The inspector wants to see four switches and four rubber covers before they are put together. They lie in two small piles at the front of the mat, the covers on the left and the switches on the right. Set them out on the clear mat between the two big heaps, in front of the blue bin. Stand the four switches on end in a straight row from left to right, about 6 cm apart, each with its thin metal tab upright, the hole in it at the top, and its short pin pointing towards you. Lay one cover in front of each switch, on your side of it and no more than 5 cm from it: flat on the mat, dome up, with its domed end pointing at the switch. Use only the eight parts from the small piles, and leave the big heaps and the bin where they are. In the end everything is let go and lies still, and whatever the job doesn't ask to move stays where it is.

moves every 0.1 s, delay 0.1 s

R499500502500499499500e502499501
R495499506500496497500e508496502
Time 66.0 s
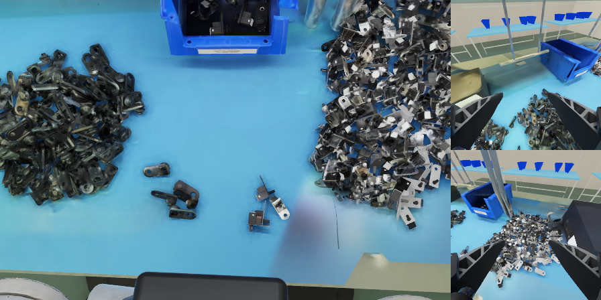C579 R604701289474558578595500531083e584702184 L403698325533558575591503458083e393692205

R490499513499492494500e516492505
R483499518499489492500e523487508
R477500522498485489500e529482511
R470502525498482488500e534477515
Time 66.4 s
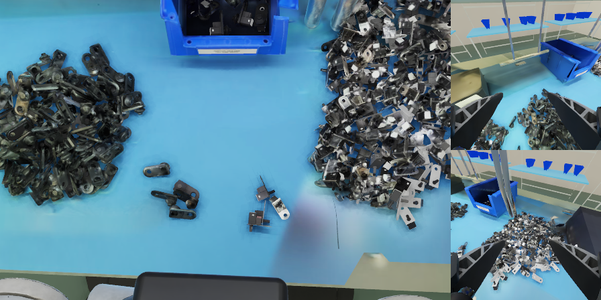C579 R600700295471561574590492543083e591698186 L403698325533558575591503458083e393692205

R463505526498479487500e536473519
R456509523497477486500e537469524
R451514520497475486500e537465529
R446519515496473486500e534462535
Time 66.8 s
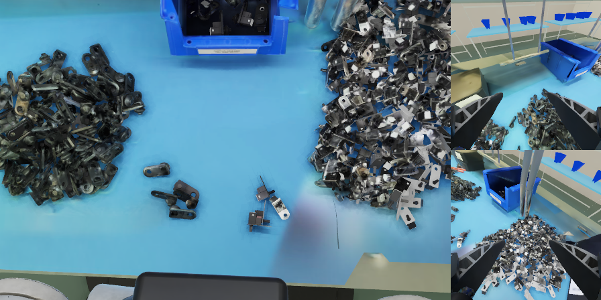C579 R585702306463569562570477567083e605686195 L403698325533558575591503458083e393692205

R443525508495472487500e531459540
R442529499494472488500e526458543
R444535490493472489500e520458546
R447537482493472490500e514458549
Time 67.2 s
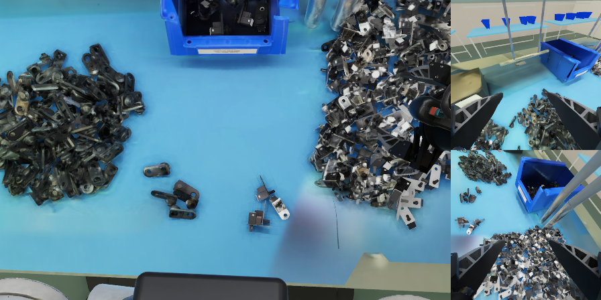C579 R562711309456580541534473590083e617670211 L403698325533558575591503458083e393692205

R452539473492473491500e508460549
R458540466491475492500e502463550
R465539462490477493500e496467549
R473536460490480493500e492468546
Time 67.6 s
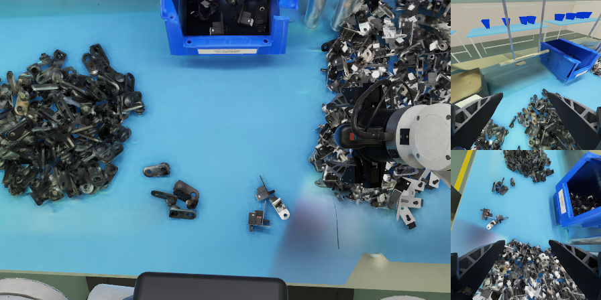C579 R543726299456588515495481598083e620654231 L403698325533558575591503458083e393692205

R482531461492482494500e489472541
R487527462492484495500e488478536
R493523466492487496500e487482531
R495518471494490497500e488486525
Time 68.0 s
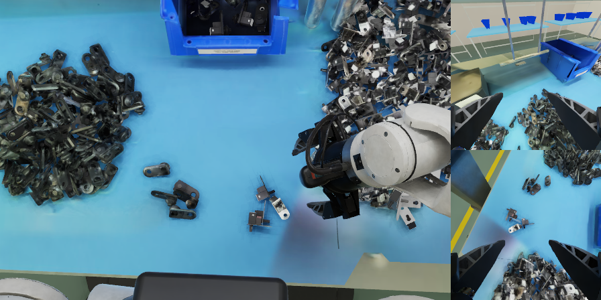C579 R535738284462592494470493595083e617644247 L403698325533558575591503458083e393692205

R498513478495493497500e491490518
R499507486497496498500e494495511
R500503494e498498504
R500501497
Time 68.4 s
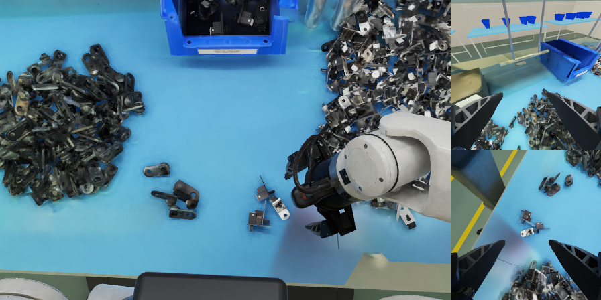C579 R534743277465593486462500593083e613640254 L403698325533558575591503458083e393692205

hold
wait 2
L502500501500501501500e498498501
L509501504499505504500e493492504
L520503507498510508500e486484509
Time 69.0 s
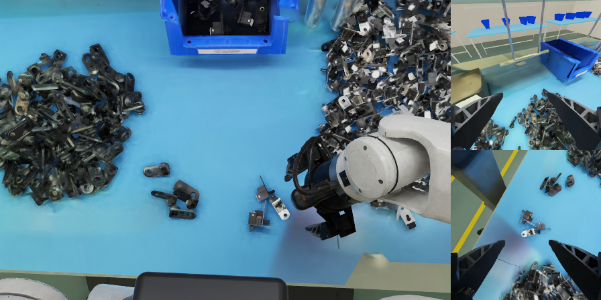C579 R534743277465593486462500593083e613640254 L404698325534558574590504456083e392691206

L531507509497514512500e482476513
L541511509497518515500e479469518
L549517506496523517500e478464524
L557524501494526517500e479460531
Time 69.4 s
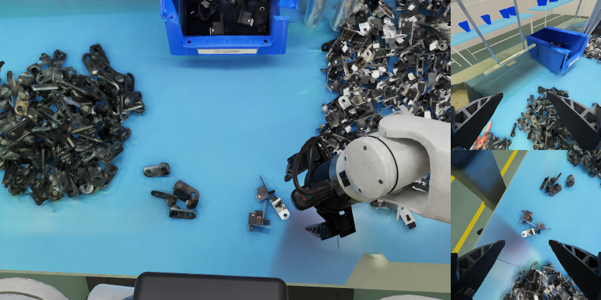C579 R534743277465593486462500593083e613640254 L418700329538566565576518438083e385681213

L563530494493529517500e481458538
L566536485493531516500e486458543
L565542474492533515500e492459547
L563546463491534513500e498462551
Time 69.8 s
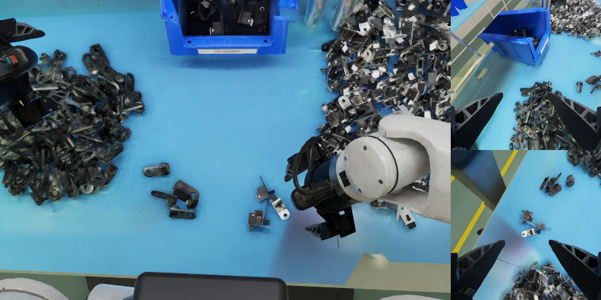C579 R534743277465593486462500593083e613640254 L443712325542581541537526411083e379664230

L558547455490533511500e504468553
L551545447490532509500e510472553
L541539445490530508500e514476550
L533533445491527506500e517482546
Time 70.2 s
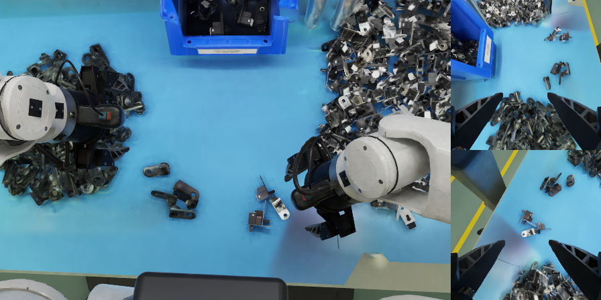C579 R534743277465593486462500593083e613640254 L466731306541591509488515402083e381651250

L525530445491524505500e518488540
L517524451491519504500e516492532
L511517463493514502500e513496524
L506510477496508501500e508498513
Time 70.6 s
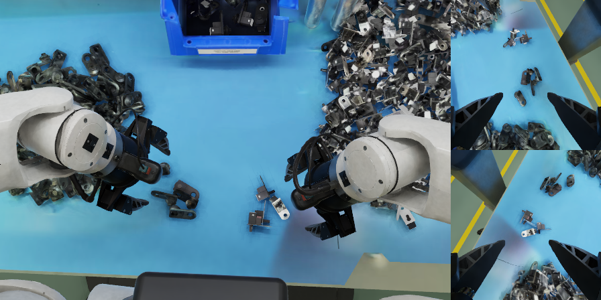C579 R534743277465593486462500593083e613640254 L475741286534593487458503409083e388645265

L502504490498503500500e503500505
L501501496
hold
hold
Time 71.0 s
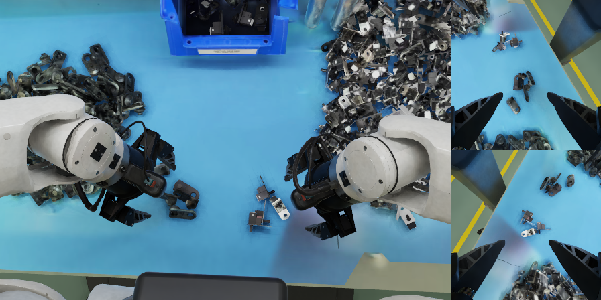C579 R534743277465593486462500593083e613640254 L476743282533593483454500411083e390645269

hold
L500502499500503501500e503499505
L502504499501509502500e510496514
L506507499502518502500e520492526
L509511498502527503500e530490535
L509514496501533505500e540491541
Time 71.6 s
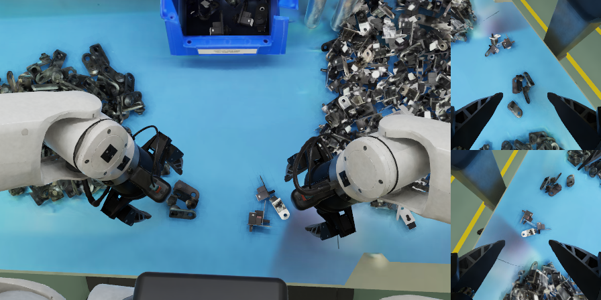C579 R534743277465593486462500593083e613640254 L478745281527594479437501422083e396642275

L510515495501537505500e548493542
L511515494501539505500e553495538
L511515493500539506500e556498534
L511513493500537506500e555501527
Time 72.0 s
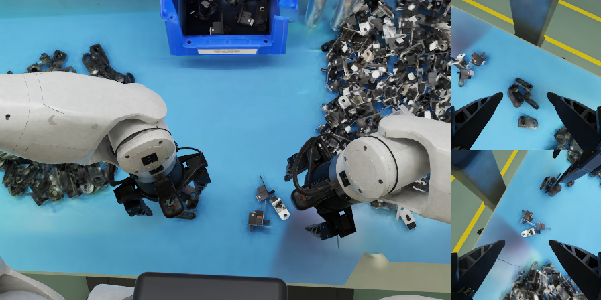C579 R534743277465593486462500593083e613640254 L482751278505595471406495467083e415639291

L510511495500532505500e548502520
L508509496500524504500e538502513
L505506498500514502500e523502507
L503502500500506500500e509501502
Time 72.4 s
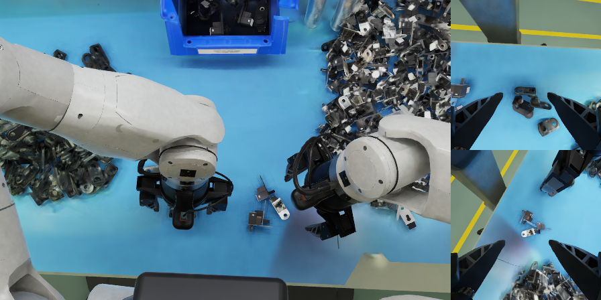C579 R534743277465593486462500593083e613640254 L485755276487595472401489507083e433640298

hold
hold
hold
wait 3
L500502498505500500477
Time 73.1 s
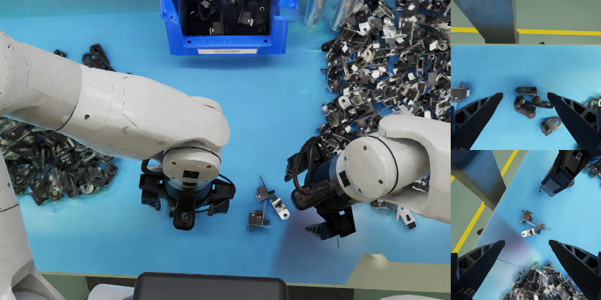C579 R534743277465593486462500593083e613640254 L485755276486595473401489511083e435640299

L499503497510501500477
L497503494511502500487
L497502497511502499500e517485499
L497506497506501500500e518488500
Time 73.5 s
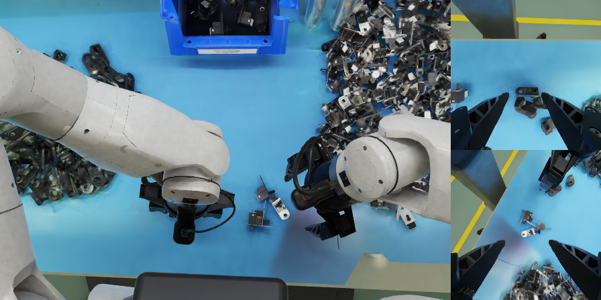C579 R534743277465593486462500593083e613640254 L486757275487598485401489510060e437639299

L495509499
L496511500
L498508499
L498506499e510497500
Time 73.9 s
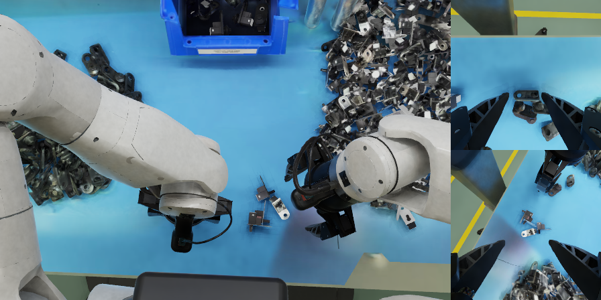C579 R534743277465593486462500593083e613640254 L485760275487599489401488510060e442637299

L498506500e513495500
L497504503
L498502504
L499501503501500500477
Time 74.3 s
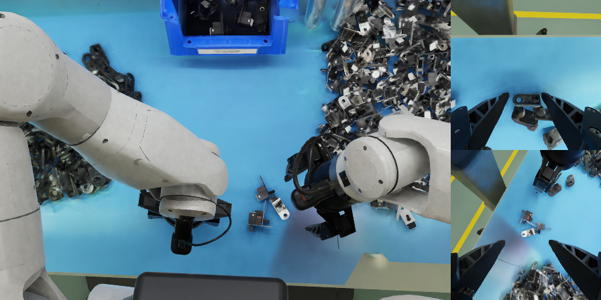C579 R534743277465593486462500593083e613640254 L484763274487598488401488511060e446637299

L499500502501500500477e504496499
L499500501501500500487e504496499
L498499502501500501493
L498499502501500501493
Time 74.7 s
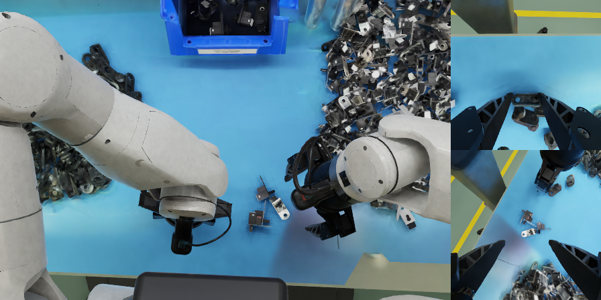C579 R534743277465593486462500593083e613640254 L484763274487599489401488511046e447637299

L499499502501500500493
L499494501
L499489500
L500486500
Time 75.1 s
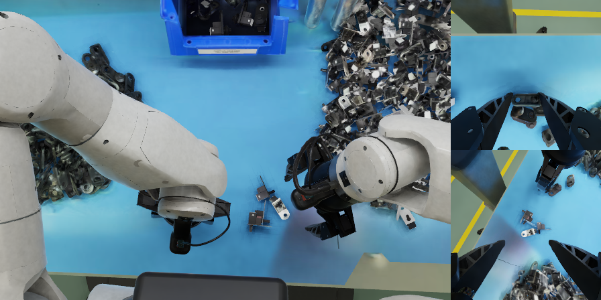C579 R534743277465593486462500593083e613640254 L484761274487599490401488511046e446635299

L501485500
L501485500
L500488500
L500494500
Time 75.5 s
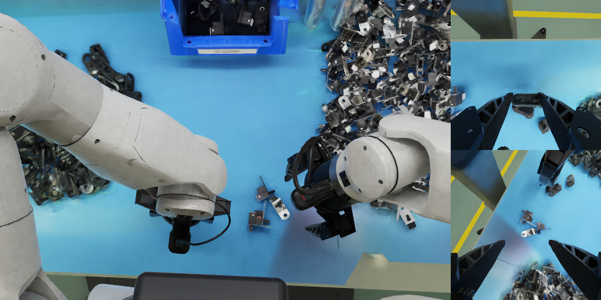C579 R534743277465593486462500593083e613640254 L484756275487599490401488511046e444631297

L500498499
hold
hold
hold
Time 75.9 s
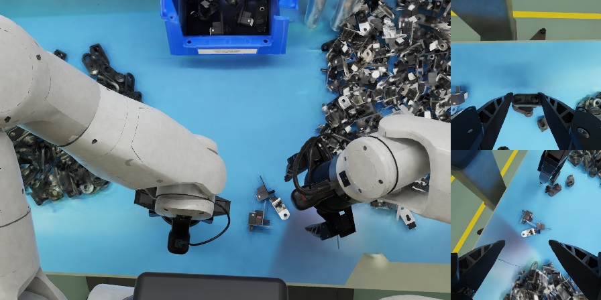C579 R534743277465593486462500593083e613640254 L484755274487599490401488511046e443630297

hold
R497501503501496504494 L503498502498504494490
R494501505502493508494 L506497505497509488490
R495502506502493509490 L505497506498511486490
R494503506502493509493 L505497505498511486490
R493503508503493509490 L506497506498511486490
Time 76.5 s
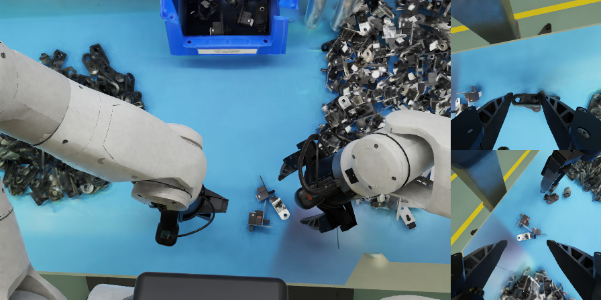C579 R532743279457589485453492588074e614641253 L487754276502599487403505524046e435629295

R493503509504494509492 L507497507499511486490
R492502510504494509489 L508498508500510485490
R491502510503493509493 L508498509500510485490
R491503511504493509490 L508499509501510486490
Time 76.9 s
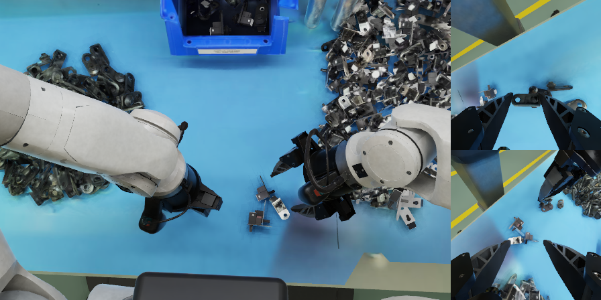C579 R528743282446583485446480582061e614643254 L491752279522596484412526540046e426629292

R491504511505494509493 L509500509501510486490
R495503506502497505500 L504501503500505492490
R495502506502497504493 L504502504501505492490
R491501508504495507493 L508501505502509487490
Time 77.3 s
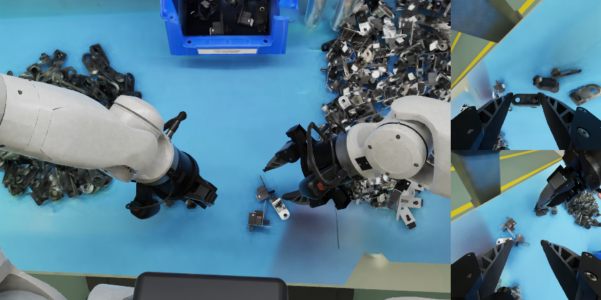C579 R525744286439578485443470576052e613645258 L494751282536592483424539551046e419632291

R494502506503496505500 L504502503500505492490
R495503506503496505493 L504502504501504492490
R492502508504495507493 L508501504502507488490
R494503506503497505500 L504503504501505492490
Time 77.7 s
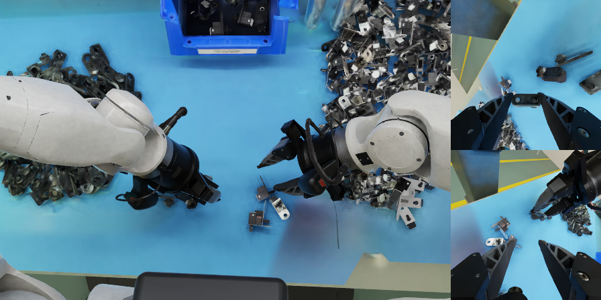C579 R522745289433573485441460570043e611646260 L498750285548586481436549560046e416635290

R494503506503497505493 L504503504502505492490
R493502506503496507493e492498512 L506501504503506490490
R494502506503497506500e491496513 L505502504502505491490
R497504505504497504500 L505502504502504491490
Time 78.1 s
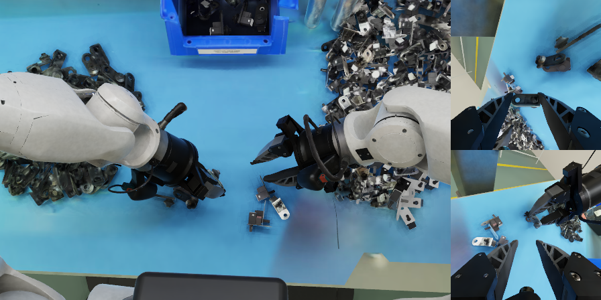C579 R519745291428567485441451565035e609647264 L500750287558579480449554567046e413638290

R496502506504497505500 L504503504503504491490
R495502504503497505500 L504503503503504492490e504505504
R496502503502498504500e492497510 L503503501502503494490e507502505
R496502503502498504500e491496511 L502503501502504494490
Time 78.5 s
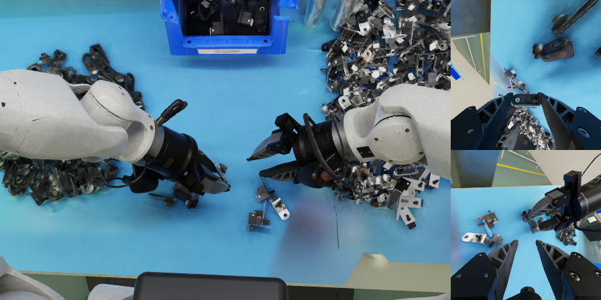C579 R517746293424563485442444559035e608648267 L503750289566572480460557572046e413641291

R498503503503498503500 L502503501502504493490
R498503503503499503500 L502504501502503494490
R497502502502498504500 L502503501502502494490e506503504
R497501503502498503500e492497509 L502502501502502495490e508501505
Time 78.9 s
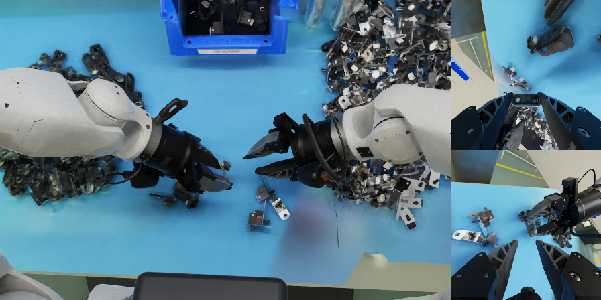C579 R515746294421560486444439555035e605648270 L504750290572566479470557576046e414643291

R498502503502499503500e490494511 L500503500502502496490
R499502502502499502500 L501502501502502495490
R500502501502499502500 L501503499501502496490
R498502501502499503500 L501503500501502496490e509502505
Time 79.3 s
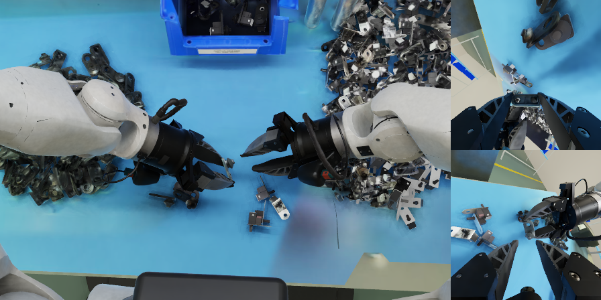C579 R514746295419557486445434552035e603647273 L505749291576562479476556579046e416644293

R498501502502499503500e493499507 L502502500502502496490e510501506
R499501501502499502500e491496509 L500503500502502497490
R500502501502499501500 L500502500501502496490
R500502502502499502500 L501503499501502496490
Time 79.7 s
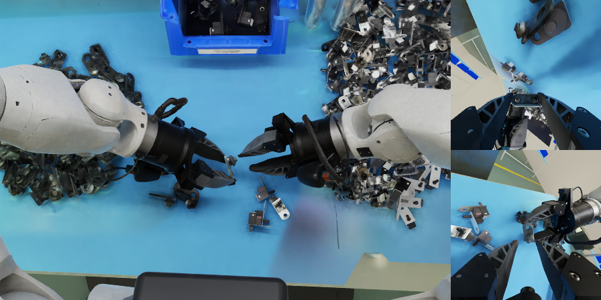C579 R513747296417554486447431549035e601647275 L506749292579558479482555582046e418644294

R498502501502499503500 L501503500502502495490e508504505
R498502501502499503500e493500507 L502502499503502495490e510503506
R498502501502499503500e491498509 L500504499502502496490
R500503501502498502500 L501503499502502495490
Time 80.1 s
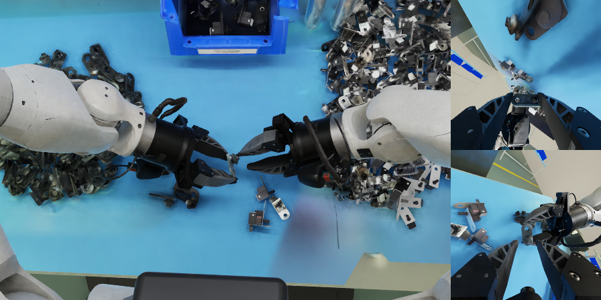C579 R512747296415550486449427546035e600648276 L507749293583552479488553584046e420646295

R500502501503499503500 L501503499502502495490
L500503499501501497490e507503504
Re496498504 L500503498e508500503
Re495496504 L499502498
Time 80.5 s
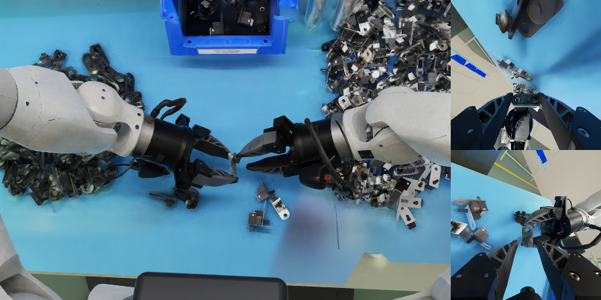C579 R512747296413548486451424543035e599649277 L508749293585548479492551586046e421648296

hold
hold
hold
hold
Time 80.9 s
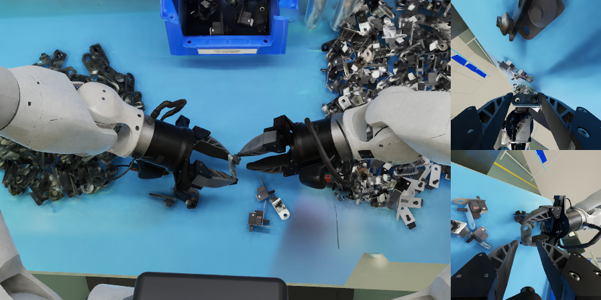C579 R512747296414548487451424543035e598648278 L508750292585548479492551586046e422648296

hold
hold
hold
hold
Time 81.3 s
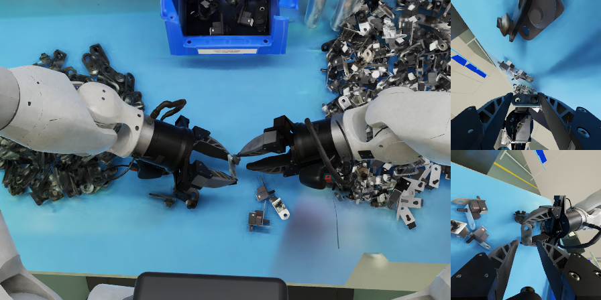C579 R512748296413548487451424543035e598648278 L507750292585548479492551586046e422648296

R498501500
R496502500
R495502499
R495502499e488497510
R495502499e486495511
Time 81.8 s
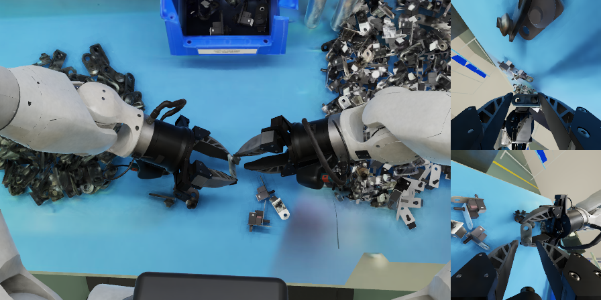C579 R511748296413548487451424543035e597648279 L508750292585548479492551586046e422648296

R498503498
R498502499
R497501499
R497502498499500501500e490498507
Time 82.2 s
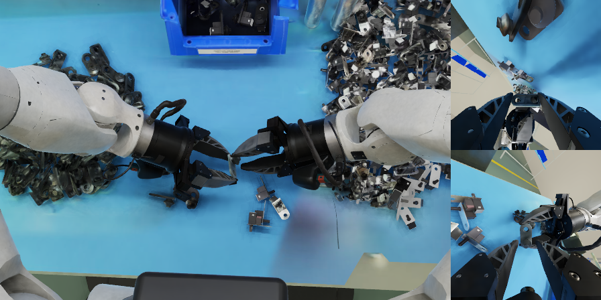C579 R509749296414549487451424542035e593647282 L508750292585548479492551586046e422648296

R497502498e488497508
R499503499
R498501500
R498501500
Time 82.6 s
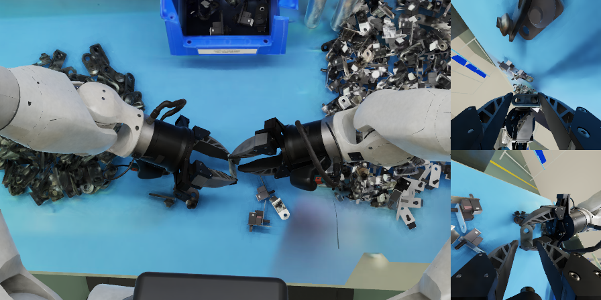C579 R508749296413548486451424543035e590647284 L508750292585548479492551586046e422648296

R497501499
R497501499e489497507
R497501499e488496507
R499502499
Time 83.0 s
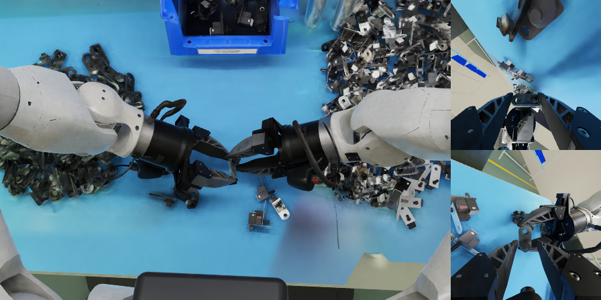C579 R507750296413547486452424543035e588646285 L508750292585548479492551586046e422648296

R499502500
R499501499499500500477
R499501499499500500477
R499500499500500500487
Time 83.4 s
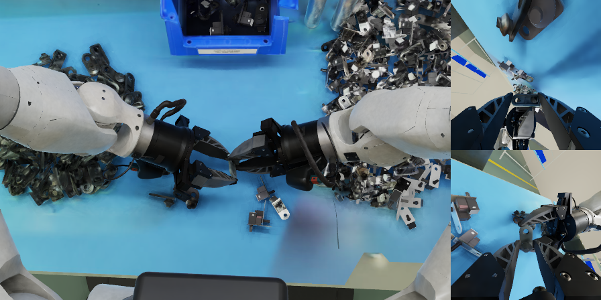C579 R507750296413548486451424543022e587646286 L507750293585548479492551586046e422648296

R499500499500500500494
R499500499500500500494
R500500499499500500494
R500500499499500500504
hold
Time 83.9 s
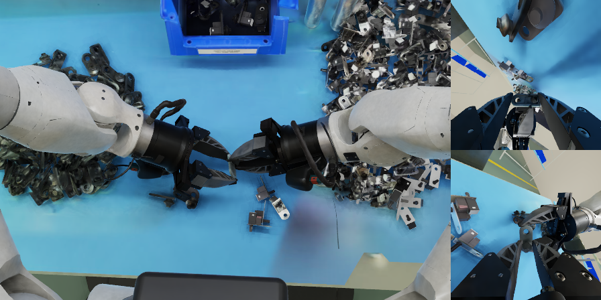C579 R507750296413548486451424543019e587646286 L507750292585548479492551586046e422648296

hold
hold
L500500500500500500514
L500500500500500500511
L500500500500500500507
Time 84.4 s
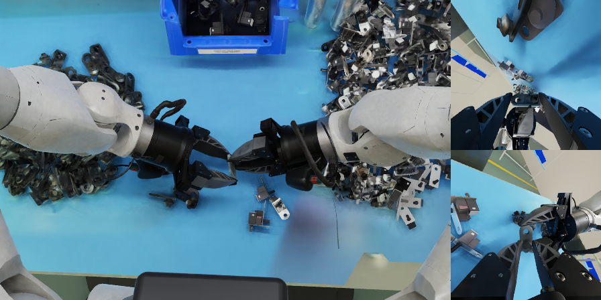C579 R507750296413548486451424543019e587646286 L507750292585548478492551586052e422648296

hold
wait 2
L496498501
L492496502
L487494502
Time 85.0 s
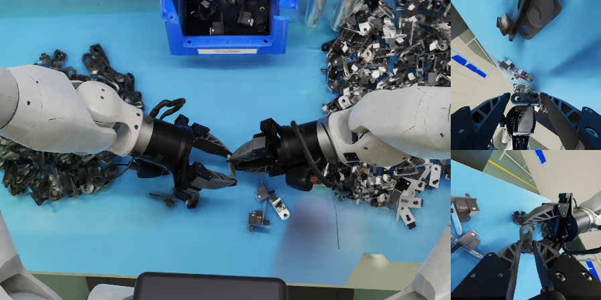C579 R507750295413548486451424543019e587646286 L507749293585548479493551586056e421647296

L486493501
Re491496504 L486493502e501488498
R503501502505500494500e488483504 L492496500e505491501
R508502505509499487500 L497500499
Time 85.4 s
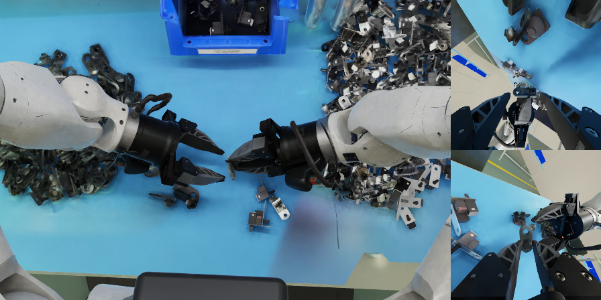C579 R507751296414549487450425543019e585644287 L502746294585548479492551586056e420644295

R509499505509499485500
R510500506510499485500
R512501506509498485500
R513502506509498484500
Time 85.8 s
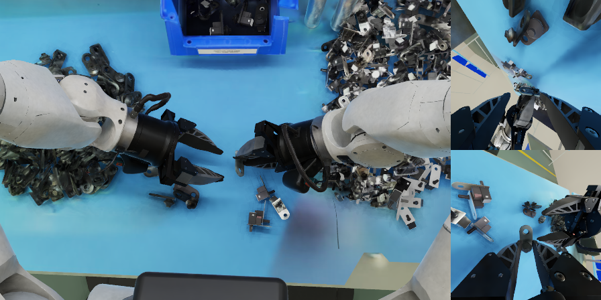C579 R511752298427568493434432532019e580634287 L502746294585548479492551586056e420643295

R513503507509498485500 Le508497503
R513503506508497486500 Le509496503
R509502505505498490500
R508502505505499490500
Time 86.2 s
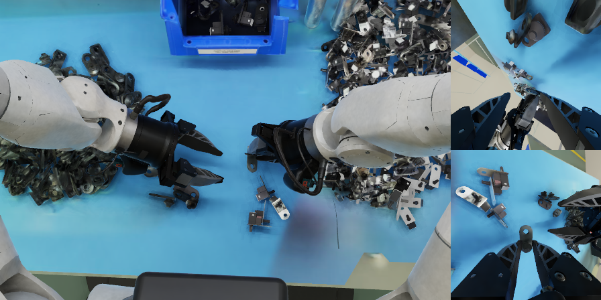C579 R516754300443582499420445523019e574626286 L502747294585548478493551585056e422643296

R511504506506498487500
R507501504504498491500
R507502505505498491500
R511505507507497486500
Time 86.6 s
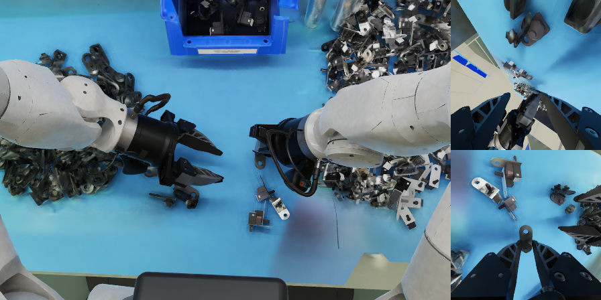C579 R520755302457590504412457518019e569622286 L502747294585548478492551586056e422643296

R505503504504497491500 Le507497502
R504503504504497491500e487497501 Le508497503
R510506506506497486500
R507506504506496484500
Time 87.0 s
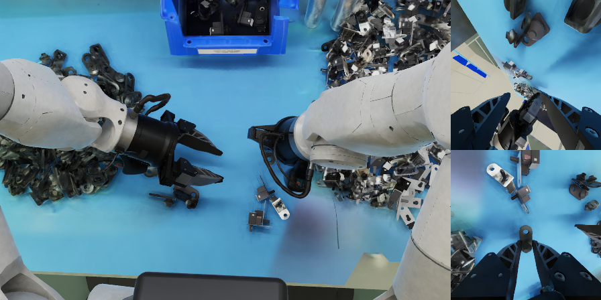C579 R524757304473596509405472513019e561620287 L502747294585548478493551586056e424642296

R506506504505496483500
R503506503505496483500
R502507503505496484500
R500508500503497491500
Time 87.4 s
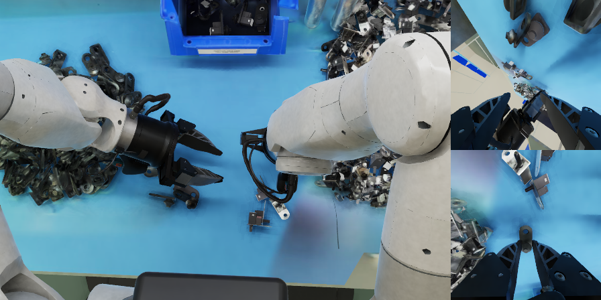C579 R528760306498599516400497507019e549620288 L501747294585548479492551586056e424642296

R498509500
R500507500 Le507497502
R501505501 Le507497502
R501503501500500500516
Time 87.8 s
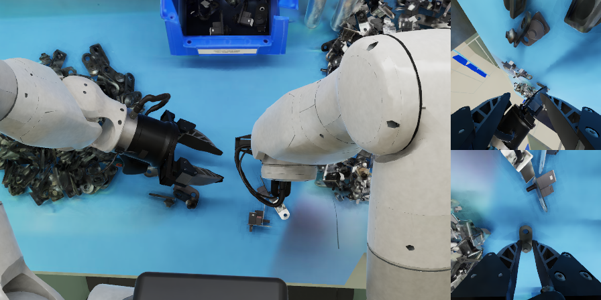C579 R527763306502599517400502505019e544623290 L502746294585548479492551586056e425642297

R500502501500500500516
R500501501500500500510
hold
hold
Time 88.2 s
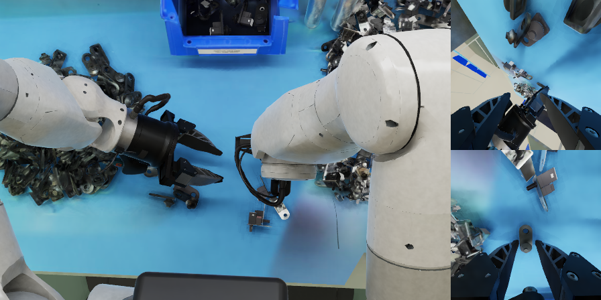C579 R527763306502599517400502505033e544623290 L501747294585548478492551586056e426642297

hold
hold
R500497499
R500494499
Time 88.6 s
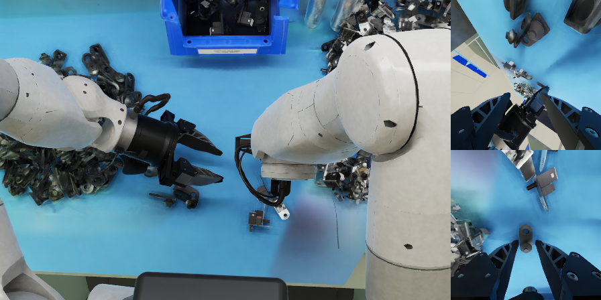C579 R527763306503599517400502505033e544623290 L501747294585548478492551586056e426642297

R500494500
R500494501
R500493500
R499492500
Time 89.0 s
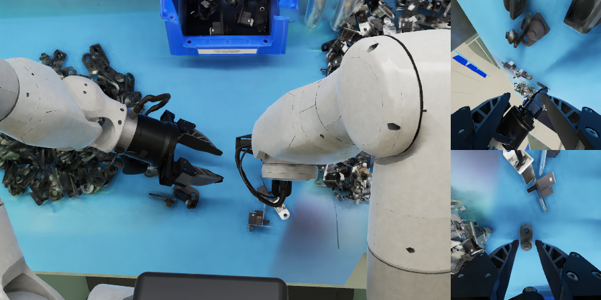C579 R527761305502599517400502505033e544622289 L501747294585548479492551586056e426641297

R499493500
R500494501 Le506498502
R500495501 Le507497502
R500495501
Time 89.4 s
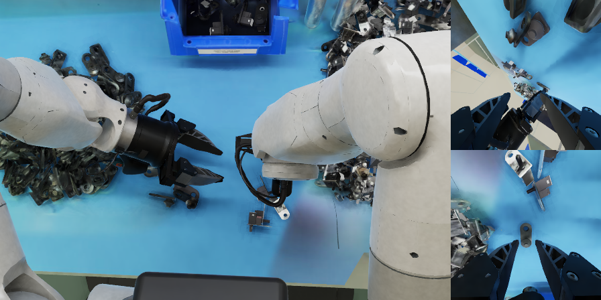C579 R527759305502599517400502505033e545619288 L502746294585548479492551586056e427641297

R500495500
R500495500
R499496500
R499496501
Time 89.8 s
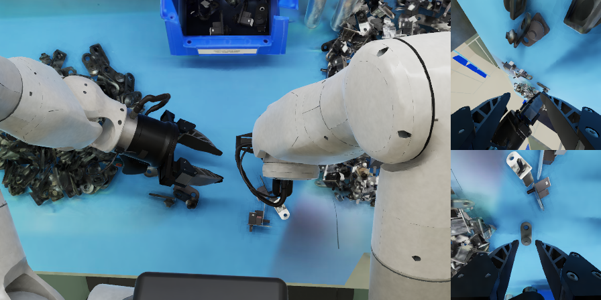C579 R527758305502599517400502505033e545618287 L501747294585548478492551586056e428641297

R500496501
R500496501
R500496500
R500496500
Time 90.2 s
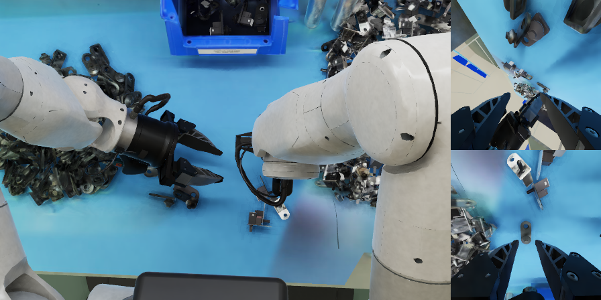C579 R527757305502599517400502505033e545617286 L501747294585548479492551586056e428641297

R500496500
R500496501 Le506498501
R500496501 Le507498502
R500497501
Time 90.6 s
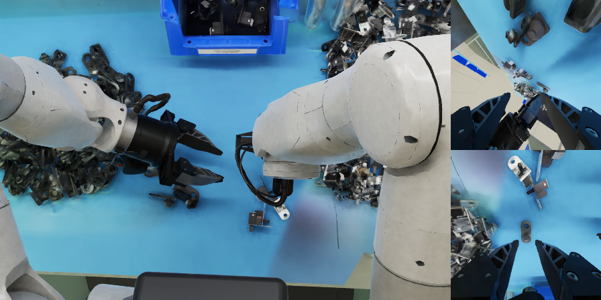C579 R527755305502599517400502505033e545616286 L502746294585548479492551586056e429641297

R499498500
hold
hold
hold
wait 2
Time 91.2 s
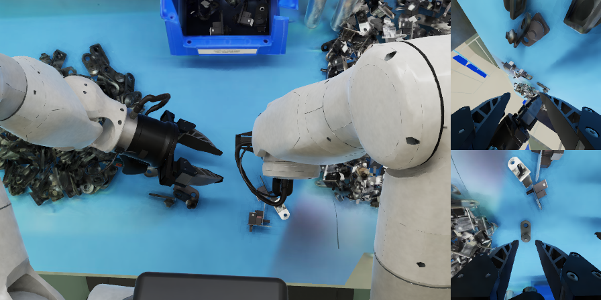C579 R527755305502599517400502505033e546616285 L501747294585548479492551586056e430641298

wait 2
R503498502500499501500e504498499
R509495507500498504500e512495497
R518491511500497507500e521490494
R528487510499497509500e530487490
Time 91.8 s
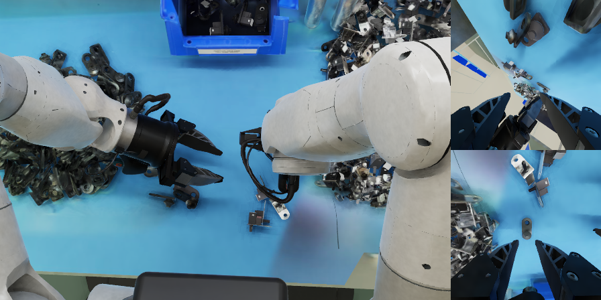C579 R529753307497599517400497502033e550614284 L501747294585548479492551586056e430641298

R534484502496497510500e536485485
R538482492494498512500e540485481
R537481482493499513500e542486478
R534482472491500514500e541489476
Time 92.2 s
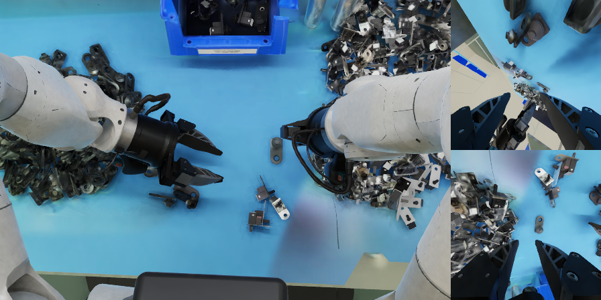C579 R541747305480597510402480497033e564609278 L501747294585548479492551586056e430641298

R527483466490500514500e537492476
R522485465490501512500e532495478
R514489471492502509500e524497482
R508493482495501506500e514499489
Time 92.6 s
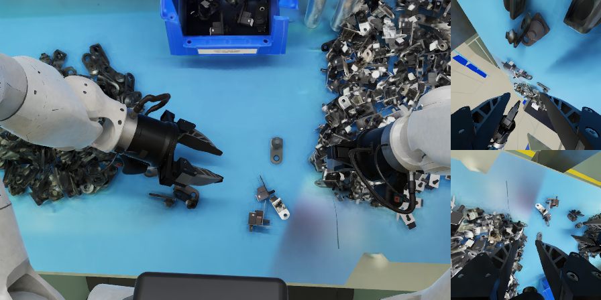C579 R550740292462592497408462500033e577606269 L501747294585548479492551586056e430641298

R503497492498500503500e505499496
R502499499
hold
hold
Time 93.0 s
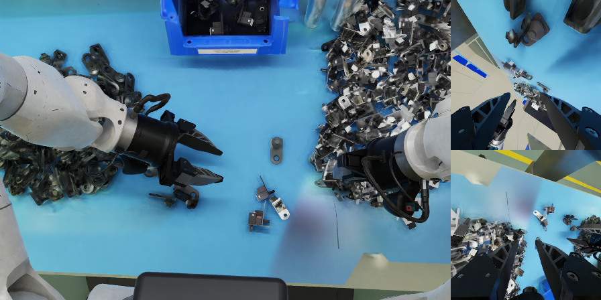C579 R551739288458590494409458502033e580606267 L501747294585548479492551586056e430640298

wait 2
L499501497500501502500e500497499
L493504490502503507500e501490498
L485508481504507513500e501482495
L477511474506510518500e501475493
L469511473510512521500e502470490
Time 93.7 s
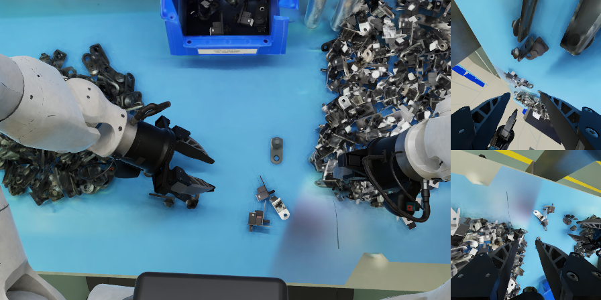C579 R552739288458590494409458502033e580606267 L497749289576561476492546589056e430635296

L462509475514514522500e502467487
L459505481518515521500e502466484
L461500488520516519500e502468483
L466496495521516516500e502471482
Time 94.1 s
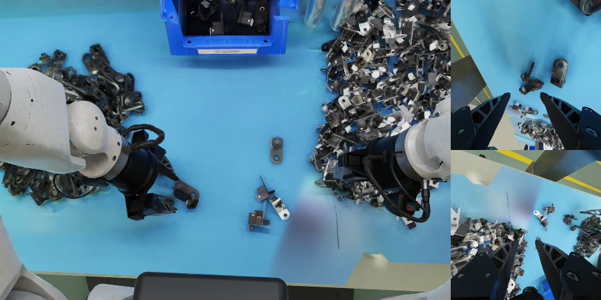C579 R552739288458590494409458502033e580606267 L480753282548586481501521598056e431622291

L474492500520514512500e501476484
L483491501515511508500e501482487
L492494501509507504500e501489492
L497498500504503501500e500496497
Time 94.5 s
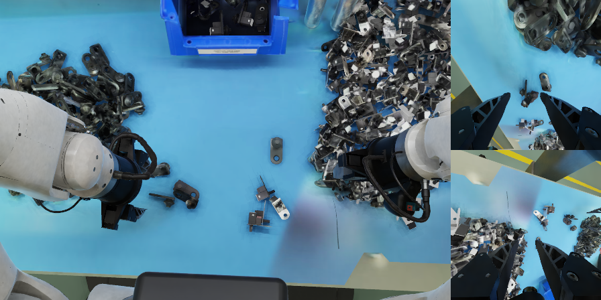C579 R552739288458590494409458502033e580606267 L471751283532595497517497598056e431613285

hold
hold
hold
hold
L501502500500500500460
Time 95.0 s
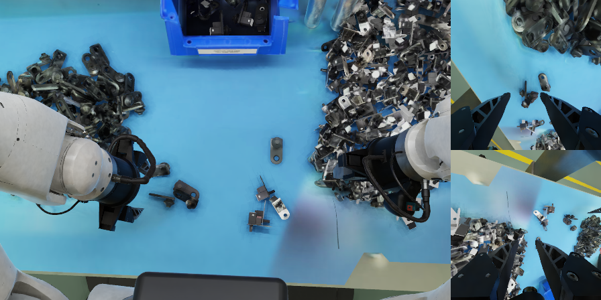C579 R552739288458590494409458502033e580606267 L470750283531595499519495598056e431612284

L502505500499500499460
L502507499499500499473
L503508498499500499492
L503508498
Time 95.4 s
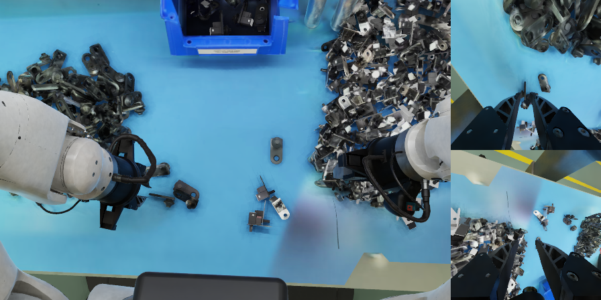C579 R552739288458590494409458502033e580606267 L470752283532595499519495598016e431614285

L503508499
L503511498
L504513498
L504513498
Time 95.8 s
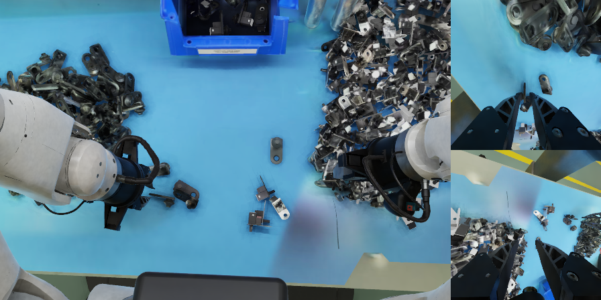C579 R552739288458590494409458502033e580606267 L472755283532595499519495598016e432617288

L504511499
L503509498
L502508498
L502507498
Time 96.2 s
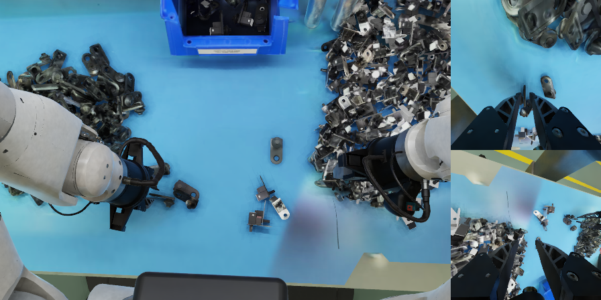C579 R552739288458590494409458502033e580606267 L473759283532595499519495598016e433621291

L501505498
L501503498500500499484
L500503499500500499484
L500502498499500500495
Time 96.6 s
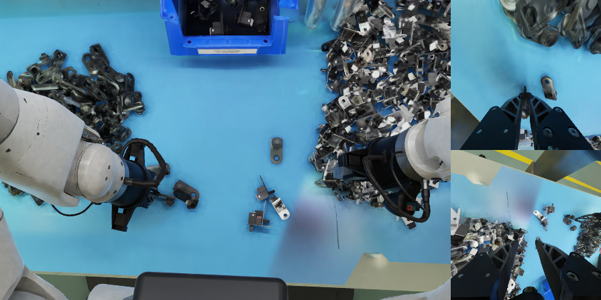C579 R552739288458590494409458502033e580606267 L473760283533594499519494598004e433622292

L500502498
L500502498
L500502498
L500496498
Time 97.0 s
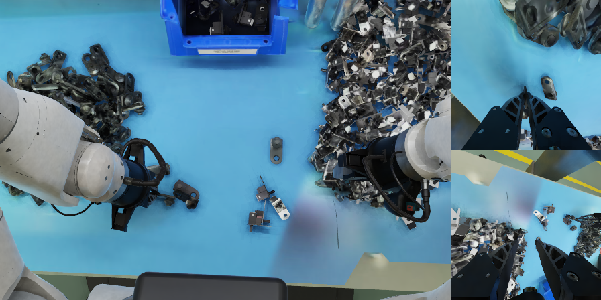C579 R552739288458590494409458502033e580606267 L474760283533594499519495598003e433622291

L500491498
L500486499
L499485500
L499485500
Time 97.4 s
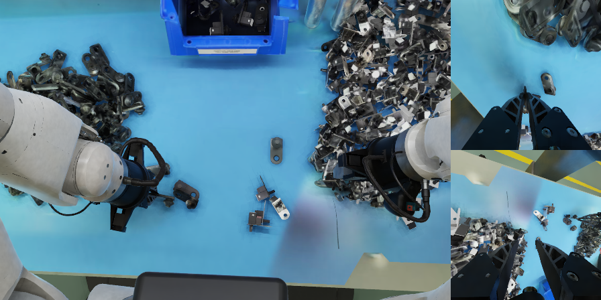C579 R552739288458590494409458502033e580606267 L473756282533594498519495598003e432619289

L500488500
L501493500
L501497500
hold
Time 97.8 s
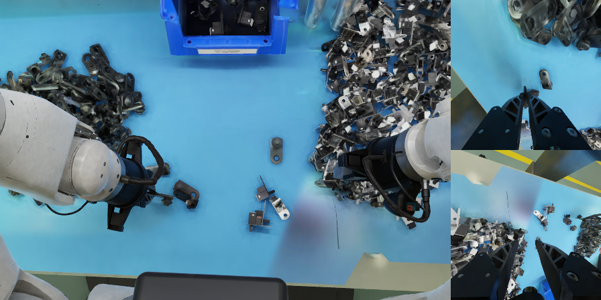C579 R552739288458590494409458502033e580606267 L473753282533595498519495598003e432615287

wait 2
R494501501500502500500 L502499501498495497497
R488501502499504500500 L504498502496490495497
R485501501499504501500 L503498504496489495497
R485501501499504501500 L504499504496490495497
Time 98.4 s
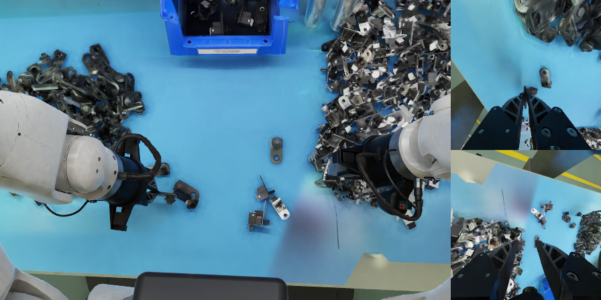C579 R549739289457590496410458506033e579606268 L475751283537593498510498599003e428616286

R485501502498503500500 L504500503495489495497
R485501501498502500500 L504500502494490495497
R485502502499503501500 L504500502494490495497
R485502502499503501500 L504500504494489496497
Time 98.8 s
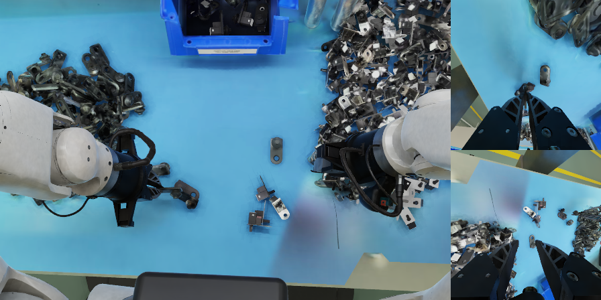C579 R543739291457590496410457511033e578606269 L477750284545589498495505600003e423618285

R485501501499502500500 L504500503494490496497
R485501501499502500500 L506500503495490495497
R485501501499502501500 L507500503494490494497
R486501501499502501500 L507501502493491495497
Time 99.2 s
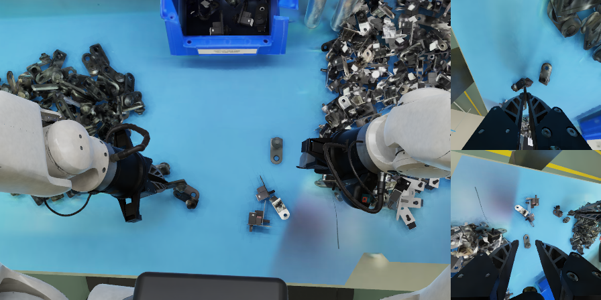C579 R537739292456590497411457515033e576606271 L479750286551586498481514597003e418620284

R486501501499503500500 L506501504493490495497
R485502501 L507500504493490495497
R485501501499502501500 L507500504494491495497
R485501502499502501500 L507501503493491495497
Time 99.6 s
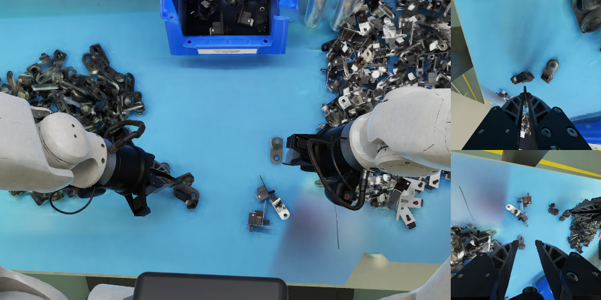C579 R532739293455589498412456519033e574607273 L482749288557582497468525592003e414624284

R485502502499502500500 L507501503492491495497
R485502502499502500500 L506501504493491495497
R486501502499502501500 L506501504493491495497
R486501503499503501500 L507501503492491495497
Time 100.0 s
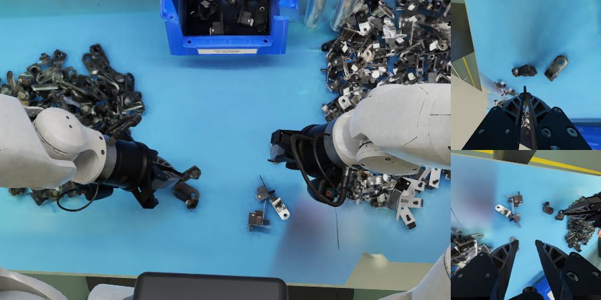C579 R526740295454589498413456523033e571608275 L485748290564577498459537583003e411628284

R486502502 L507501504492492495497
R485502502499502500500 L506501503491492495497
R485501502499503500500 L506501504491492495497
R486501502499502501500 L506502503492492496497
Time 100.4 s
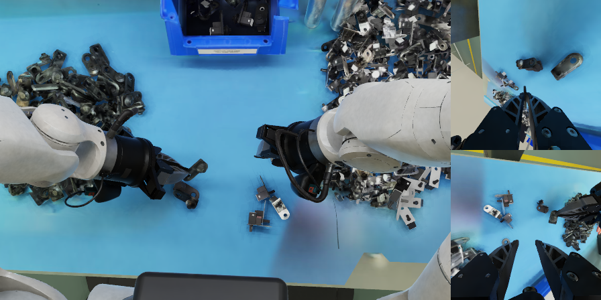C579 R520740296454589500415456527033e569609276 L488748292570571497452550573003e408632284

R486502502499502501500 L506502503491492496497
R486502502499503500500 L506501502491492495497
R486502501499502500500 L505502503492493495497
R491501500 L503502501494496497497
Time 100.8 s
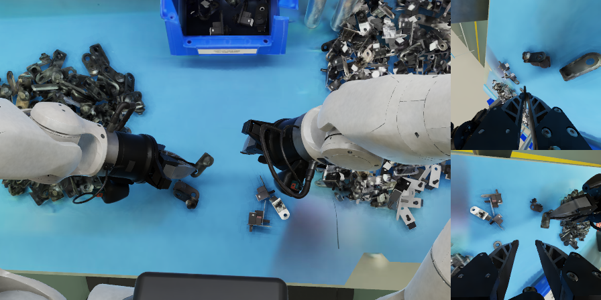C579 R515740297453588500416455531033e567610278 L491747293575566497449561560003e406636284

R492502501499501501500 L502502501495496498497
R491502502499502501500 L503502501494495497497
R491502501499502500500 L503502501493496497497
R492501500499502500500 L503502501494496497497
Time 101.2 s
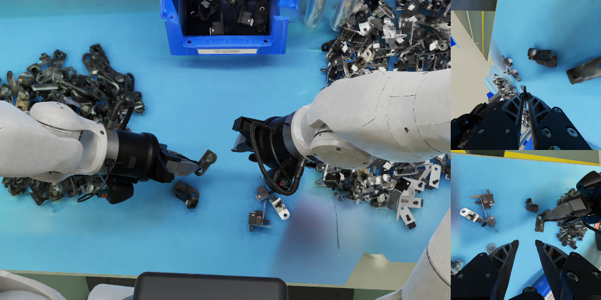C579 R511740298452588500417455533033e566611279 L492747294578563497448568552003e405639284

R492501500 L503502501495496498497
R493502501499502500500 L502502500495497498497
R494502501 L502502500495497498497
R494502500499502500500 L501503500495497498497
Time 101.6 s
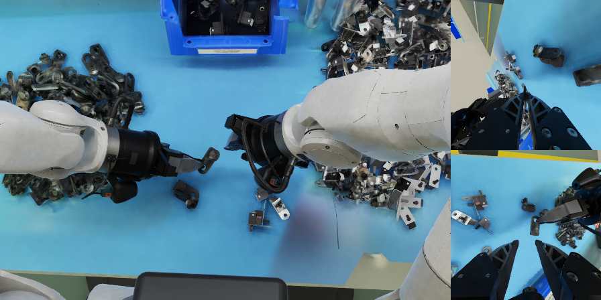C579 R508741299452588501418455536033e564611280 L494747295580560497448573544003e404641284

R495502500 L502502499496498498497
R495502500 L501502500497498499497
R496502500499501500500 L501502500497498499497e505501504
R496502500 L501502499497498499497e506500505
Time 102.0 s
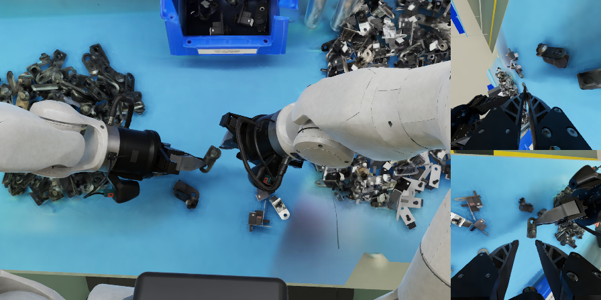C579 R507741299452588501419455538033e563612281 L494747296582557497448576539003e404642285

R496501499500501501500 L500503499497499499497
R497501499 L500502499497499499497
R497501499499501500500 L501503499497499499497
R497501499 L501502498
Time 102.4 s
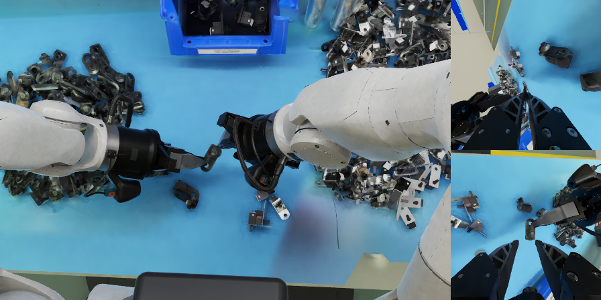C579 R505741300451587502420454539033e563613282 L495747296583556497449579535003e405642285

R497501499499501500500 L500502499497499500497
R498502499 L501502499496498499497
R498502500499501500500 L502502500496497498497
R497502500499502501500 L501502499496497498497e506502505
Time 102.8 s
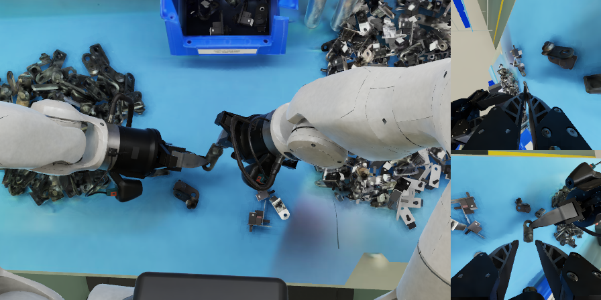C579 R505742300451587502420455540033e563613282 L495747296584554496449581531003e406643286

R497502499 L501502499496498498497e507500506
R497502499 L500503499496499499497
R497501500500502500500 L500503500496498499497
R497501500 L502502499496498498497
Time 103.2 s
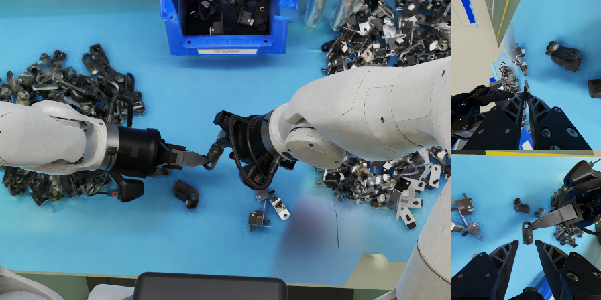C579 R504742300451587502421454542033e563614283 L496747297586552497451583525003e407644287

R497501498 L501502498497499499497
R499501498 L500502499
L499502499
L499502499
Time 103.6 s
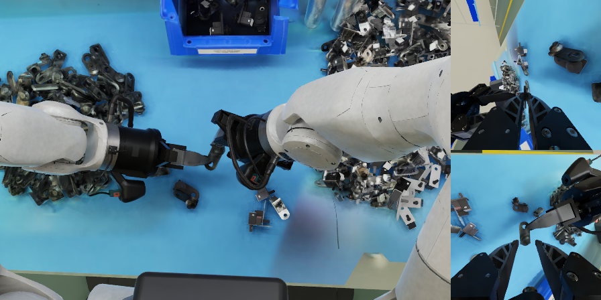C579 R503742300451587503422454543033e562614283 L496747296586550496451585522003e407645287

L500502499
L500502499
hold
hold
hold
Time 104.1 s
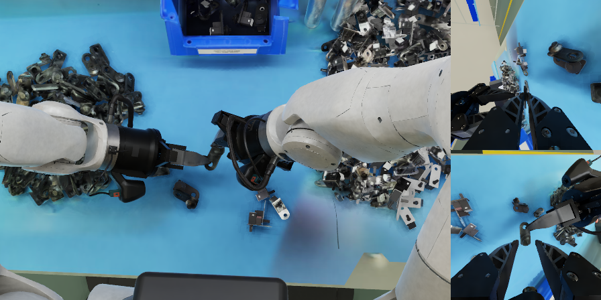C579 R503742300451587503422455543033e562614283 L496747296586551496451585521003e407645287

hold
R498502500
R498504500501499500500
R497505501
R497505501502499500500
R497504501
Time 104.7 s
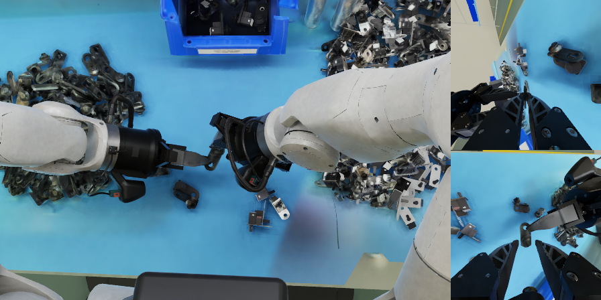C579 R502744300451587503421454542033e562615284 L496747296586551496451585521003e407645287

R498503499
R498503500501499500500
R498503501
R498502501502499500500
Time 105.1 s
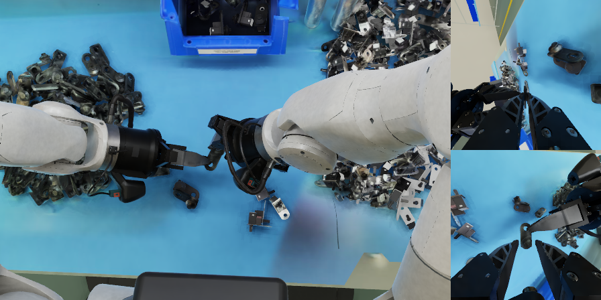C579 R502745300451587504421454540033e561616285 L496747296586551496451585521003e407645287

R498502501
R498501499
R498501499
R498502500
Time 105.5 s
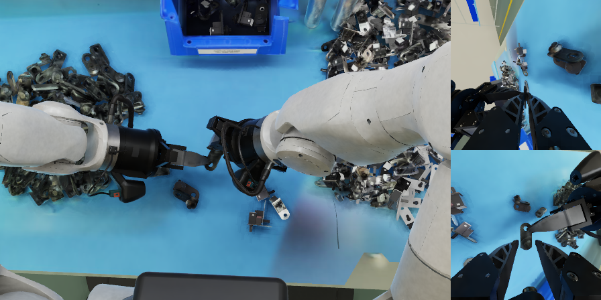C579 R501746300451587505421453539033e560617285 L496747296586551496451585521003e407645287

R498502500
R498502501
R498502501
R498502501
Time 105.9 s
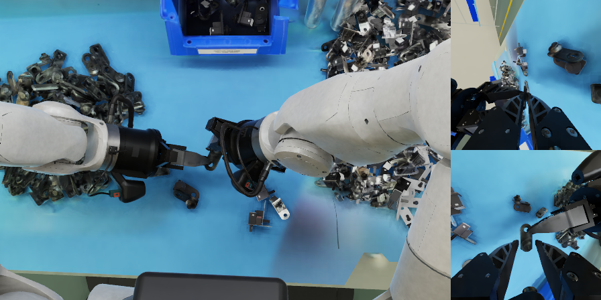C579 R501747300451587505421453539033e560618286 L496747296586551496451585521003e407645287

R498502501
R498502501
R498501501500500501479
R499500501500500501479
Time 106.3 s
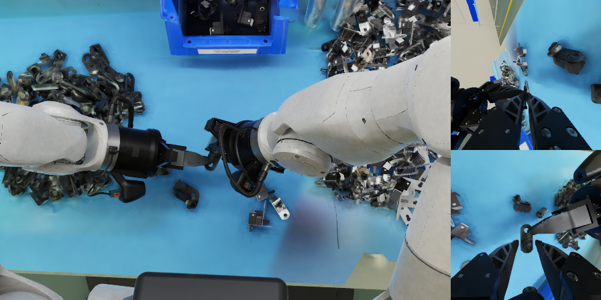C579 R501748300451587505421453539029e560618286 L496747296586551496451585521003e407645287

R499500501500500500487
R500500501500500500493
R500500501500500500493
R500500500500500500493
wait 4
L500500500500500500514
L500500500500500500509
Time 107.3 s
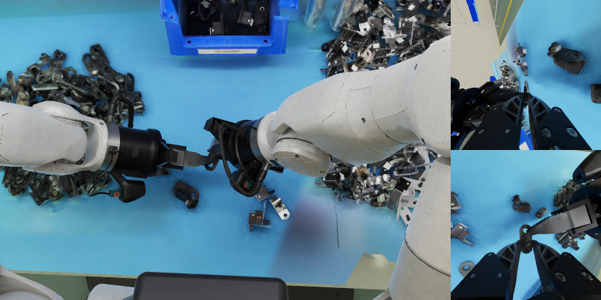C579 R500748300451587505421453539019e559619287 L496747296586551496451585521004e407645287

L500500500500500500506
hold
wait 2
L495497500
L491495500
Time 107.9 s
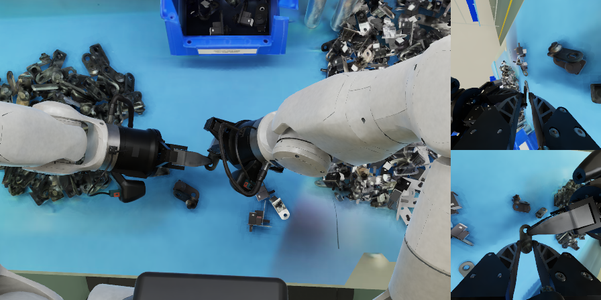C579 R500748300451587505421453539019e559619287 L496747296586551496451585521012e407645287

L488492502
L488490502
L487490502
R504502503500495494490 L493493502
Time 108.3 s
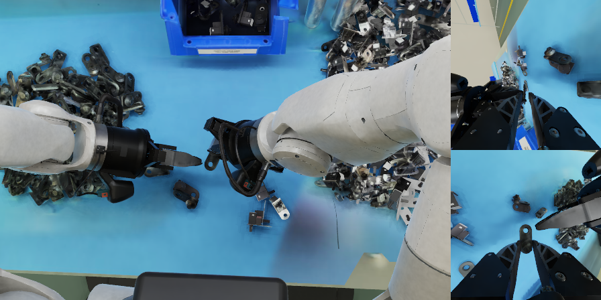C579 R500748300451587505421453539019e559619287 L491745296586551496451585521012e404642285

R508505505499491488490 L498497502
R509506509499491488490 L500498502
R509507509499492490490 L500498502e504496502
R508506508499493491490 L500498502e504496503
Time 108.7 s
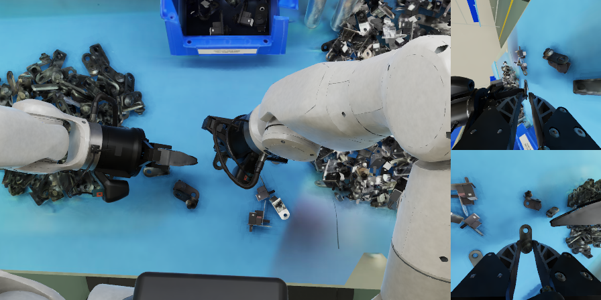C579 R504750301464593498411466531019e553617287 L490744296586551496451585521012e404641284

R508508506499494492490 L499498503
R508509506499493492490 L500498502
R510510506498493491490
R509511506498493491490
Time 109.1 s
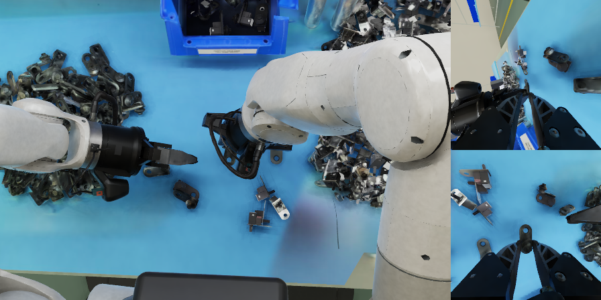C579 R508754303476597493405478523019e547619287 L490744297586551496451585521012e404641284

R509512506497492490490
R508511505497493491490
R506511505497493491490
R505512503497492490490
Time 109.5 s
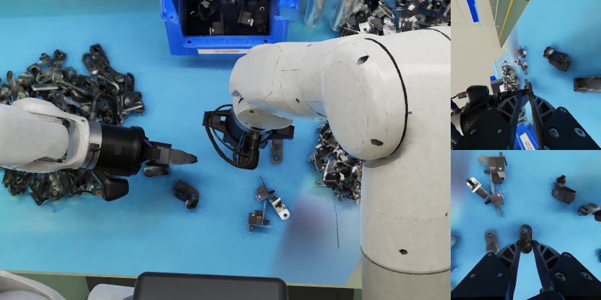C579 R511758305490599487401492513019e540623289 L490744297586551496451585521012e404640284

R503510503498493492490
R501509502499497497490e504512506
R501508501e511511507
R499506499
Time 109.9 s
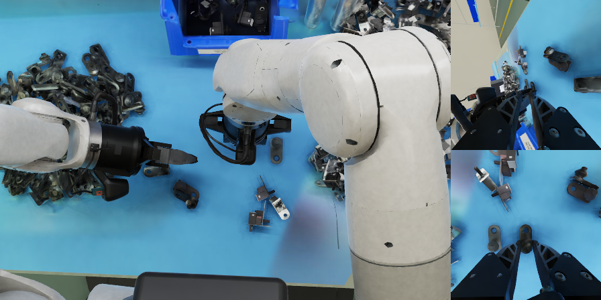C579 R513762306500599484400501506019e537627291 L490744297586551496451585521012e405640284

R499504499
R499502501500500500515
R500501501499500500515
R500501500499500500512
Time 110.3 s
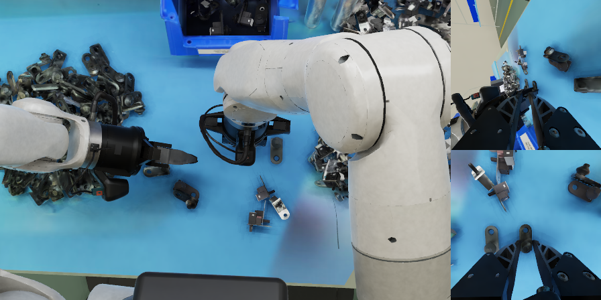C579 R512763306499599484400500506027e538629292 L490744297586551496451585521012e405640284

hold
hold
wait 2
R500496501
R500493501
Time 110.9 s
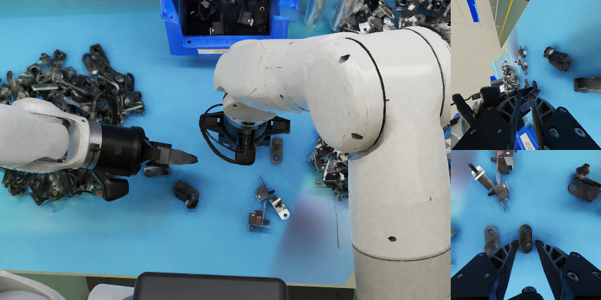C579 R512763306499599483400500506033e538629292 L490744297586551496451585521012e405640284

R499494502e508497500
R499494501e509498500 Le504498503
R498494500 Le505498503
R499494500
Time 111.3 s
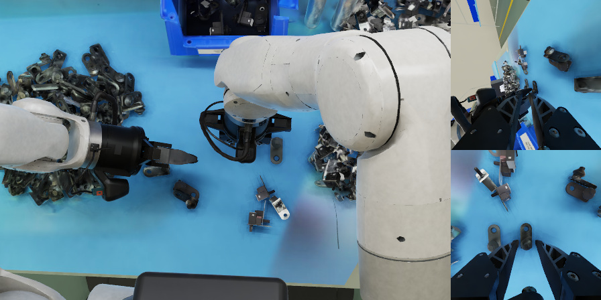C579 R513761307499599483400500507033e541628292 L490743297586551496451585521012e405640285

R499494500
R499494500
R499494500
R500495501
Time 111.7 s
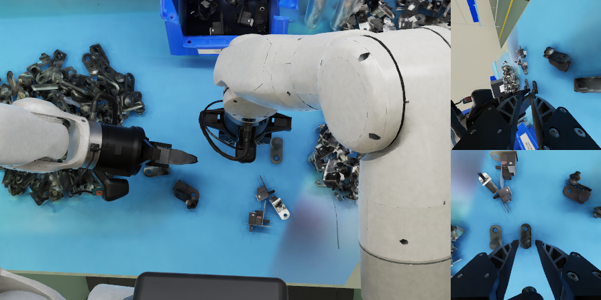C579 R512759306499599483400500506033e541627291 L490744297586551496451585521012e406640285

R500495501
R499496501
R499496500
R499496500
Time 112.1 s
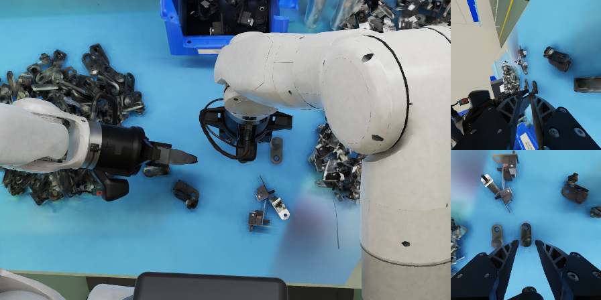C579 R513758307499599483400500506033e542625291 L490744297586551496451585521012e406640285

R499496500
R499496500
R499496500
R499496501
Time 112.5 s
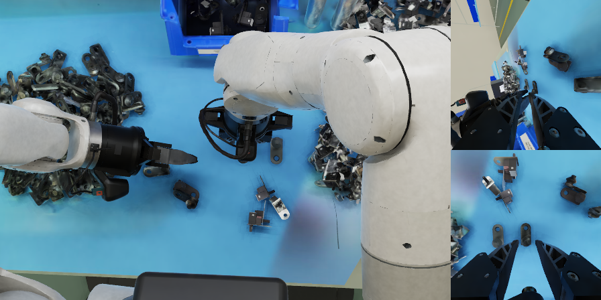C579 R512757307499599483400500506033e542625290 L490744297586551496451585521012e406640285

R499496501
R500496501
R500496500
R499496500
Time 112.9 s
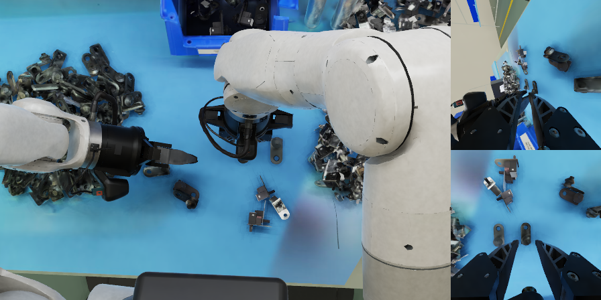C579 R513756307499599483400500506033e542624290 L490744297586551496451585521012e406640285

R499497500
hold
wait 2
R506495505501500501500e505495498
R522486514504501504500e521486494
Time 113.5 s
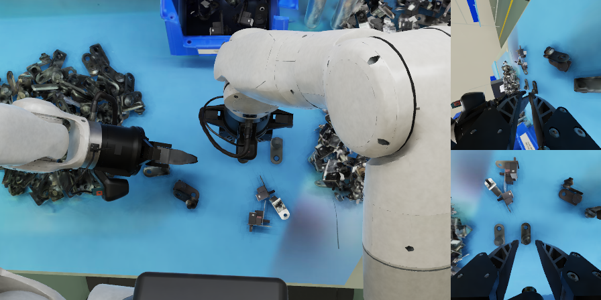C579 R513755307499599483400500506033e544622289 L490744297586551496451585521012e406640285

R541473522506503508500e541475487
R553463519506504512500e557468477
R551458507505505516500e566469468
R541459492503504518500e566474460
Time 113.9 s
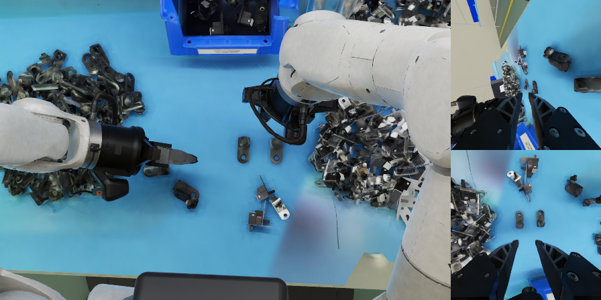C579 R529743313484598491401485508033e560614282 L490744297586551496451585521012e406640285

R525463481502503519500e559483459
R511471478501502518500e547491464
R503482484500501512500e529496476
R501493493500500504500e511499490
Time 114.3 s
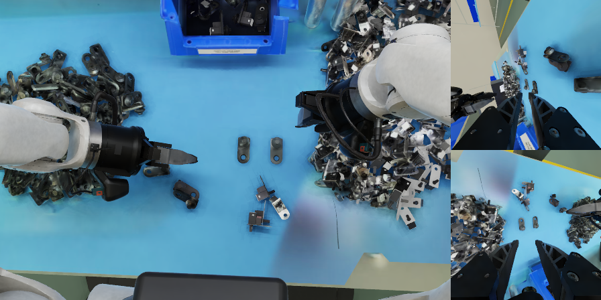C579 R537730307460592494409461510033e581607268 L490744297586551496451585521012e406640285

R500498499
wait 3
L501501500e500500500
L504502501501500502500e503499502
L508504501501500505500e506496504
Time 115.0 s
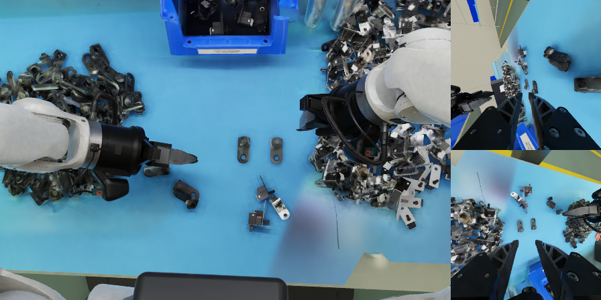C579 R537729305458591494409459510033e583607266 L490743297586551496451585521012e406640285

L512505500502501508500e509494506
L514506501503502510500e512492507
L516506499503502511500e515492508
L516507497503502513500e517490508
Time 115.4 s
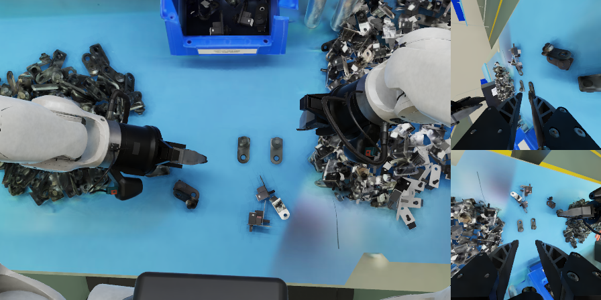C579 R537729306458591494409459510033e583607266 L495747297578562497440576525012e411637288

L514507494504502514500e520489509
L512507492504503515500e521488508
L508507488504504517500e522488508
L504506486504504518500e523488507
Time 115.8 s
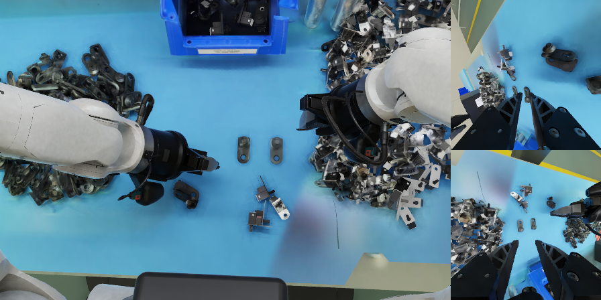C579 R537729306458591494409459510033e583607266 L499751295562578500426559531012e419633291

L499505484504504519500e524488506
L494504483505504519500e524488505
L490502482505504518500e523489503
L486501481504504518500e522490502
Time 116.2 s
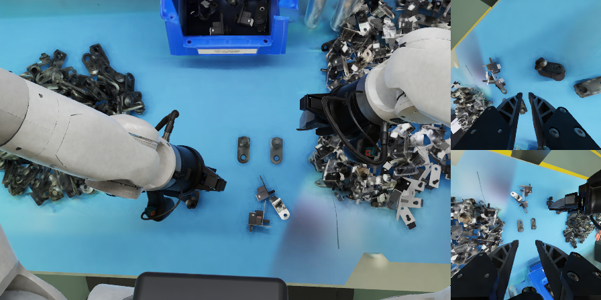C579 R537729306458591494409459510033e583607266 L497753289538592503414534538012e429628293

L484499483504504517500e521491501
L483497485504504515500e518491500
L483496488504504514500e516493500
L485496491503504511500e513494500
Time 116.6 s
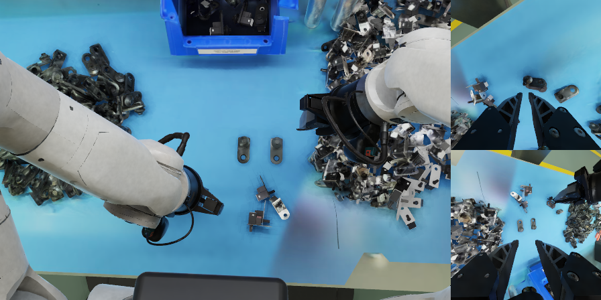C579 R537729306458591494409459510033e583607266 L489753283515599508411510544012e437624293

L489496493502503508500e509496499
L493497496502501505500e505498500
L499498498e502499500
hold
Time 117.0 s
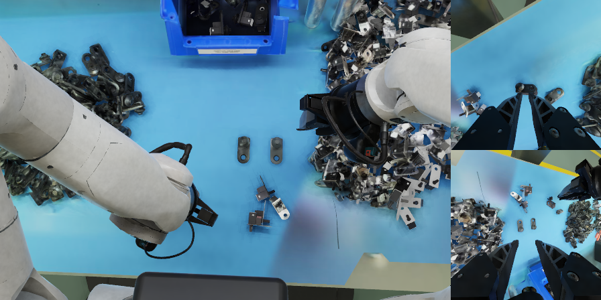C579 R537729306458591494409459510033e583607266 L485752281505599511411499546012e440623293

hold
hold
hold
L500503501500500500540
L500506501500500500540
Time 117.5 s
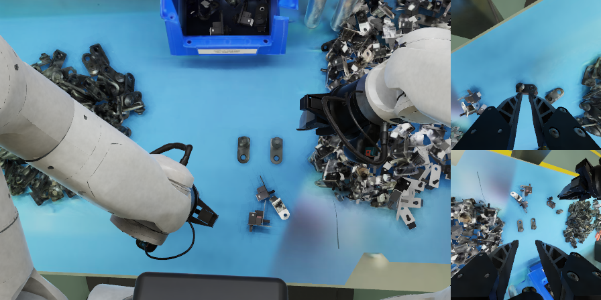C579 R537729306458591494409459510033e583607266 L485752281505599511411499546019e441623293

L500508500499500500534
L500508499499501500515
L500508500499501500506
L499509499
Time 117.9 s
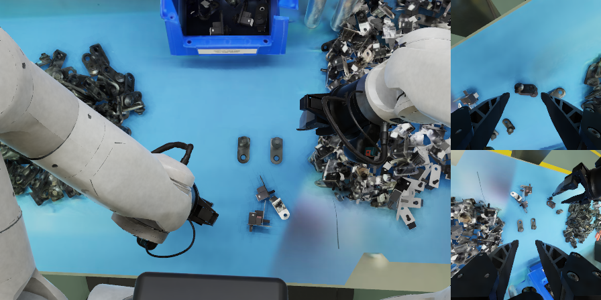C579 R537729306458591494409459510033e583607266 L485754282505599512412499547059e442624294

L500512499
L500514499
L500514500
L500512500
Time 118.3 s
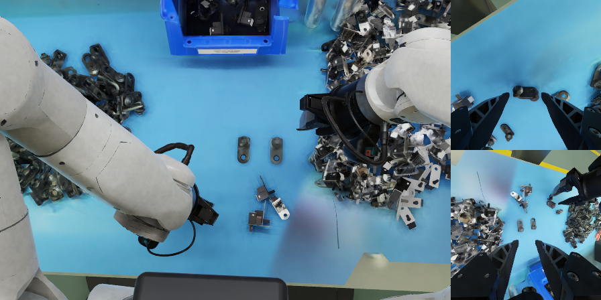C579 R537729306458591494409459510033e583607266 L485758282505599511412499547060e443628296

L501510499
L500509499
L500507499
L500505499
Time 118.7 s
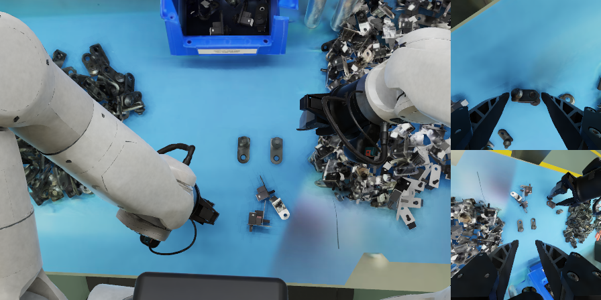C579 R537729306458591494409459510033e583607266 L485761282505599511412499547060e445630297

L500504498500500500478
L500503498500500500478
L499502498499500500487
L499502497499500500493
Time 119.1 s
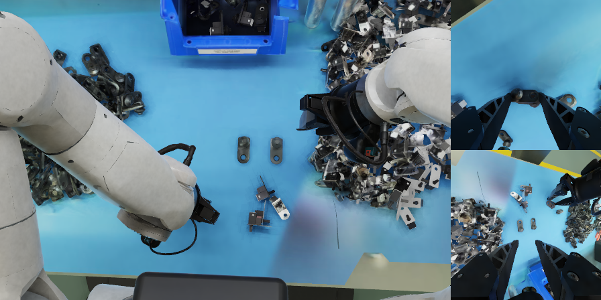C579 R537729306458591494409459510033e583607266 L486762283505599512412499547046e445631298

L499502497499500501493
L499502498499500501493
L499496498
L499490498
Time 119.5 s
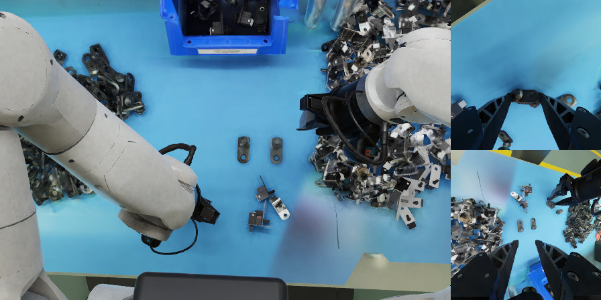C579 R537729306458591494409459510033e583607266 L486762282505599511412499547045e445631297

L500485498
L501484502
L501484502
L501487502
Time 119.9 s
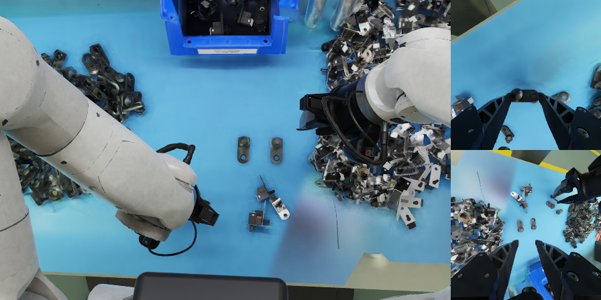C579 R537729306458591494409459510033e583607266 L485757281504599510412499547045e443627296

L501493502
L500497502
L500498502
L500498501
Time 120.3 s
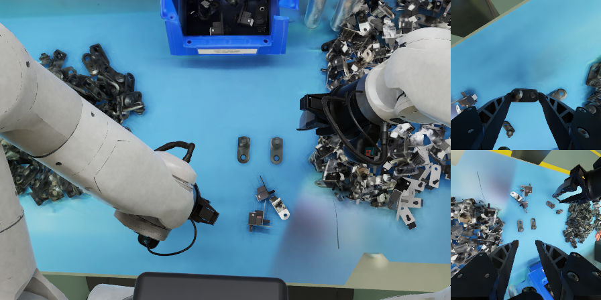C579 R537729306458591494409459510033e583607266 L485755281504599510412499547045e442625295

L500498501
L501498502
L501499502
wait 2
L500500500500498499490e498500500
L500501499498495499490e496502500
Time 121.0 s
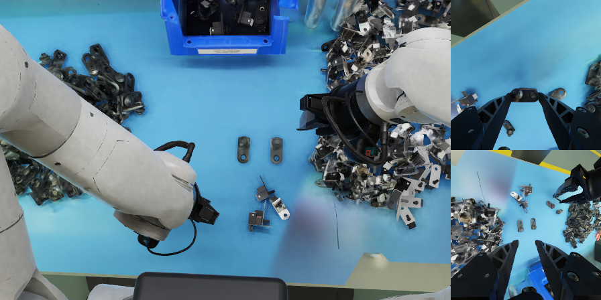C579 R537729306458591494409459510033e583607266 L485755282504599511412499547045e442625294

L499503496495490499490e493504501
L500505495492486498490e490507502
L502507492489482497490e487510502
L504507492488477497490e485512503
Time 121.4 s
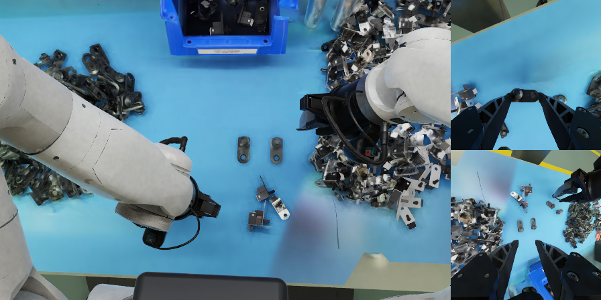C579 R537729306458591494409459510033e583607266 L485755281505600503405504532045e438626295

L506507492487474496490e484514502
L510506494485472494490e482514501
L512505497484469494490e480515500
L514504501485467493490e479517500
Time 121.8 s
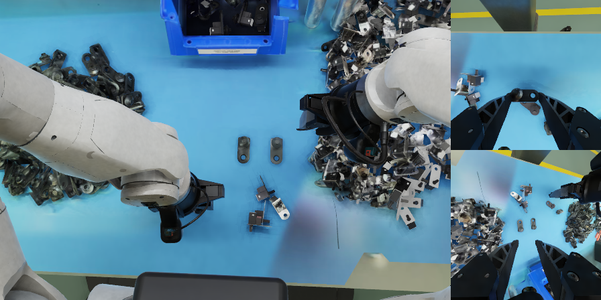C579 R537729306458591494409459510033e583607266 L488757278513598486401512491045e431631295

L516503505485466492490e479517499
L515503510485465492490e479517498
L514503517485465493504e480517497
L512503521486465493500e480517496
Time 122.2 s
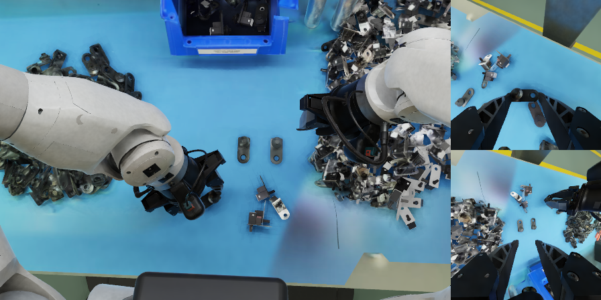C579 R537729306458591494409459510033e583607266 L495757281534591477420515442045e423637294

L509503526488466493490e481516495
L505503527489467493490e482515494
L500505529490469495490e484514494
L496506527491473496504e486513494
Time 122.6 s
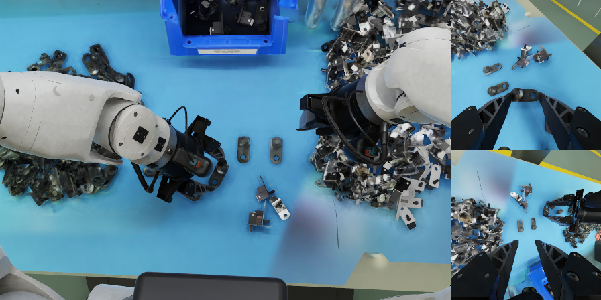C579 R537729306458591494409459510033e583607266 L499757292553583483459508409045e415642292

L494506525493477496500e488511495
L494506521494481497490e491509496
L493506514495486498490e493507497
L495505507497492499504e496505498
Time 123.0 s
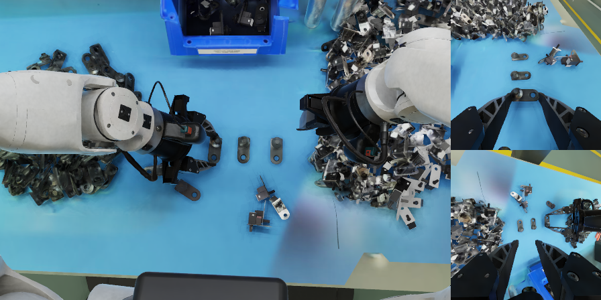C579 R537729306458591494409459510033e583607266 L498758303561579494489500401045e411646290

L497505501498497500500e498503499
L498504498499499501490
L499503497
L500502497499499500504
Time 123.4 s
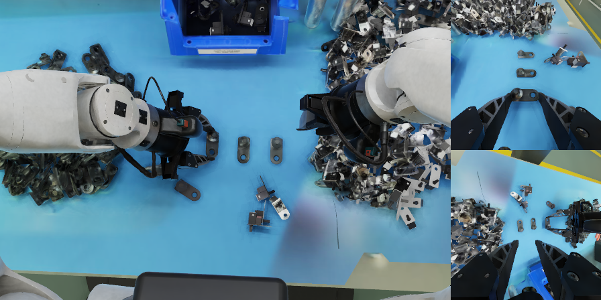C579 R537729306458591494409459510033e583607266 L497759305562579495494499400045e410647290

L500502497
L500502497499500500490
L500502497
L500501498500500500504
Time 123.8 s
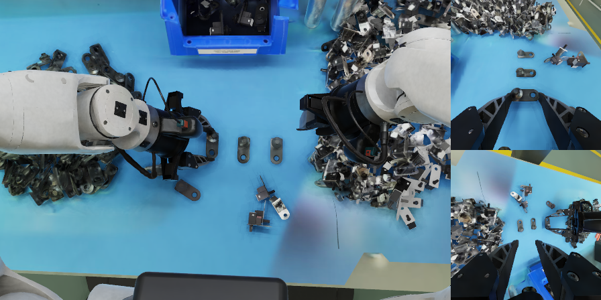C579 R537729306458591494409459510034e583607266 L497759304562578495495498400045e410647289

hold
L500501499500500500490
hold
L499500501500500500504
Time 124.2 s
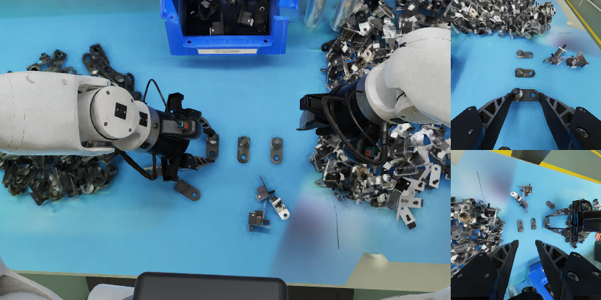C579 R537729306458591494409459510034e583607266 L497759304562578495495498400045e410647290

hold
L500500501500500500490
hold
L500500500500500500504
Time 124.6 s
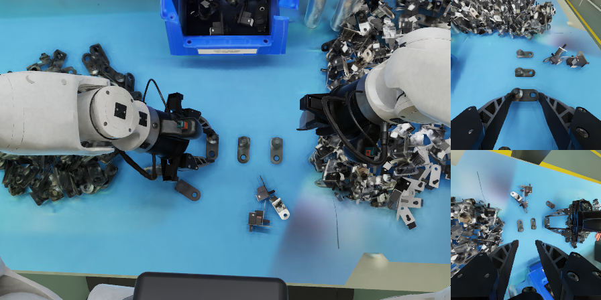C579 R537729306458591494409459510034e583607266 L497759304562578495495498400045e410647289

hold
L500500500500500500490
L500505500
L500509500500500500504
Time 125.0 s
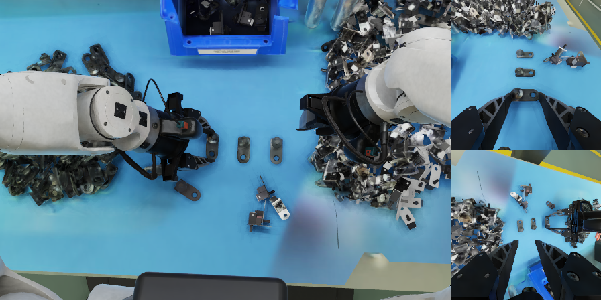C579 R537729306458591494409459510034e583607266 L497760304562578495495498400045e410647290

L500509500
L500506500500500500490e514494508
L500504500e517490509
L498501503501500501516
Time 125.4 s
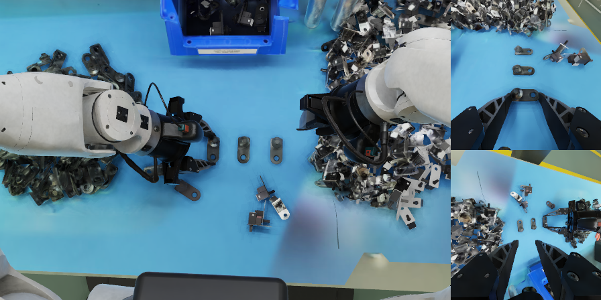C579 R537729306458591494409459510034e583607266 L497763303562578494495497400045e413648292

L499500504501500501516
L500499503501500500511
L499499503
L499498503
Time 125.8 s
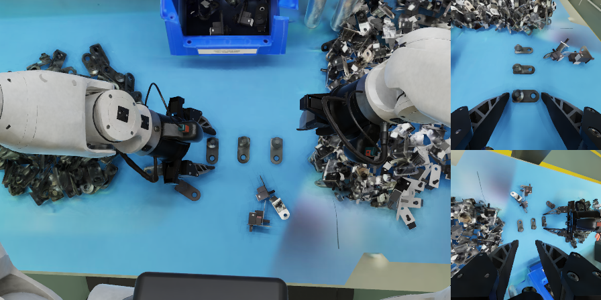C579 R537729306458591494409459510034e583607266 L497763303562578494494497400059e415647293

L499499502
L500499502
L498497501
L496494501
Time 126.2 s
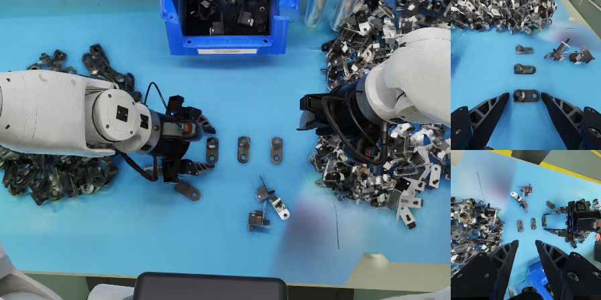C579 R537729306458591494409459510034e583607266 L497763304562578495495498400059e415646292

L496489499
L497486499e502483498
L498485499e504482498
L498486499
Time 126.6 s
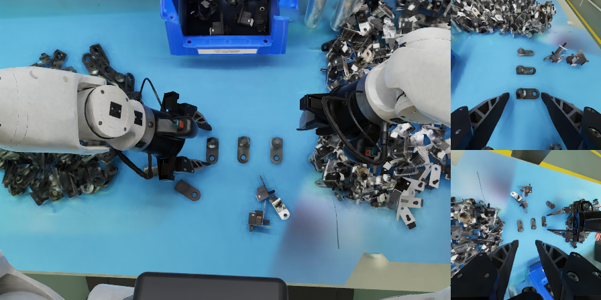C579 R537729306458591494409459510034e583607266 L495758304562578496495498400059e414642291

L499490498
L499495499
L500499498
hold
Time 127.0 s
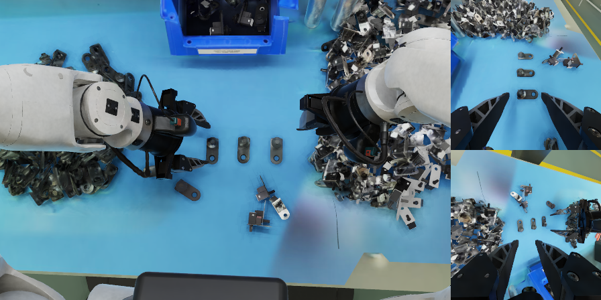C579 R537729306458591494409459510034e583607266 L495755304562578495494498400059e414638290

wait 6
L498500487502510505500e510491503
L485502461506531517500e531471507
L466502449510545526500e548456505
L461500464508537522500e541462500
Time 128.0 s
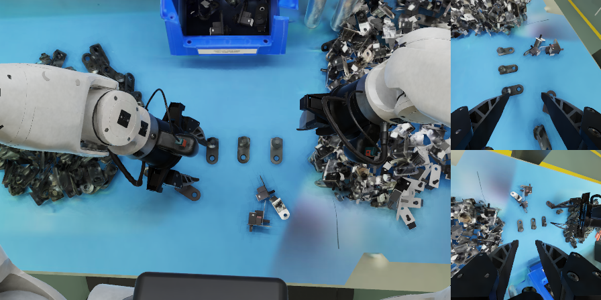C579 R537729306458591494409459510034e583607266 L490756294545588485466502406059e421632291

L479499485503516511500e519482498
L495499498501503503500
hold
hold
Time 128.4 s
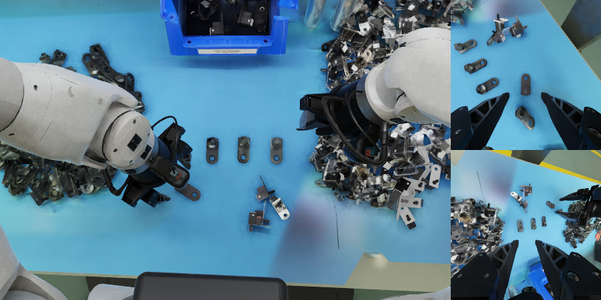C579 R537729306458591494409459510034e583607266 L482756288528594481446499416059e429624291

hold
L501501500500501500474
L502503499500501500474
L502504499500500500485
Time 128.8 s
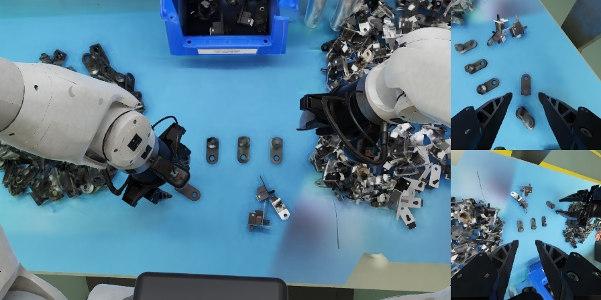C579 R537729306458591494409459510034e583607266 L482756288528594481445500416042e430624292

L502506498
L503510497
L503512496
L503512496
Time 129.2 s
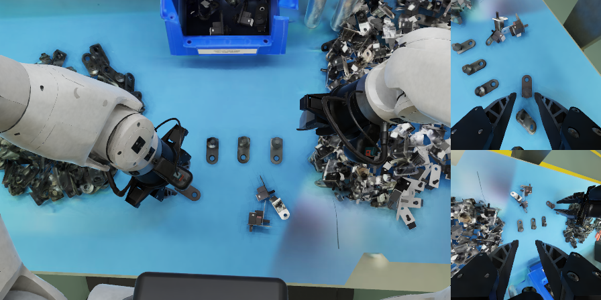C579 R537729306458591494409459510034e583607266 L483758288528594482445500416034e431626293

L503511497
L503510498
L502507498
L501505498
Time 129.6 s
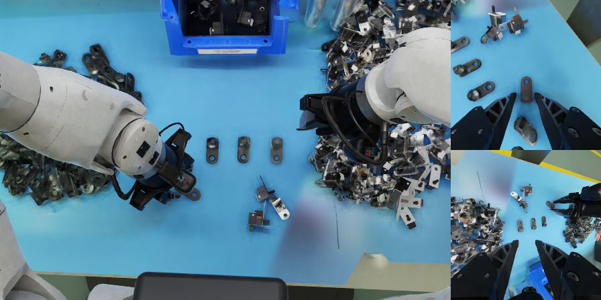C579 R537729306458591494409459510034e583607266 L484762287528594482445500416034e432629295

L500503498500500500477
L500502499500500500477
L500502498500500500487
L500502498499501500493
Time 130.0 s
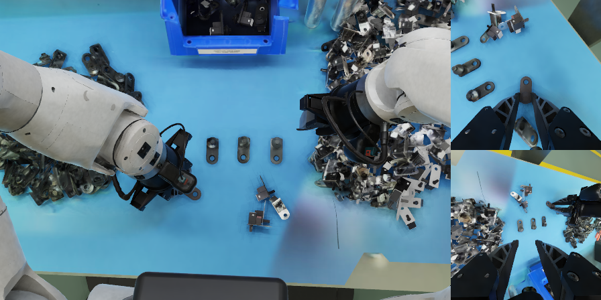C579 R537729306458591494409459510034e583607266 L484762287528594482446500416019e432630295

L500502497499501500493
L500501498499500500493
L500496498
L500490498
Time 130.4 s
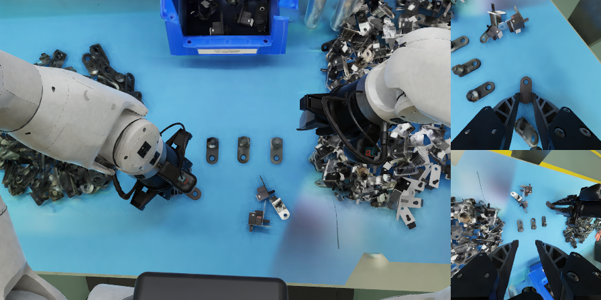C579 R537729306458591494409459510034e583607266 L484763287528594482445500416019e432629295

L500485499
L501483503
L501483503
L501486503
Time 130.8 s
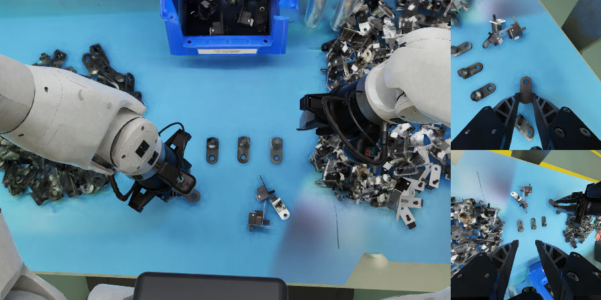C579 R537729306458591494409459510034e583607266 L484758286528594481445499416019e431626293

L501492503
L500497502
L500498503
L500498503
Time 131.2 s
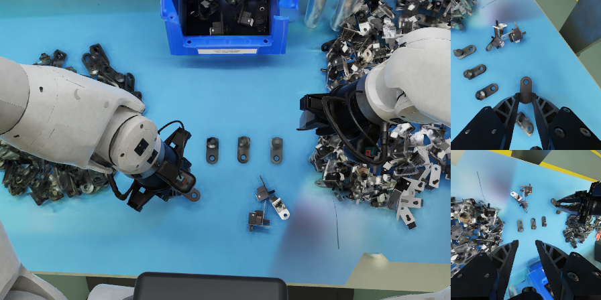C579 R537729306458591494409459510034e583607266 L484755286528594481445499416019e430624292

L500498503
L500498503
L500498502
hold
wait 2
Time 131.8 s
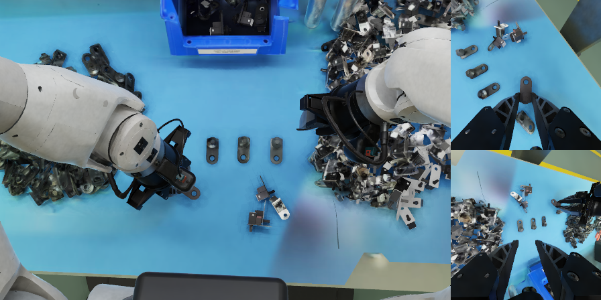C579 R537729306458591494409459510034e583607266 L484755287528594481445500416019e431623291

hold
L501501502501502499490e502500501
L505502509502507498490e507501503
L508504519504515496490e513503506
L510506523504522495490e518506508
L508508523503527496490e523508510
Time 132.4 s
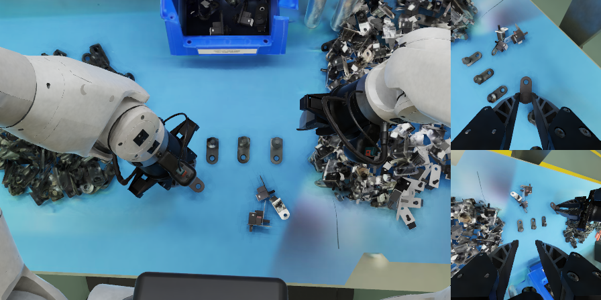C579 R537729306458591494409459510034e583607266 L487755291530593480432506427019e434624292

L504509524503531498490e526510510
L498509524503533501490e526511509
L492508523502533503490e526511508
L489506521500531505490e524511506
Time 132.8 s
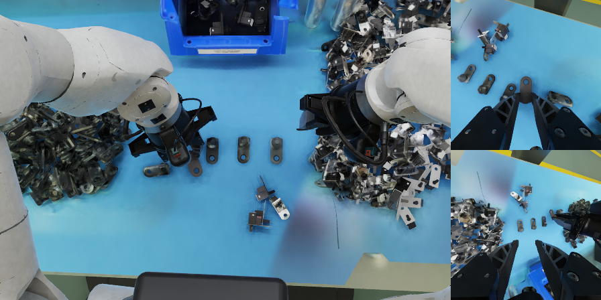C579 R537729306458591494409459510034e583607266 L487757300520594471407509465019e444627296

L486505520500526506490e521511505
L488504517500520506490e516509504
L491503510500512504490e510506502
L498503503500505501490e505503501
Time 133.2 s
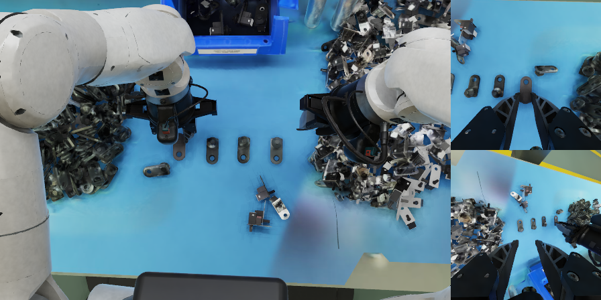C579 R537729306458591494409459510034e583607266 L482758308502595468400501499019e451630297

L500503499
L500503498
L500503498
L501503498
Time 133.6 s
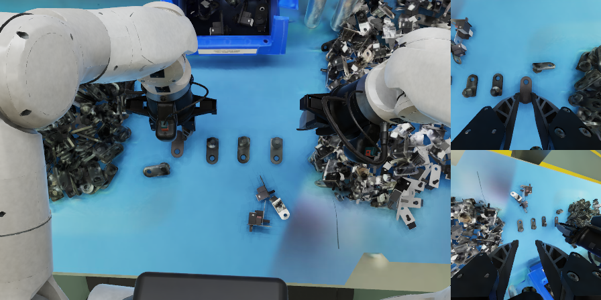C579 R537729306458591494409459510034e583607266 L482758308500595468400501502019e452630297

hold
hold
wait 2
L500505500
L500509500
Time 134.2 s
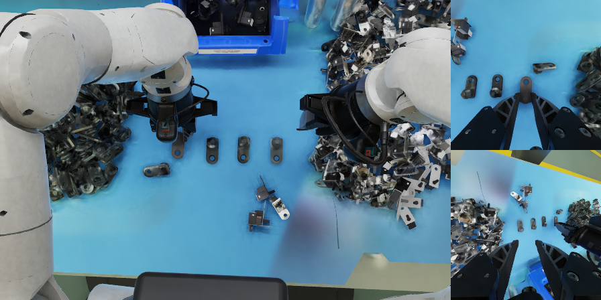C579 R537729306458591494409459510034e583607266 L482759308500595468400501502019e453631297

L499509500
L500505501
L500504501
L500502501501500500515
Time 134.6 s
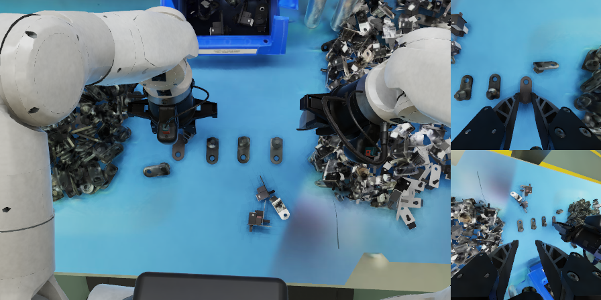C579 R537729306458591494409459510034e583607266 L482762308500595467400501502019e453633298

L499501500500500500515
L499500500500500500511
hold
hold
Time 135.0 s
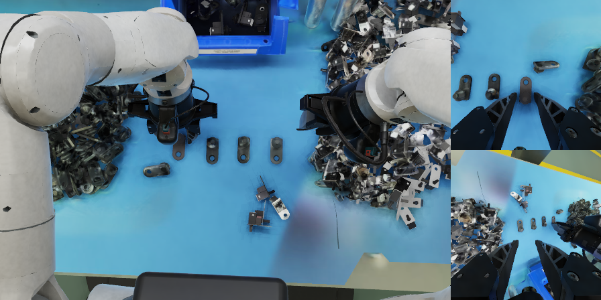C579 R537729306458591494409459510034e583607266 L482762308500595468400501502032e453633298

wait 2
L500496501
L500493502
L500487503
L500484504
L501483503
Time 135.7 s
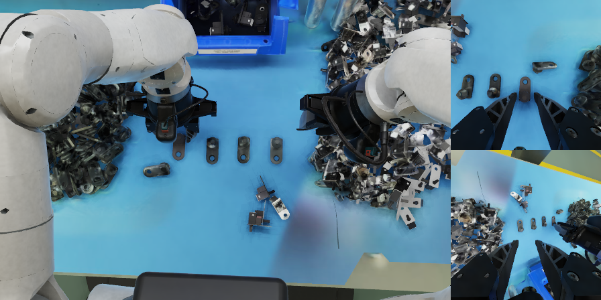C579 R537729306458591494409459510034e583607266 L482760308500595467400501502032e452631298

L501483503
L501486502
L501492502
L501496501
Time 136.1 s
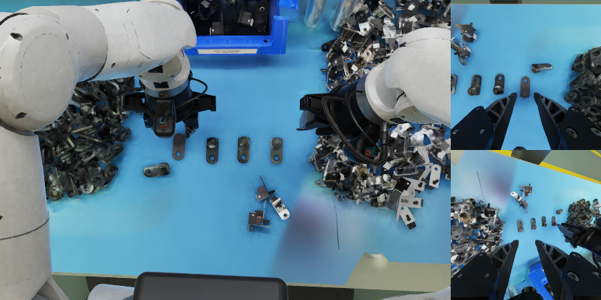C579 R537729306458591494409459510034e583607266 L482755309500595468400501502032e452628296

L501497501
L501497501
L502498501
L501499501
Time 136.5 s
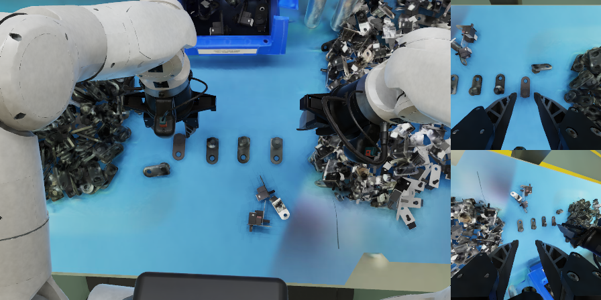C579 R537729306458591494409459510034e584607266 L482754309500595468400501502032e452627296

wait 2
R506500500 L506499499499498500495
R512500499 L512500496497495499495
R514500500 L514501495496495498500
R514499501 L513503493496496498500
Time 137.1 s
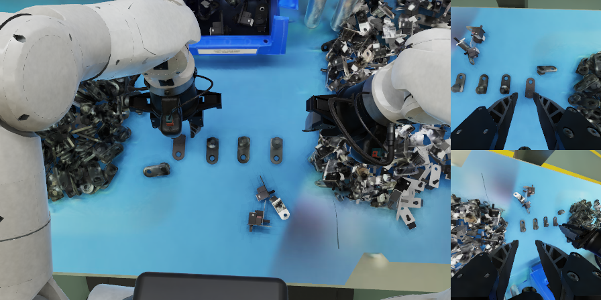C579 R540729305459591494409459510034e585607265 L485754308503594466400502497028e453627296

R514499501 L514504492496496498500
R513499501 L514503492496496498493
R512500500 L513503492497496499493
R512500500 L514503492497496499500
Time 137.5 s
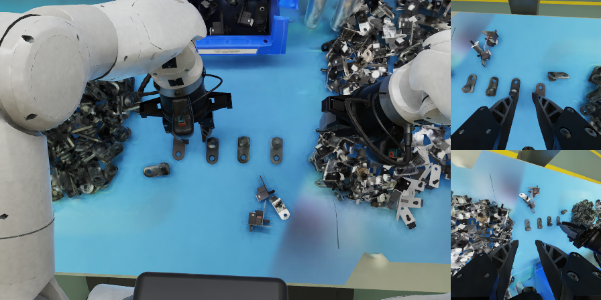C579 R546729305459591494409459510034e588608263 L490754306508592462401505491023e454629297

R512499501 L514503492497497499500e498509504
R512499501 L514504493497497499500e497510504
R511499501 L513503493497496498500
R511499500 L512503493497497499494
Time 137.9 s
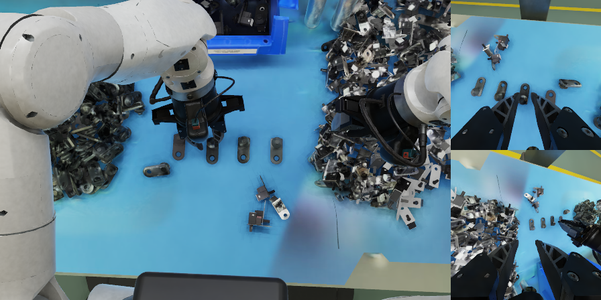C579 R550729305459591494409459510034e591608261 L496754304511590459401506486021e454631297

R512499501 L513503493496497499494
R512500501 L514504492496497499500
R512500501 L513504492497497499500
R512499500 L514503492497497499500
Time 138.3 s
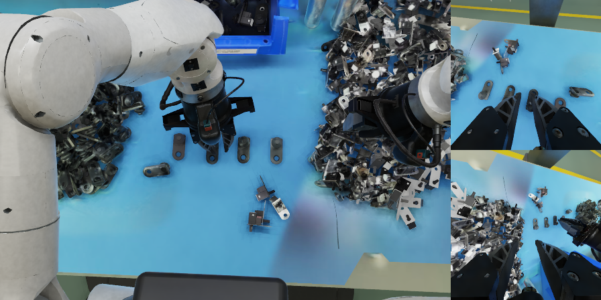C579 R555729305459591494409459510034e593609259 L501754301515588455402507481016e456633298

R511499500 L512503493497497499500
R511499500 L512504493497497499500
R512500500 L513504492496497499500
R511500501e499498500 L513504492496497499500
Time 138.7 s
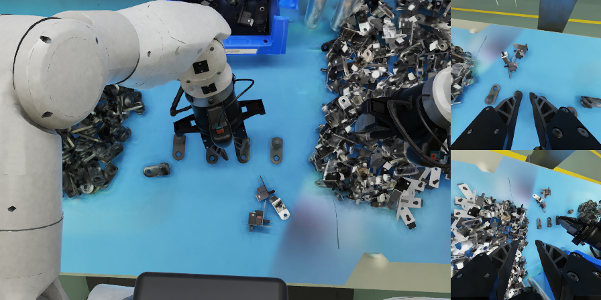C579 R560729304459591494409459510034e595610257 L506754299518586453403507476016e457635298

R510499501e497497501 L511504493497497500500
R510500500 L510504494497497500500
R509500500 L510504494497498499500
R508500500 L508504494497498499500
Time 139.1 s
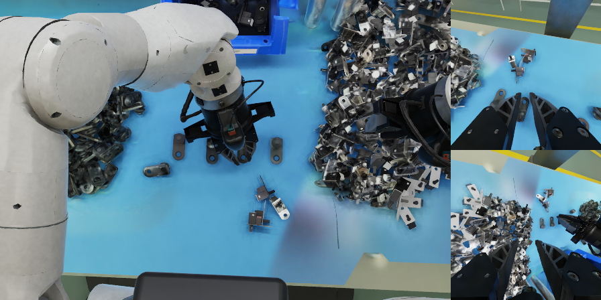C579 R563729304459591494409459510034e595610257 L511755297521584450404507472016e459637299

R506499501 L507503494
R506499501e496497502 L505503495498498500500e507502500
R506499500e494497503 L505504495498498500500e507502500
R508501500 L503504497498498500500
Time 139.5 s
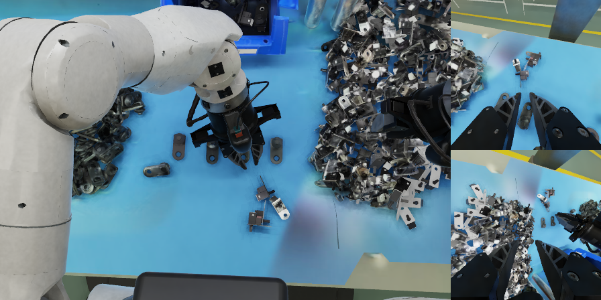C579 R566729304458591494409459510034e595610257 L514755296523583449405507469016e460638299

R506501500 L503503497498498499500
R505501500 L502504495497498500500
R505501499 L502504496498498500500
R505500499e495498503 L502504497498499500500
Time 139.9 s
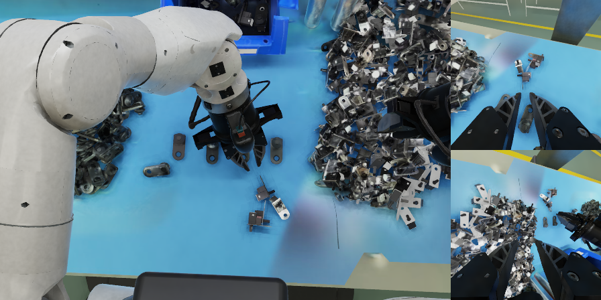C579 R568729304459591494409459510034e594609257 L515756295525581447406507466016e461639299

R504500499e493496504 L502503497
R504501499 L503503496498499499500e506502499
R504501499 L503503496
R503500500 L500503498
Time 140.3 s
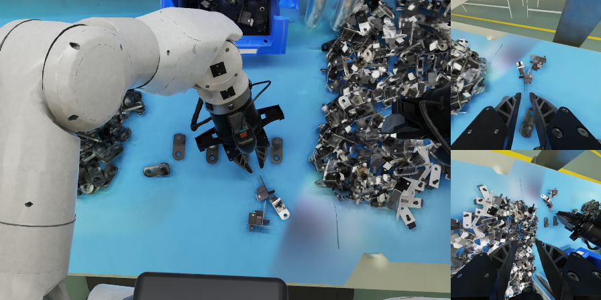C579 R570729304459591494409459510034e593609258 L516756294526580446407507465016e462640299

R503500500 L501502498499499500500
R503500500 L502502498
R503501500e494498504 L502503498499499500500
R503500499e493497505 L502504497
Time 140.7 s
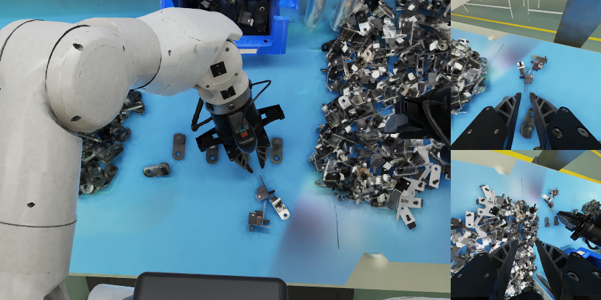C579 R571729304458591495409459510034e593609258 L517756294527580446407507464016e462640299

R504501499 L502504496498499500500
R504501499 L502503496
R503501500 L502503496498499500500
R503500500 L502503496
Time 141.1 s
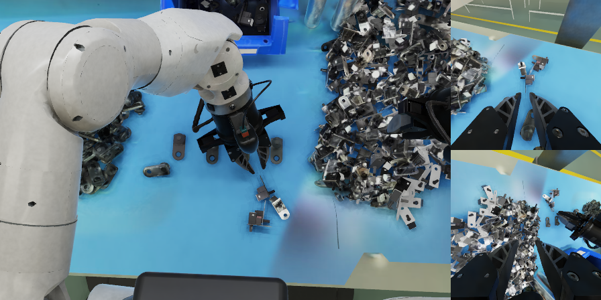C579 R572729304459591494409459510034e592608259 L517756294528579445407507463016e462641299

L501503497
Re496499503 L501502497
Re496499503 L501502497
L501502497
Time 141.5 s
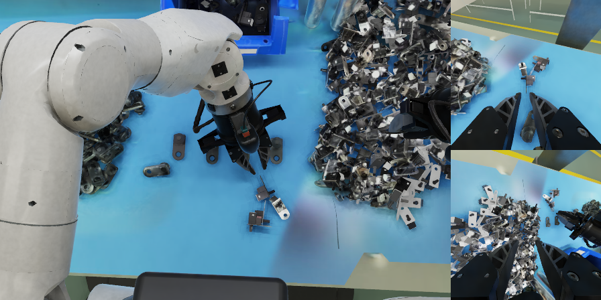C579 R572729304458591494409459510034e591608259 L517756294528578445408506462016e462641299

L500502498
hold
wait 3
L501504499
L502507498
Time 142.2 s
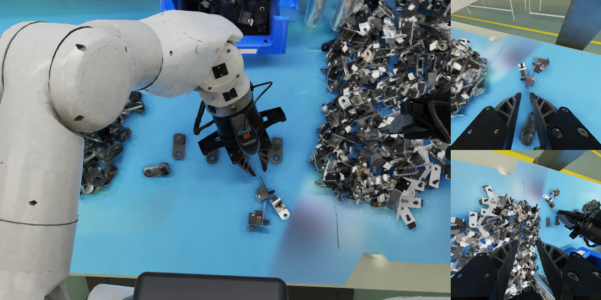C579 R572729304459591494409459510034e591608259 L518757293528578444408506462016e463642299

L502509495
L502509494
L501507495
L500506496
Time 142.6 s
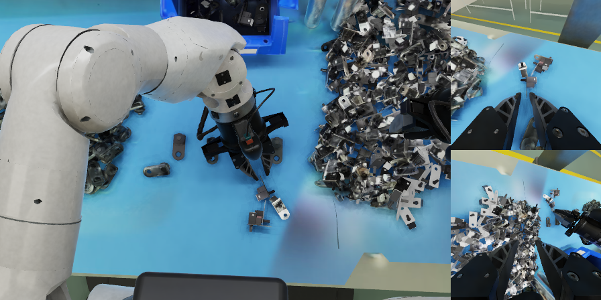C579 R572729304458591494409459510034e591608259 L519760291528578444408506462016e464644300

L501506496
L501504497
L500503498
L499502499500500501484
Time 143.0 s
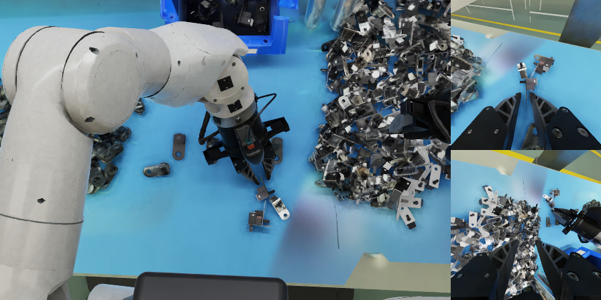C579 R572729304458591494409459510034e591608259 L519762290528578444408506462016e464645300

L499501500500500501484e505498499
L499500500500500500495
hold
hold
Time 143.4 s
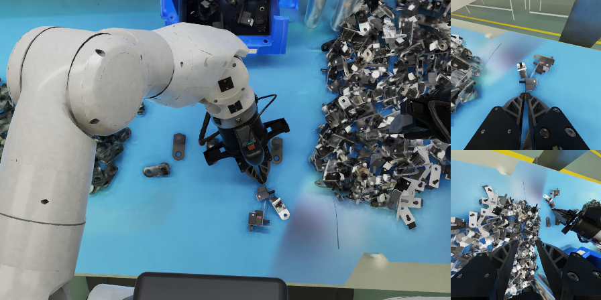C579 R572729304458591494409459510034e591608259 L519762290528578444408506462001e465645299

hold
L499494501
L499489501
L500484502
L500483502
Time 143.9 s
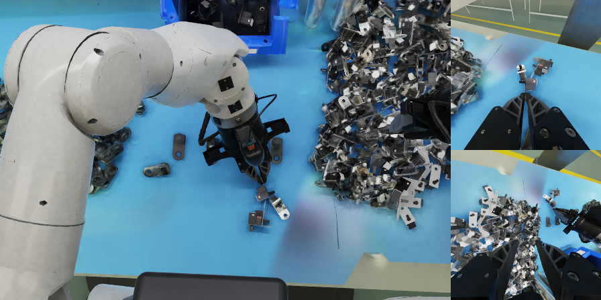C579 R572729304458591494409459510034e591608259 L519760289528578444408506462001e465643299

L500483502
L499486502
L499492502
L499496502
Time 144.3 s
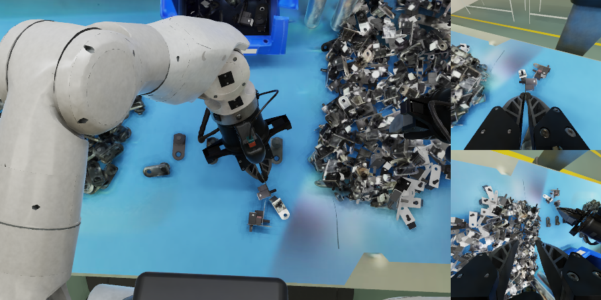C579 R572729304458591494409459510034e591608259 L519755289528578444408506462001e464639298

L500497502
L500497502
L500497502
L500498502
L500499502
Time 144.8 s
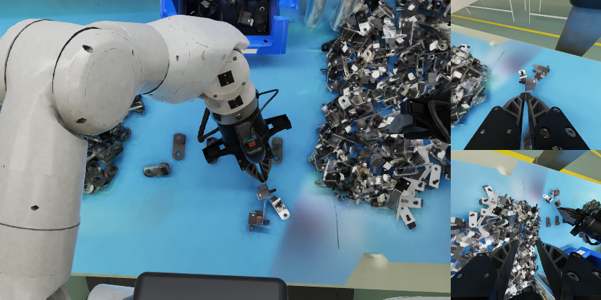C579 R572729304458591494409459510034e591608259 L519755289528578444408506462002e464639298

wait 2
L500500503501498499499e496500501
L502503507503495496499e485503503
L505507513507492492499e472507506
L508508517510489488499e461512506
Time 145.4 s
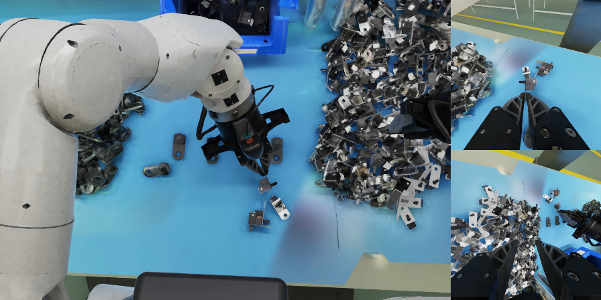C579 R572729304458591494409459510034e591608259 L520755293534579450410512458002e459639299

L510505521512487485499e453515504
L512498526514487483499e450517501
L513490529515487482499e452517497
L511483528515489482499e458515494
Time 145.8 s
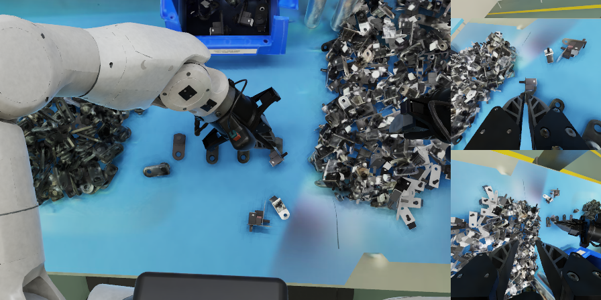C579 R572729304458591494409459510034e591608259 L524755306559577476425541448002e441644300

L507483522513492485499e467513494
L504489512508495491499e480509495
L502497501502498496499e492505498
L502501496
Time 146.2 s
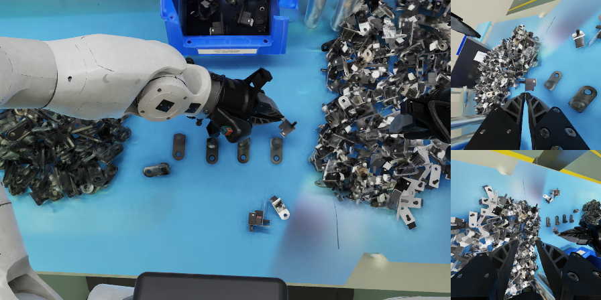C579 R572729304458591494409459510034e591608259 L527748316574567495440562450002e429647299

L501503495
L500503496
L500503496
L500503496
L500502497
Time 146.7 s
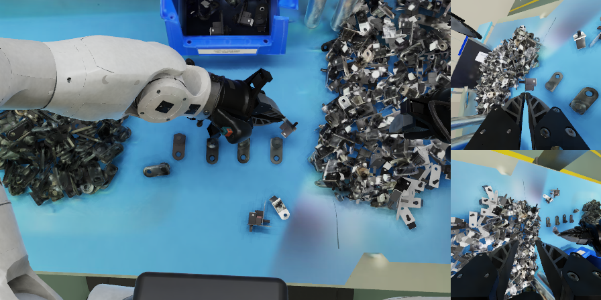C579 R572729304458591494409459510034e591608259 L527748315574567495440562449002e428648299

L500501498
hold
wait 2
L500501500517516499499
L500500500535531498499
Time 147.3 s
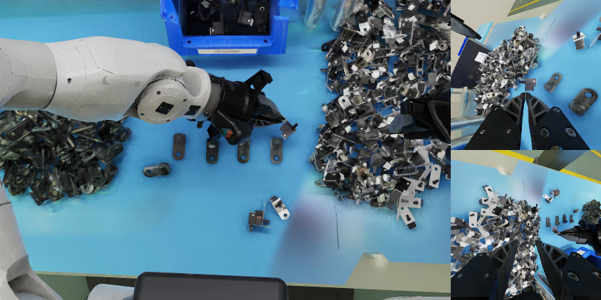C579 R572729304458591494409459510034e591608259 L527749315574567494438565455002e429647299

L500498503541535498499e523481503
L500497505541536497499e527479503
L499498504541536498499
L499498506542535498499
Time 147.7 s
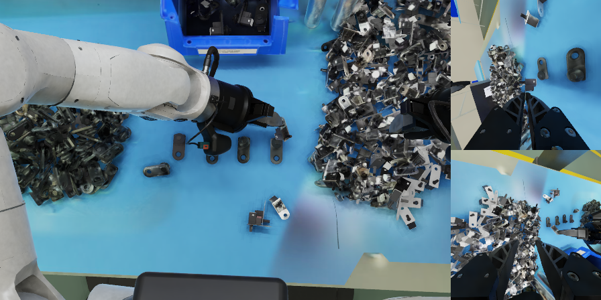C579 R572729304458591494409459510034e591608259 L527750313574567493438572531002e437643300

L501496505542536497499
L500496505541536497499
L500497506541536498499e534483497
L500497506542536498499e539483496
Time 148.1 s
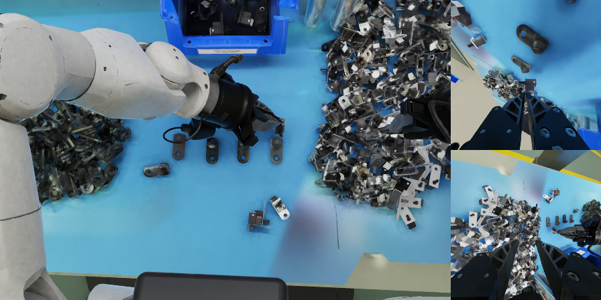C579 R572729304458591494409459510034e591608259 L527750313575566493477536590002e446638300

L500497506525520499499
L499497505506504499499
L500497504
L501497504
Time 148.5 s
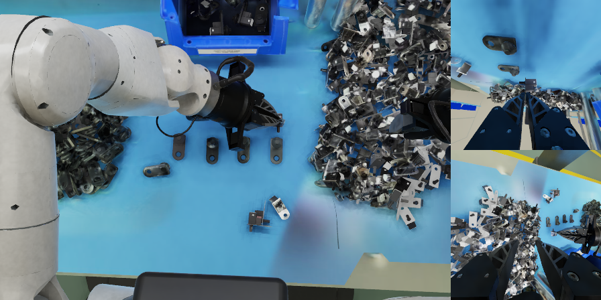C579 R572729304458591494409459510034e591608259 L527749314574567494501509600002e454635299

L501498503
L501498503
L501498503
L501498502
hold
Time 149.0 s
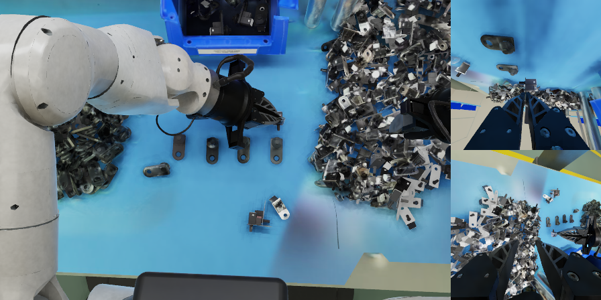C579 R572729304458591494409459510034e591608259 L527749315575566494500509600002e454635299

hold
L500505501
L500510500
L499515498
L499515497
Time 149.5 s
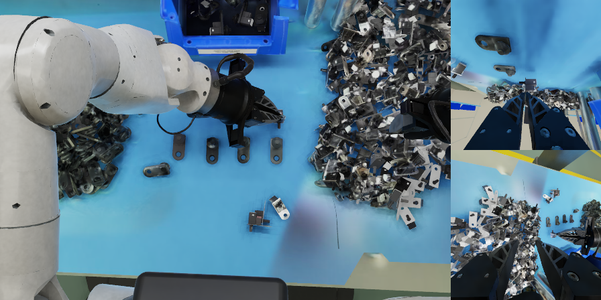C579 R572729304458591494409459510034e591608259 L528751315575566495500508600002e454637299

L499513498
L500510498
L500508498e508503500
L499505497500500501514e508501500
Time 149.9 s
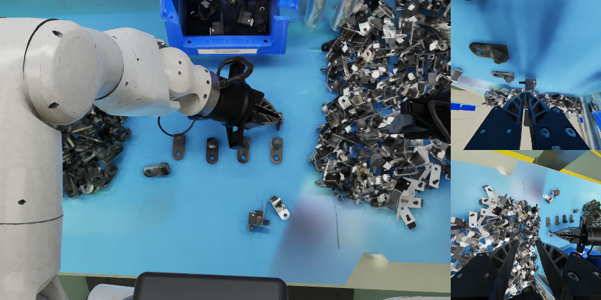C579 R572729304458591494409459510034e591608259 L528754316575566495500508600002e455640300

L499504497500501501511
L499503498500500501508
L499502499
L499502498
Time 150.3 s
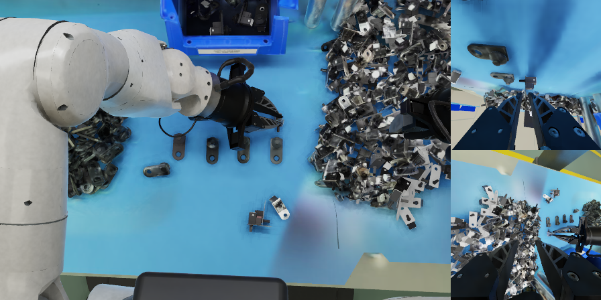C579 R572729304458591494409459510034e591608259 L528755315575566495500507600012e457640300

L499501499
L497499499
L494496500
L494490502
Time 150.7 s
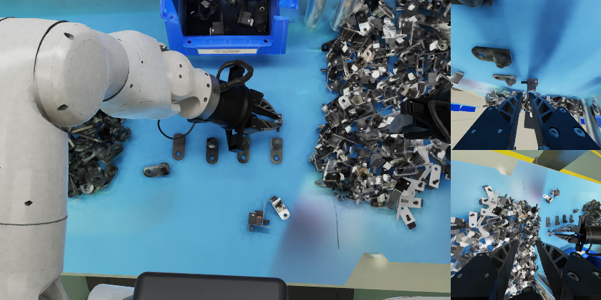C579 R572729304458591494409459510034e591608259 L527755314574567494500508600012e457639300

L496486502
L497484501
L497484500
L499488500
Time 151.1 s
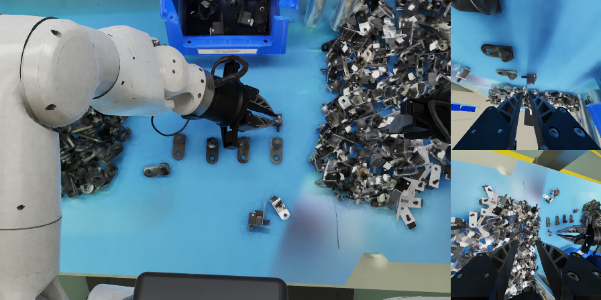C579 R572729304458591494409459510034e591608259 L525750315574567495500508600012e455635299

L500494500
L501498501
L501498501
L501498501
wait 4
L503500493500504501500e502500500
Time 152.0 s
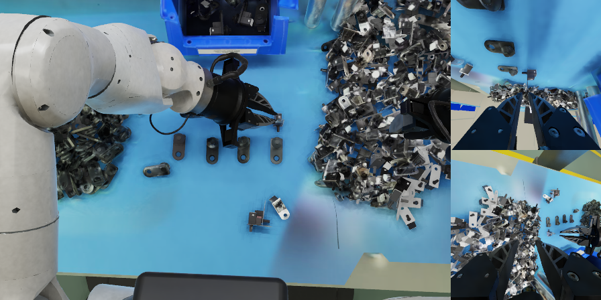C579 R572729304458591494409459510034e591608259 L525748315574567495500508600012e455633298

L509501476500512505500e508496498
L514503456502523510500e517492495
L513504441505532513500e524488492
L506506439508536516500e528486490
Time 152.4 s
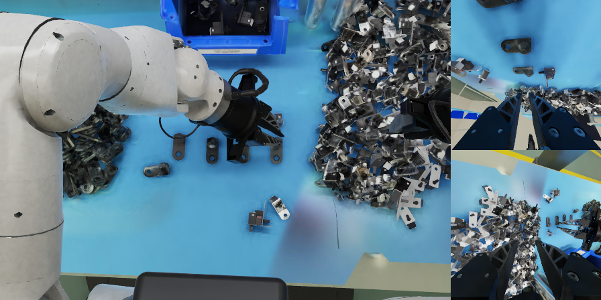C579 R572729304458591494409459510034e591608259 L528749302564575480523506597012e459630296

L498507446512537518500e529486488
L494506459515536516500e528487487
L493504473515532513500e525489487
L494503484513524510500e519492489
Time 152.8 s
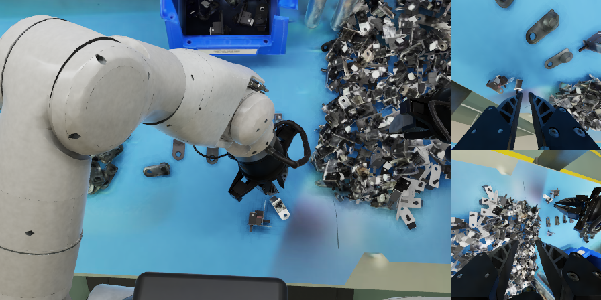C579 R572729304458591494409459510034e591608259 L526752283529591471568501573012e470625292

L497502492509514506500e512495493
L499501496504506502500e505498497
hold
hold
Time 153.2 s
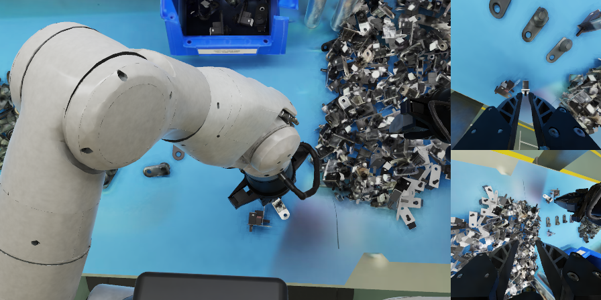C579 R572729304458591494409459510034e591608259 L525753280518596477580499560012e474623289

hold
hold
L500504499500500501518
L501507498500500501517
L502511497499500500510e492516511
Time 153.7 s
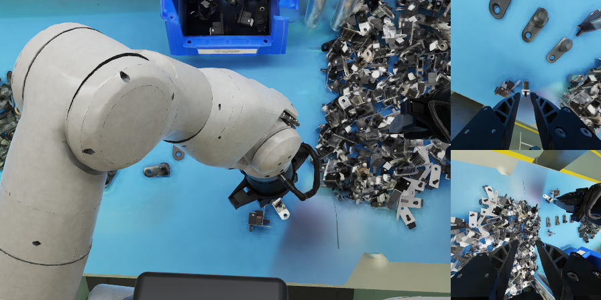C579 R572729304458591494409459510034e591608259 L525753280518596478580499560024e474624289

L502514496e489520514
L503512495
L502507496
L501507497e493512508
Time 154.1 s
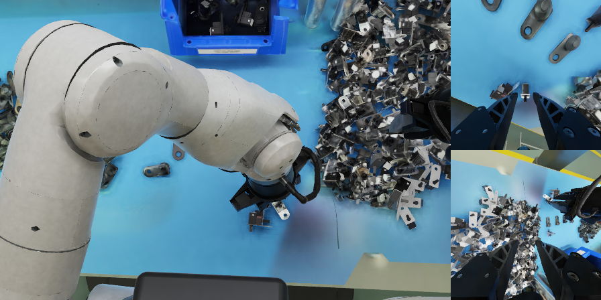C579 R572729304458591494409459510034e591608259 L526757279518596477580500560029e473629293

L501509497e491515509
L502506496
L501504497
L501503498499499500479
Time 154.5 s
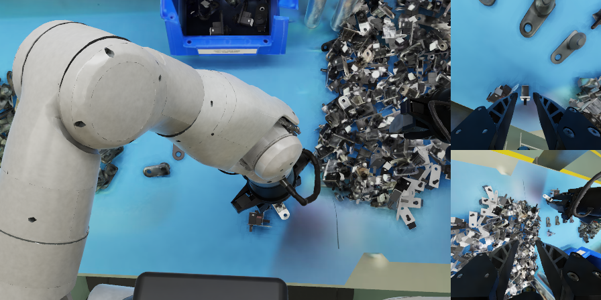C579 R572729304458591494409459510034e591608259 L526759279517596477580499560029e471632294

L500502498499499500479
L500502498500500500489
L500502498500500500494
L500502498499500500494
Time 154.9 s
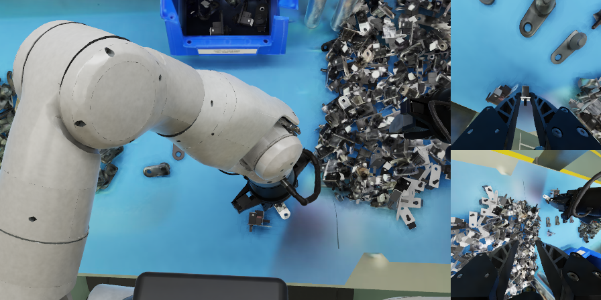C579 R572729304458591494409459510034e591608259 L526759279518596478580499560015e471633295

L500502498499500500494
L500496498
L500490498
L500485499e488494501
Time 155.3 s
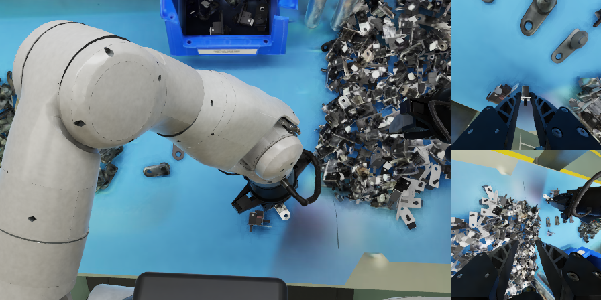C579 R572729304458591494409459510034e591608259 L526759278518596477580500560015e470632295

L500484502e487493501
L500485501
L500487501
L500493502
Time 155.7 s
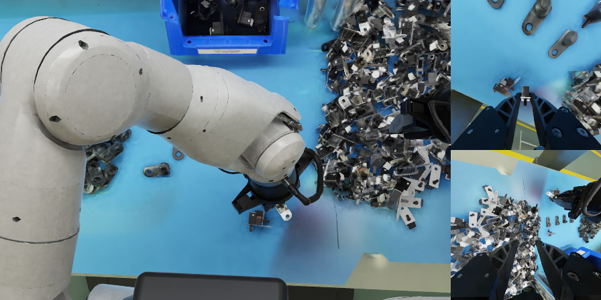C579 R572729304458591494409459510034e591608259 L526753278518596476580500560015e467630295

L499497501
L499498501
L500499502
L500499502
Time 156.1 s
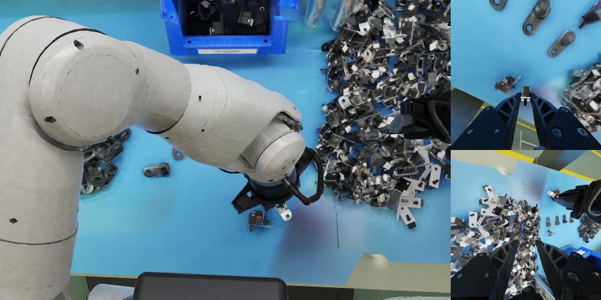C579 R572729304458591494409459510034e591608259 L526752278517596476580500560015e466629295

L500499502
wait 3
R494501499502499504500 L498497503501496495490
R488502498503498508500 L496495506501493491490
R486501497503499509500 L493496503500494492490
R486501498503499508493 L494496502500495492490
R485501497503498507493 L495496503500494492490
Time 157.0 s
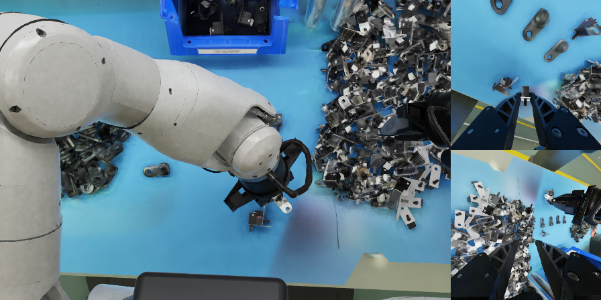C579 R568729303450587497413450507033e595610258 L525750281530593480574491566015e458628296

R484502498503498507495 L494497504500494492490
R486502498503498506500 L495497503500496494490
R487502497502499506500 L495498502500496494490
R485501497502499506500 L496497503500496493490
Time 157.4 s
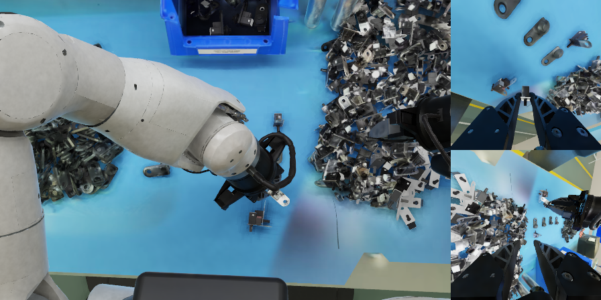C579 R563730303443582500418443502027e598613256 L524748283541590483567483572015e449628296

R484502496503499506500 L494497503499496493490
R484502496503498507500 L495498503499495493490
R489501497502499505500 L496500501499497496490
R489501498502499504492 L496500499499498496490
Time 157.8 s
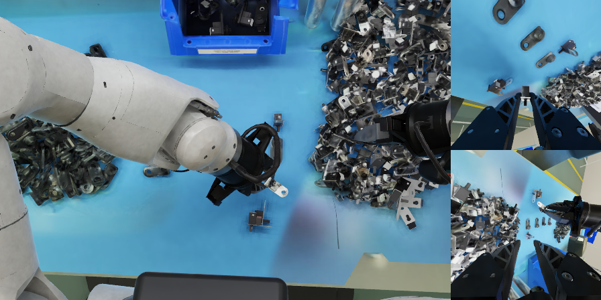C579 R557730302436577502423436498027e601616256 L522747286551585486560476576015e442628296

R486501498502499505492 L496499501499497494490
R484502497502499506500 L494499501498495494490
R484502496503499505500 L495499501498495494490
R487501497502499504500 L496500500498497494490
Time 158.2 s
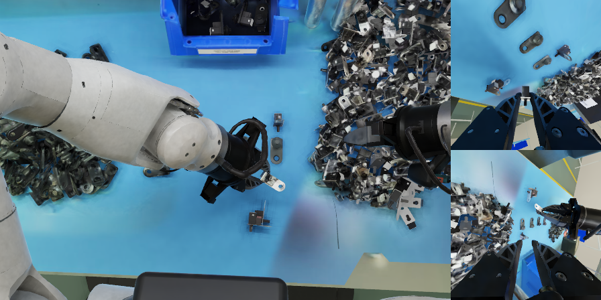C579 R552731302431573504427432494020e603619255 L520745288558581489554472579015e436629296

R487501497502499505500 L496500500498497494490
R486502497503499506500 L496499502499496494490
R484502496503499506500 L495499502499496494490
R484502497502499505500 L495500501498497493490
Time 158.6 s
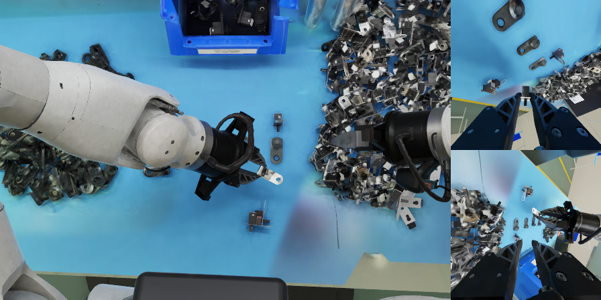C579 R547731301427568506432427490020e605622255 L519744291565575492547468582015e430631295

R486501497502499505500 L496500500498497494490
R487501497503499505492 L495500502498496495490
R485502497503499505492 L496499502498496494490
R484502496503499506500 L495500502498496493490
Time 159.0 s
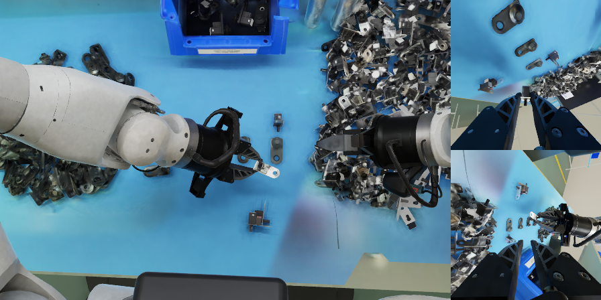C579 R541732300422562508437423486015e607625255 L517743293572569494540465585015e425634294

R484502496503499506500 L495500503498496493490
R488501497502500505500 L496501503498497495490e496505500
R488501497502499505500 L496500502498497494490e497504500
R488501497503499505500 L496500503499497494490
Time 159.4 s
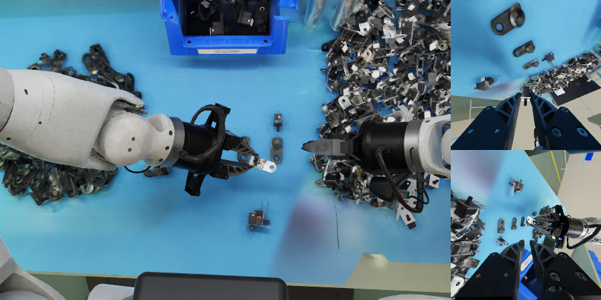C579 R536733300418556510443420482013e609630256 L516741295579562497532464588015e421637293

R488502498503500505500 L495501503499497494490
R489501498502500504500 L496500502498497494490
R490501497502499504500 L496501502498497495490
R493501498501499503500 L498501501499498497490
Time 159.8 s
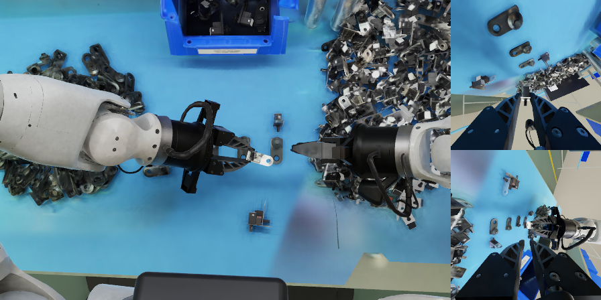C579 R531733299415551512448417478013e610634257 L514740297584555499525462589015e418639292

R494502499501500503500 L498502500498498496490e502503502
R493501500502500504500 L498501500498498495490e503504502
R493501498502500504500 L496503500498498496490
R494501499502500503500 L497501500499498496490
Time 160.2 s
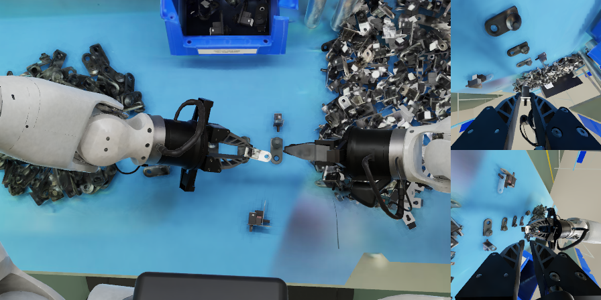C579 R529733299412546512452416476013e610636258 L514740298587549501520462590015e417640293

R495501499502500503500 L497502500499498496490
R495501499502500503500 L498502500498498497490
R496501499 L498502500498498497490e506501503
R496501499501500502500 L499501500499499497490e507500504
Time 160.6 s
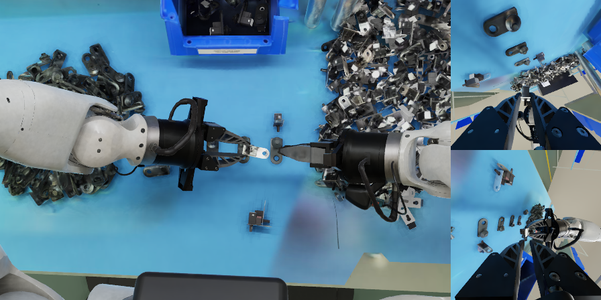C579 R527734298411543514455415474013e611639259 L513739299589545503515462591015e416642292

R496500500 L498502499499500498490
R497501499501500502500 L498501500499499498490
R497500500502500503500 L498502499498498497490
R498501500502500503500 L499502499498499497490
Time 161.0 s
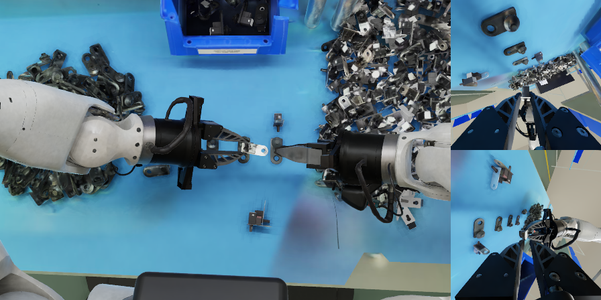C579 R525734298409540514458414472013e611640260 L512739300591542504513462592015e417643293

R498501500 L499502499499499497490e507502504
R497501500501500502500 L499501499499499497490e508501505
R497501500502500502500 L498502498499499497490
R497501499502500502500 L498501500499499497490
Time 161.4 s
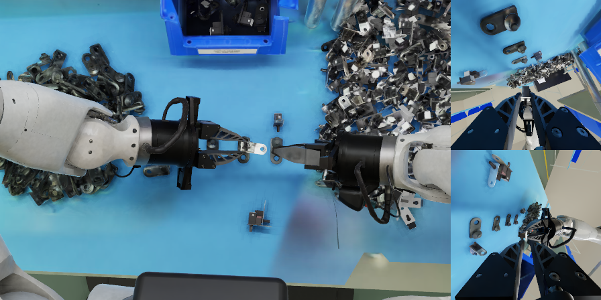C579 R524734299408537515460413470013e611643260 L512739300593537506509463592015e418644294

R497500499501500502500 L499502499498499497490
R498501499501500503500 L499502499499499497490
R498501500 L499501499499499497490
R498502500501500502500 L499501499498499497490e503504502
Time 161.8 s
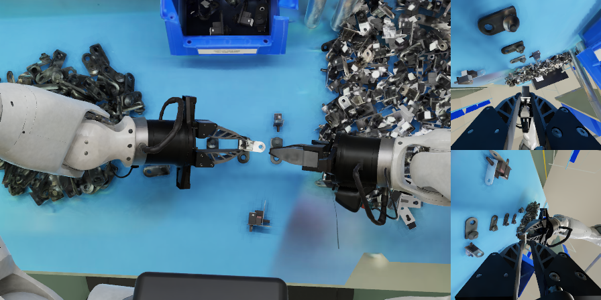C579 R523734298407534516463413468013e611644261 L511738301594534507507463593015e417646293

Le505502503
L500503497
L500503498
L500502498
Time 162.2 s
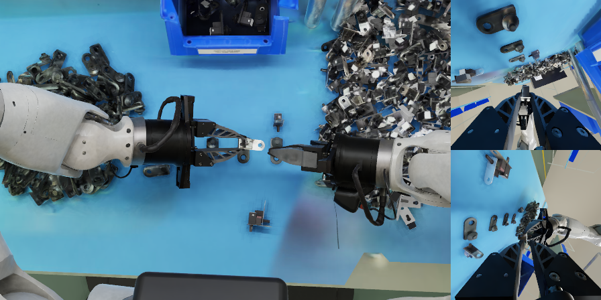C579 R523735298407532516464413467013e611646261 L511738301595532507505464593015e417646294

L500502498
L500501498
hold
hold
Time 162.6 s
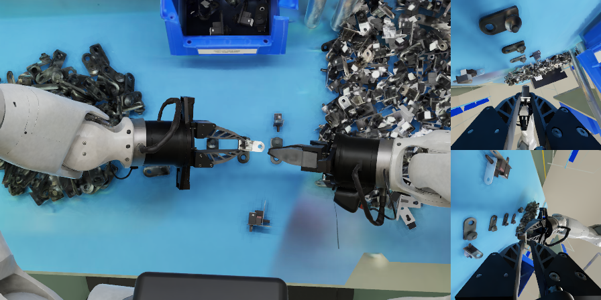C579 R523735298407532516464413467013e610646262 L511739301595532507505465593015e418647294

hold
R499501501500497504500
R499503502500495508500
R500506503499495509500
R500506503499495509500
R500505502499497505500e486509519
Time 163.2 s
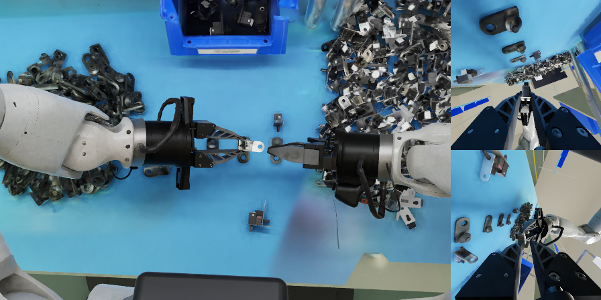C579 R522735299403521509477409465013e608651267 L511739301595532507505465593015e418647294

R498505501e488500515
R497503499
R497501501
R497501501
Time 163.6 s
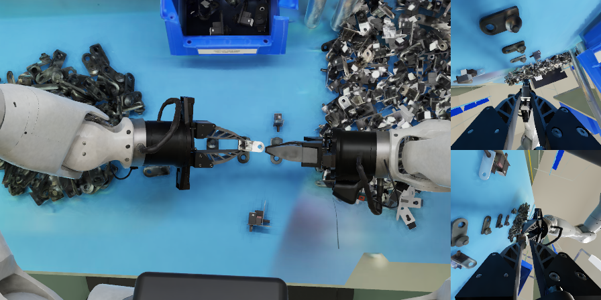C579 R521736299402518508480408465013e604652272 L511739301595532507505465593015e418647294

R497501500e492497509
R497501500e490497510
R498501499
hold
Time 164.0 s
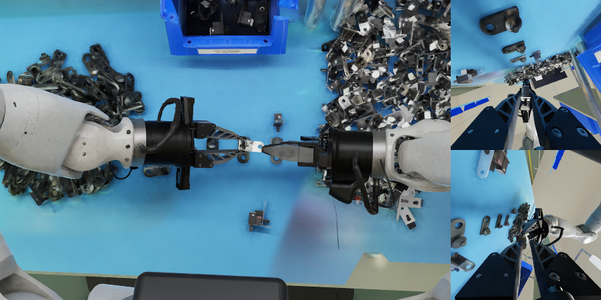C579 R520737300402518508480408465013e602652274 L511739301595532507505465593015e418647294

R498500500
R497500500e492498507
R497500501e491497509
R498501500
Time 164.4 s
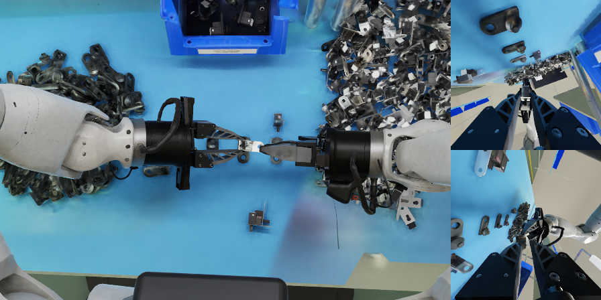C579 R519737300402518508480408465013e600651276 L511739301595532507505465593015e418647294

R498501500
hold
R498501500
R498500501e492498507
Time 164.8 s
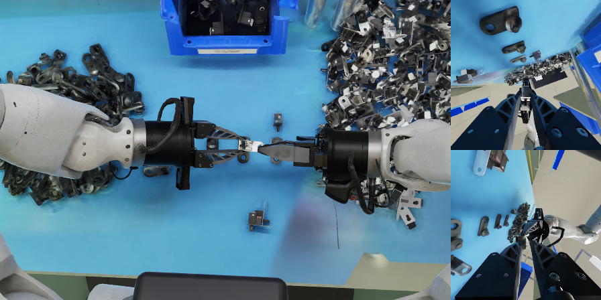C579 R518737300402518508480408465013e599651277 L511739301595532507505465593015e418647294

R498500500500500500488e493498506
R500501499500499500488
R501502501
R502502501
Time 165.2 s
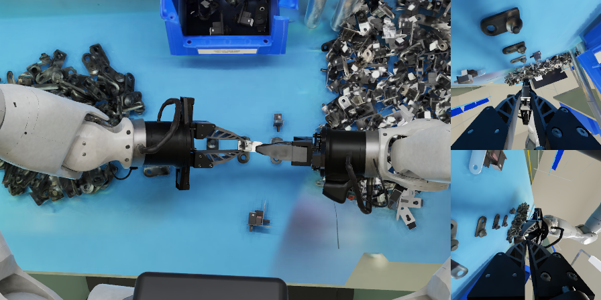C579 R517736300402517507481408465003e597651279 L511739301594532507505465593015e418647294

R502502501
R502502501
R502502501
R501501501
R501501501
R501502501
R501502500
R501501500
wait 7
L500500500500500500514
L500500500500500500511
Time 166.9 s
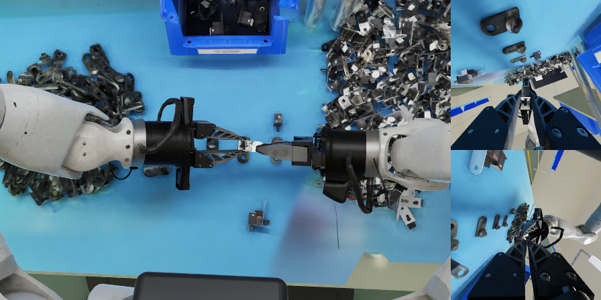C579 R517737300402518507481408465002e597651279 L511739301595532507505465593017e418647294

L500501501501499500507
R498497500 L499502501
R498497500 L499502500
R499498500 L499502500
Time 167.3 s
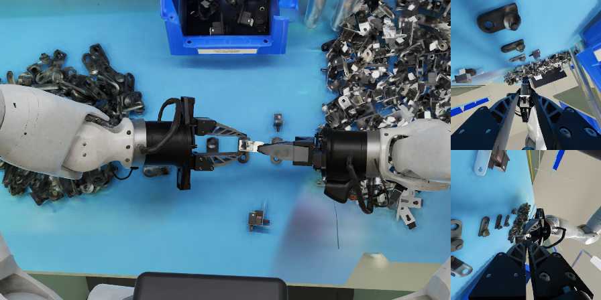C579 R518737300402519507480408465001e597651279 L511738301595531507505464593025e417647294

L494500500
L490498499
L487495499
L487493501
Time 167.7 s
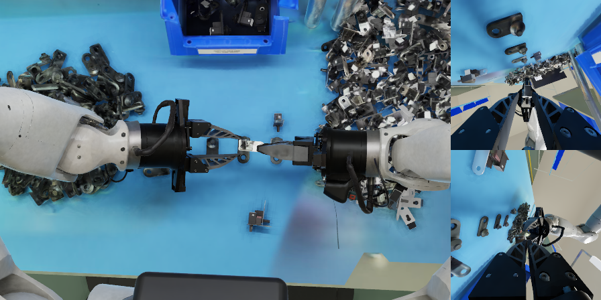C579 R518737300402518507480408465001e597650279 L509738300595532508504465594025e416646293

L486493501
R499501501504498494500e490486506 L491494501
R499502503509497487500e486474508 L495495501
R498502504511495485500 L497495501
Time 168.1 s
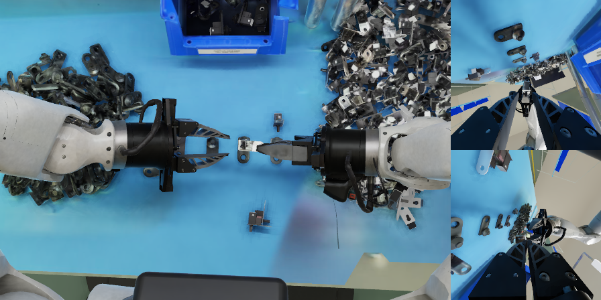C579 R517737300403524507476411461001e595648280 L504737300595532508504465593025e413644291

R499502504510494485500 L497495501
R498503505510494485500 L497495502
R498503506510493485500 L497495502e491498494
R498504506509492486500 L497495502e490498493
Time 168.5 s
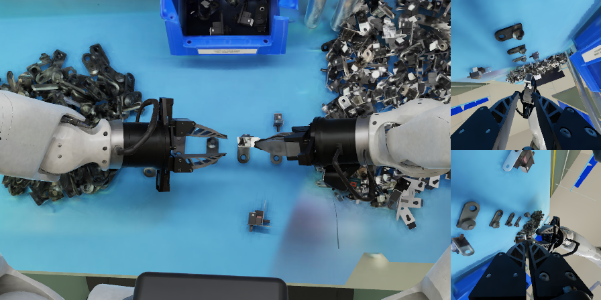C579 R517739302410544504461425447001e589636282 L503736300595532507504465594025e412643290

R498504507509492486500 L498494502
R498505507509492485500 L498495502
R498505506509491485500 L497496502
R498505506508490486500 L497495502
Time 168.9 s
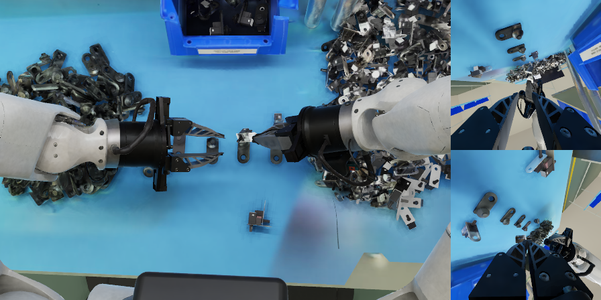C579 R516741305421561501454441433001e579627285 L502735300595531508504465594025e409643288

R498506507508490486500 L497495502
R497506508508489486500 L497495502e491499493
R497506507507489486500 L497495502e490499492
R497506508507489486500 L498494503
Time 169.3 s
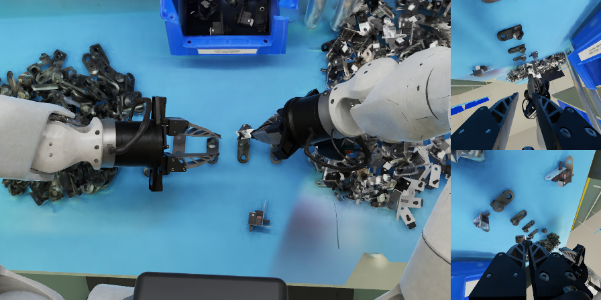C579 R515744307435576497454458421001e567621286 L500734300595532507505465594025e407642287

R497506508506488486500 L498495502
R497506508506488487500 L497495502
R497506509506488487500 L497495502
R498507507505487486500 L497495502
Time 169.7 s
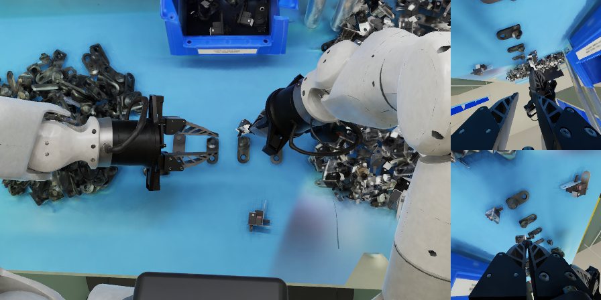C579 R514747310452588494462473412001e554618286 L500732300595532507504465593025e405641285

R497507508504487486500 L497495502e490500492
R497506507504487487500 L497495502e489501491
R497506507503487487500 L498495503
R498506506502487487500 L498495502
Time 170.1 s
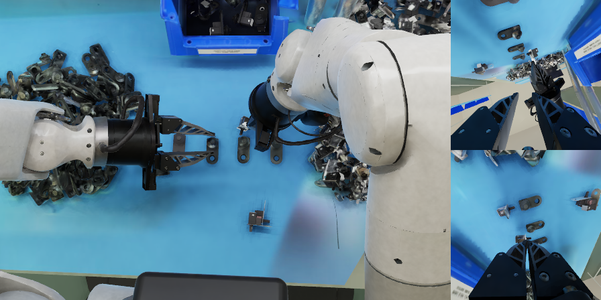C579 R513750312472596491475484405001e541617286 L498731300595532507504465594025e403641283

R497506505502486487500e482506500 L497495502
R498507503501486487500e488508501 L497495502
R495506503500486488500 L497495502
R497507501500492493500 L498496502e491501492
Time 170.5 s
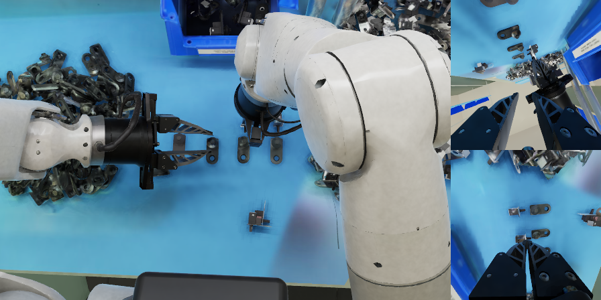C579 R513752314493599489491488401001e534619286 L497730300595532507504465593025e402641282

R498508501e510508507 L499497502e491503492
R501507500e519507509 L501498502
R498505499
R498503500500500501514
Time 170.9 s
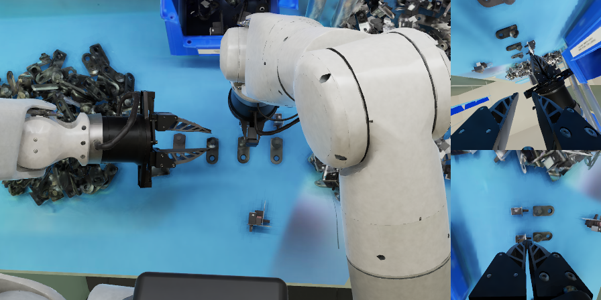C579 R513755314498599489495489401001e535622288 L497729301595531508504464593025e400641280

R500501501500500500513
R500501501500500500509
hold
hold
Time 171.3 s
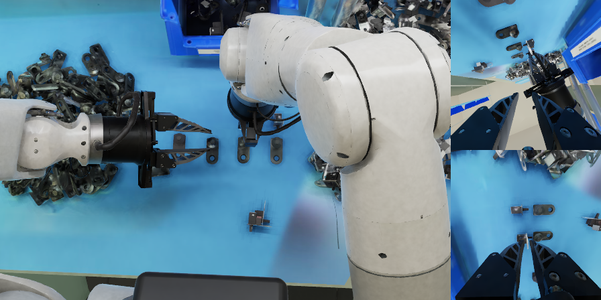C579 R513755314497599489495488401012e535622288 L497729301595531508504464593025e400641280

hold
R501497501
R501494501
R500493501e512496500
R500494501e514497501 Le495503495
R498495500 Le494504495
R499495499
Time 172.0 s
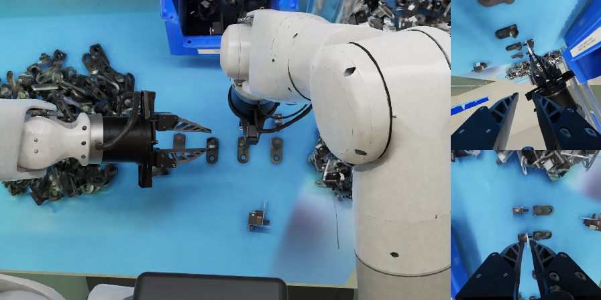C579 R513753315498599489495489401012e538621288 L497729301595531508504464593025e399642279

R500494500
R500495501
R500496501
R500496501e508498500
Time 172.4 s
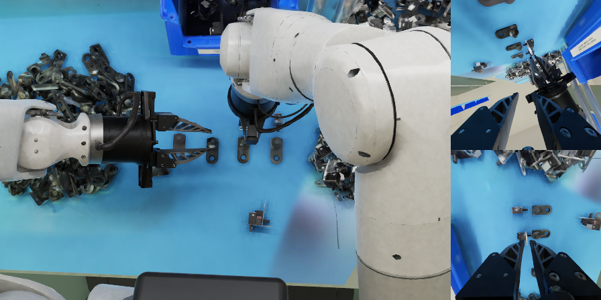C579 R513751314497599489495488401012e539620288 L497729301595531508504464593025e398642279

R500496500e509498500
R499496499
R500497499
R500496501
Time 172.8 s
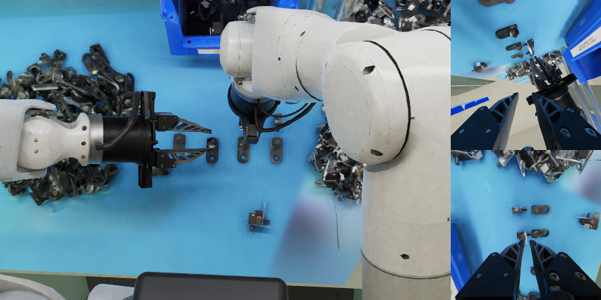C579 R513750314497599488495488401012e541620288 L497729301595531508504464593025e398642279

R500496501 Le496503496
R500496501 Le496503496
R500496501
R500496500
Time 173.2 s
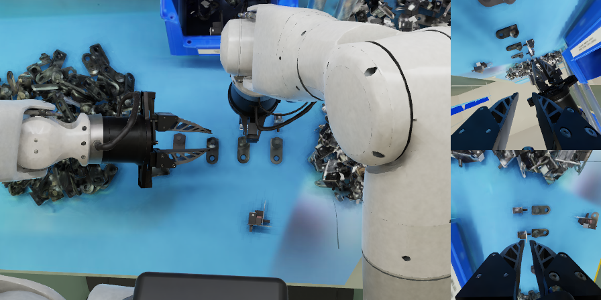C579 R513749315497599489495488401012e541619287 L497729301595531508504464593025e397643278

R500496500
R500497500
R500498500
hold
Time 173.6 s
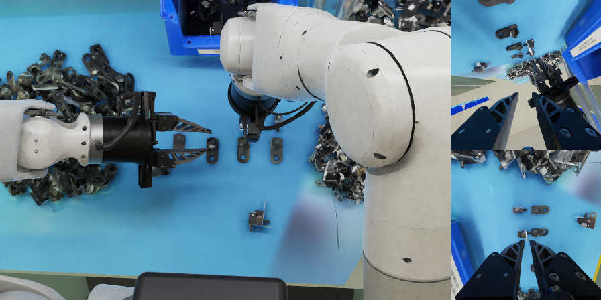C579 R513748315497599489495489401012e541619287 L497729301595531508504464593025e397643278

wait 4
R500503499502501499500
R500507497504501498500
R500511496503500498500
R500512497
R500513497
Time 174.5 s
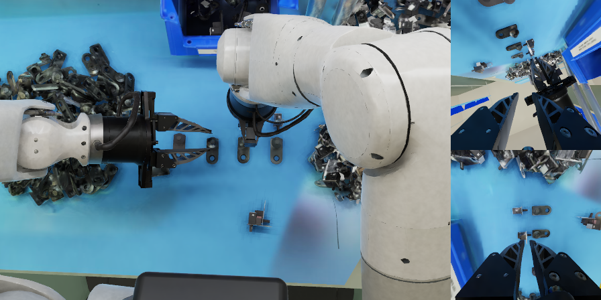C579 R513750314499600493494493400012e540619287 L497729301595531508504464593025e397643278

R500509499
R500507499e505507505
R500508500e505508505
R499507499
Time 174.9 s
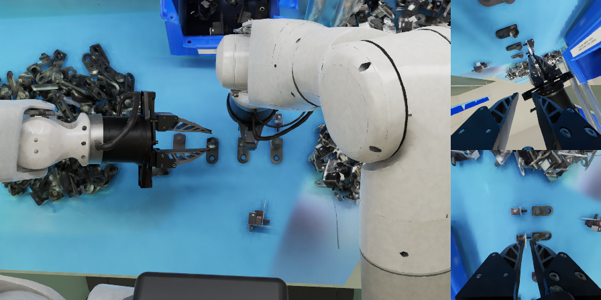C579 R513754314500600493494493400012e540621288 L497729301595531508504464593025e397643278

R499505500
R500503500500500500488
R500502500500500500488
hold
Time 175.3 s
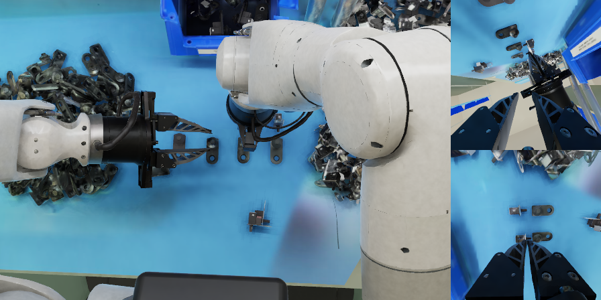C579 R513755313499600492494492400004e541623289 L497729301595531508504464593025e397643278

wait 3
R500495500
R500490500
R500485500
R500484501
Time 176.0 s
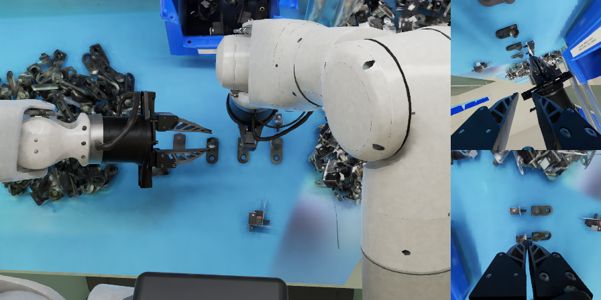C579 R513753313500600492494492400001e541621288 L497729301595531508504464593025e397643278

R499483501
R499486501
R499492501
R500497500
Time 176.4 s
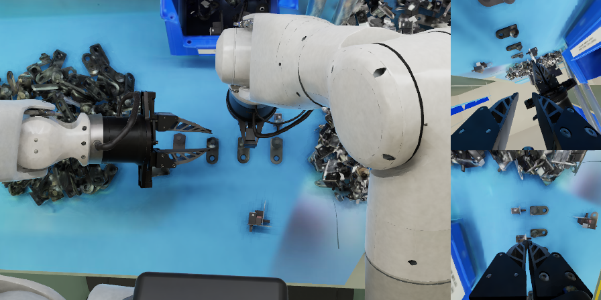C579 R513748313500600492494492400001e542617286 L497729301595531508504464593025e397643278

hold
hold
hold
hold
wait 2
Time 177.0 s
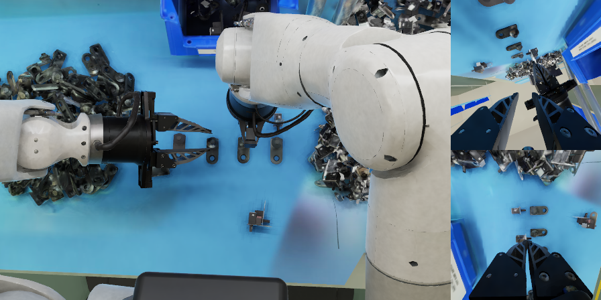C579 R513747313500600492494492400001e542618286 L497729301595531508504464593025e397643278

hold
R500504502e503506504
R500512505498499499500e508517511
R500516506497499499500e509522513
R498510502e505513508
R498504500
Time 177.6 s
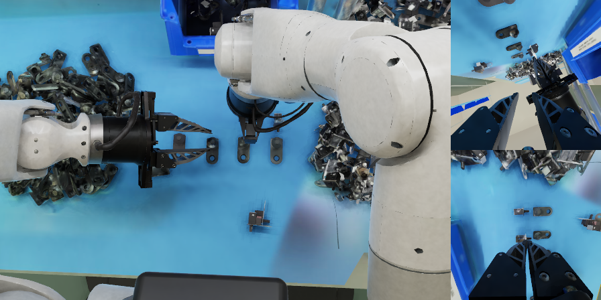C579 R513751315501600490495490401001e544622289 L497729301595531508504464593025e397643278

hold
hold
hold
R500505500
R500508500
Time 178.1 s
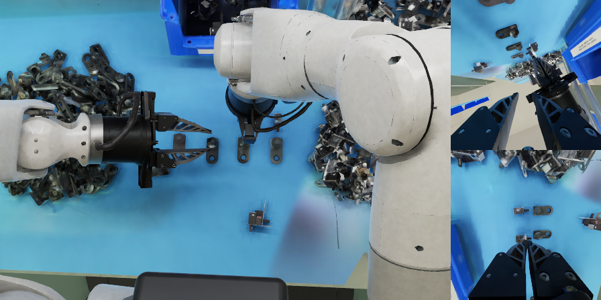C579 R513752315500599490495490401001e545623290 L497729301595531508504464593025e397643278

R501509500
R501506500
R501505500
R500504501
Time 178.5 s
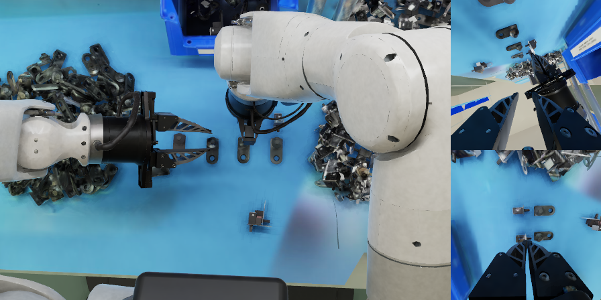C579 R513754315500599490495490401001e545625291 L497729301595531508504464593025e397643278

R500503501500500500514
R500501501500500500512
R501501500500500500509
hold
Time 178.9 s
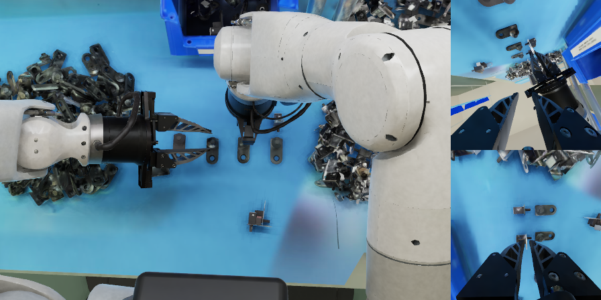C579 R512755315500599490494490401012e544625291 L497729301595531508504464593025e397643278

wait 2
R500497500
R500493500
R500488501
R500485502
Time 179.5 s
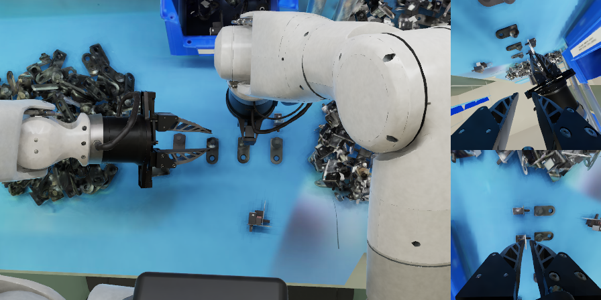C579 R513753315501599489495489401012e545624290 L497729301595531508504464593025e397643278

R499484502
R499490502
R499496501
hold
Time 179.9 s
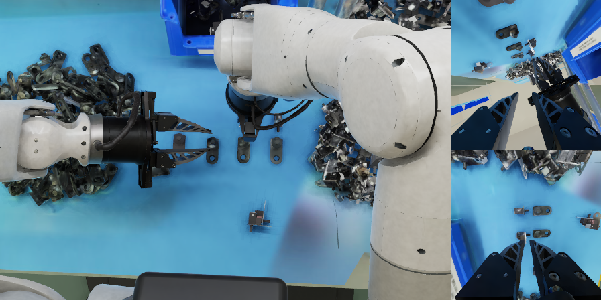C579 R513749315501599490495490401012e545621289 L497729301595531508504464593025e397643278

hold
R506497500501500502500
R511495500501500504500
R515495501501501505500
R515496501500501505500
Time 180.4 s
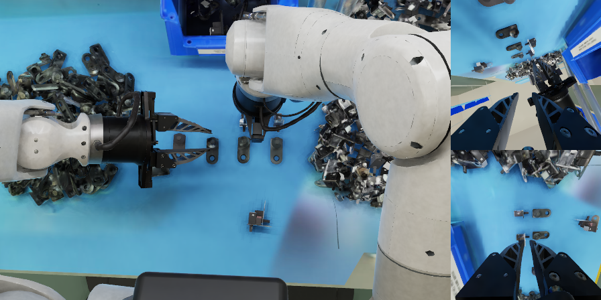C579 R515748315496599490495490401012e549620288 L497729301595531508504464593025e397643278

R515496500500501505500
R515495500501501506500
R510497501501501503500
R510497501500501502500
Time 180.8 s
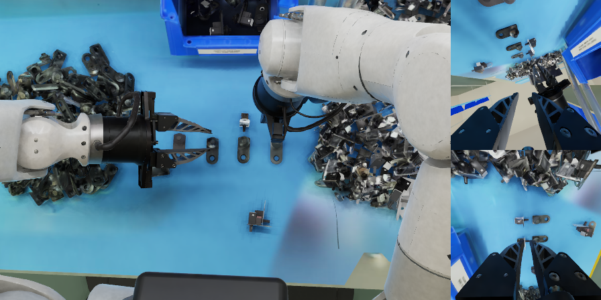C579 R521747315489599491495490401012e557618287 L497729301595531508504464593025e397643278

R511496500500500504500
R515495500500501504500
R515495499500501504500
R515495500501500504500
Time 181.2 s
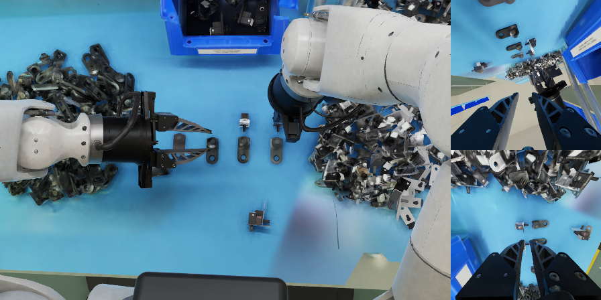C579 R525746315484598491495490401012e562617285 L497729301595531508504464593025e397643278

R515496500501501504500
R511497500500501503500
R512496500500501503500
R513495500501500504500
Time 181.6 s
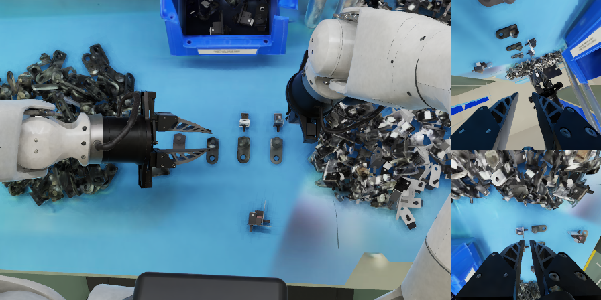C579 R530744315479597492495491401012e568616283 L497729301595531508504464593025e397643278

R515496500501501504500
R514496500500501504500
R514496500500501504500
R513496501500501503500
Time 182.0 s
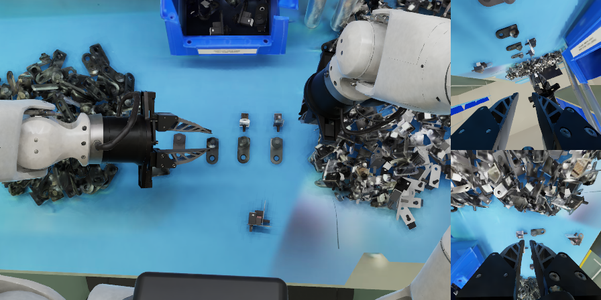C579 R536743314473596493495491401012e573616280 L497729301595531508504464593025e397643278

R511496501500500503500
R507497501
R508497501501501502500
R508497501501501503500
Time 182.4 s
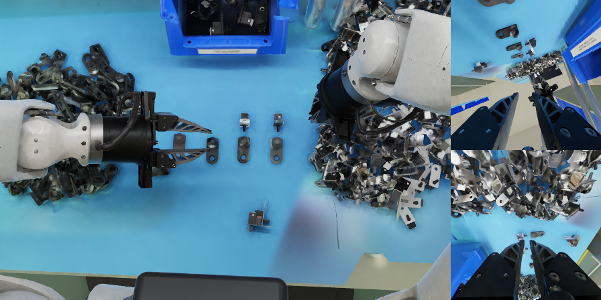C579 R539742314469595493495491401012e577616278 L497729301595531508504464593025e397643278

R508498500
R507498500500500502500
R506497501500500503500
R507498502
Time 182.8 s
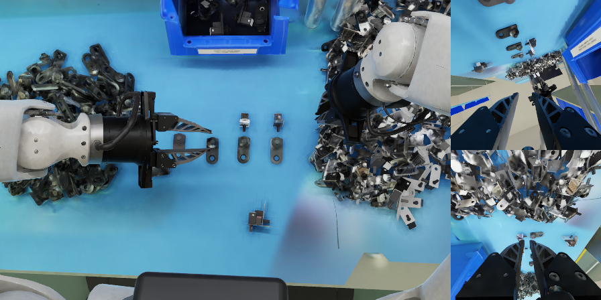C579 R542741314466594493495491401012e580616277 L497729301595531508504464593025e397643278

R506498501500501502500
R505498501
R505498501501500501500
R504498501501500502500
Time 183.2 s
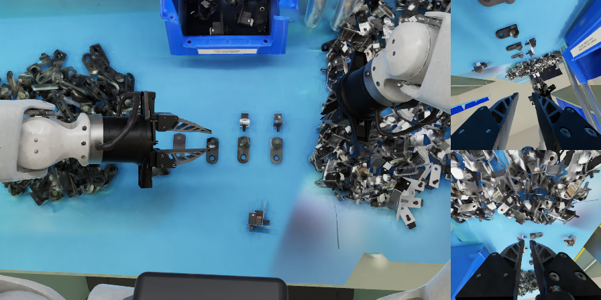C579 R544740314463593494495491401012e583616276 L497729301595531508504464593025e397643278

R504498501
R504499501
R503498501
R503498501500500501500
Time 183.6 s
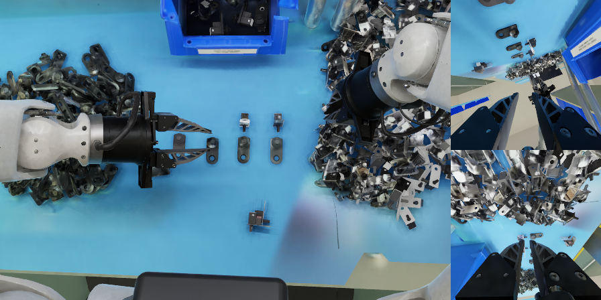C579 R545740314462592494495491401012e584616275 L497729301595531508504464593025e397643278

R503498501
R504499501501501501500
R503499500501500502500
R503499500
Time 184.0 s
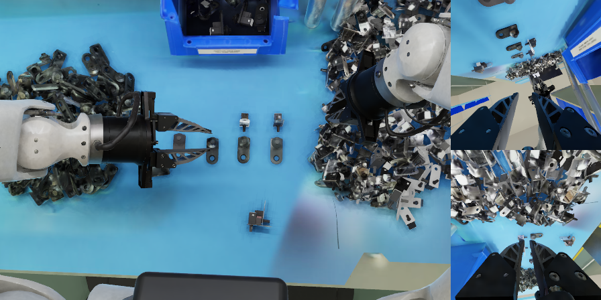C579 R546740314460592495495492400012e585616274 L497729301595531508504464593025e397643278

R503499501
R504499501500501501500
R504499501
R503499501
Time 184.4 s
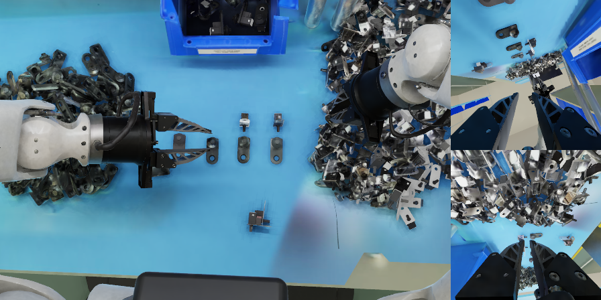C579 R547739314459591495494492401012e586617274 L497729301595531508504464593025e397643278

R501498501
hold
hold
hold
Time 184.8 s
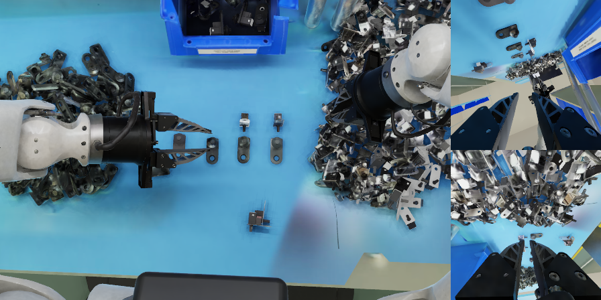C579 R548739314459591495494492401012e586617273 L497729301595531508504464593025e398643278

hold
L501502499500502502500e503498503
L505507494501508505500e510496510
L509513490503516509500e520493519
L512520487504524513500e531492526
L513526483505529517500e541492530
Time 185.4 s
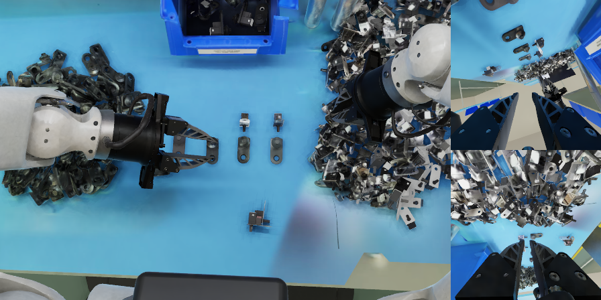C579 R548739314459591495494492400012e587617273 L499733297591541492524463590025e404641283

L514528482506532519500e549492531
L514527482507535520500e558493530
L514526483508536521500e564495526
L515523485508535521500e568498520
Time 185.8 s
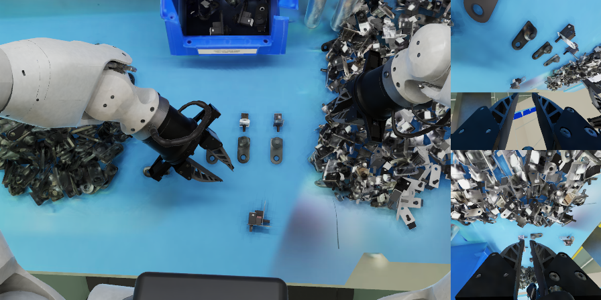C579 R548739314459591495494492400012e587617273 L504745288563566458572470562025e425638295

L517518485507534519500e569501514
L519513486507532517500e567504507
L520509486507529515500e562505501
L520505486507524513500e554505496
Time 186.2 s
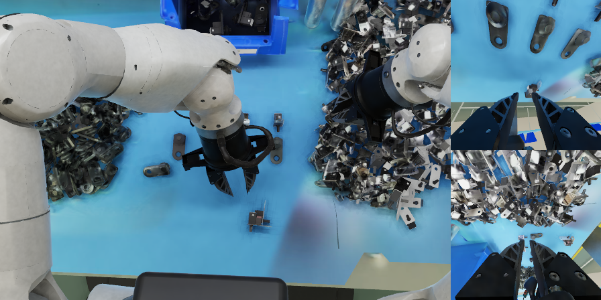C579 R548739314459591495494492400012e587617273 L510752281517583447598490517025e452638299

L518502487506519510500e544505494
L515501488504514507500e533505494
L510501492502508504500e520504496
L504500497501503502500e508503498
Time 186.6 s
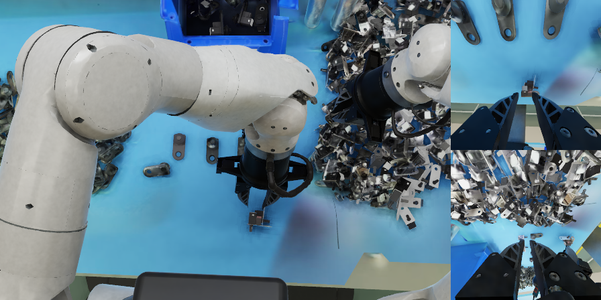C579 R548739314459591495494492400012e587617273 L516753276493587452600503491025e469639297

hold
hold
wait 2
L500504497499500500508
L499506496499500499508
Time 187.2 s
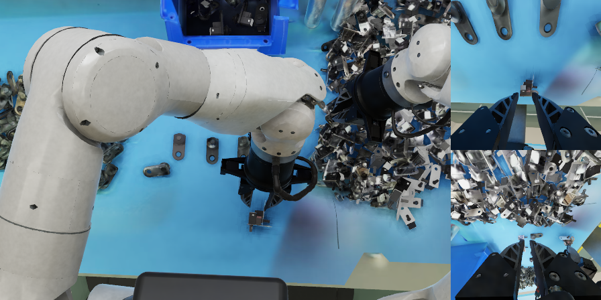C579 R548739314459591495494492400012e587617273 L517753276491588452599505490027e470640297

L498510494500501500505
L497511493
L498511492
L498507496
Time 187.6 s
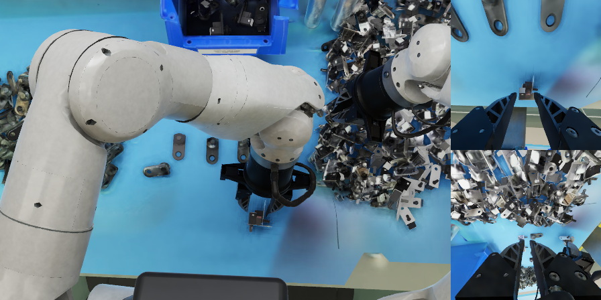C579 R548739314459591495494492400012e587617273 L516756274491588452599504489033e471642297

L498505496
L498506496
L498505496e506499498
L499504497e506498498
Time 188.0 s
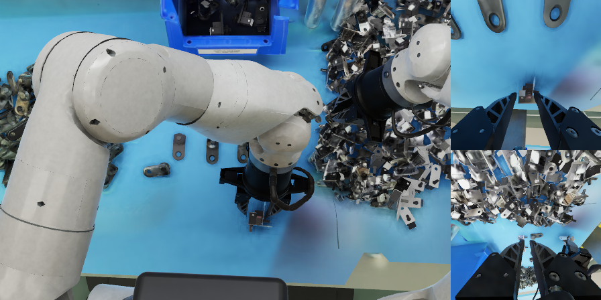C579 R548739314459591495494492400012e587617273 L516759272491587452599504489033e472644297

L499501500500500500478
L499499502500500500478
L499499502500500500487
L499499503501500500491
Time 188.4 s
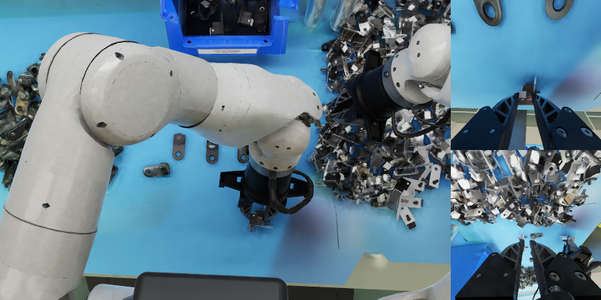C579 R548739314459591495494492400012e587617273 L516759271491587452599504489021e473644297

L499499503501499500491
L499499502501500500491
L499494501
L500489500
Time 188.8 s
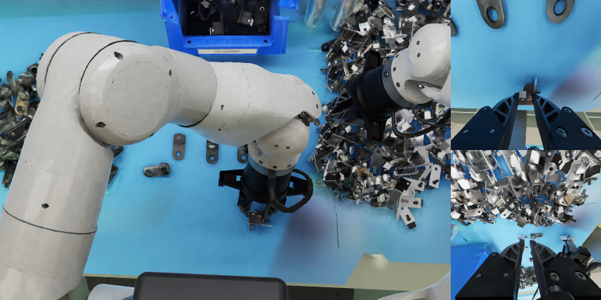C579 R548739314459591495494492400012e587617273 L516759272491587452599504489021e473643297

L501486500
L501485500
L500484500
L500487499
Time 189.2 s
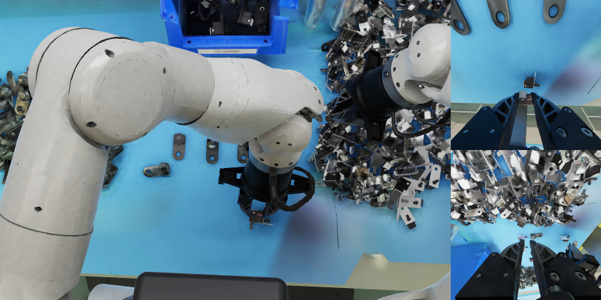C579 R548739314459591495494492400012e587617273 L516754272491587452599505489021e472639296

L500494499
L500498499
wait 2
R495501498496505504500 L499497503501495497490
R490501495493511508500 L497495507502491495490
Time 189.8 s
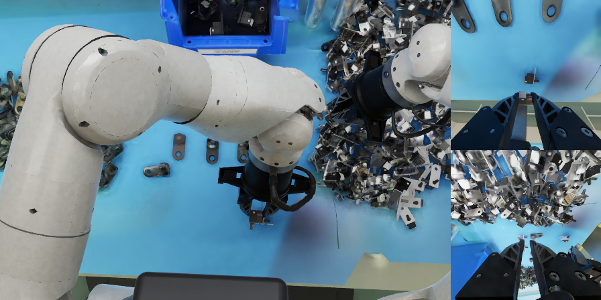C579 R547739314457590495493491401012e587617273 L516751272492588452599504491021e470637296

R488502494491512508500 L494496509502491496490
R487502493491511507500 L493497508502492496490
R491502497494508505500 L495498506502494497490
R491502495494507504506 L495498506501494497490
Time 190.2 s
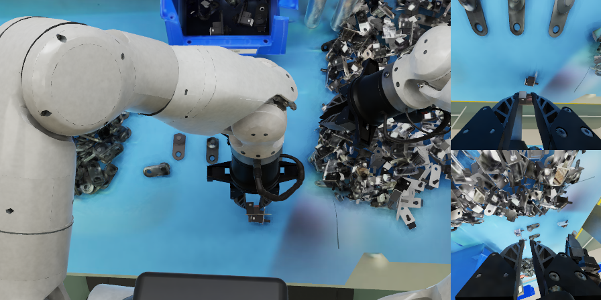C579 R543739312447584492479478405012e590621273 L514750276504589454600497503020e462633297

R488501495493508505506 L496497507501494496490
R488502494493507505500 L494498508501494497490e489492498
R488502493493507505500 L495498507501494497490e490492498
R487502493492508506500 L494497508501493497490
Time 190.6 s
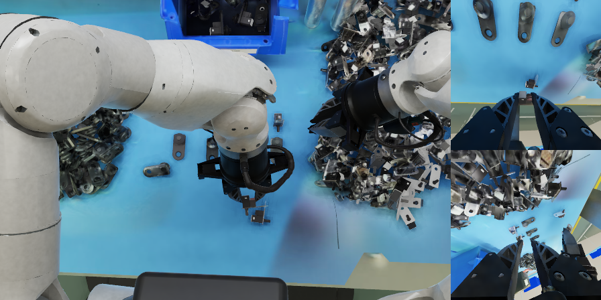C579 R538739310440580491471468410018e592624274 L513749278512589456599492511020e457631297

R486502493492507506500 L494498509501493497490
R487502493492507505505 L495498508501494497490
R486501494492507505505 L495498508501494496490
R486502492492507505500 L494498509501494496490
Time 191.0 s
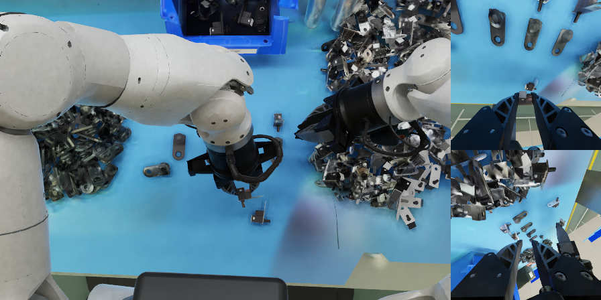C579 R533740307433573490465456417021e594627274 L511748282521589459597487521020e451629297

R491502495495504503500 L495499506501496498490
R491502495495504503500 L496499506501496498490
R488501495493506504500 L496498507500494497490
R486502492491506505500 L494499509500493497490
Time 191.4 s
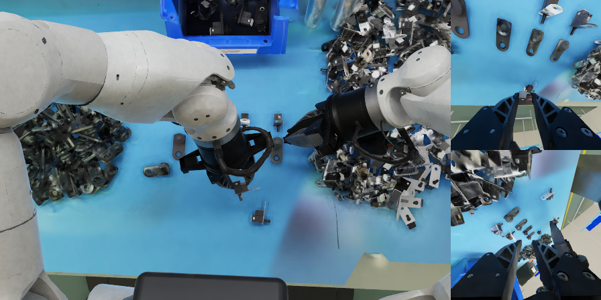C579 R529740306428569489461447424022e594630275 L509747285528588461595482527020e446629297

R491501494494503503500 L497499506500496498490
R492502495494504503505 L496499506501496498490
R488501495492506504505 L496498508501495496490
R487502493491506505500 L494499509500494496490
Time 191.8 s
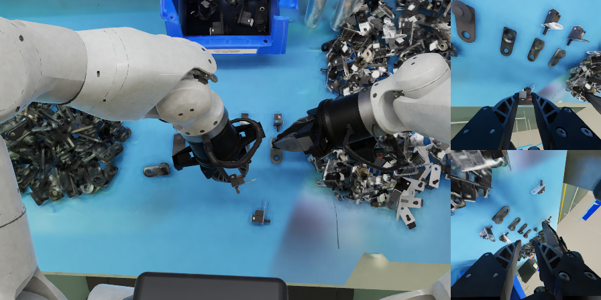C579 R524740303423563488459438433025e595632276 L508747288534587463591479534020e441629296

R491501495494503503500 L497499505500496498490
R493502496494503503500 L497499504500496498490
R490501496493504504500 L497499505500495497490
R490502495492504504500 L495499507500495497490
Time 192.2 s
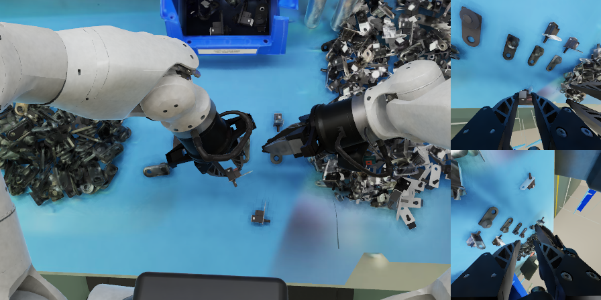C579 R520740302419557487459429442026e595636277 L506746290540585466588475541020e436629296

R492502496493503503500 L496499505500496497490
R493502497494503503500 L497499505500496497490
R492502496494503503500 L497499505499496497490
R492502496494503503500 L497499504499496497490
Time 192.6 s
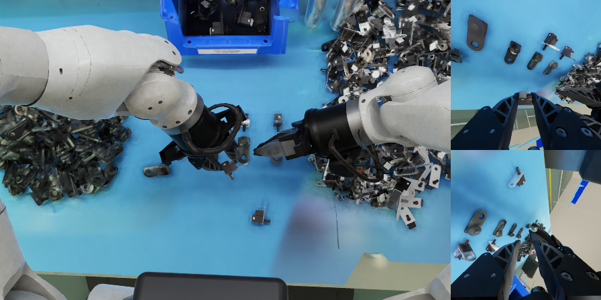C579 R517741300416552486460422451026e595639278 L505745293546583468584471546020e432630295

R493502497494503502500 L497500504500496498490
R494502497494502502500 L497501503500497498490
R496501498496501502500 L498501501
R497501498497502502500 L499500501499498499490
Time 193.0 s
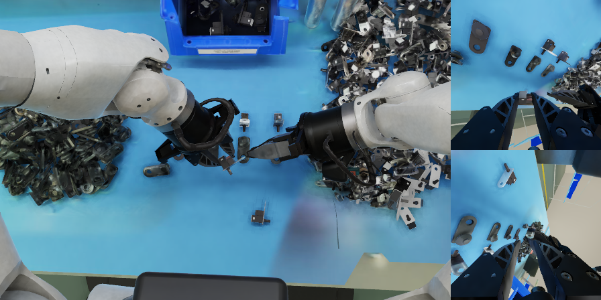C579 R514741299413548485462417459026e595642279 L504745295550582471581469550020e429630294

R496501498496502502500e493501506 L499500501499497498490
R495501498495502502500e491502507 L498501502499497498490
R497503498495501501500 L498501501499498498490
R498503497496501501500 L499501500499498498490
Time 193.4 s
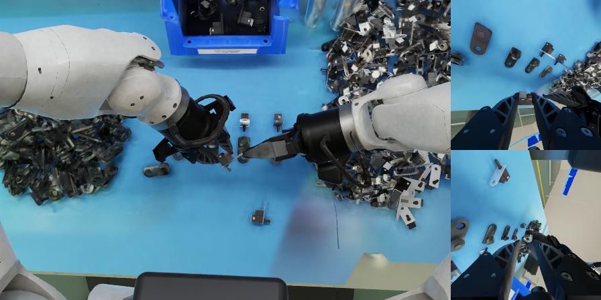C579 R513741299412544485463414464026e593642281 L504744296553580472578467553020e427631294

R497502498497501501500 L498502501499497499490
R496501498496501501500 L498502500499498499490
R496501499496501502500 L499502499499498499490
R498501499 L499502498
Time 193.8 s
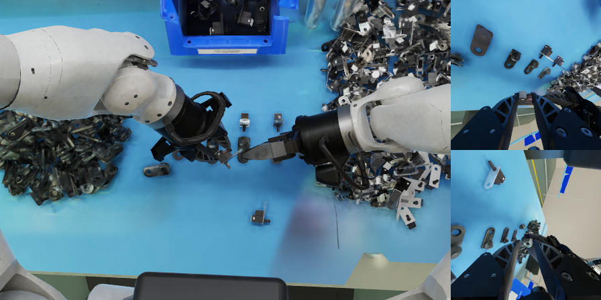C579 R512741298410542484464412469026e593644282 L503744297555579473576466555020e425631293

R498501499498501501500e492499506 L499502499499498499490
R497501499496501501500e490499507 L499502500499498498490
R498502498496501501500 L498502499499498498490
R498502499496502501500 L498502500499497498490
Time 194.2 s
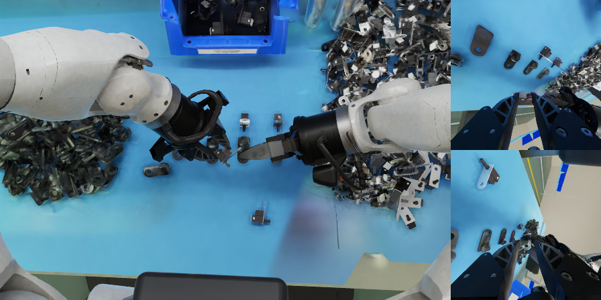C579 R511741298409539484466410473026e591645283 L503744298557578474574464557020e423632293

R498502498495502502500 L499501499499497498490
R497501499495501502500 L499502499499498498490
R497502499496501502500e491503506 L499502499499498498490
R497501499497501501500e490501507 L498502499
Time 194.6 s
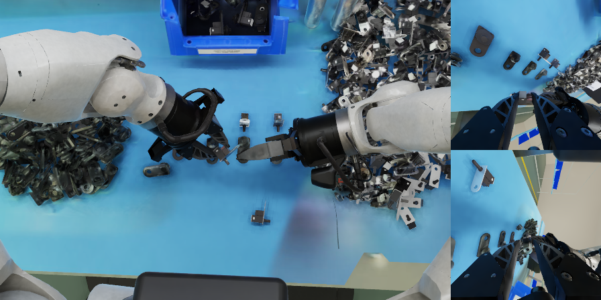C579 R510741297408535484468407480026e590646284 L502744299560576476571463560020e421633292

R500503498 L499502499
L500502498
L500502498
L500502498
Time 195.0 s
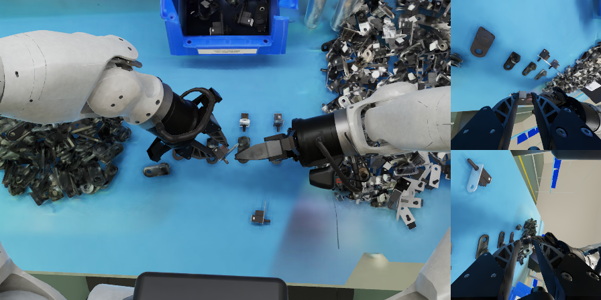C579 R510742297408535484468407482026e588646285 L502744299561576476570462561020e421633292

hold
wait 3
R497500500
R495500501501501500500
R494501501502501500500
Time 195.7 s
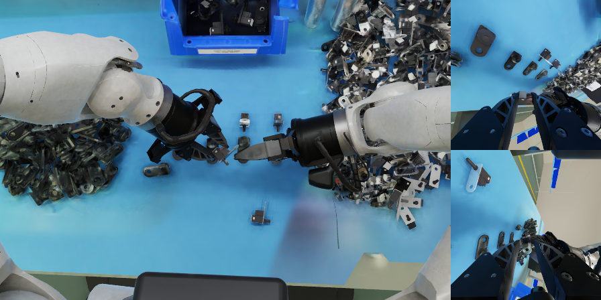C579 R509742297408535484468407482026e588646286 L502744298561575476570463561020e421633292

R495500500
R496500499e492497504
R495501500e491497505
R496501499
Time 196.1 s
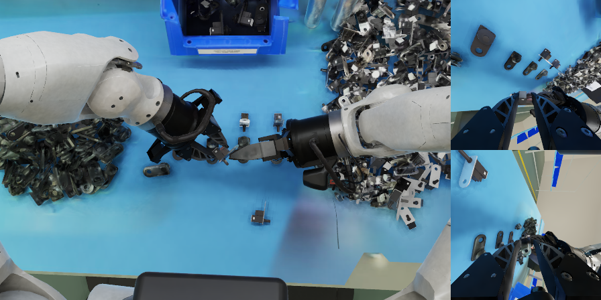C579 R507742297407535485468407481026e586646287 L502744298561575476570463561020e421633292

R497501500
R497501499
R497501500
R496501500e492498504
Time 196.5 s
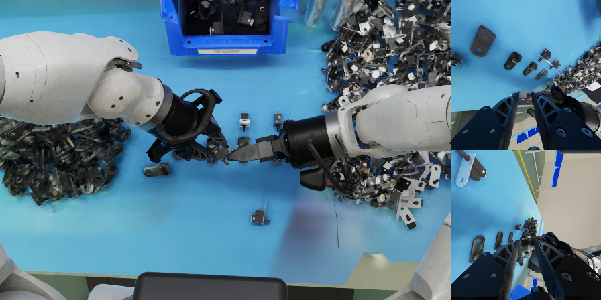C579 R506743297408535485468407481026e585646288 L502744298561575476570463561020e421633292

R497501500e490497505
R498501499
R498500500
R497500500
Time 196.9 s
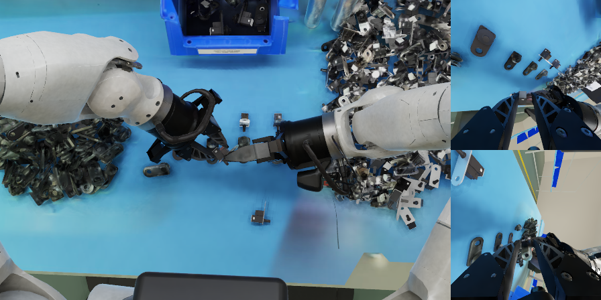C579 R505743297408535485468407481026e582646289 L502744298561575476570463561020e421633292

R497500500
R497501500
R497501500e492498504
R497501500e491498504
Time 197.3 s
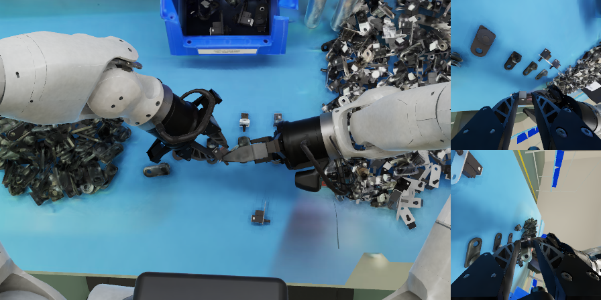C579 R504743297407535485468407481026e582646289 L502744298561575476570463561021e421633292

R498501500
R499500501501501500483
R500499501501501500483
R500499500500500500490
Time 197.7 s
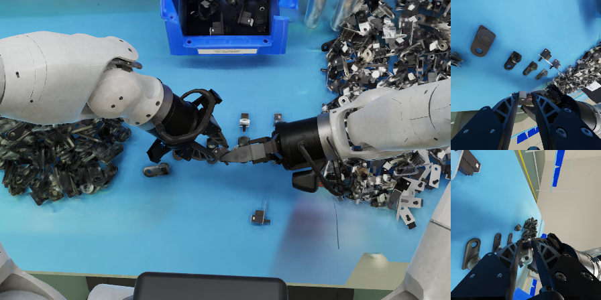C579 R503744297407535486468407481018e580646290 L502744298561575476570463561021e421633292

R500500500500500500494
R500500500500500500494
R500500500500500500494
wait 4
L500500500500499500514
L500500500500499500509
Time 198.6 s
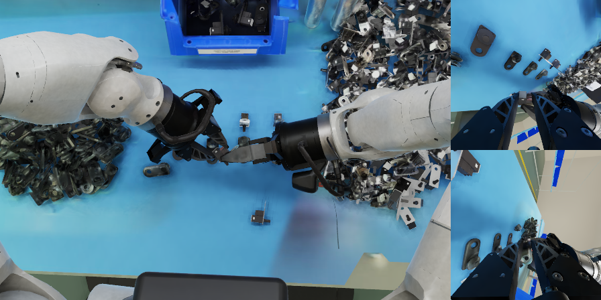C579 R503744297407535486468407481016e580646290 L502744298561575476570463561022e421633292

L500499500500500500505
hold
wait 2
L497496501
L494492502
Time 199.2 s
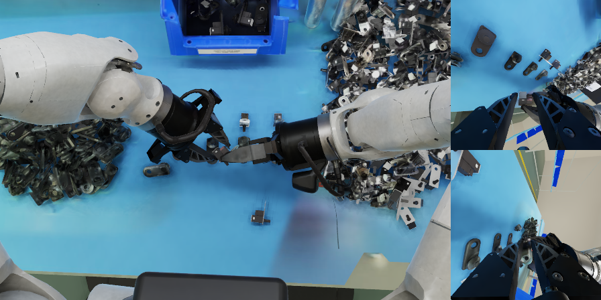C579 R503744297407535486468407481016e580646290 L502744298561575476570463561029e420633292

L492489504
L491488504
L491488504
R499501503503504494490e493485500 L490493503497496501500
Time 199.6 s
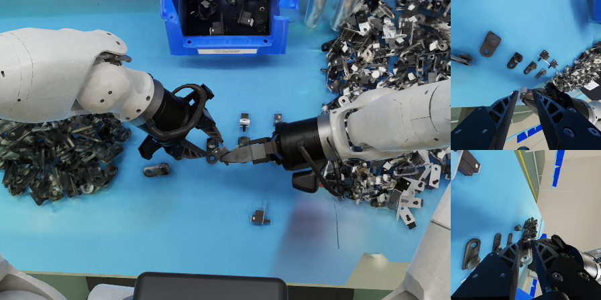C579 R503744297407535486468407481016e579645290 L499740299561575476570463561029e418631290

R499502506506508488490e492473498 L488497502494493502500
R498501506507508486490 L486499502494492502500
R497501507507508486490 L485499503495492502500
R497500503504504491490 L490500502497495502500
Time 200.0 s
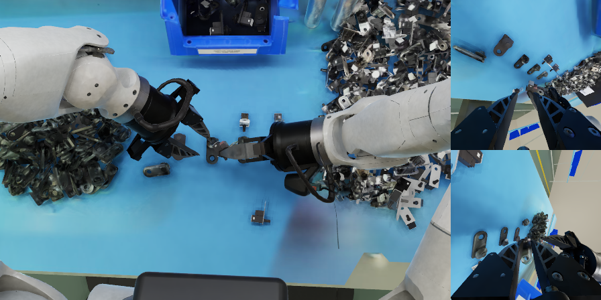C579 R503746300414551499451416479016e577638290 L494739300562575476564470570029e415629288

R497500503504504493490 L490500502497496502500
R498503508505506490490 L488499502496495502500
R496501505504505491490 L488499503497495501500
R496501506505505491490 L488499503497495501500
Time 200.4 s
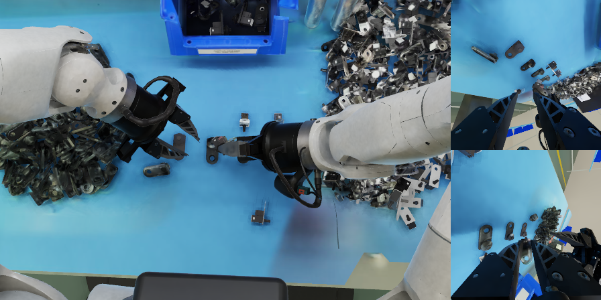C579 R502747302422562509438425479016e574632289 L489739300561575476560476576029e413629286

R497503507505506490490 L486499502496494502500
R496502506505505491490 L487499503496494502500
R496503506505504491490 L487500503496494502500
R496504507505505490490 L485500503496494502500
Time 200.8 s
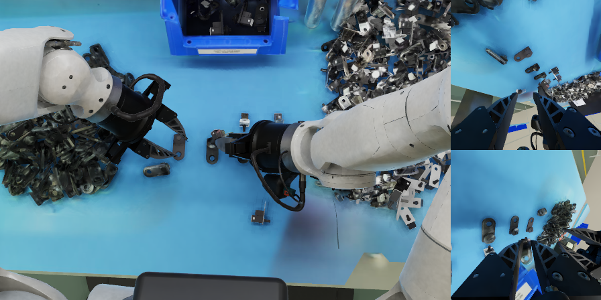C579 R502749305433571520426436480016e569628289 L484739300562575476554482582029e410629284

R495503507504505491490 L486499503497495502500
R495504506504505491490 L486499504497495502500
R496505508505505490490 L485499504496494502500
R495504506505505491490 L485500504496494502500
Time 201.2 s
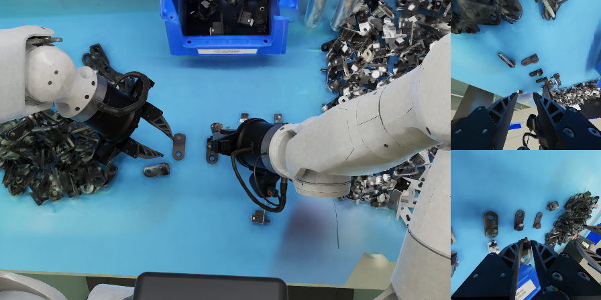C579 R501751309446579529416449483016e562627290 L479739300561575476548489587029e408628282

R495504506505505491490 L486500503496494502500
R495506505504505490490 L485500503496494502500
R495505504504505491490 L486500503497495502500
R495505506505505490490 L486499503497494502500
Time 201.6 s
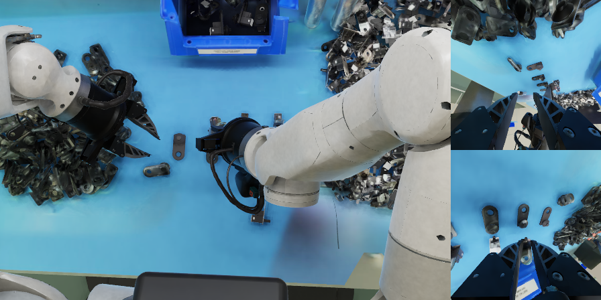C579 R500753312461583539408462488016e554627291 L473739300562575476541496591029e406628280

R496507506505506488490 L486499503496493502500
R495505504504505491490 L488500503496495502500
R495506504504505491490 L488500503496494502500
R497507505506507488490 L485500503495493502500
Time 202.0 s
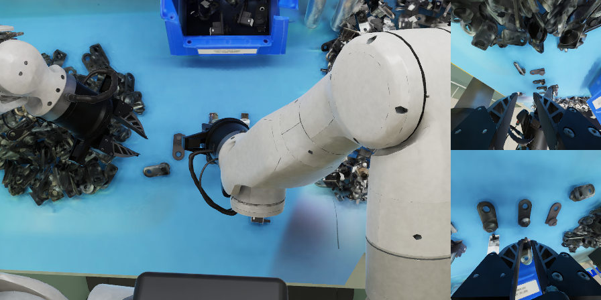C579 R499755314478586547403478494016e543629292 L469739301562575476534503594029e404628278

R494505503504504492490 L489499503497495502500
R495505501503504491490 L490499504497495502500
R499506504505508487490 L489499502495493502500
R494507501504504492490e483517501 L491500502497495502500
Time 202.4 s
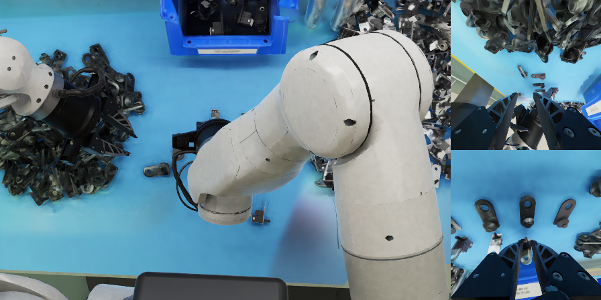C579 R499758316496585553400494503016e533632292 L464739301562575476526510596029e402628277

R495508500e500516505 L497500503
R501508499 L500499502
R501505500
R501502501500500500515
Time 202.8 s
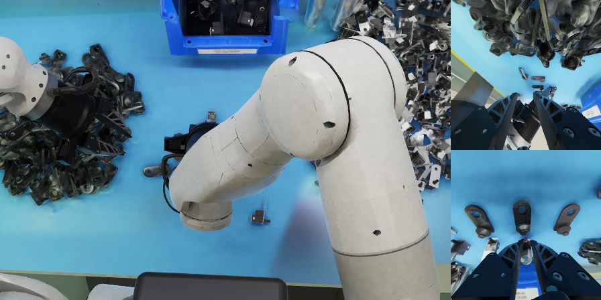C579 R498760316501584555400498505016e529637292 L463739301561575476523512597029e402628276

R500501501500500500515
R500500500500500500512
hold
hold
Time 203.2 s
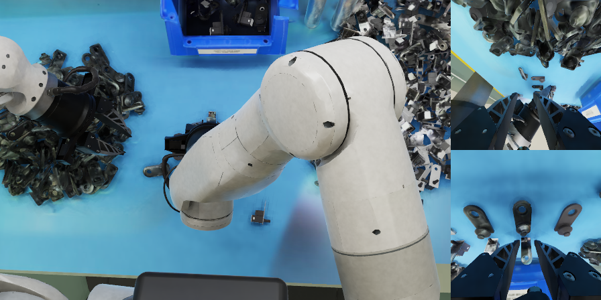C579 R498761316501584555400498505029e529637292 L463739302561575477523512597029e402628276

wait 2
R500496498
R500492495
R500493497
R500493499e508499502
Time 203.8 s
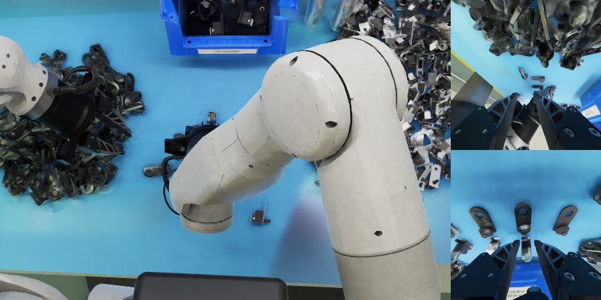C579 R498759314501584555400498505030e530636292 L463739302561575477523511597029e402628276

R500491500e510498502
R499492498
R499492498
R500492499
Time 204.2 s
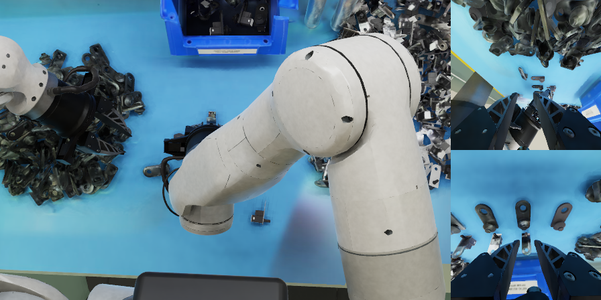C579 R498756314501584555400498505030e532634292 L463739302561575477523511597029e402628276

R500493500
R500494500
R500494500e507499502
R500494500e508500502
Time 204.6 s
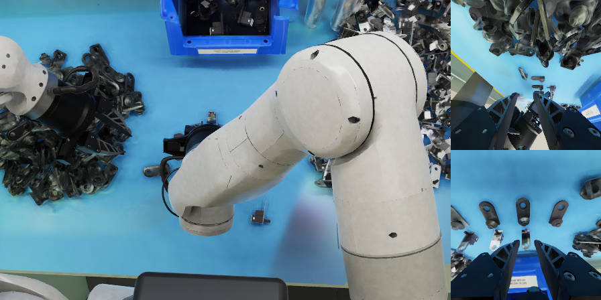C579 R498754314501584555400498505030e533632292 L463739302561575477523511597029e402628276

R499496498
R499497498
R500496500
R500496500
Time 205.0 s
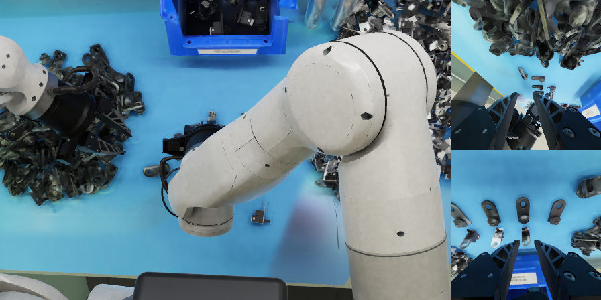C579 R498752313501584555400498505030e535632292 L463739302561575477523511597029e402628276

R500496500
R500497500
R500497500
R500496500e506501502
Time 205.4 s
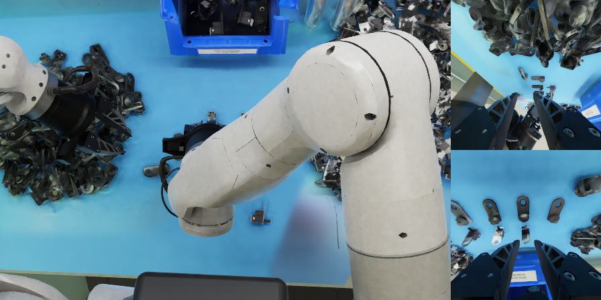C579 R498751313501584555400498505030e535631292 L463739302561575477523511597029e402628276

R500496500e507501502
R499498499
R499498498
R500497499
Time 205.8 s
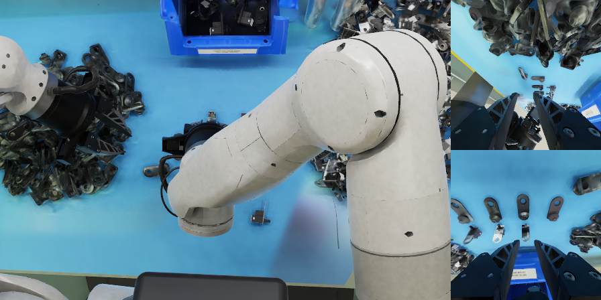C579 R498750313501584555400498505030e537631292 L463739302561575477523511597029e402628276

R500496500
R500497501
hold
hold
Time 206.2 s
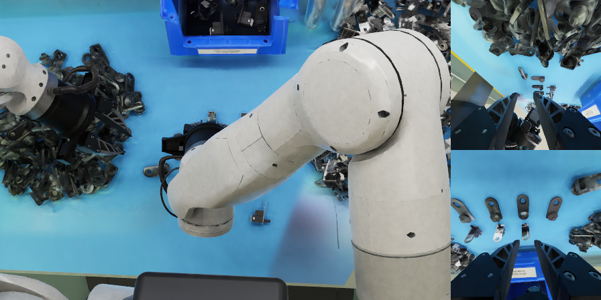C579 R498749313501584555400498505030e538630292 L463739302561575477523511597029e402628277

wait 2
R504498500498499502500 L505502499502505501500
R509497499496497505500 L510503497504510502500
R511496501496496506500 L513504494504511502500
R512496500496497505500 L513506492503510501495
R512495500497497504500 L514506492503510501500
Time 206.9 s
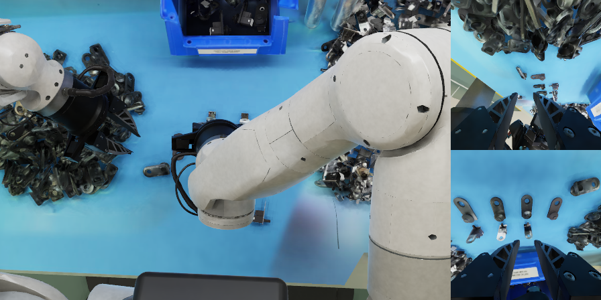C579 R500748313493586550400491501030e546627292 L467740301556579474534506594028e406626279

R512495500497497504500 L513505492503510501500
R510496501497498504500 L512505493502509501500
R510496501497498504500 L512505493502508501500
R510496500497497504500 L513505493502508501500
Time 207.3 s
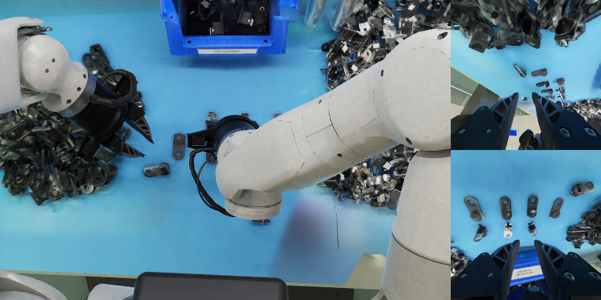C579 R504746313485588546401485497030e556624290 L472741300552581471546502589025e411626283

R512496501497498504500 L513505493501508501500
R512496501497498503500 L513506493501508501500
R509497501498498502500 L510505494501507501500
R508497501498498503500 L510505494501506501500
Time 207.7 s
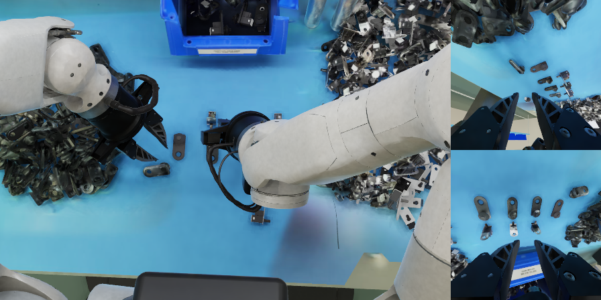C579 R508745312479589541402480494030e564621287 L477742298547582469556500583025e416626286

R509496500497498504500 L511506494502507501500
R512496501497499503500 L513506493501508500500
R511496501498498503500 L513505493501508500500
R510496500498498503500 L512505494501507501500
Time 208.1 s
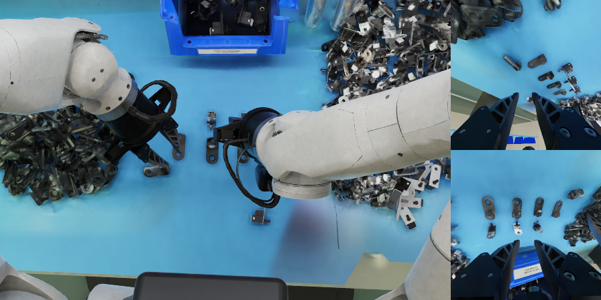C579 R512743312473589537404475492030e570619284 L482743296543584466564498577025e420626289

R511496500497498503500 L512505494501507501494
R511496501497498503500 L512506494501507500494
R512495502498499503500 L513506495501507500500
R511495502498498504500 L513506495501508501500
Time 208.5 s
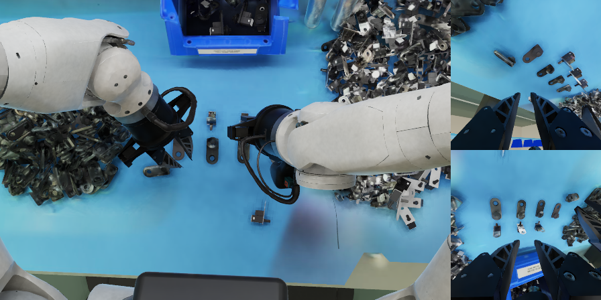C579 R516741312468589532405470490030e576617280 L488745294539585464572496570020e426626291

R511496501498498504500 L513506495501508501500
R509498502 L507504496501504500500
R508497502499499502500 L507504496500504500500
R509496501497498503500 L510505495500506501500
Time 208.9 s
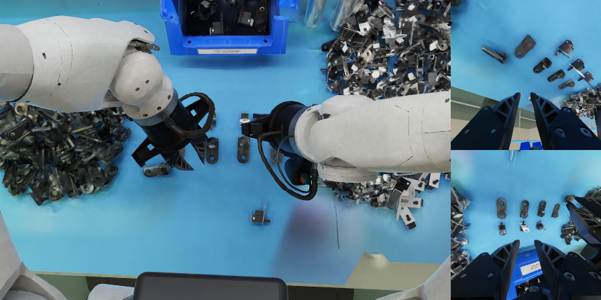C579 R519740312463588529407465489030e581616277 L492746293535586463577495563019e431627294

R512496502497498503500 L513505494501508500500
R511495502498498503500 L512505494501508500500
R512495502498499503500 L513506494500508500500
R508497502 L508504496500505500500
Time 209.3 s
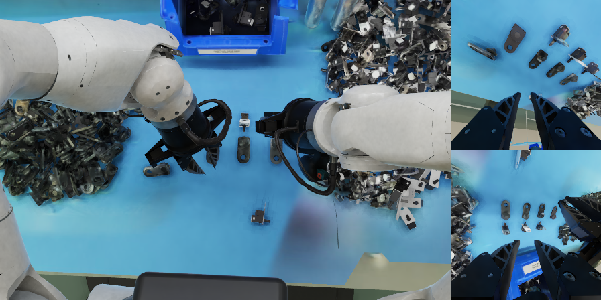C579 R523738311458588524409460487030e585615273 L497747291531587461584494554019e437628295

R508498502499499502500 L507504497500505500495
R509497501498498503500 L510505496500507501495
R512496502497498503500 L513506494500508500500
R512495502497498503500 L513506494501508500500
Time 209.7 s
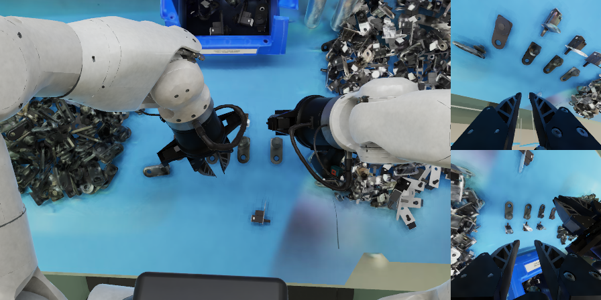C579 R526737311454587520411456486030e588615271 L501748290527587459588494547015e442630297

R512496503498498503500 L512505495500507500500
R512496502498498504500 L512505495500508500500
R512496501497498504500 L512506495500508500500
R513496502497498504500 L513505494500509500500
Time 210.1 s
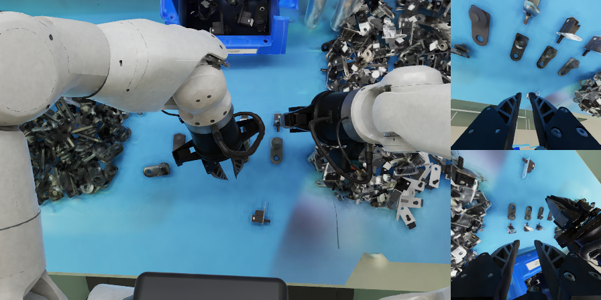C579 R530735311449585514414451485030e591615268 L507750288522588458593494536015e448632298

R512495502498498504500 L512505495500509500500
R510497502 L509505496500506500500
R509497502498499502500 L508505496499507500500e517504500
R510496501497498503500 L509505495499508500500e520504500
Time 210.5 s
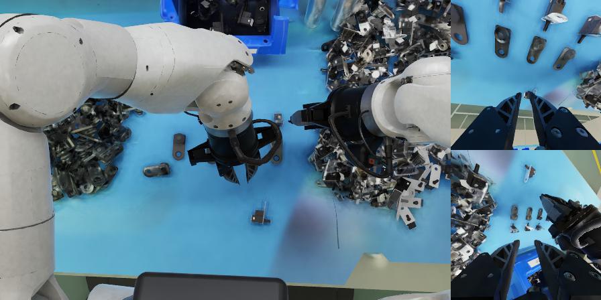C579 R534734311444582510417446484030e594616266 L511751287518588456596493526015e454634298

R511497502497498503500 L509506496500508500500
R510497501497498503500 L507505496500507500500
R509498501498499503500 L508504496499506500500
R506500501 L504503497499504500500
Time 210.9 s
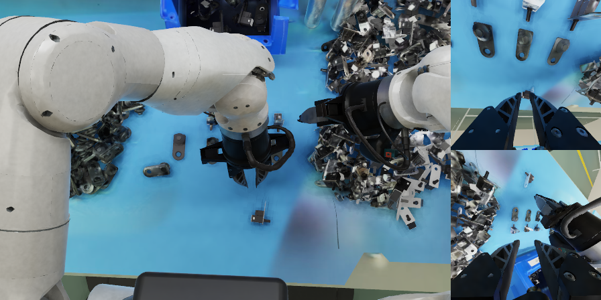C579 R537732311440580505421442483030e596617265 L515752285513588455599493515015e461635298

R506500500498499502500 L504504497499505500500e512502498
R506499499497498503500 L504504497499506500500e515502498
R508499500497499502500 L505504498500506500500
R507499500498499502500 L504504499500505500500
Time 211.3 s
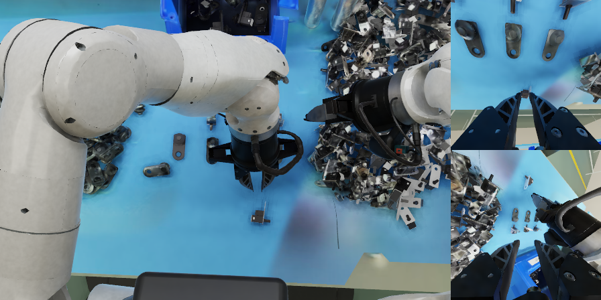C579 R540731311437578502423438484030e597618265 L517753284510588453599493508015e466636297

R506500500498498502500 L503504497499505500500
R506500500498499502500 L503503497499504500500
R505500500499499502500 L503503497499504500500
R504500500 L503503497499504500500
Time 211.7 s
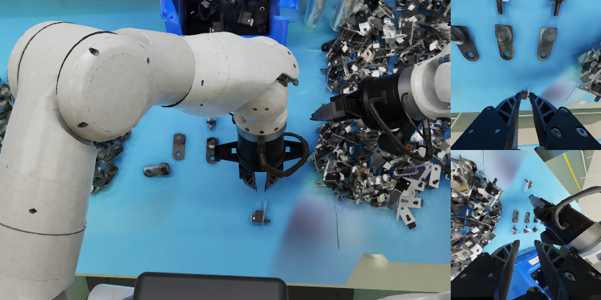C579 R542730311435576499425436483030e597619265 L518754284507588453600493501015e469637297

R504501499498499501500 L502503498499504500500
R503500499 L501502498499504500500
R503500500498499502500 L501503498500503500500
R503499500 L502503498500503500500
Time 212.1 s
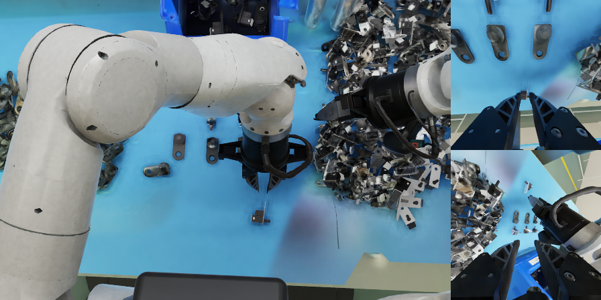C579 R543730311434575496427434484030e598620265 L519754283504588452600493496015e470638297

R504501500499499501500 L502503497499503499500
R503500500499499501500 L501502497499503499500
R503500500498499502500 L501502497499503500500
R502500500 L502503498499504500500
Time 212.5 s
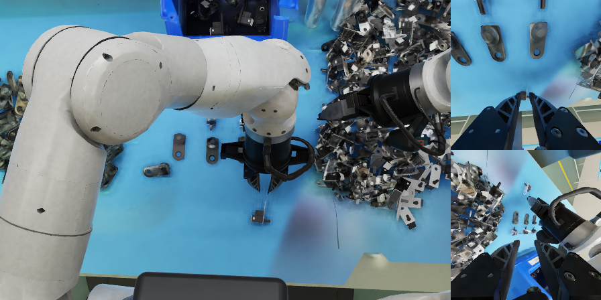C579 R544729311432573494428432484030e598621265 L520755283503588452599492492015e471639296

R503501500499500501500 L501503498499504500500
R502500499499499502500 L501503498499503500500
R503500499 L501502497499503500500
R503500500498499501500 L501503497499503500500
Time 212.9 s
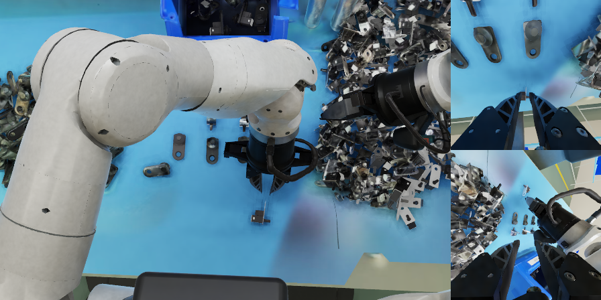C579 R545729311430571492430430484030e599622266 L521755283501587451599492487015e473640296

R502500500 L501502498e497508503
L500502498e496507503
hold
L499502499
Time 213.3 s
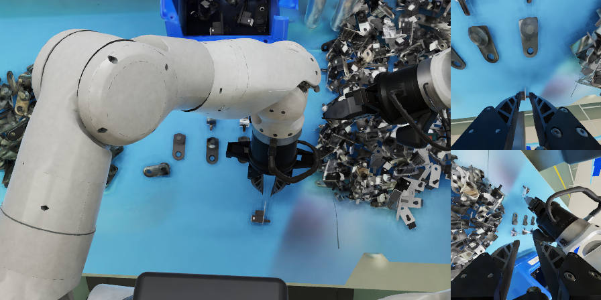C579 R546729311430571491431430484030e599623266 L521755282500587451599492485015e472642297

L499502499
hold
hold
hold
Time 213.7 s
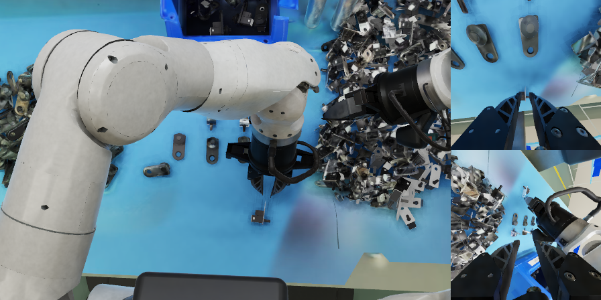C579 R546729311430571491431430484030e599623266 L521756282500587451599492485015e472642297

hold
L499505498
L499511495
L500513492
L501511492
L500509494
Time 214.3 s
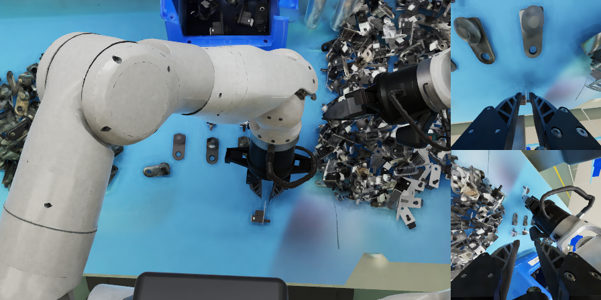C579 R546729311430571491431430484030e599623266 L521760280500587451599492485015e473645297

L500507495
L500505497
L501503497
L501502499500500500485
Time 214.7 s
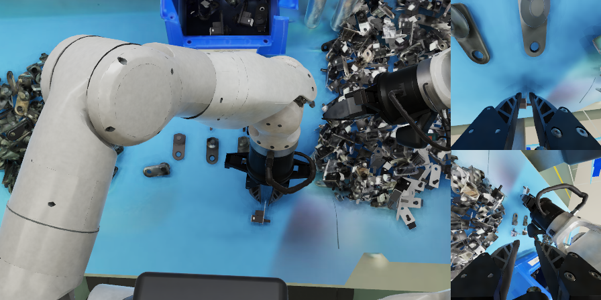C579 R546729311430571491431430484030e599623266 L520762279500587451599492485015e473646297

L501501499500501499485
L500500499500501500495
hold
hold
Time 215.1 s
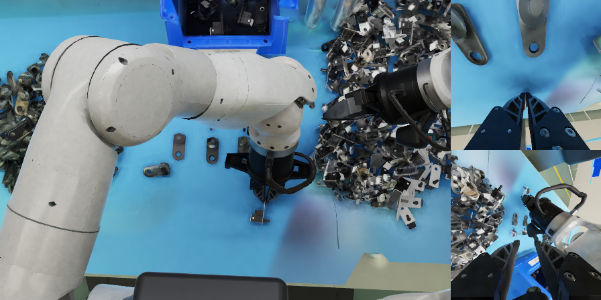C579 R546729311430571491431430484030e599623266 L520762279500587451598492485001e473647297

hold
L500494500
L500489500
L501485502
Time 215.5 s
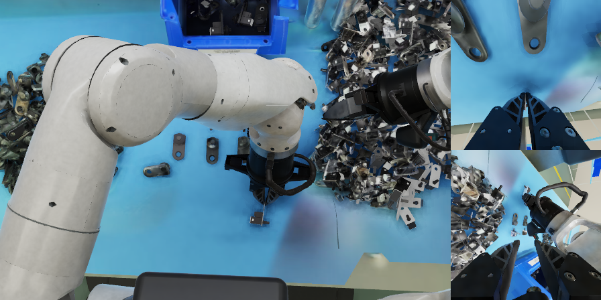C579 R546729311430571491431430484030e599623266 L520762278499587450599492485001e473646297

L501484502
L500483502
L500483502
L500483502
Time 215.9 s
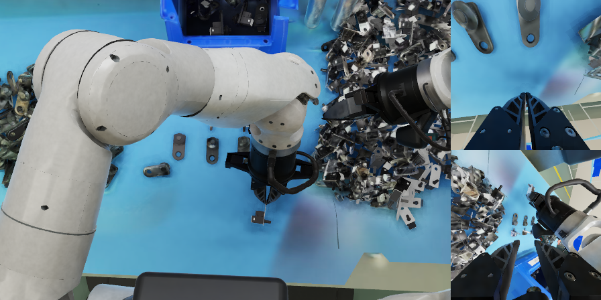C579 R546729311430571491431430484030e599623266 L520756278499587450599492485001e472641297

L500484502
L500490502500479511499
L500496501500459522499
L497499503501454527499
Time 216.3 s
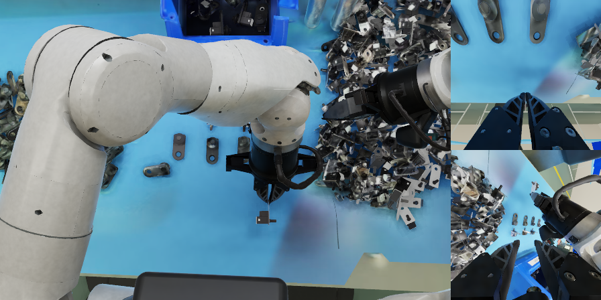C579 R546729311430571491431430484030e599623266 L521751278501586450600503507002e472637296

L498498502500454528499
L499498502500454527499e495501502
L499499503501453527499e492502503
L500499499499453526499
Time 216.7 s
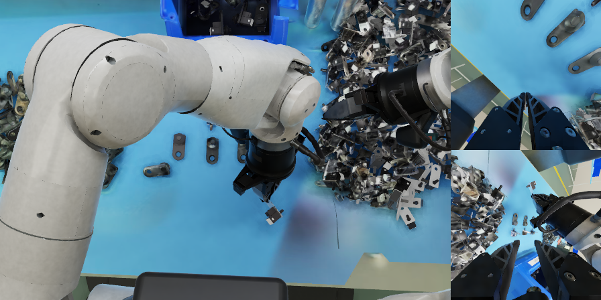C579 R546729311430571491431430484030e599623266 L521751279500587452562538568002e472636295

L500500498499454526499
L500500499499453526499
L500500498499453526499
L499500498499454526499
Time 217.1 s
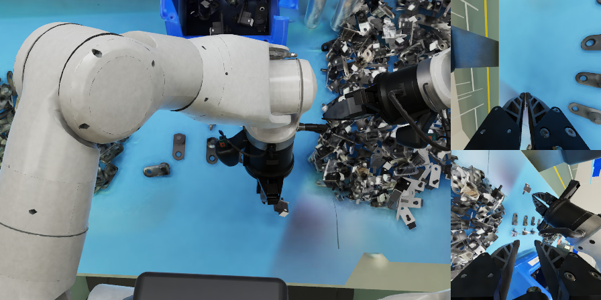C579 R546729311430571491431430484030e599623266 L521751279501587451486548586001e470636296

L498499499499452528499e533477480
L496499503500448531499e549470468
L496499505501442535499e557472460
L495499506501436539499e547479465
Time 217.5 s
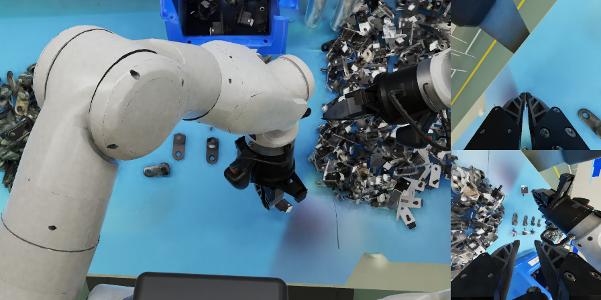C579 R546729311430571491431430484030e599623266 L522751277501586449432538563001e477632292

L495499507501430542499e530486476
L495498505501444534499e520490483
L493496501499459526499e514493488
L493495498498474517499e509495492
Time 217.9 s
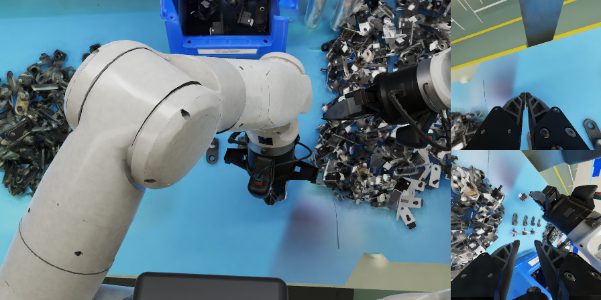C579 R546729311430571491431430484030e599623266 L522752279501588452403512520001e485628286

L496497499499489508499
L498499502500498502499
L500499503
L500499503
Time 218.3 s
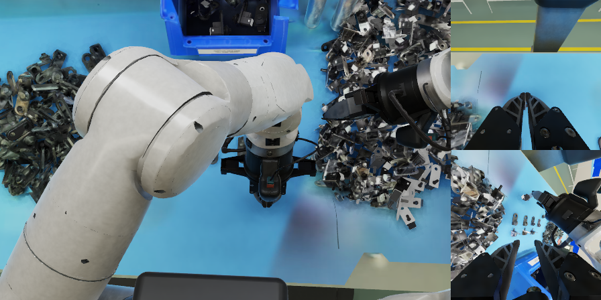C579 R546729311430571491431430484030e599623266 L520751278499587451400501504002e487627284

L500499502
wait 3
L500493501
L500488501
L501489499e483494508
L500495499e484499510
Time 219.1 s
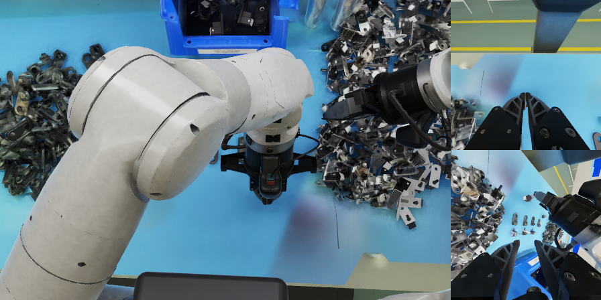C579 R546729311430571491431430484030e599623266 L520748279499587452400501503002e486625284

L501500496
L500502495
L500501496
L500501496
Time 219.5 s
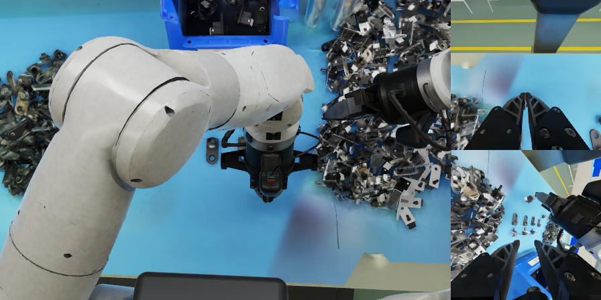C579 R546729311430571491431430484030e599623266 L521747280500587451400502503002e483625286

L500501497
L500501498
hold
hold
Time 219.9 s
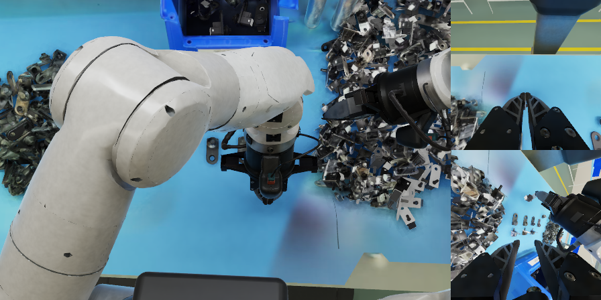C579 R546729311430571491431430484030e599623266 L521747279500587451400502503002e482625286

hold
L500499502500498500499e497499501
L499496507498492498499e489499505
L497492516496485496499e476499511
L492490524494478495499e465500516
L488488530492472494499e455502517
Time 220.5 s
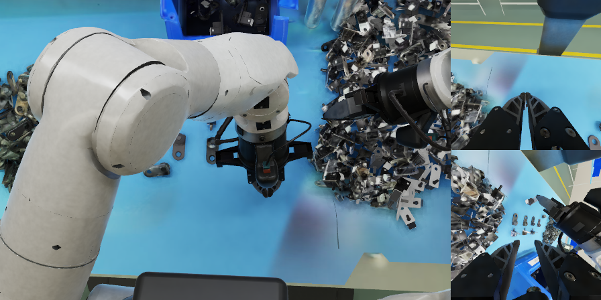C579 R546729311430571491431430484030e599623266 L520745283511585448401505488002e475625289

L482488534490468493499e446504517
L476490537488465493499e440508514
L470493537487463492499e436511510
L464496537487462492499e434514504
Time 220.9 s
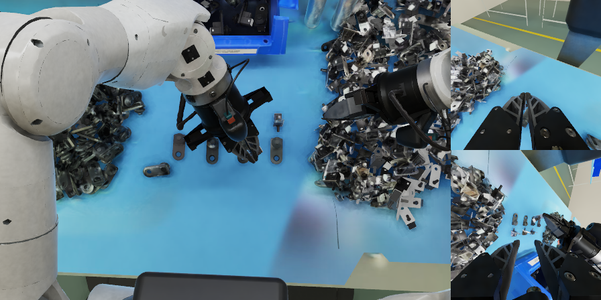C579 R546729311430571491431430484030e599623266 L513740297545574449419509442002e453627295

L459499533486462492499e435516498
L456502528486464492499e439518492
L455505523487466492499e445518488
L457507518488470493499e453517485
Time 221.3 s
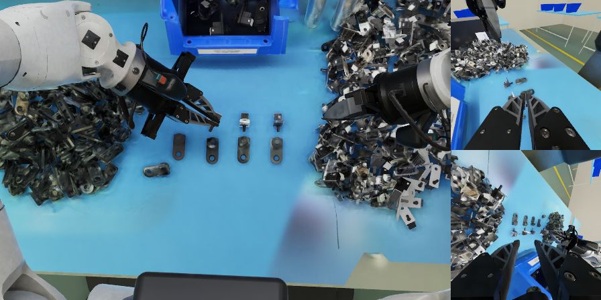C579 R546729311430571491431430484030e599623266 L497739311576558469461501408002e428634295

L463507512490476494499e462515485
L472506508493482496499e472511487
L483504504496489498499e484506492
L493502502498495499499e494503497
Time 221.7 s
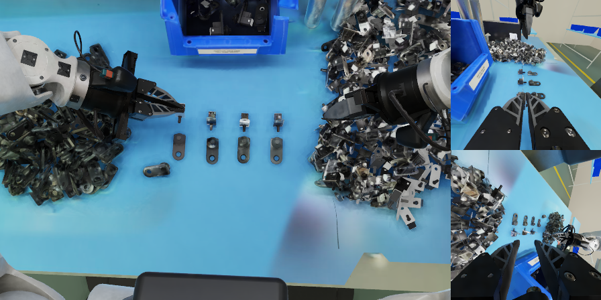C579 R546729311430571491431430484030e599623266 L484742316586549488491491401002e413639290

L498501501
hold
hold
L498500501
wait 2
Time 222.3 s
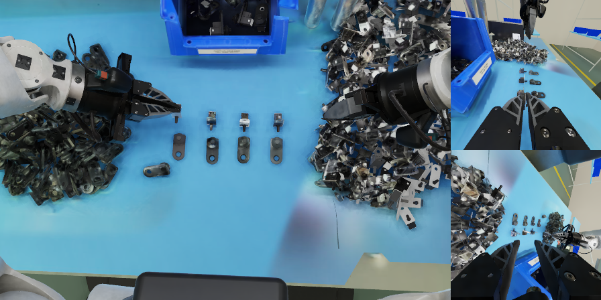C579 R546729311430571491431430484030e599623266 L483742317587549490494490401002e412640289

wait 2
L500506500
L500512500
L501515500
L501514500
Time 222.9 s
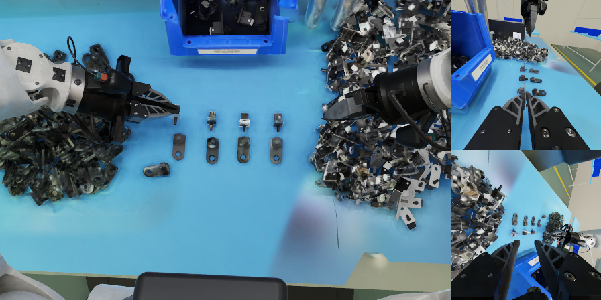C579 R546729311430571491431430484030e599623266 L482745317587549490495489401002e412642290

L501514500
L501513500e498514501
L502512500e497513500
L501511501
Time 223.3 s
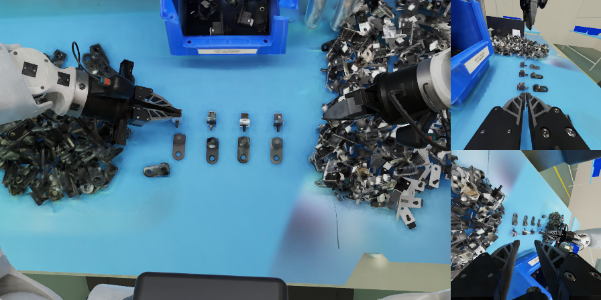C579 R546729311430571491431430484030e599623266 L482751317587549490494490401002e413647291

L501511501
L501506501
L501503500
L501502500
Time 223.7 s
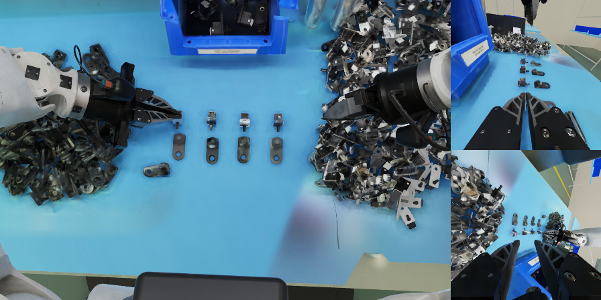C579 R546729311430571491431430484030e599623266 L482754317587549490495490401002e413650292

L502502500500501500514
L502501500500501500511
L502500500500500500508
hold
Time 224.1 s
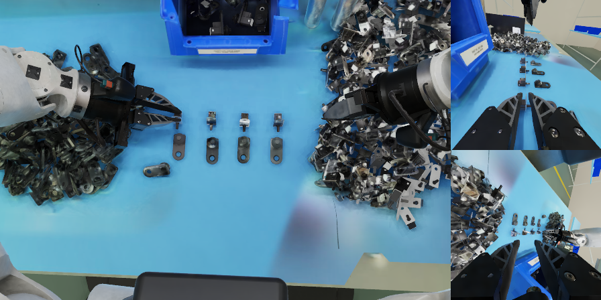C579 R546729311430571491431430484030e599623266 L482755317587549490494490401012e413651292

hold
hold
L498499500
L495497500
L495497501
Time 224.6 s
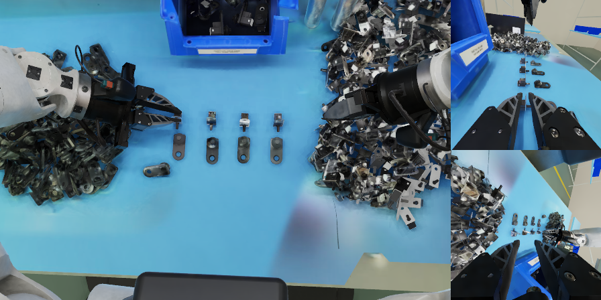C579 R546729311430571491431430484030e599623266 L482755317587549490494489401012e413651292

L495491502
L495486503
L495484503
L496484502
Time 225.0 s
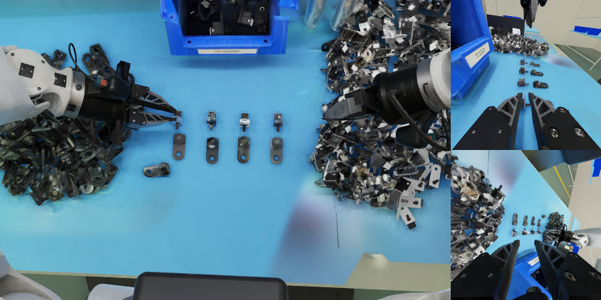C579 R546729311430571491431430484030e599623266 L480752317587549489494489401012e411648291

L497489502e491494493
L499495502e493498495
L500497502
hold
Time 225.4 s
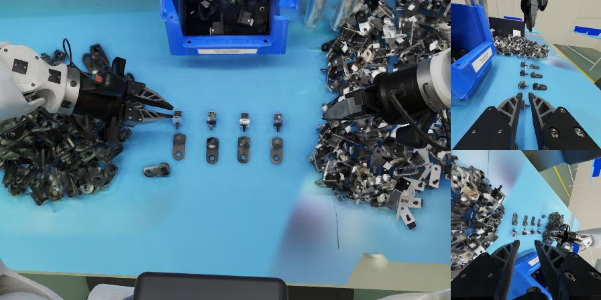C579 R546729311430571491431430484030e599623266 L479748317587549490494489401012e409646289

hold
hold
L498493500501500500527
L495488501501500500527
L494486501500500500516
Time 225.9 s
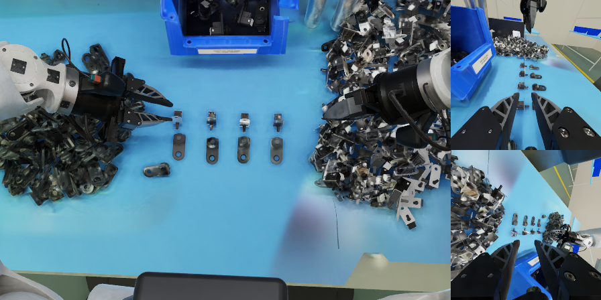C579 R546729311430571491431430484030e599623266 L479747317587549490494490401030e408645288

L494486501
L494486501
L495491501
L496491501500500500511
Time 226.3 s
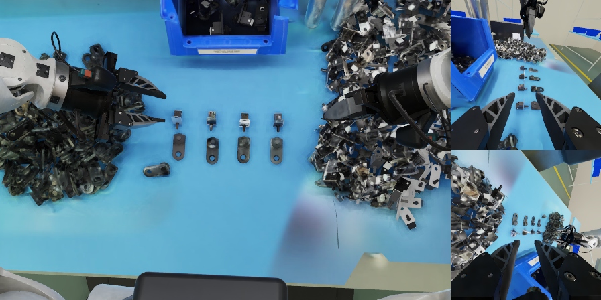C579 R546729311430571491431430484030e599623266 L477742317587549489494490401039e406641285

L495488501500500500511
L494486502501500500506
L493486501
L493486501
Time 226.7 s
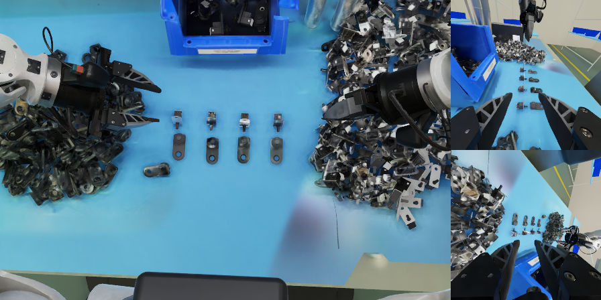C579 R546729311430571491431430484030e599623266 L475737317587549489493490401049e404639283

L496491501
L499497501
hold
hold
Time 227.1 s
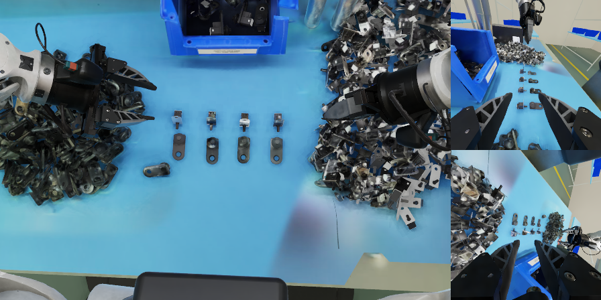C579 R546729311430571491431430484030e599623266 L473734317587549489493490401049e403637282

hold
hold
hold
hold
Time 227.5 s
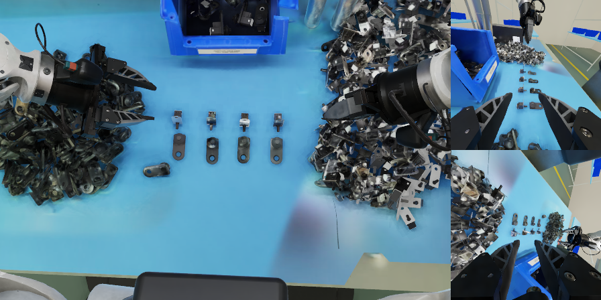C579 R546729311430571491431430484030e599623266 L473735317587549489493490401049e403637282

hold
hold
hold
hold
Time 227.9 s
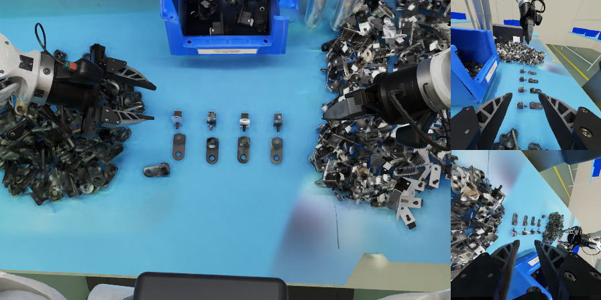C579 R546729311430571491431430484030e599623266 L473734317587549489493490401049e403637282

hold
hold
hold
hold
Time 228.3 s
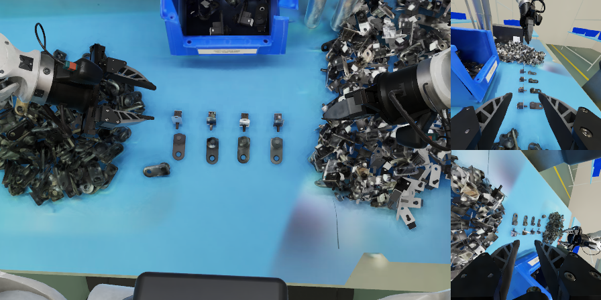C579 R546729311430571491431430484030e599623266 L473734317587549489493490401049e403637282

done
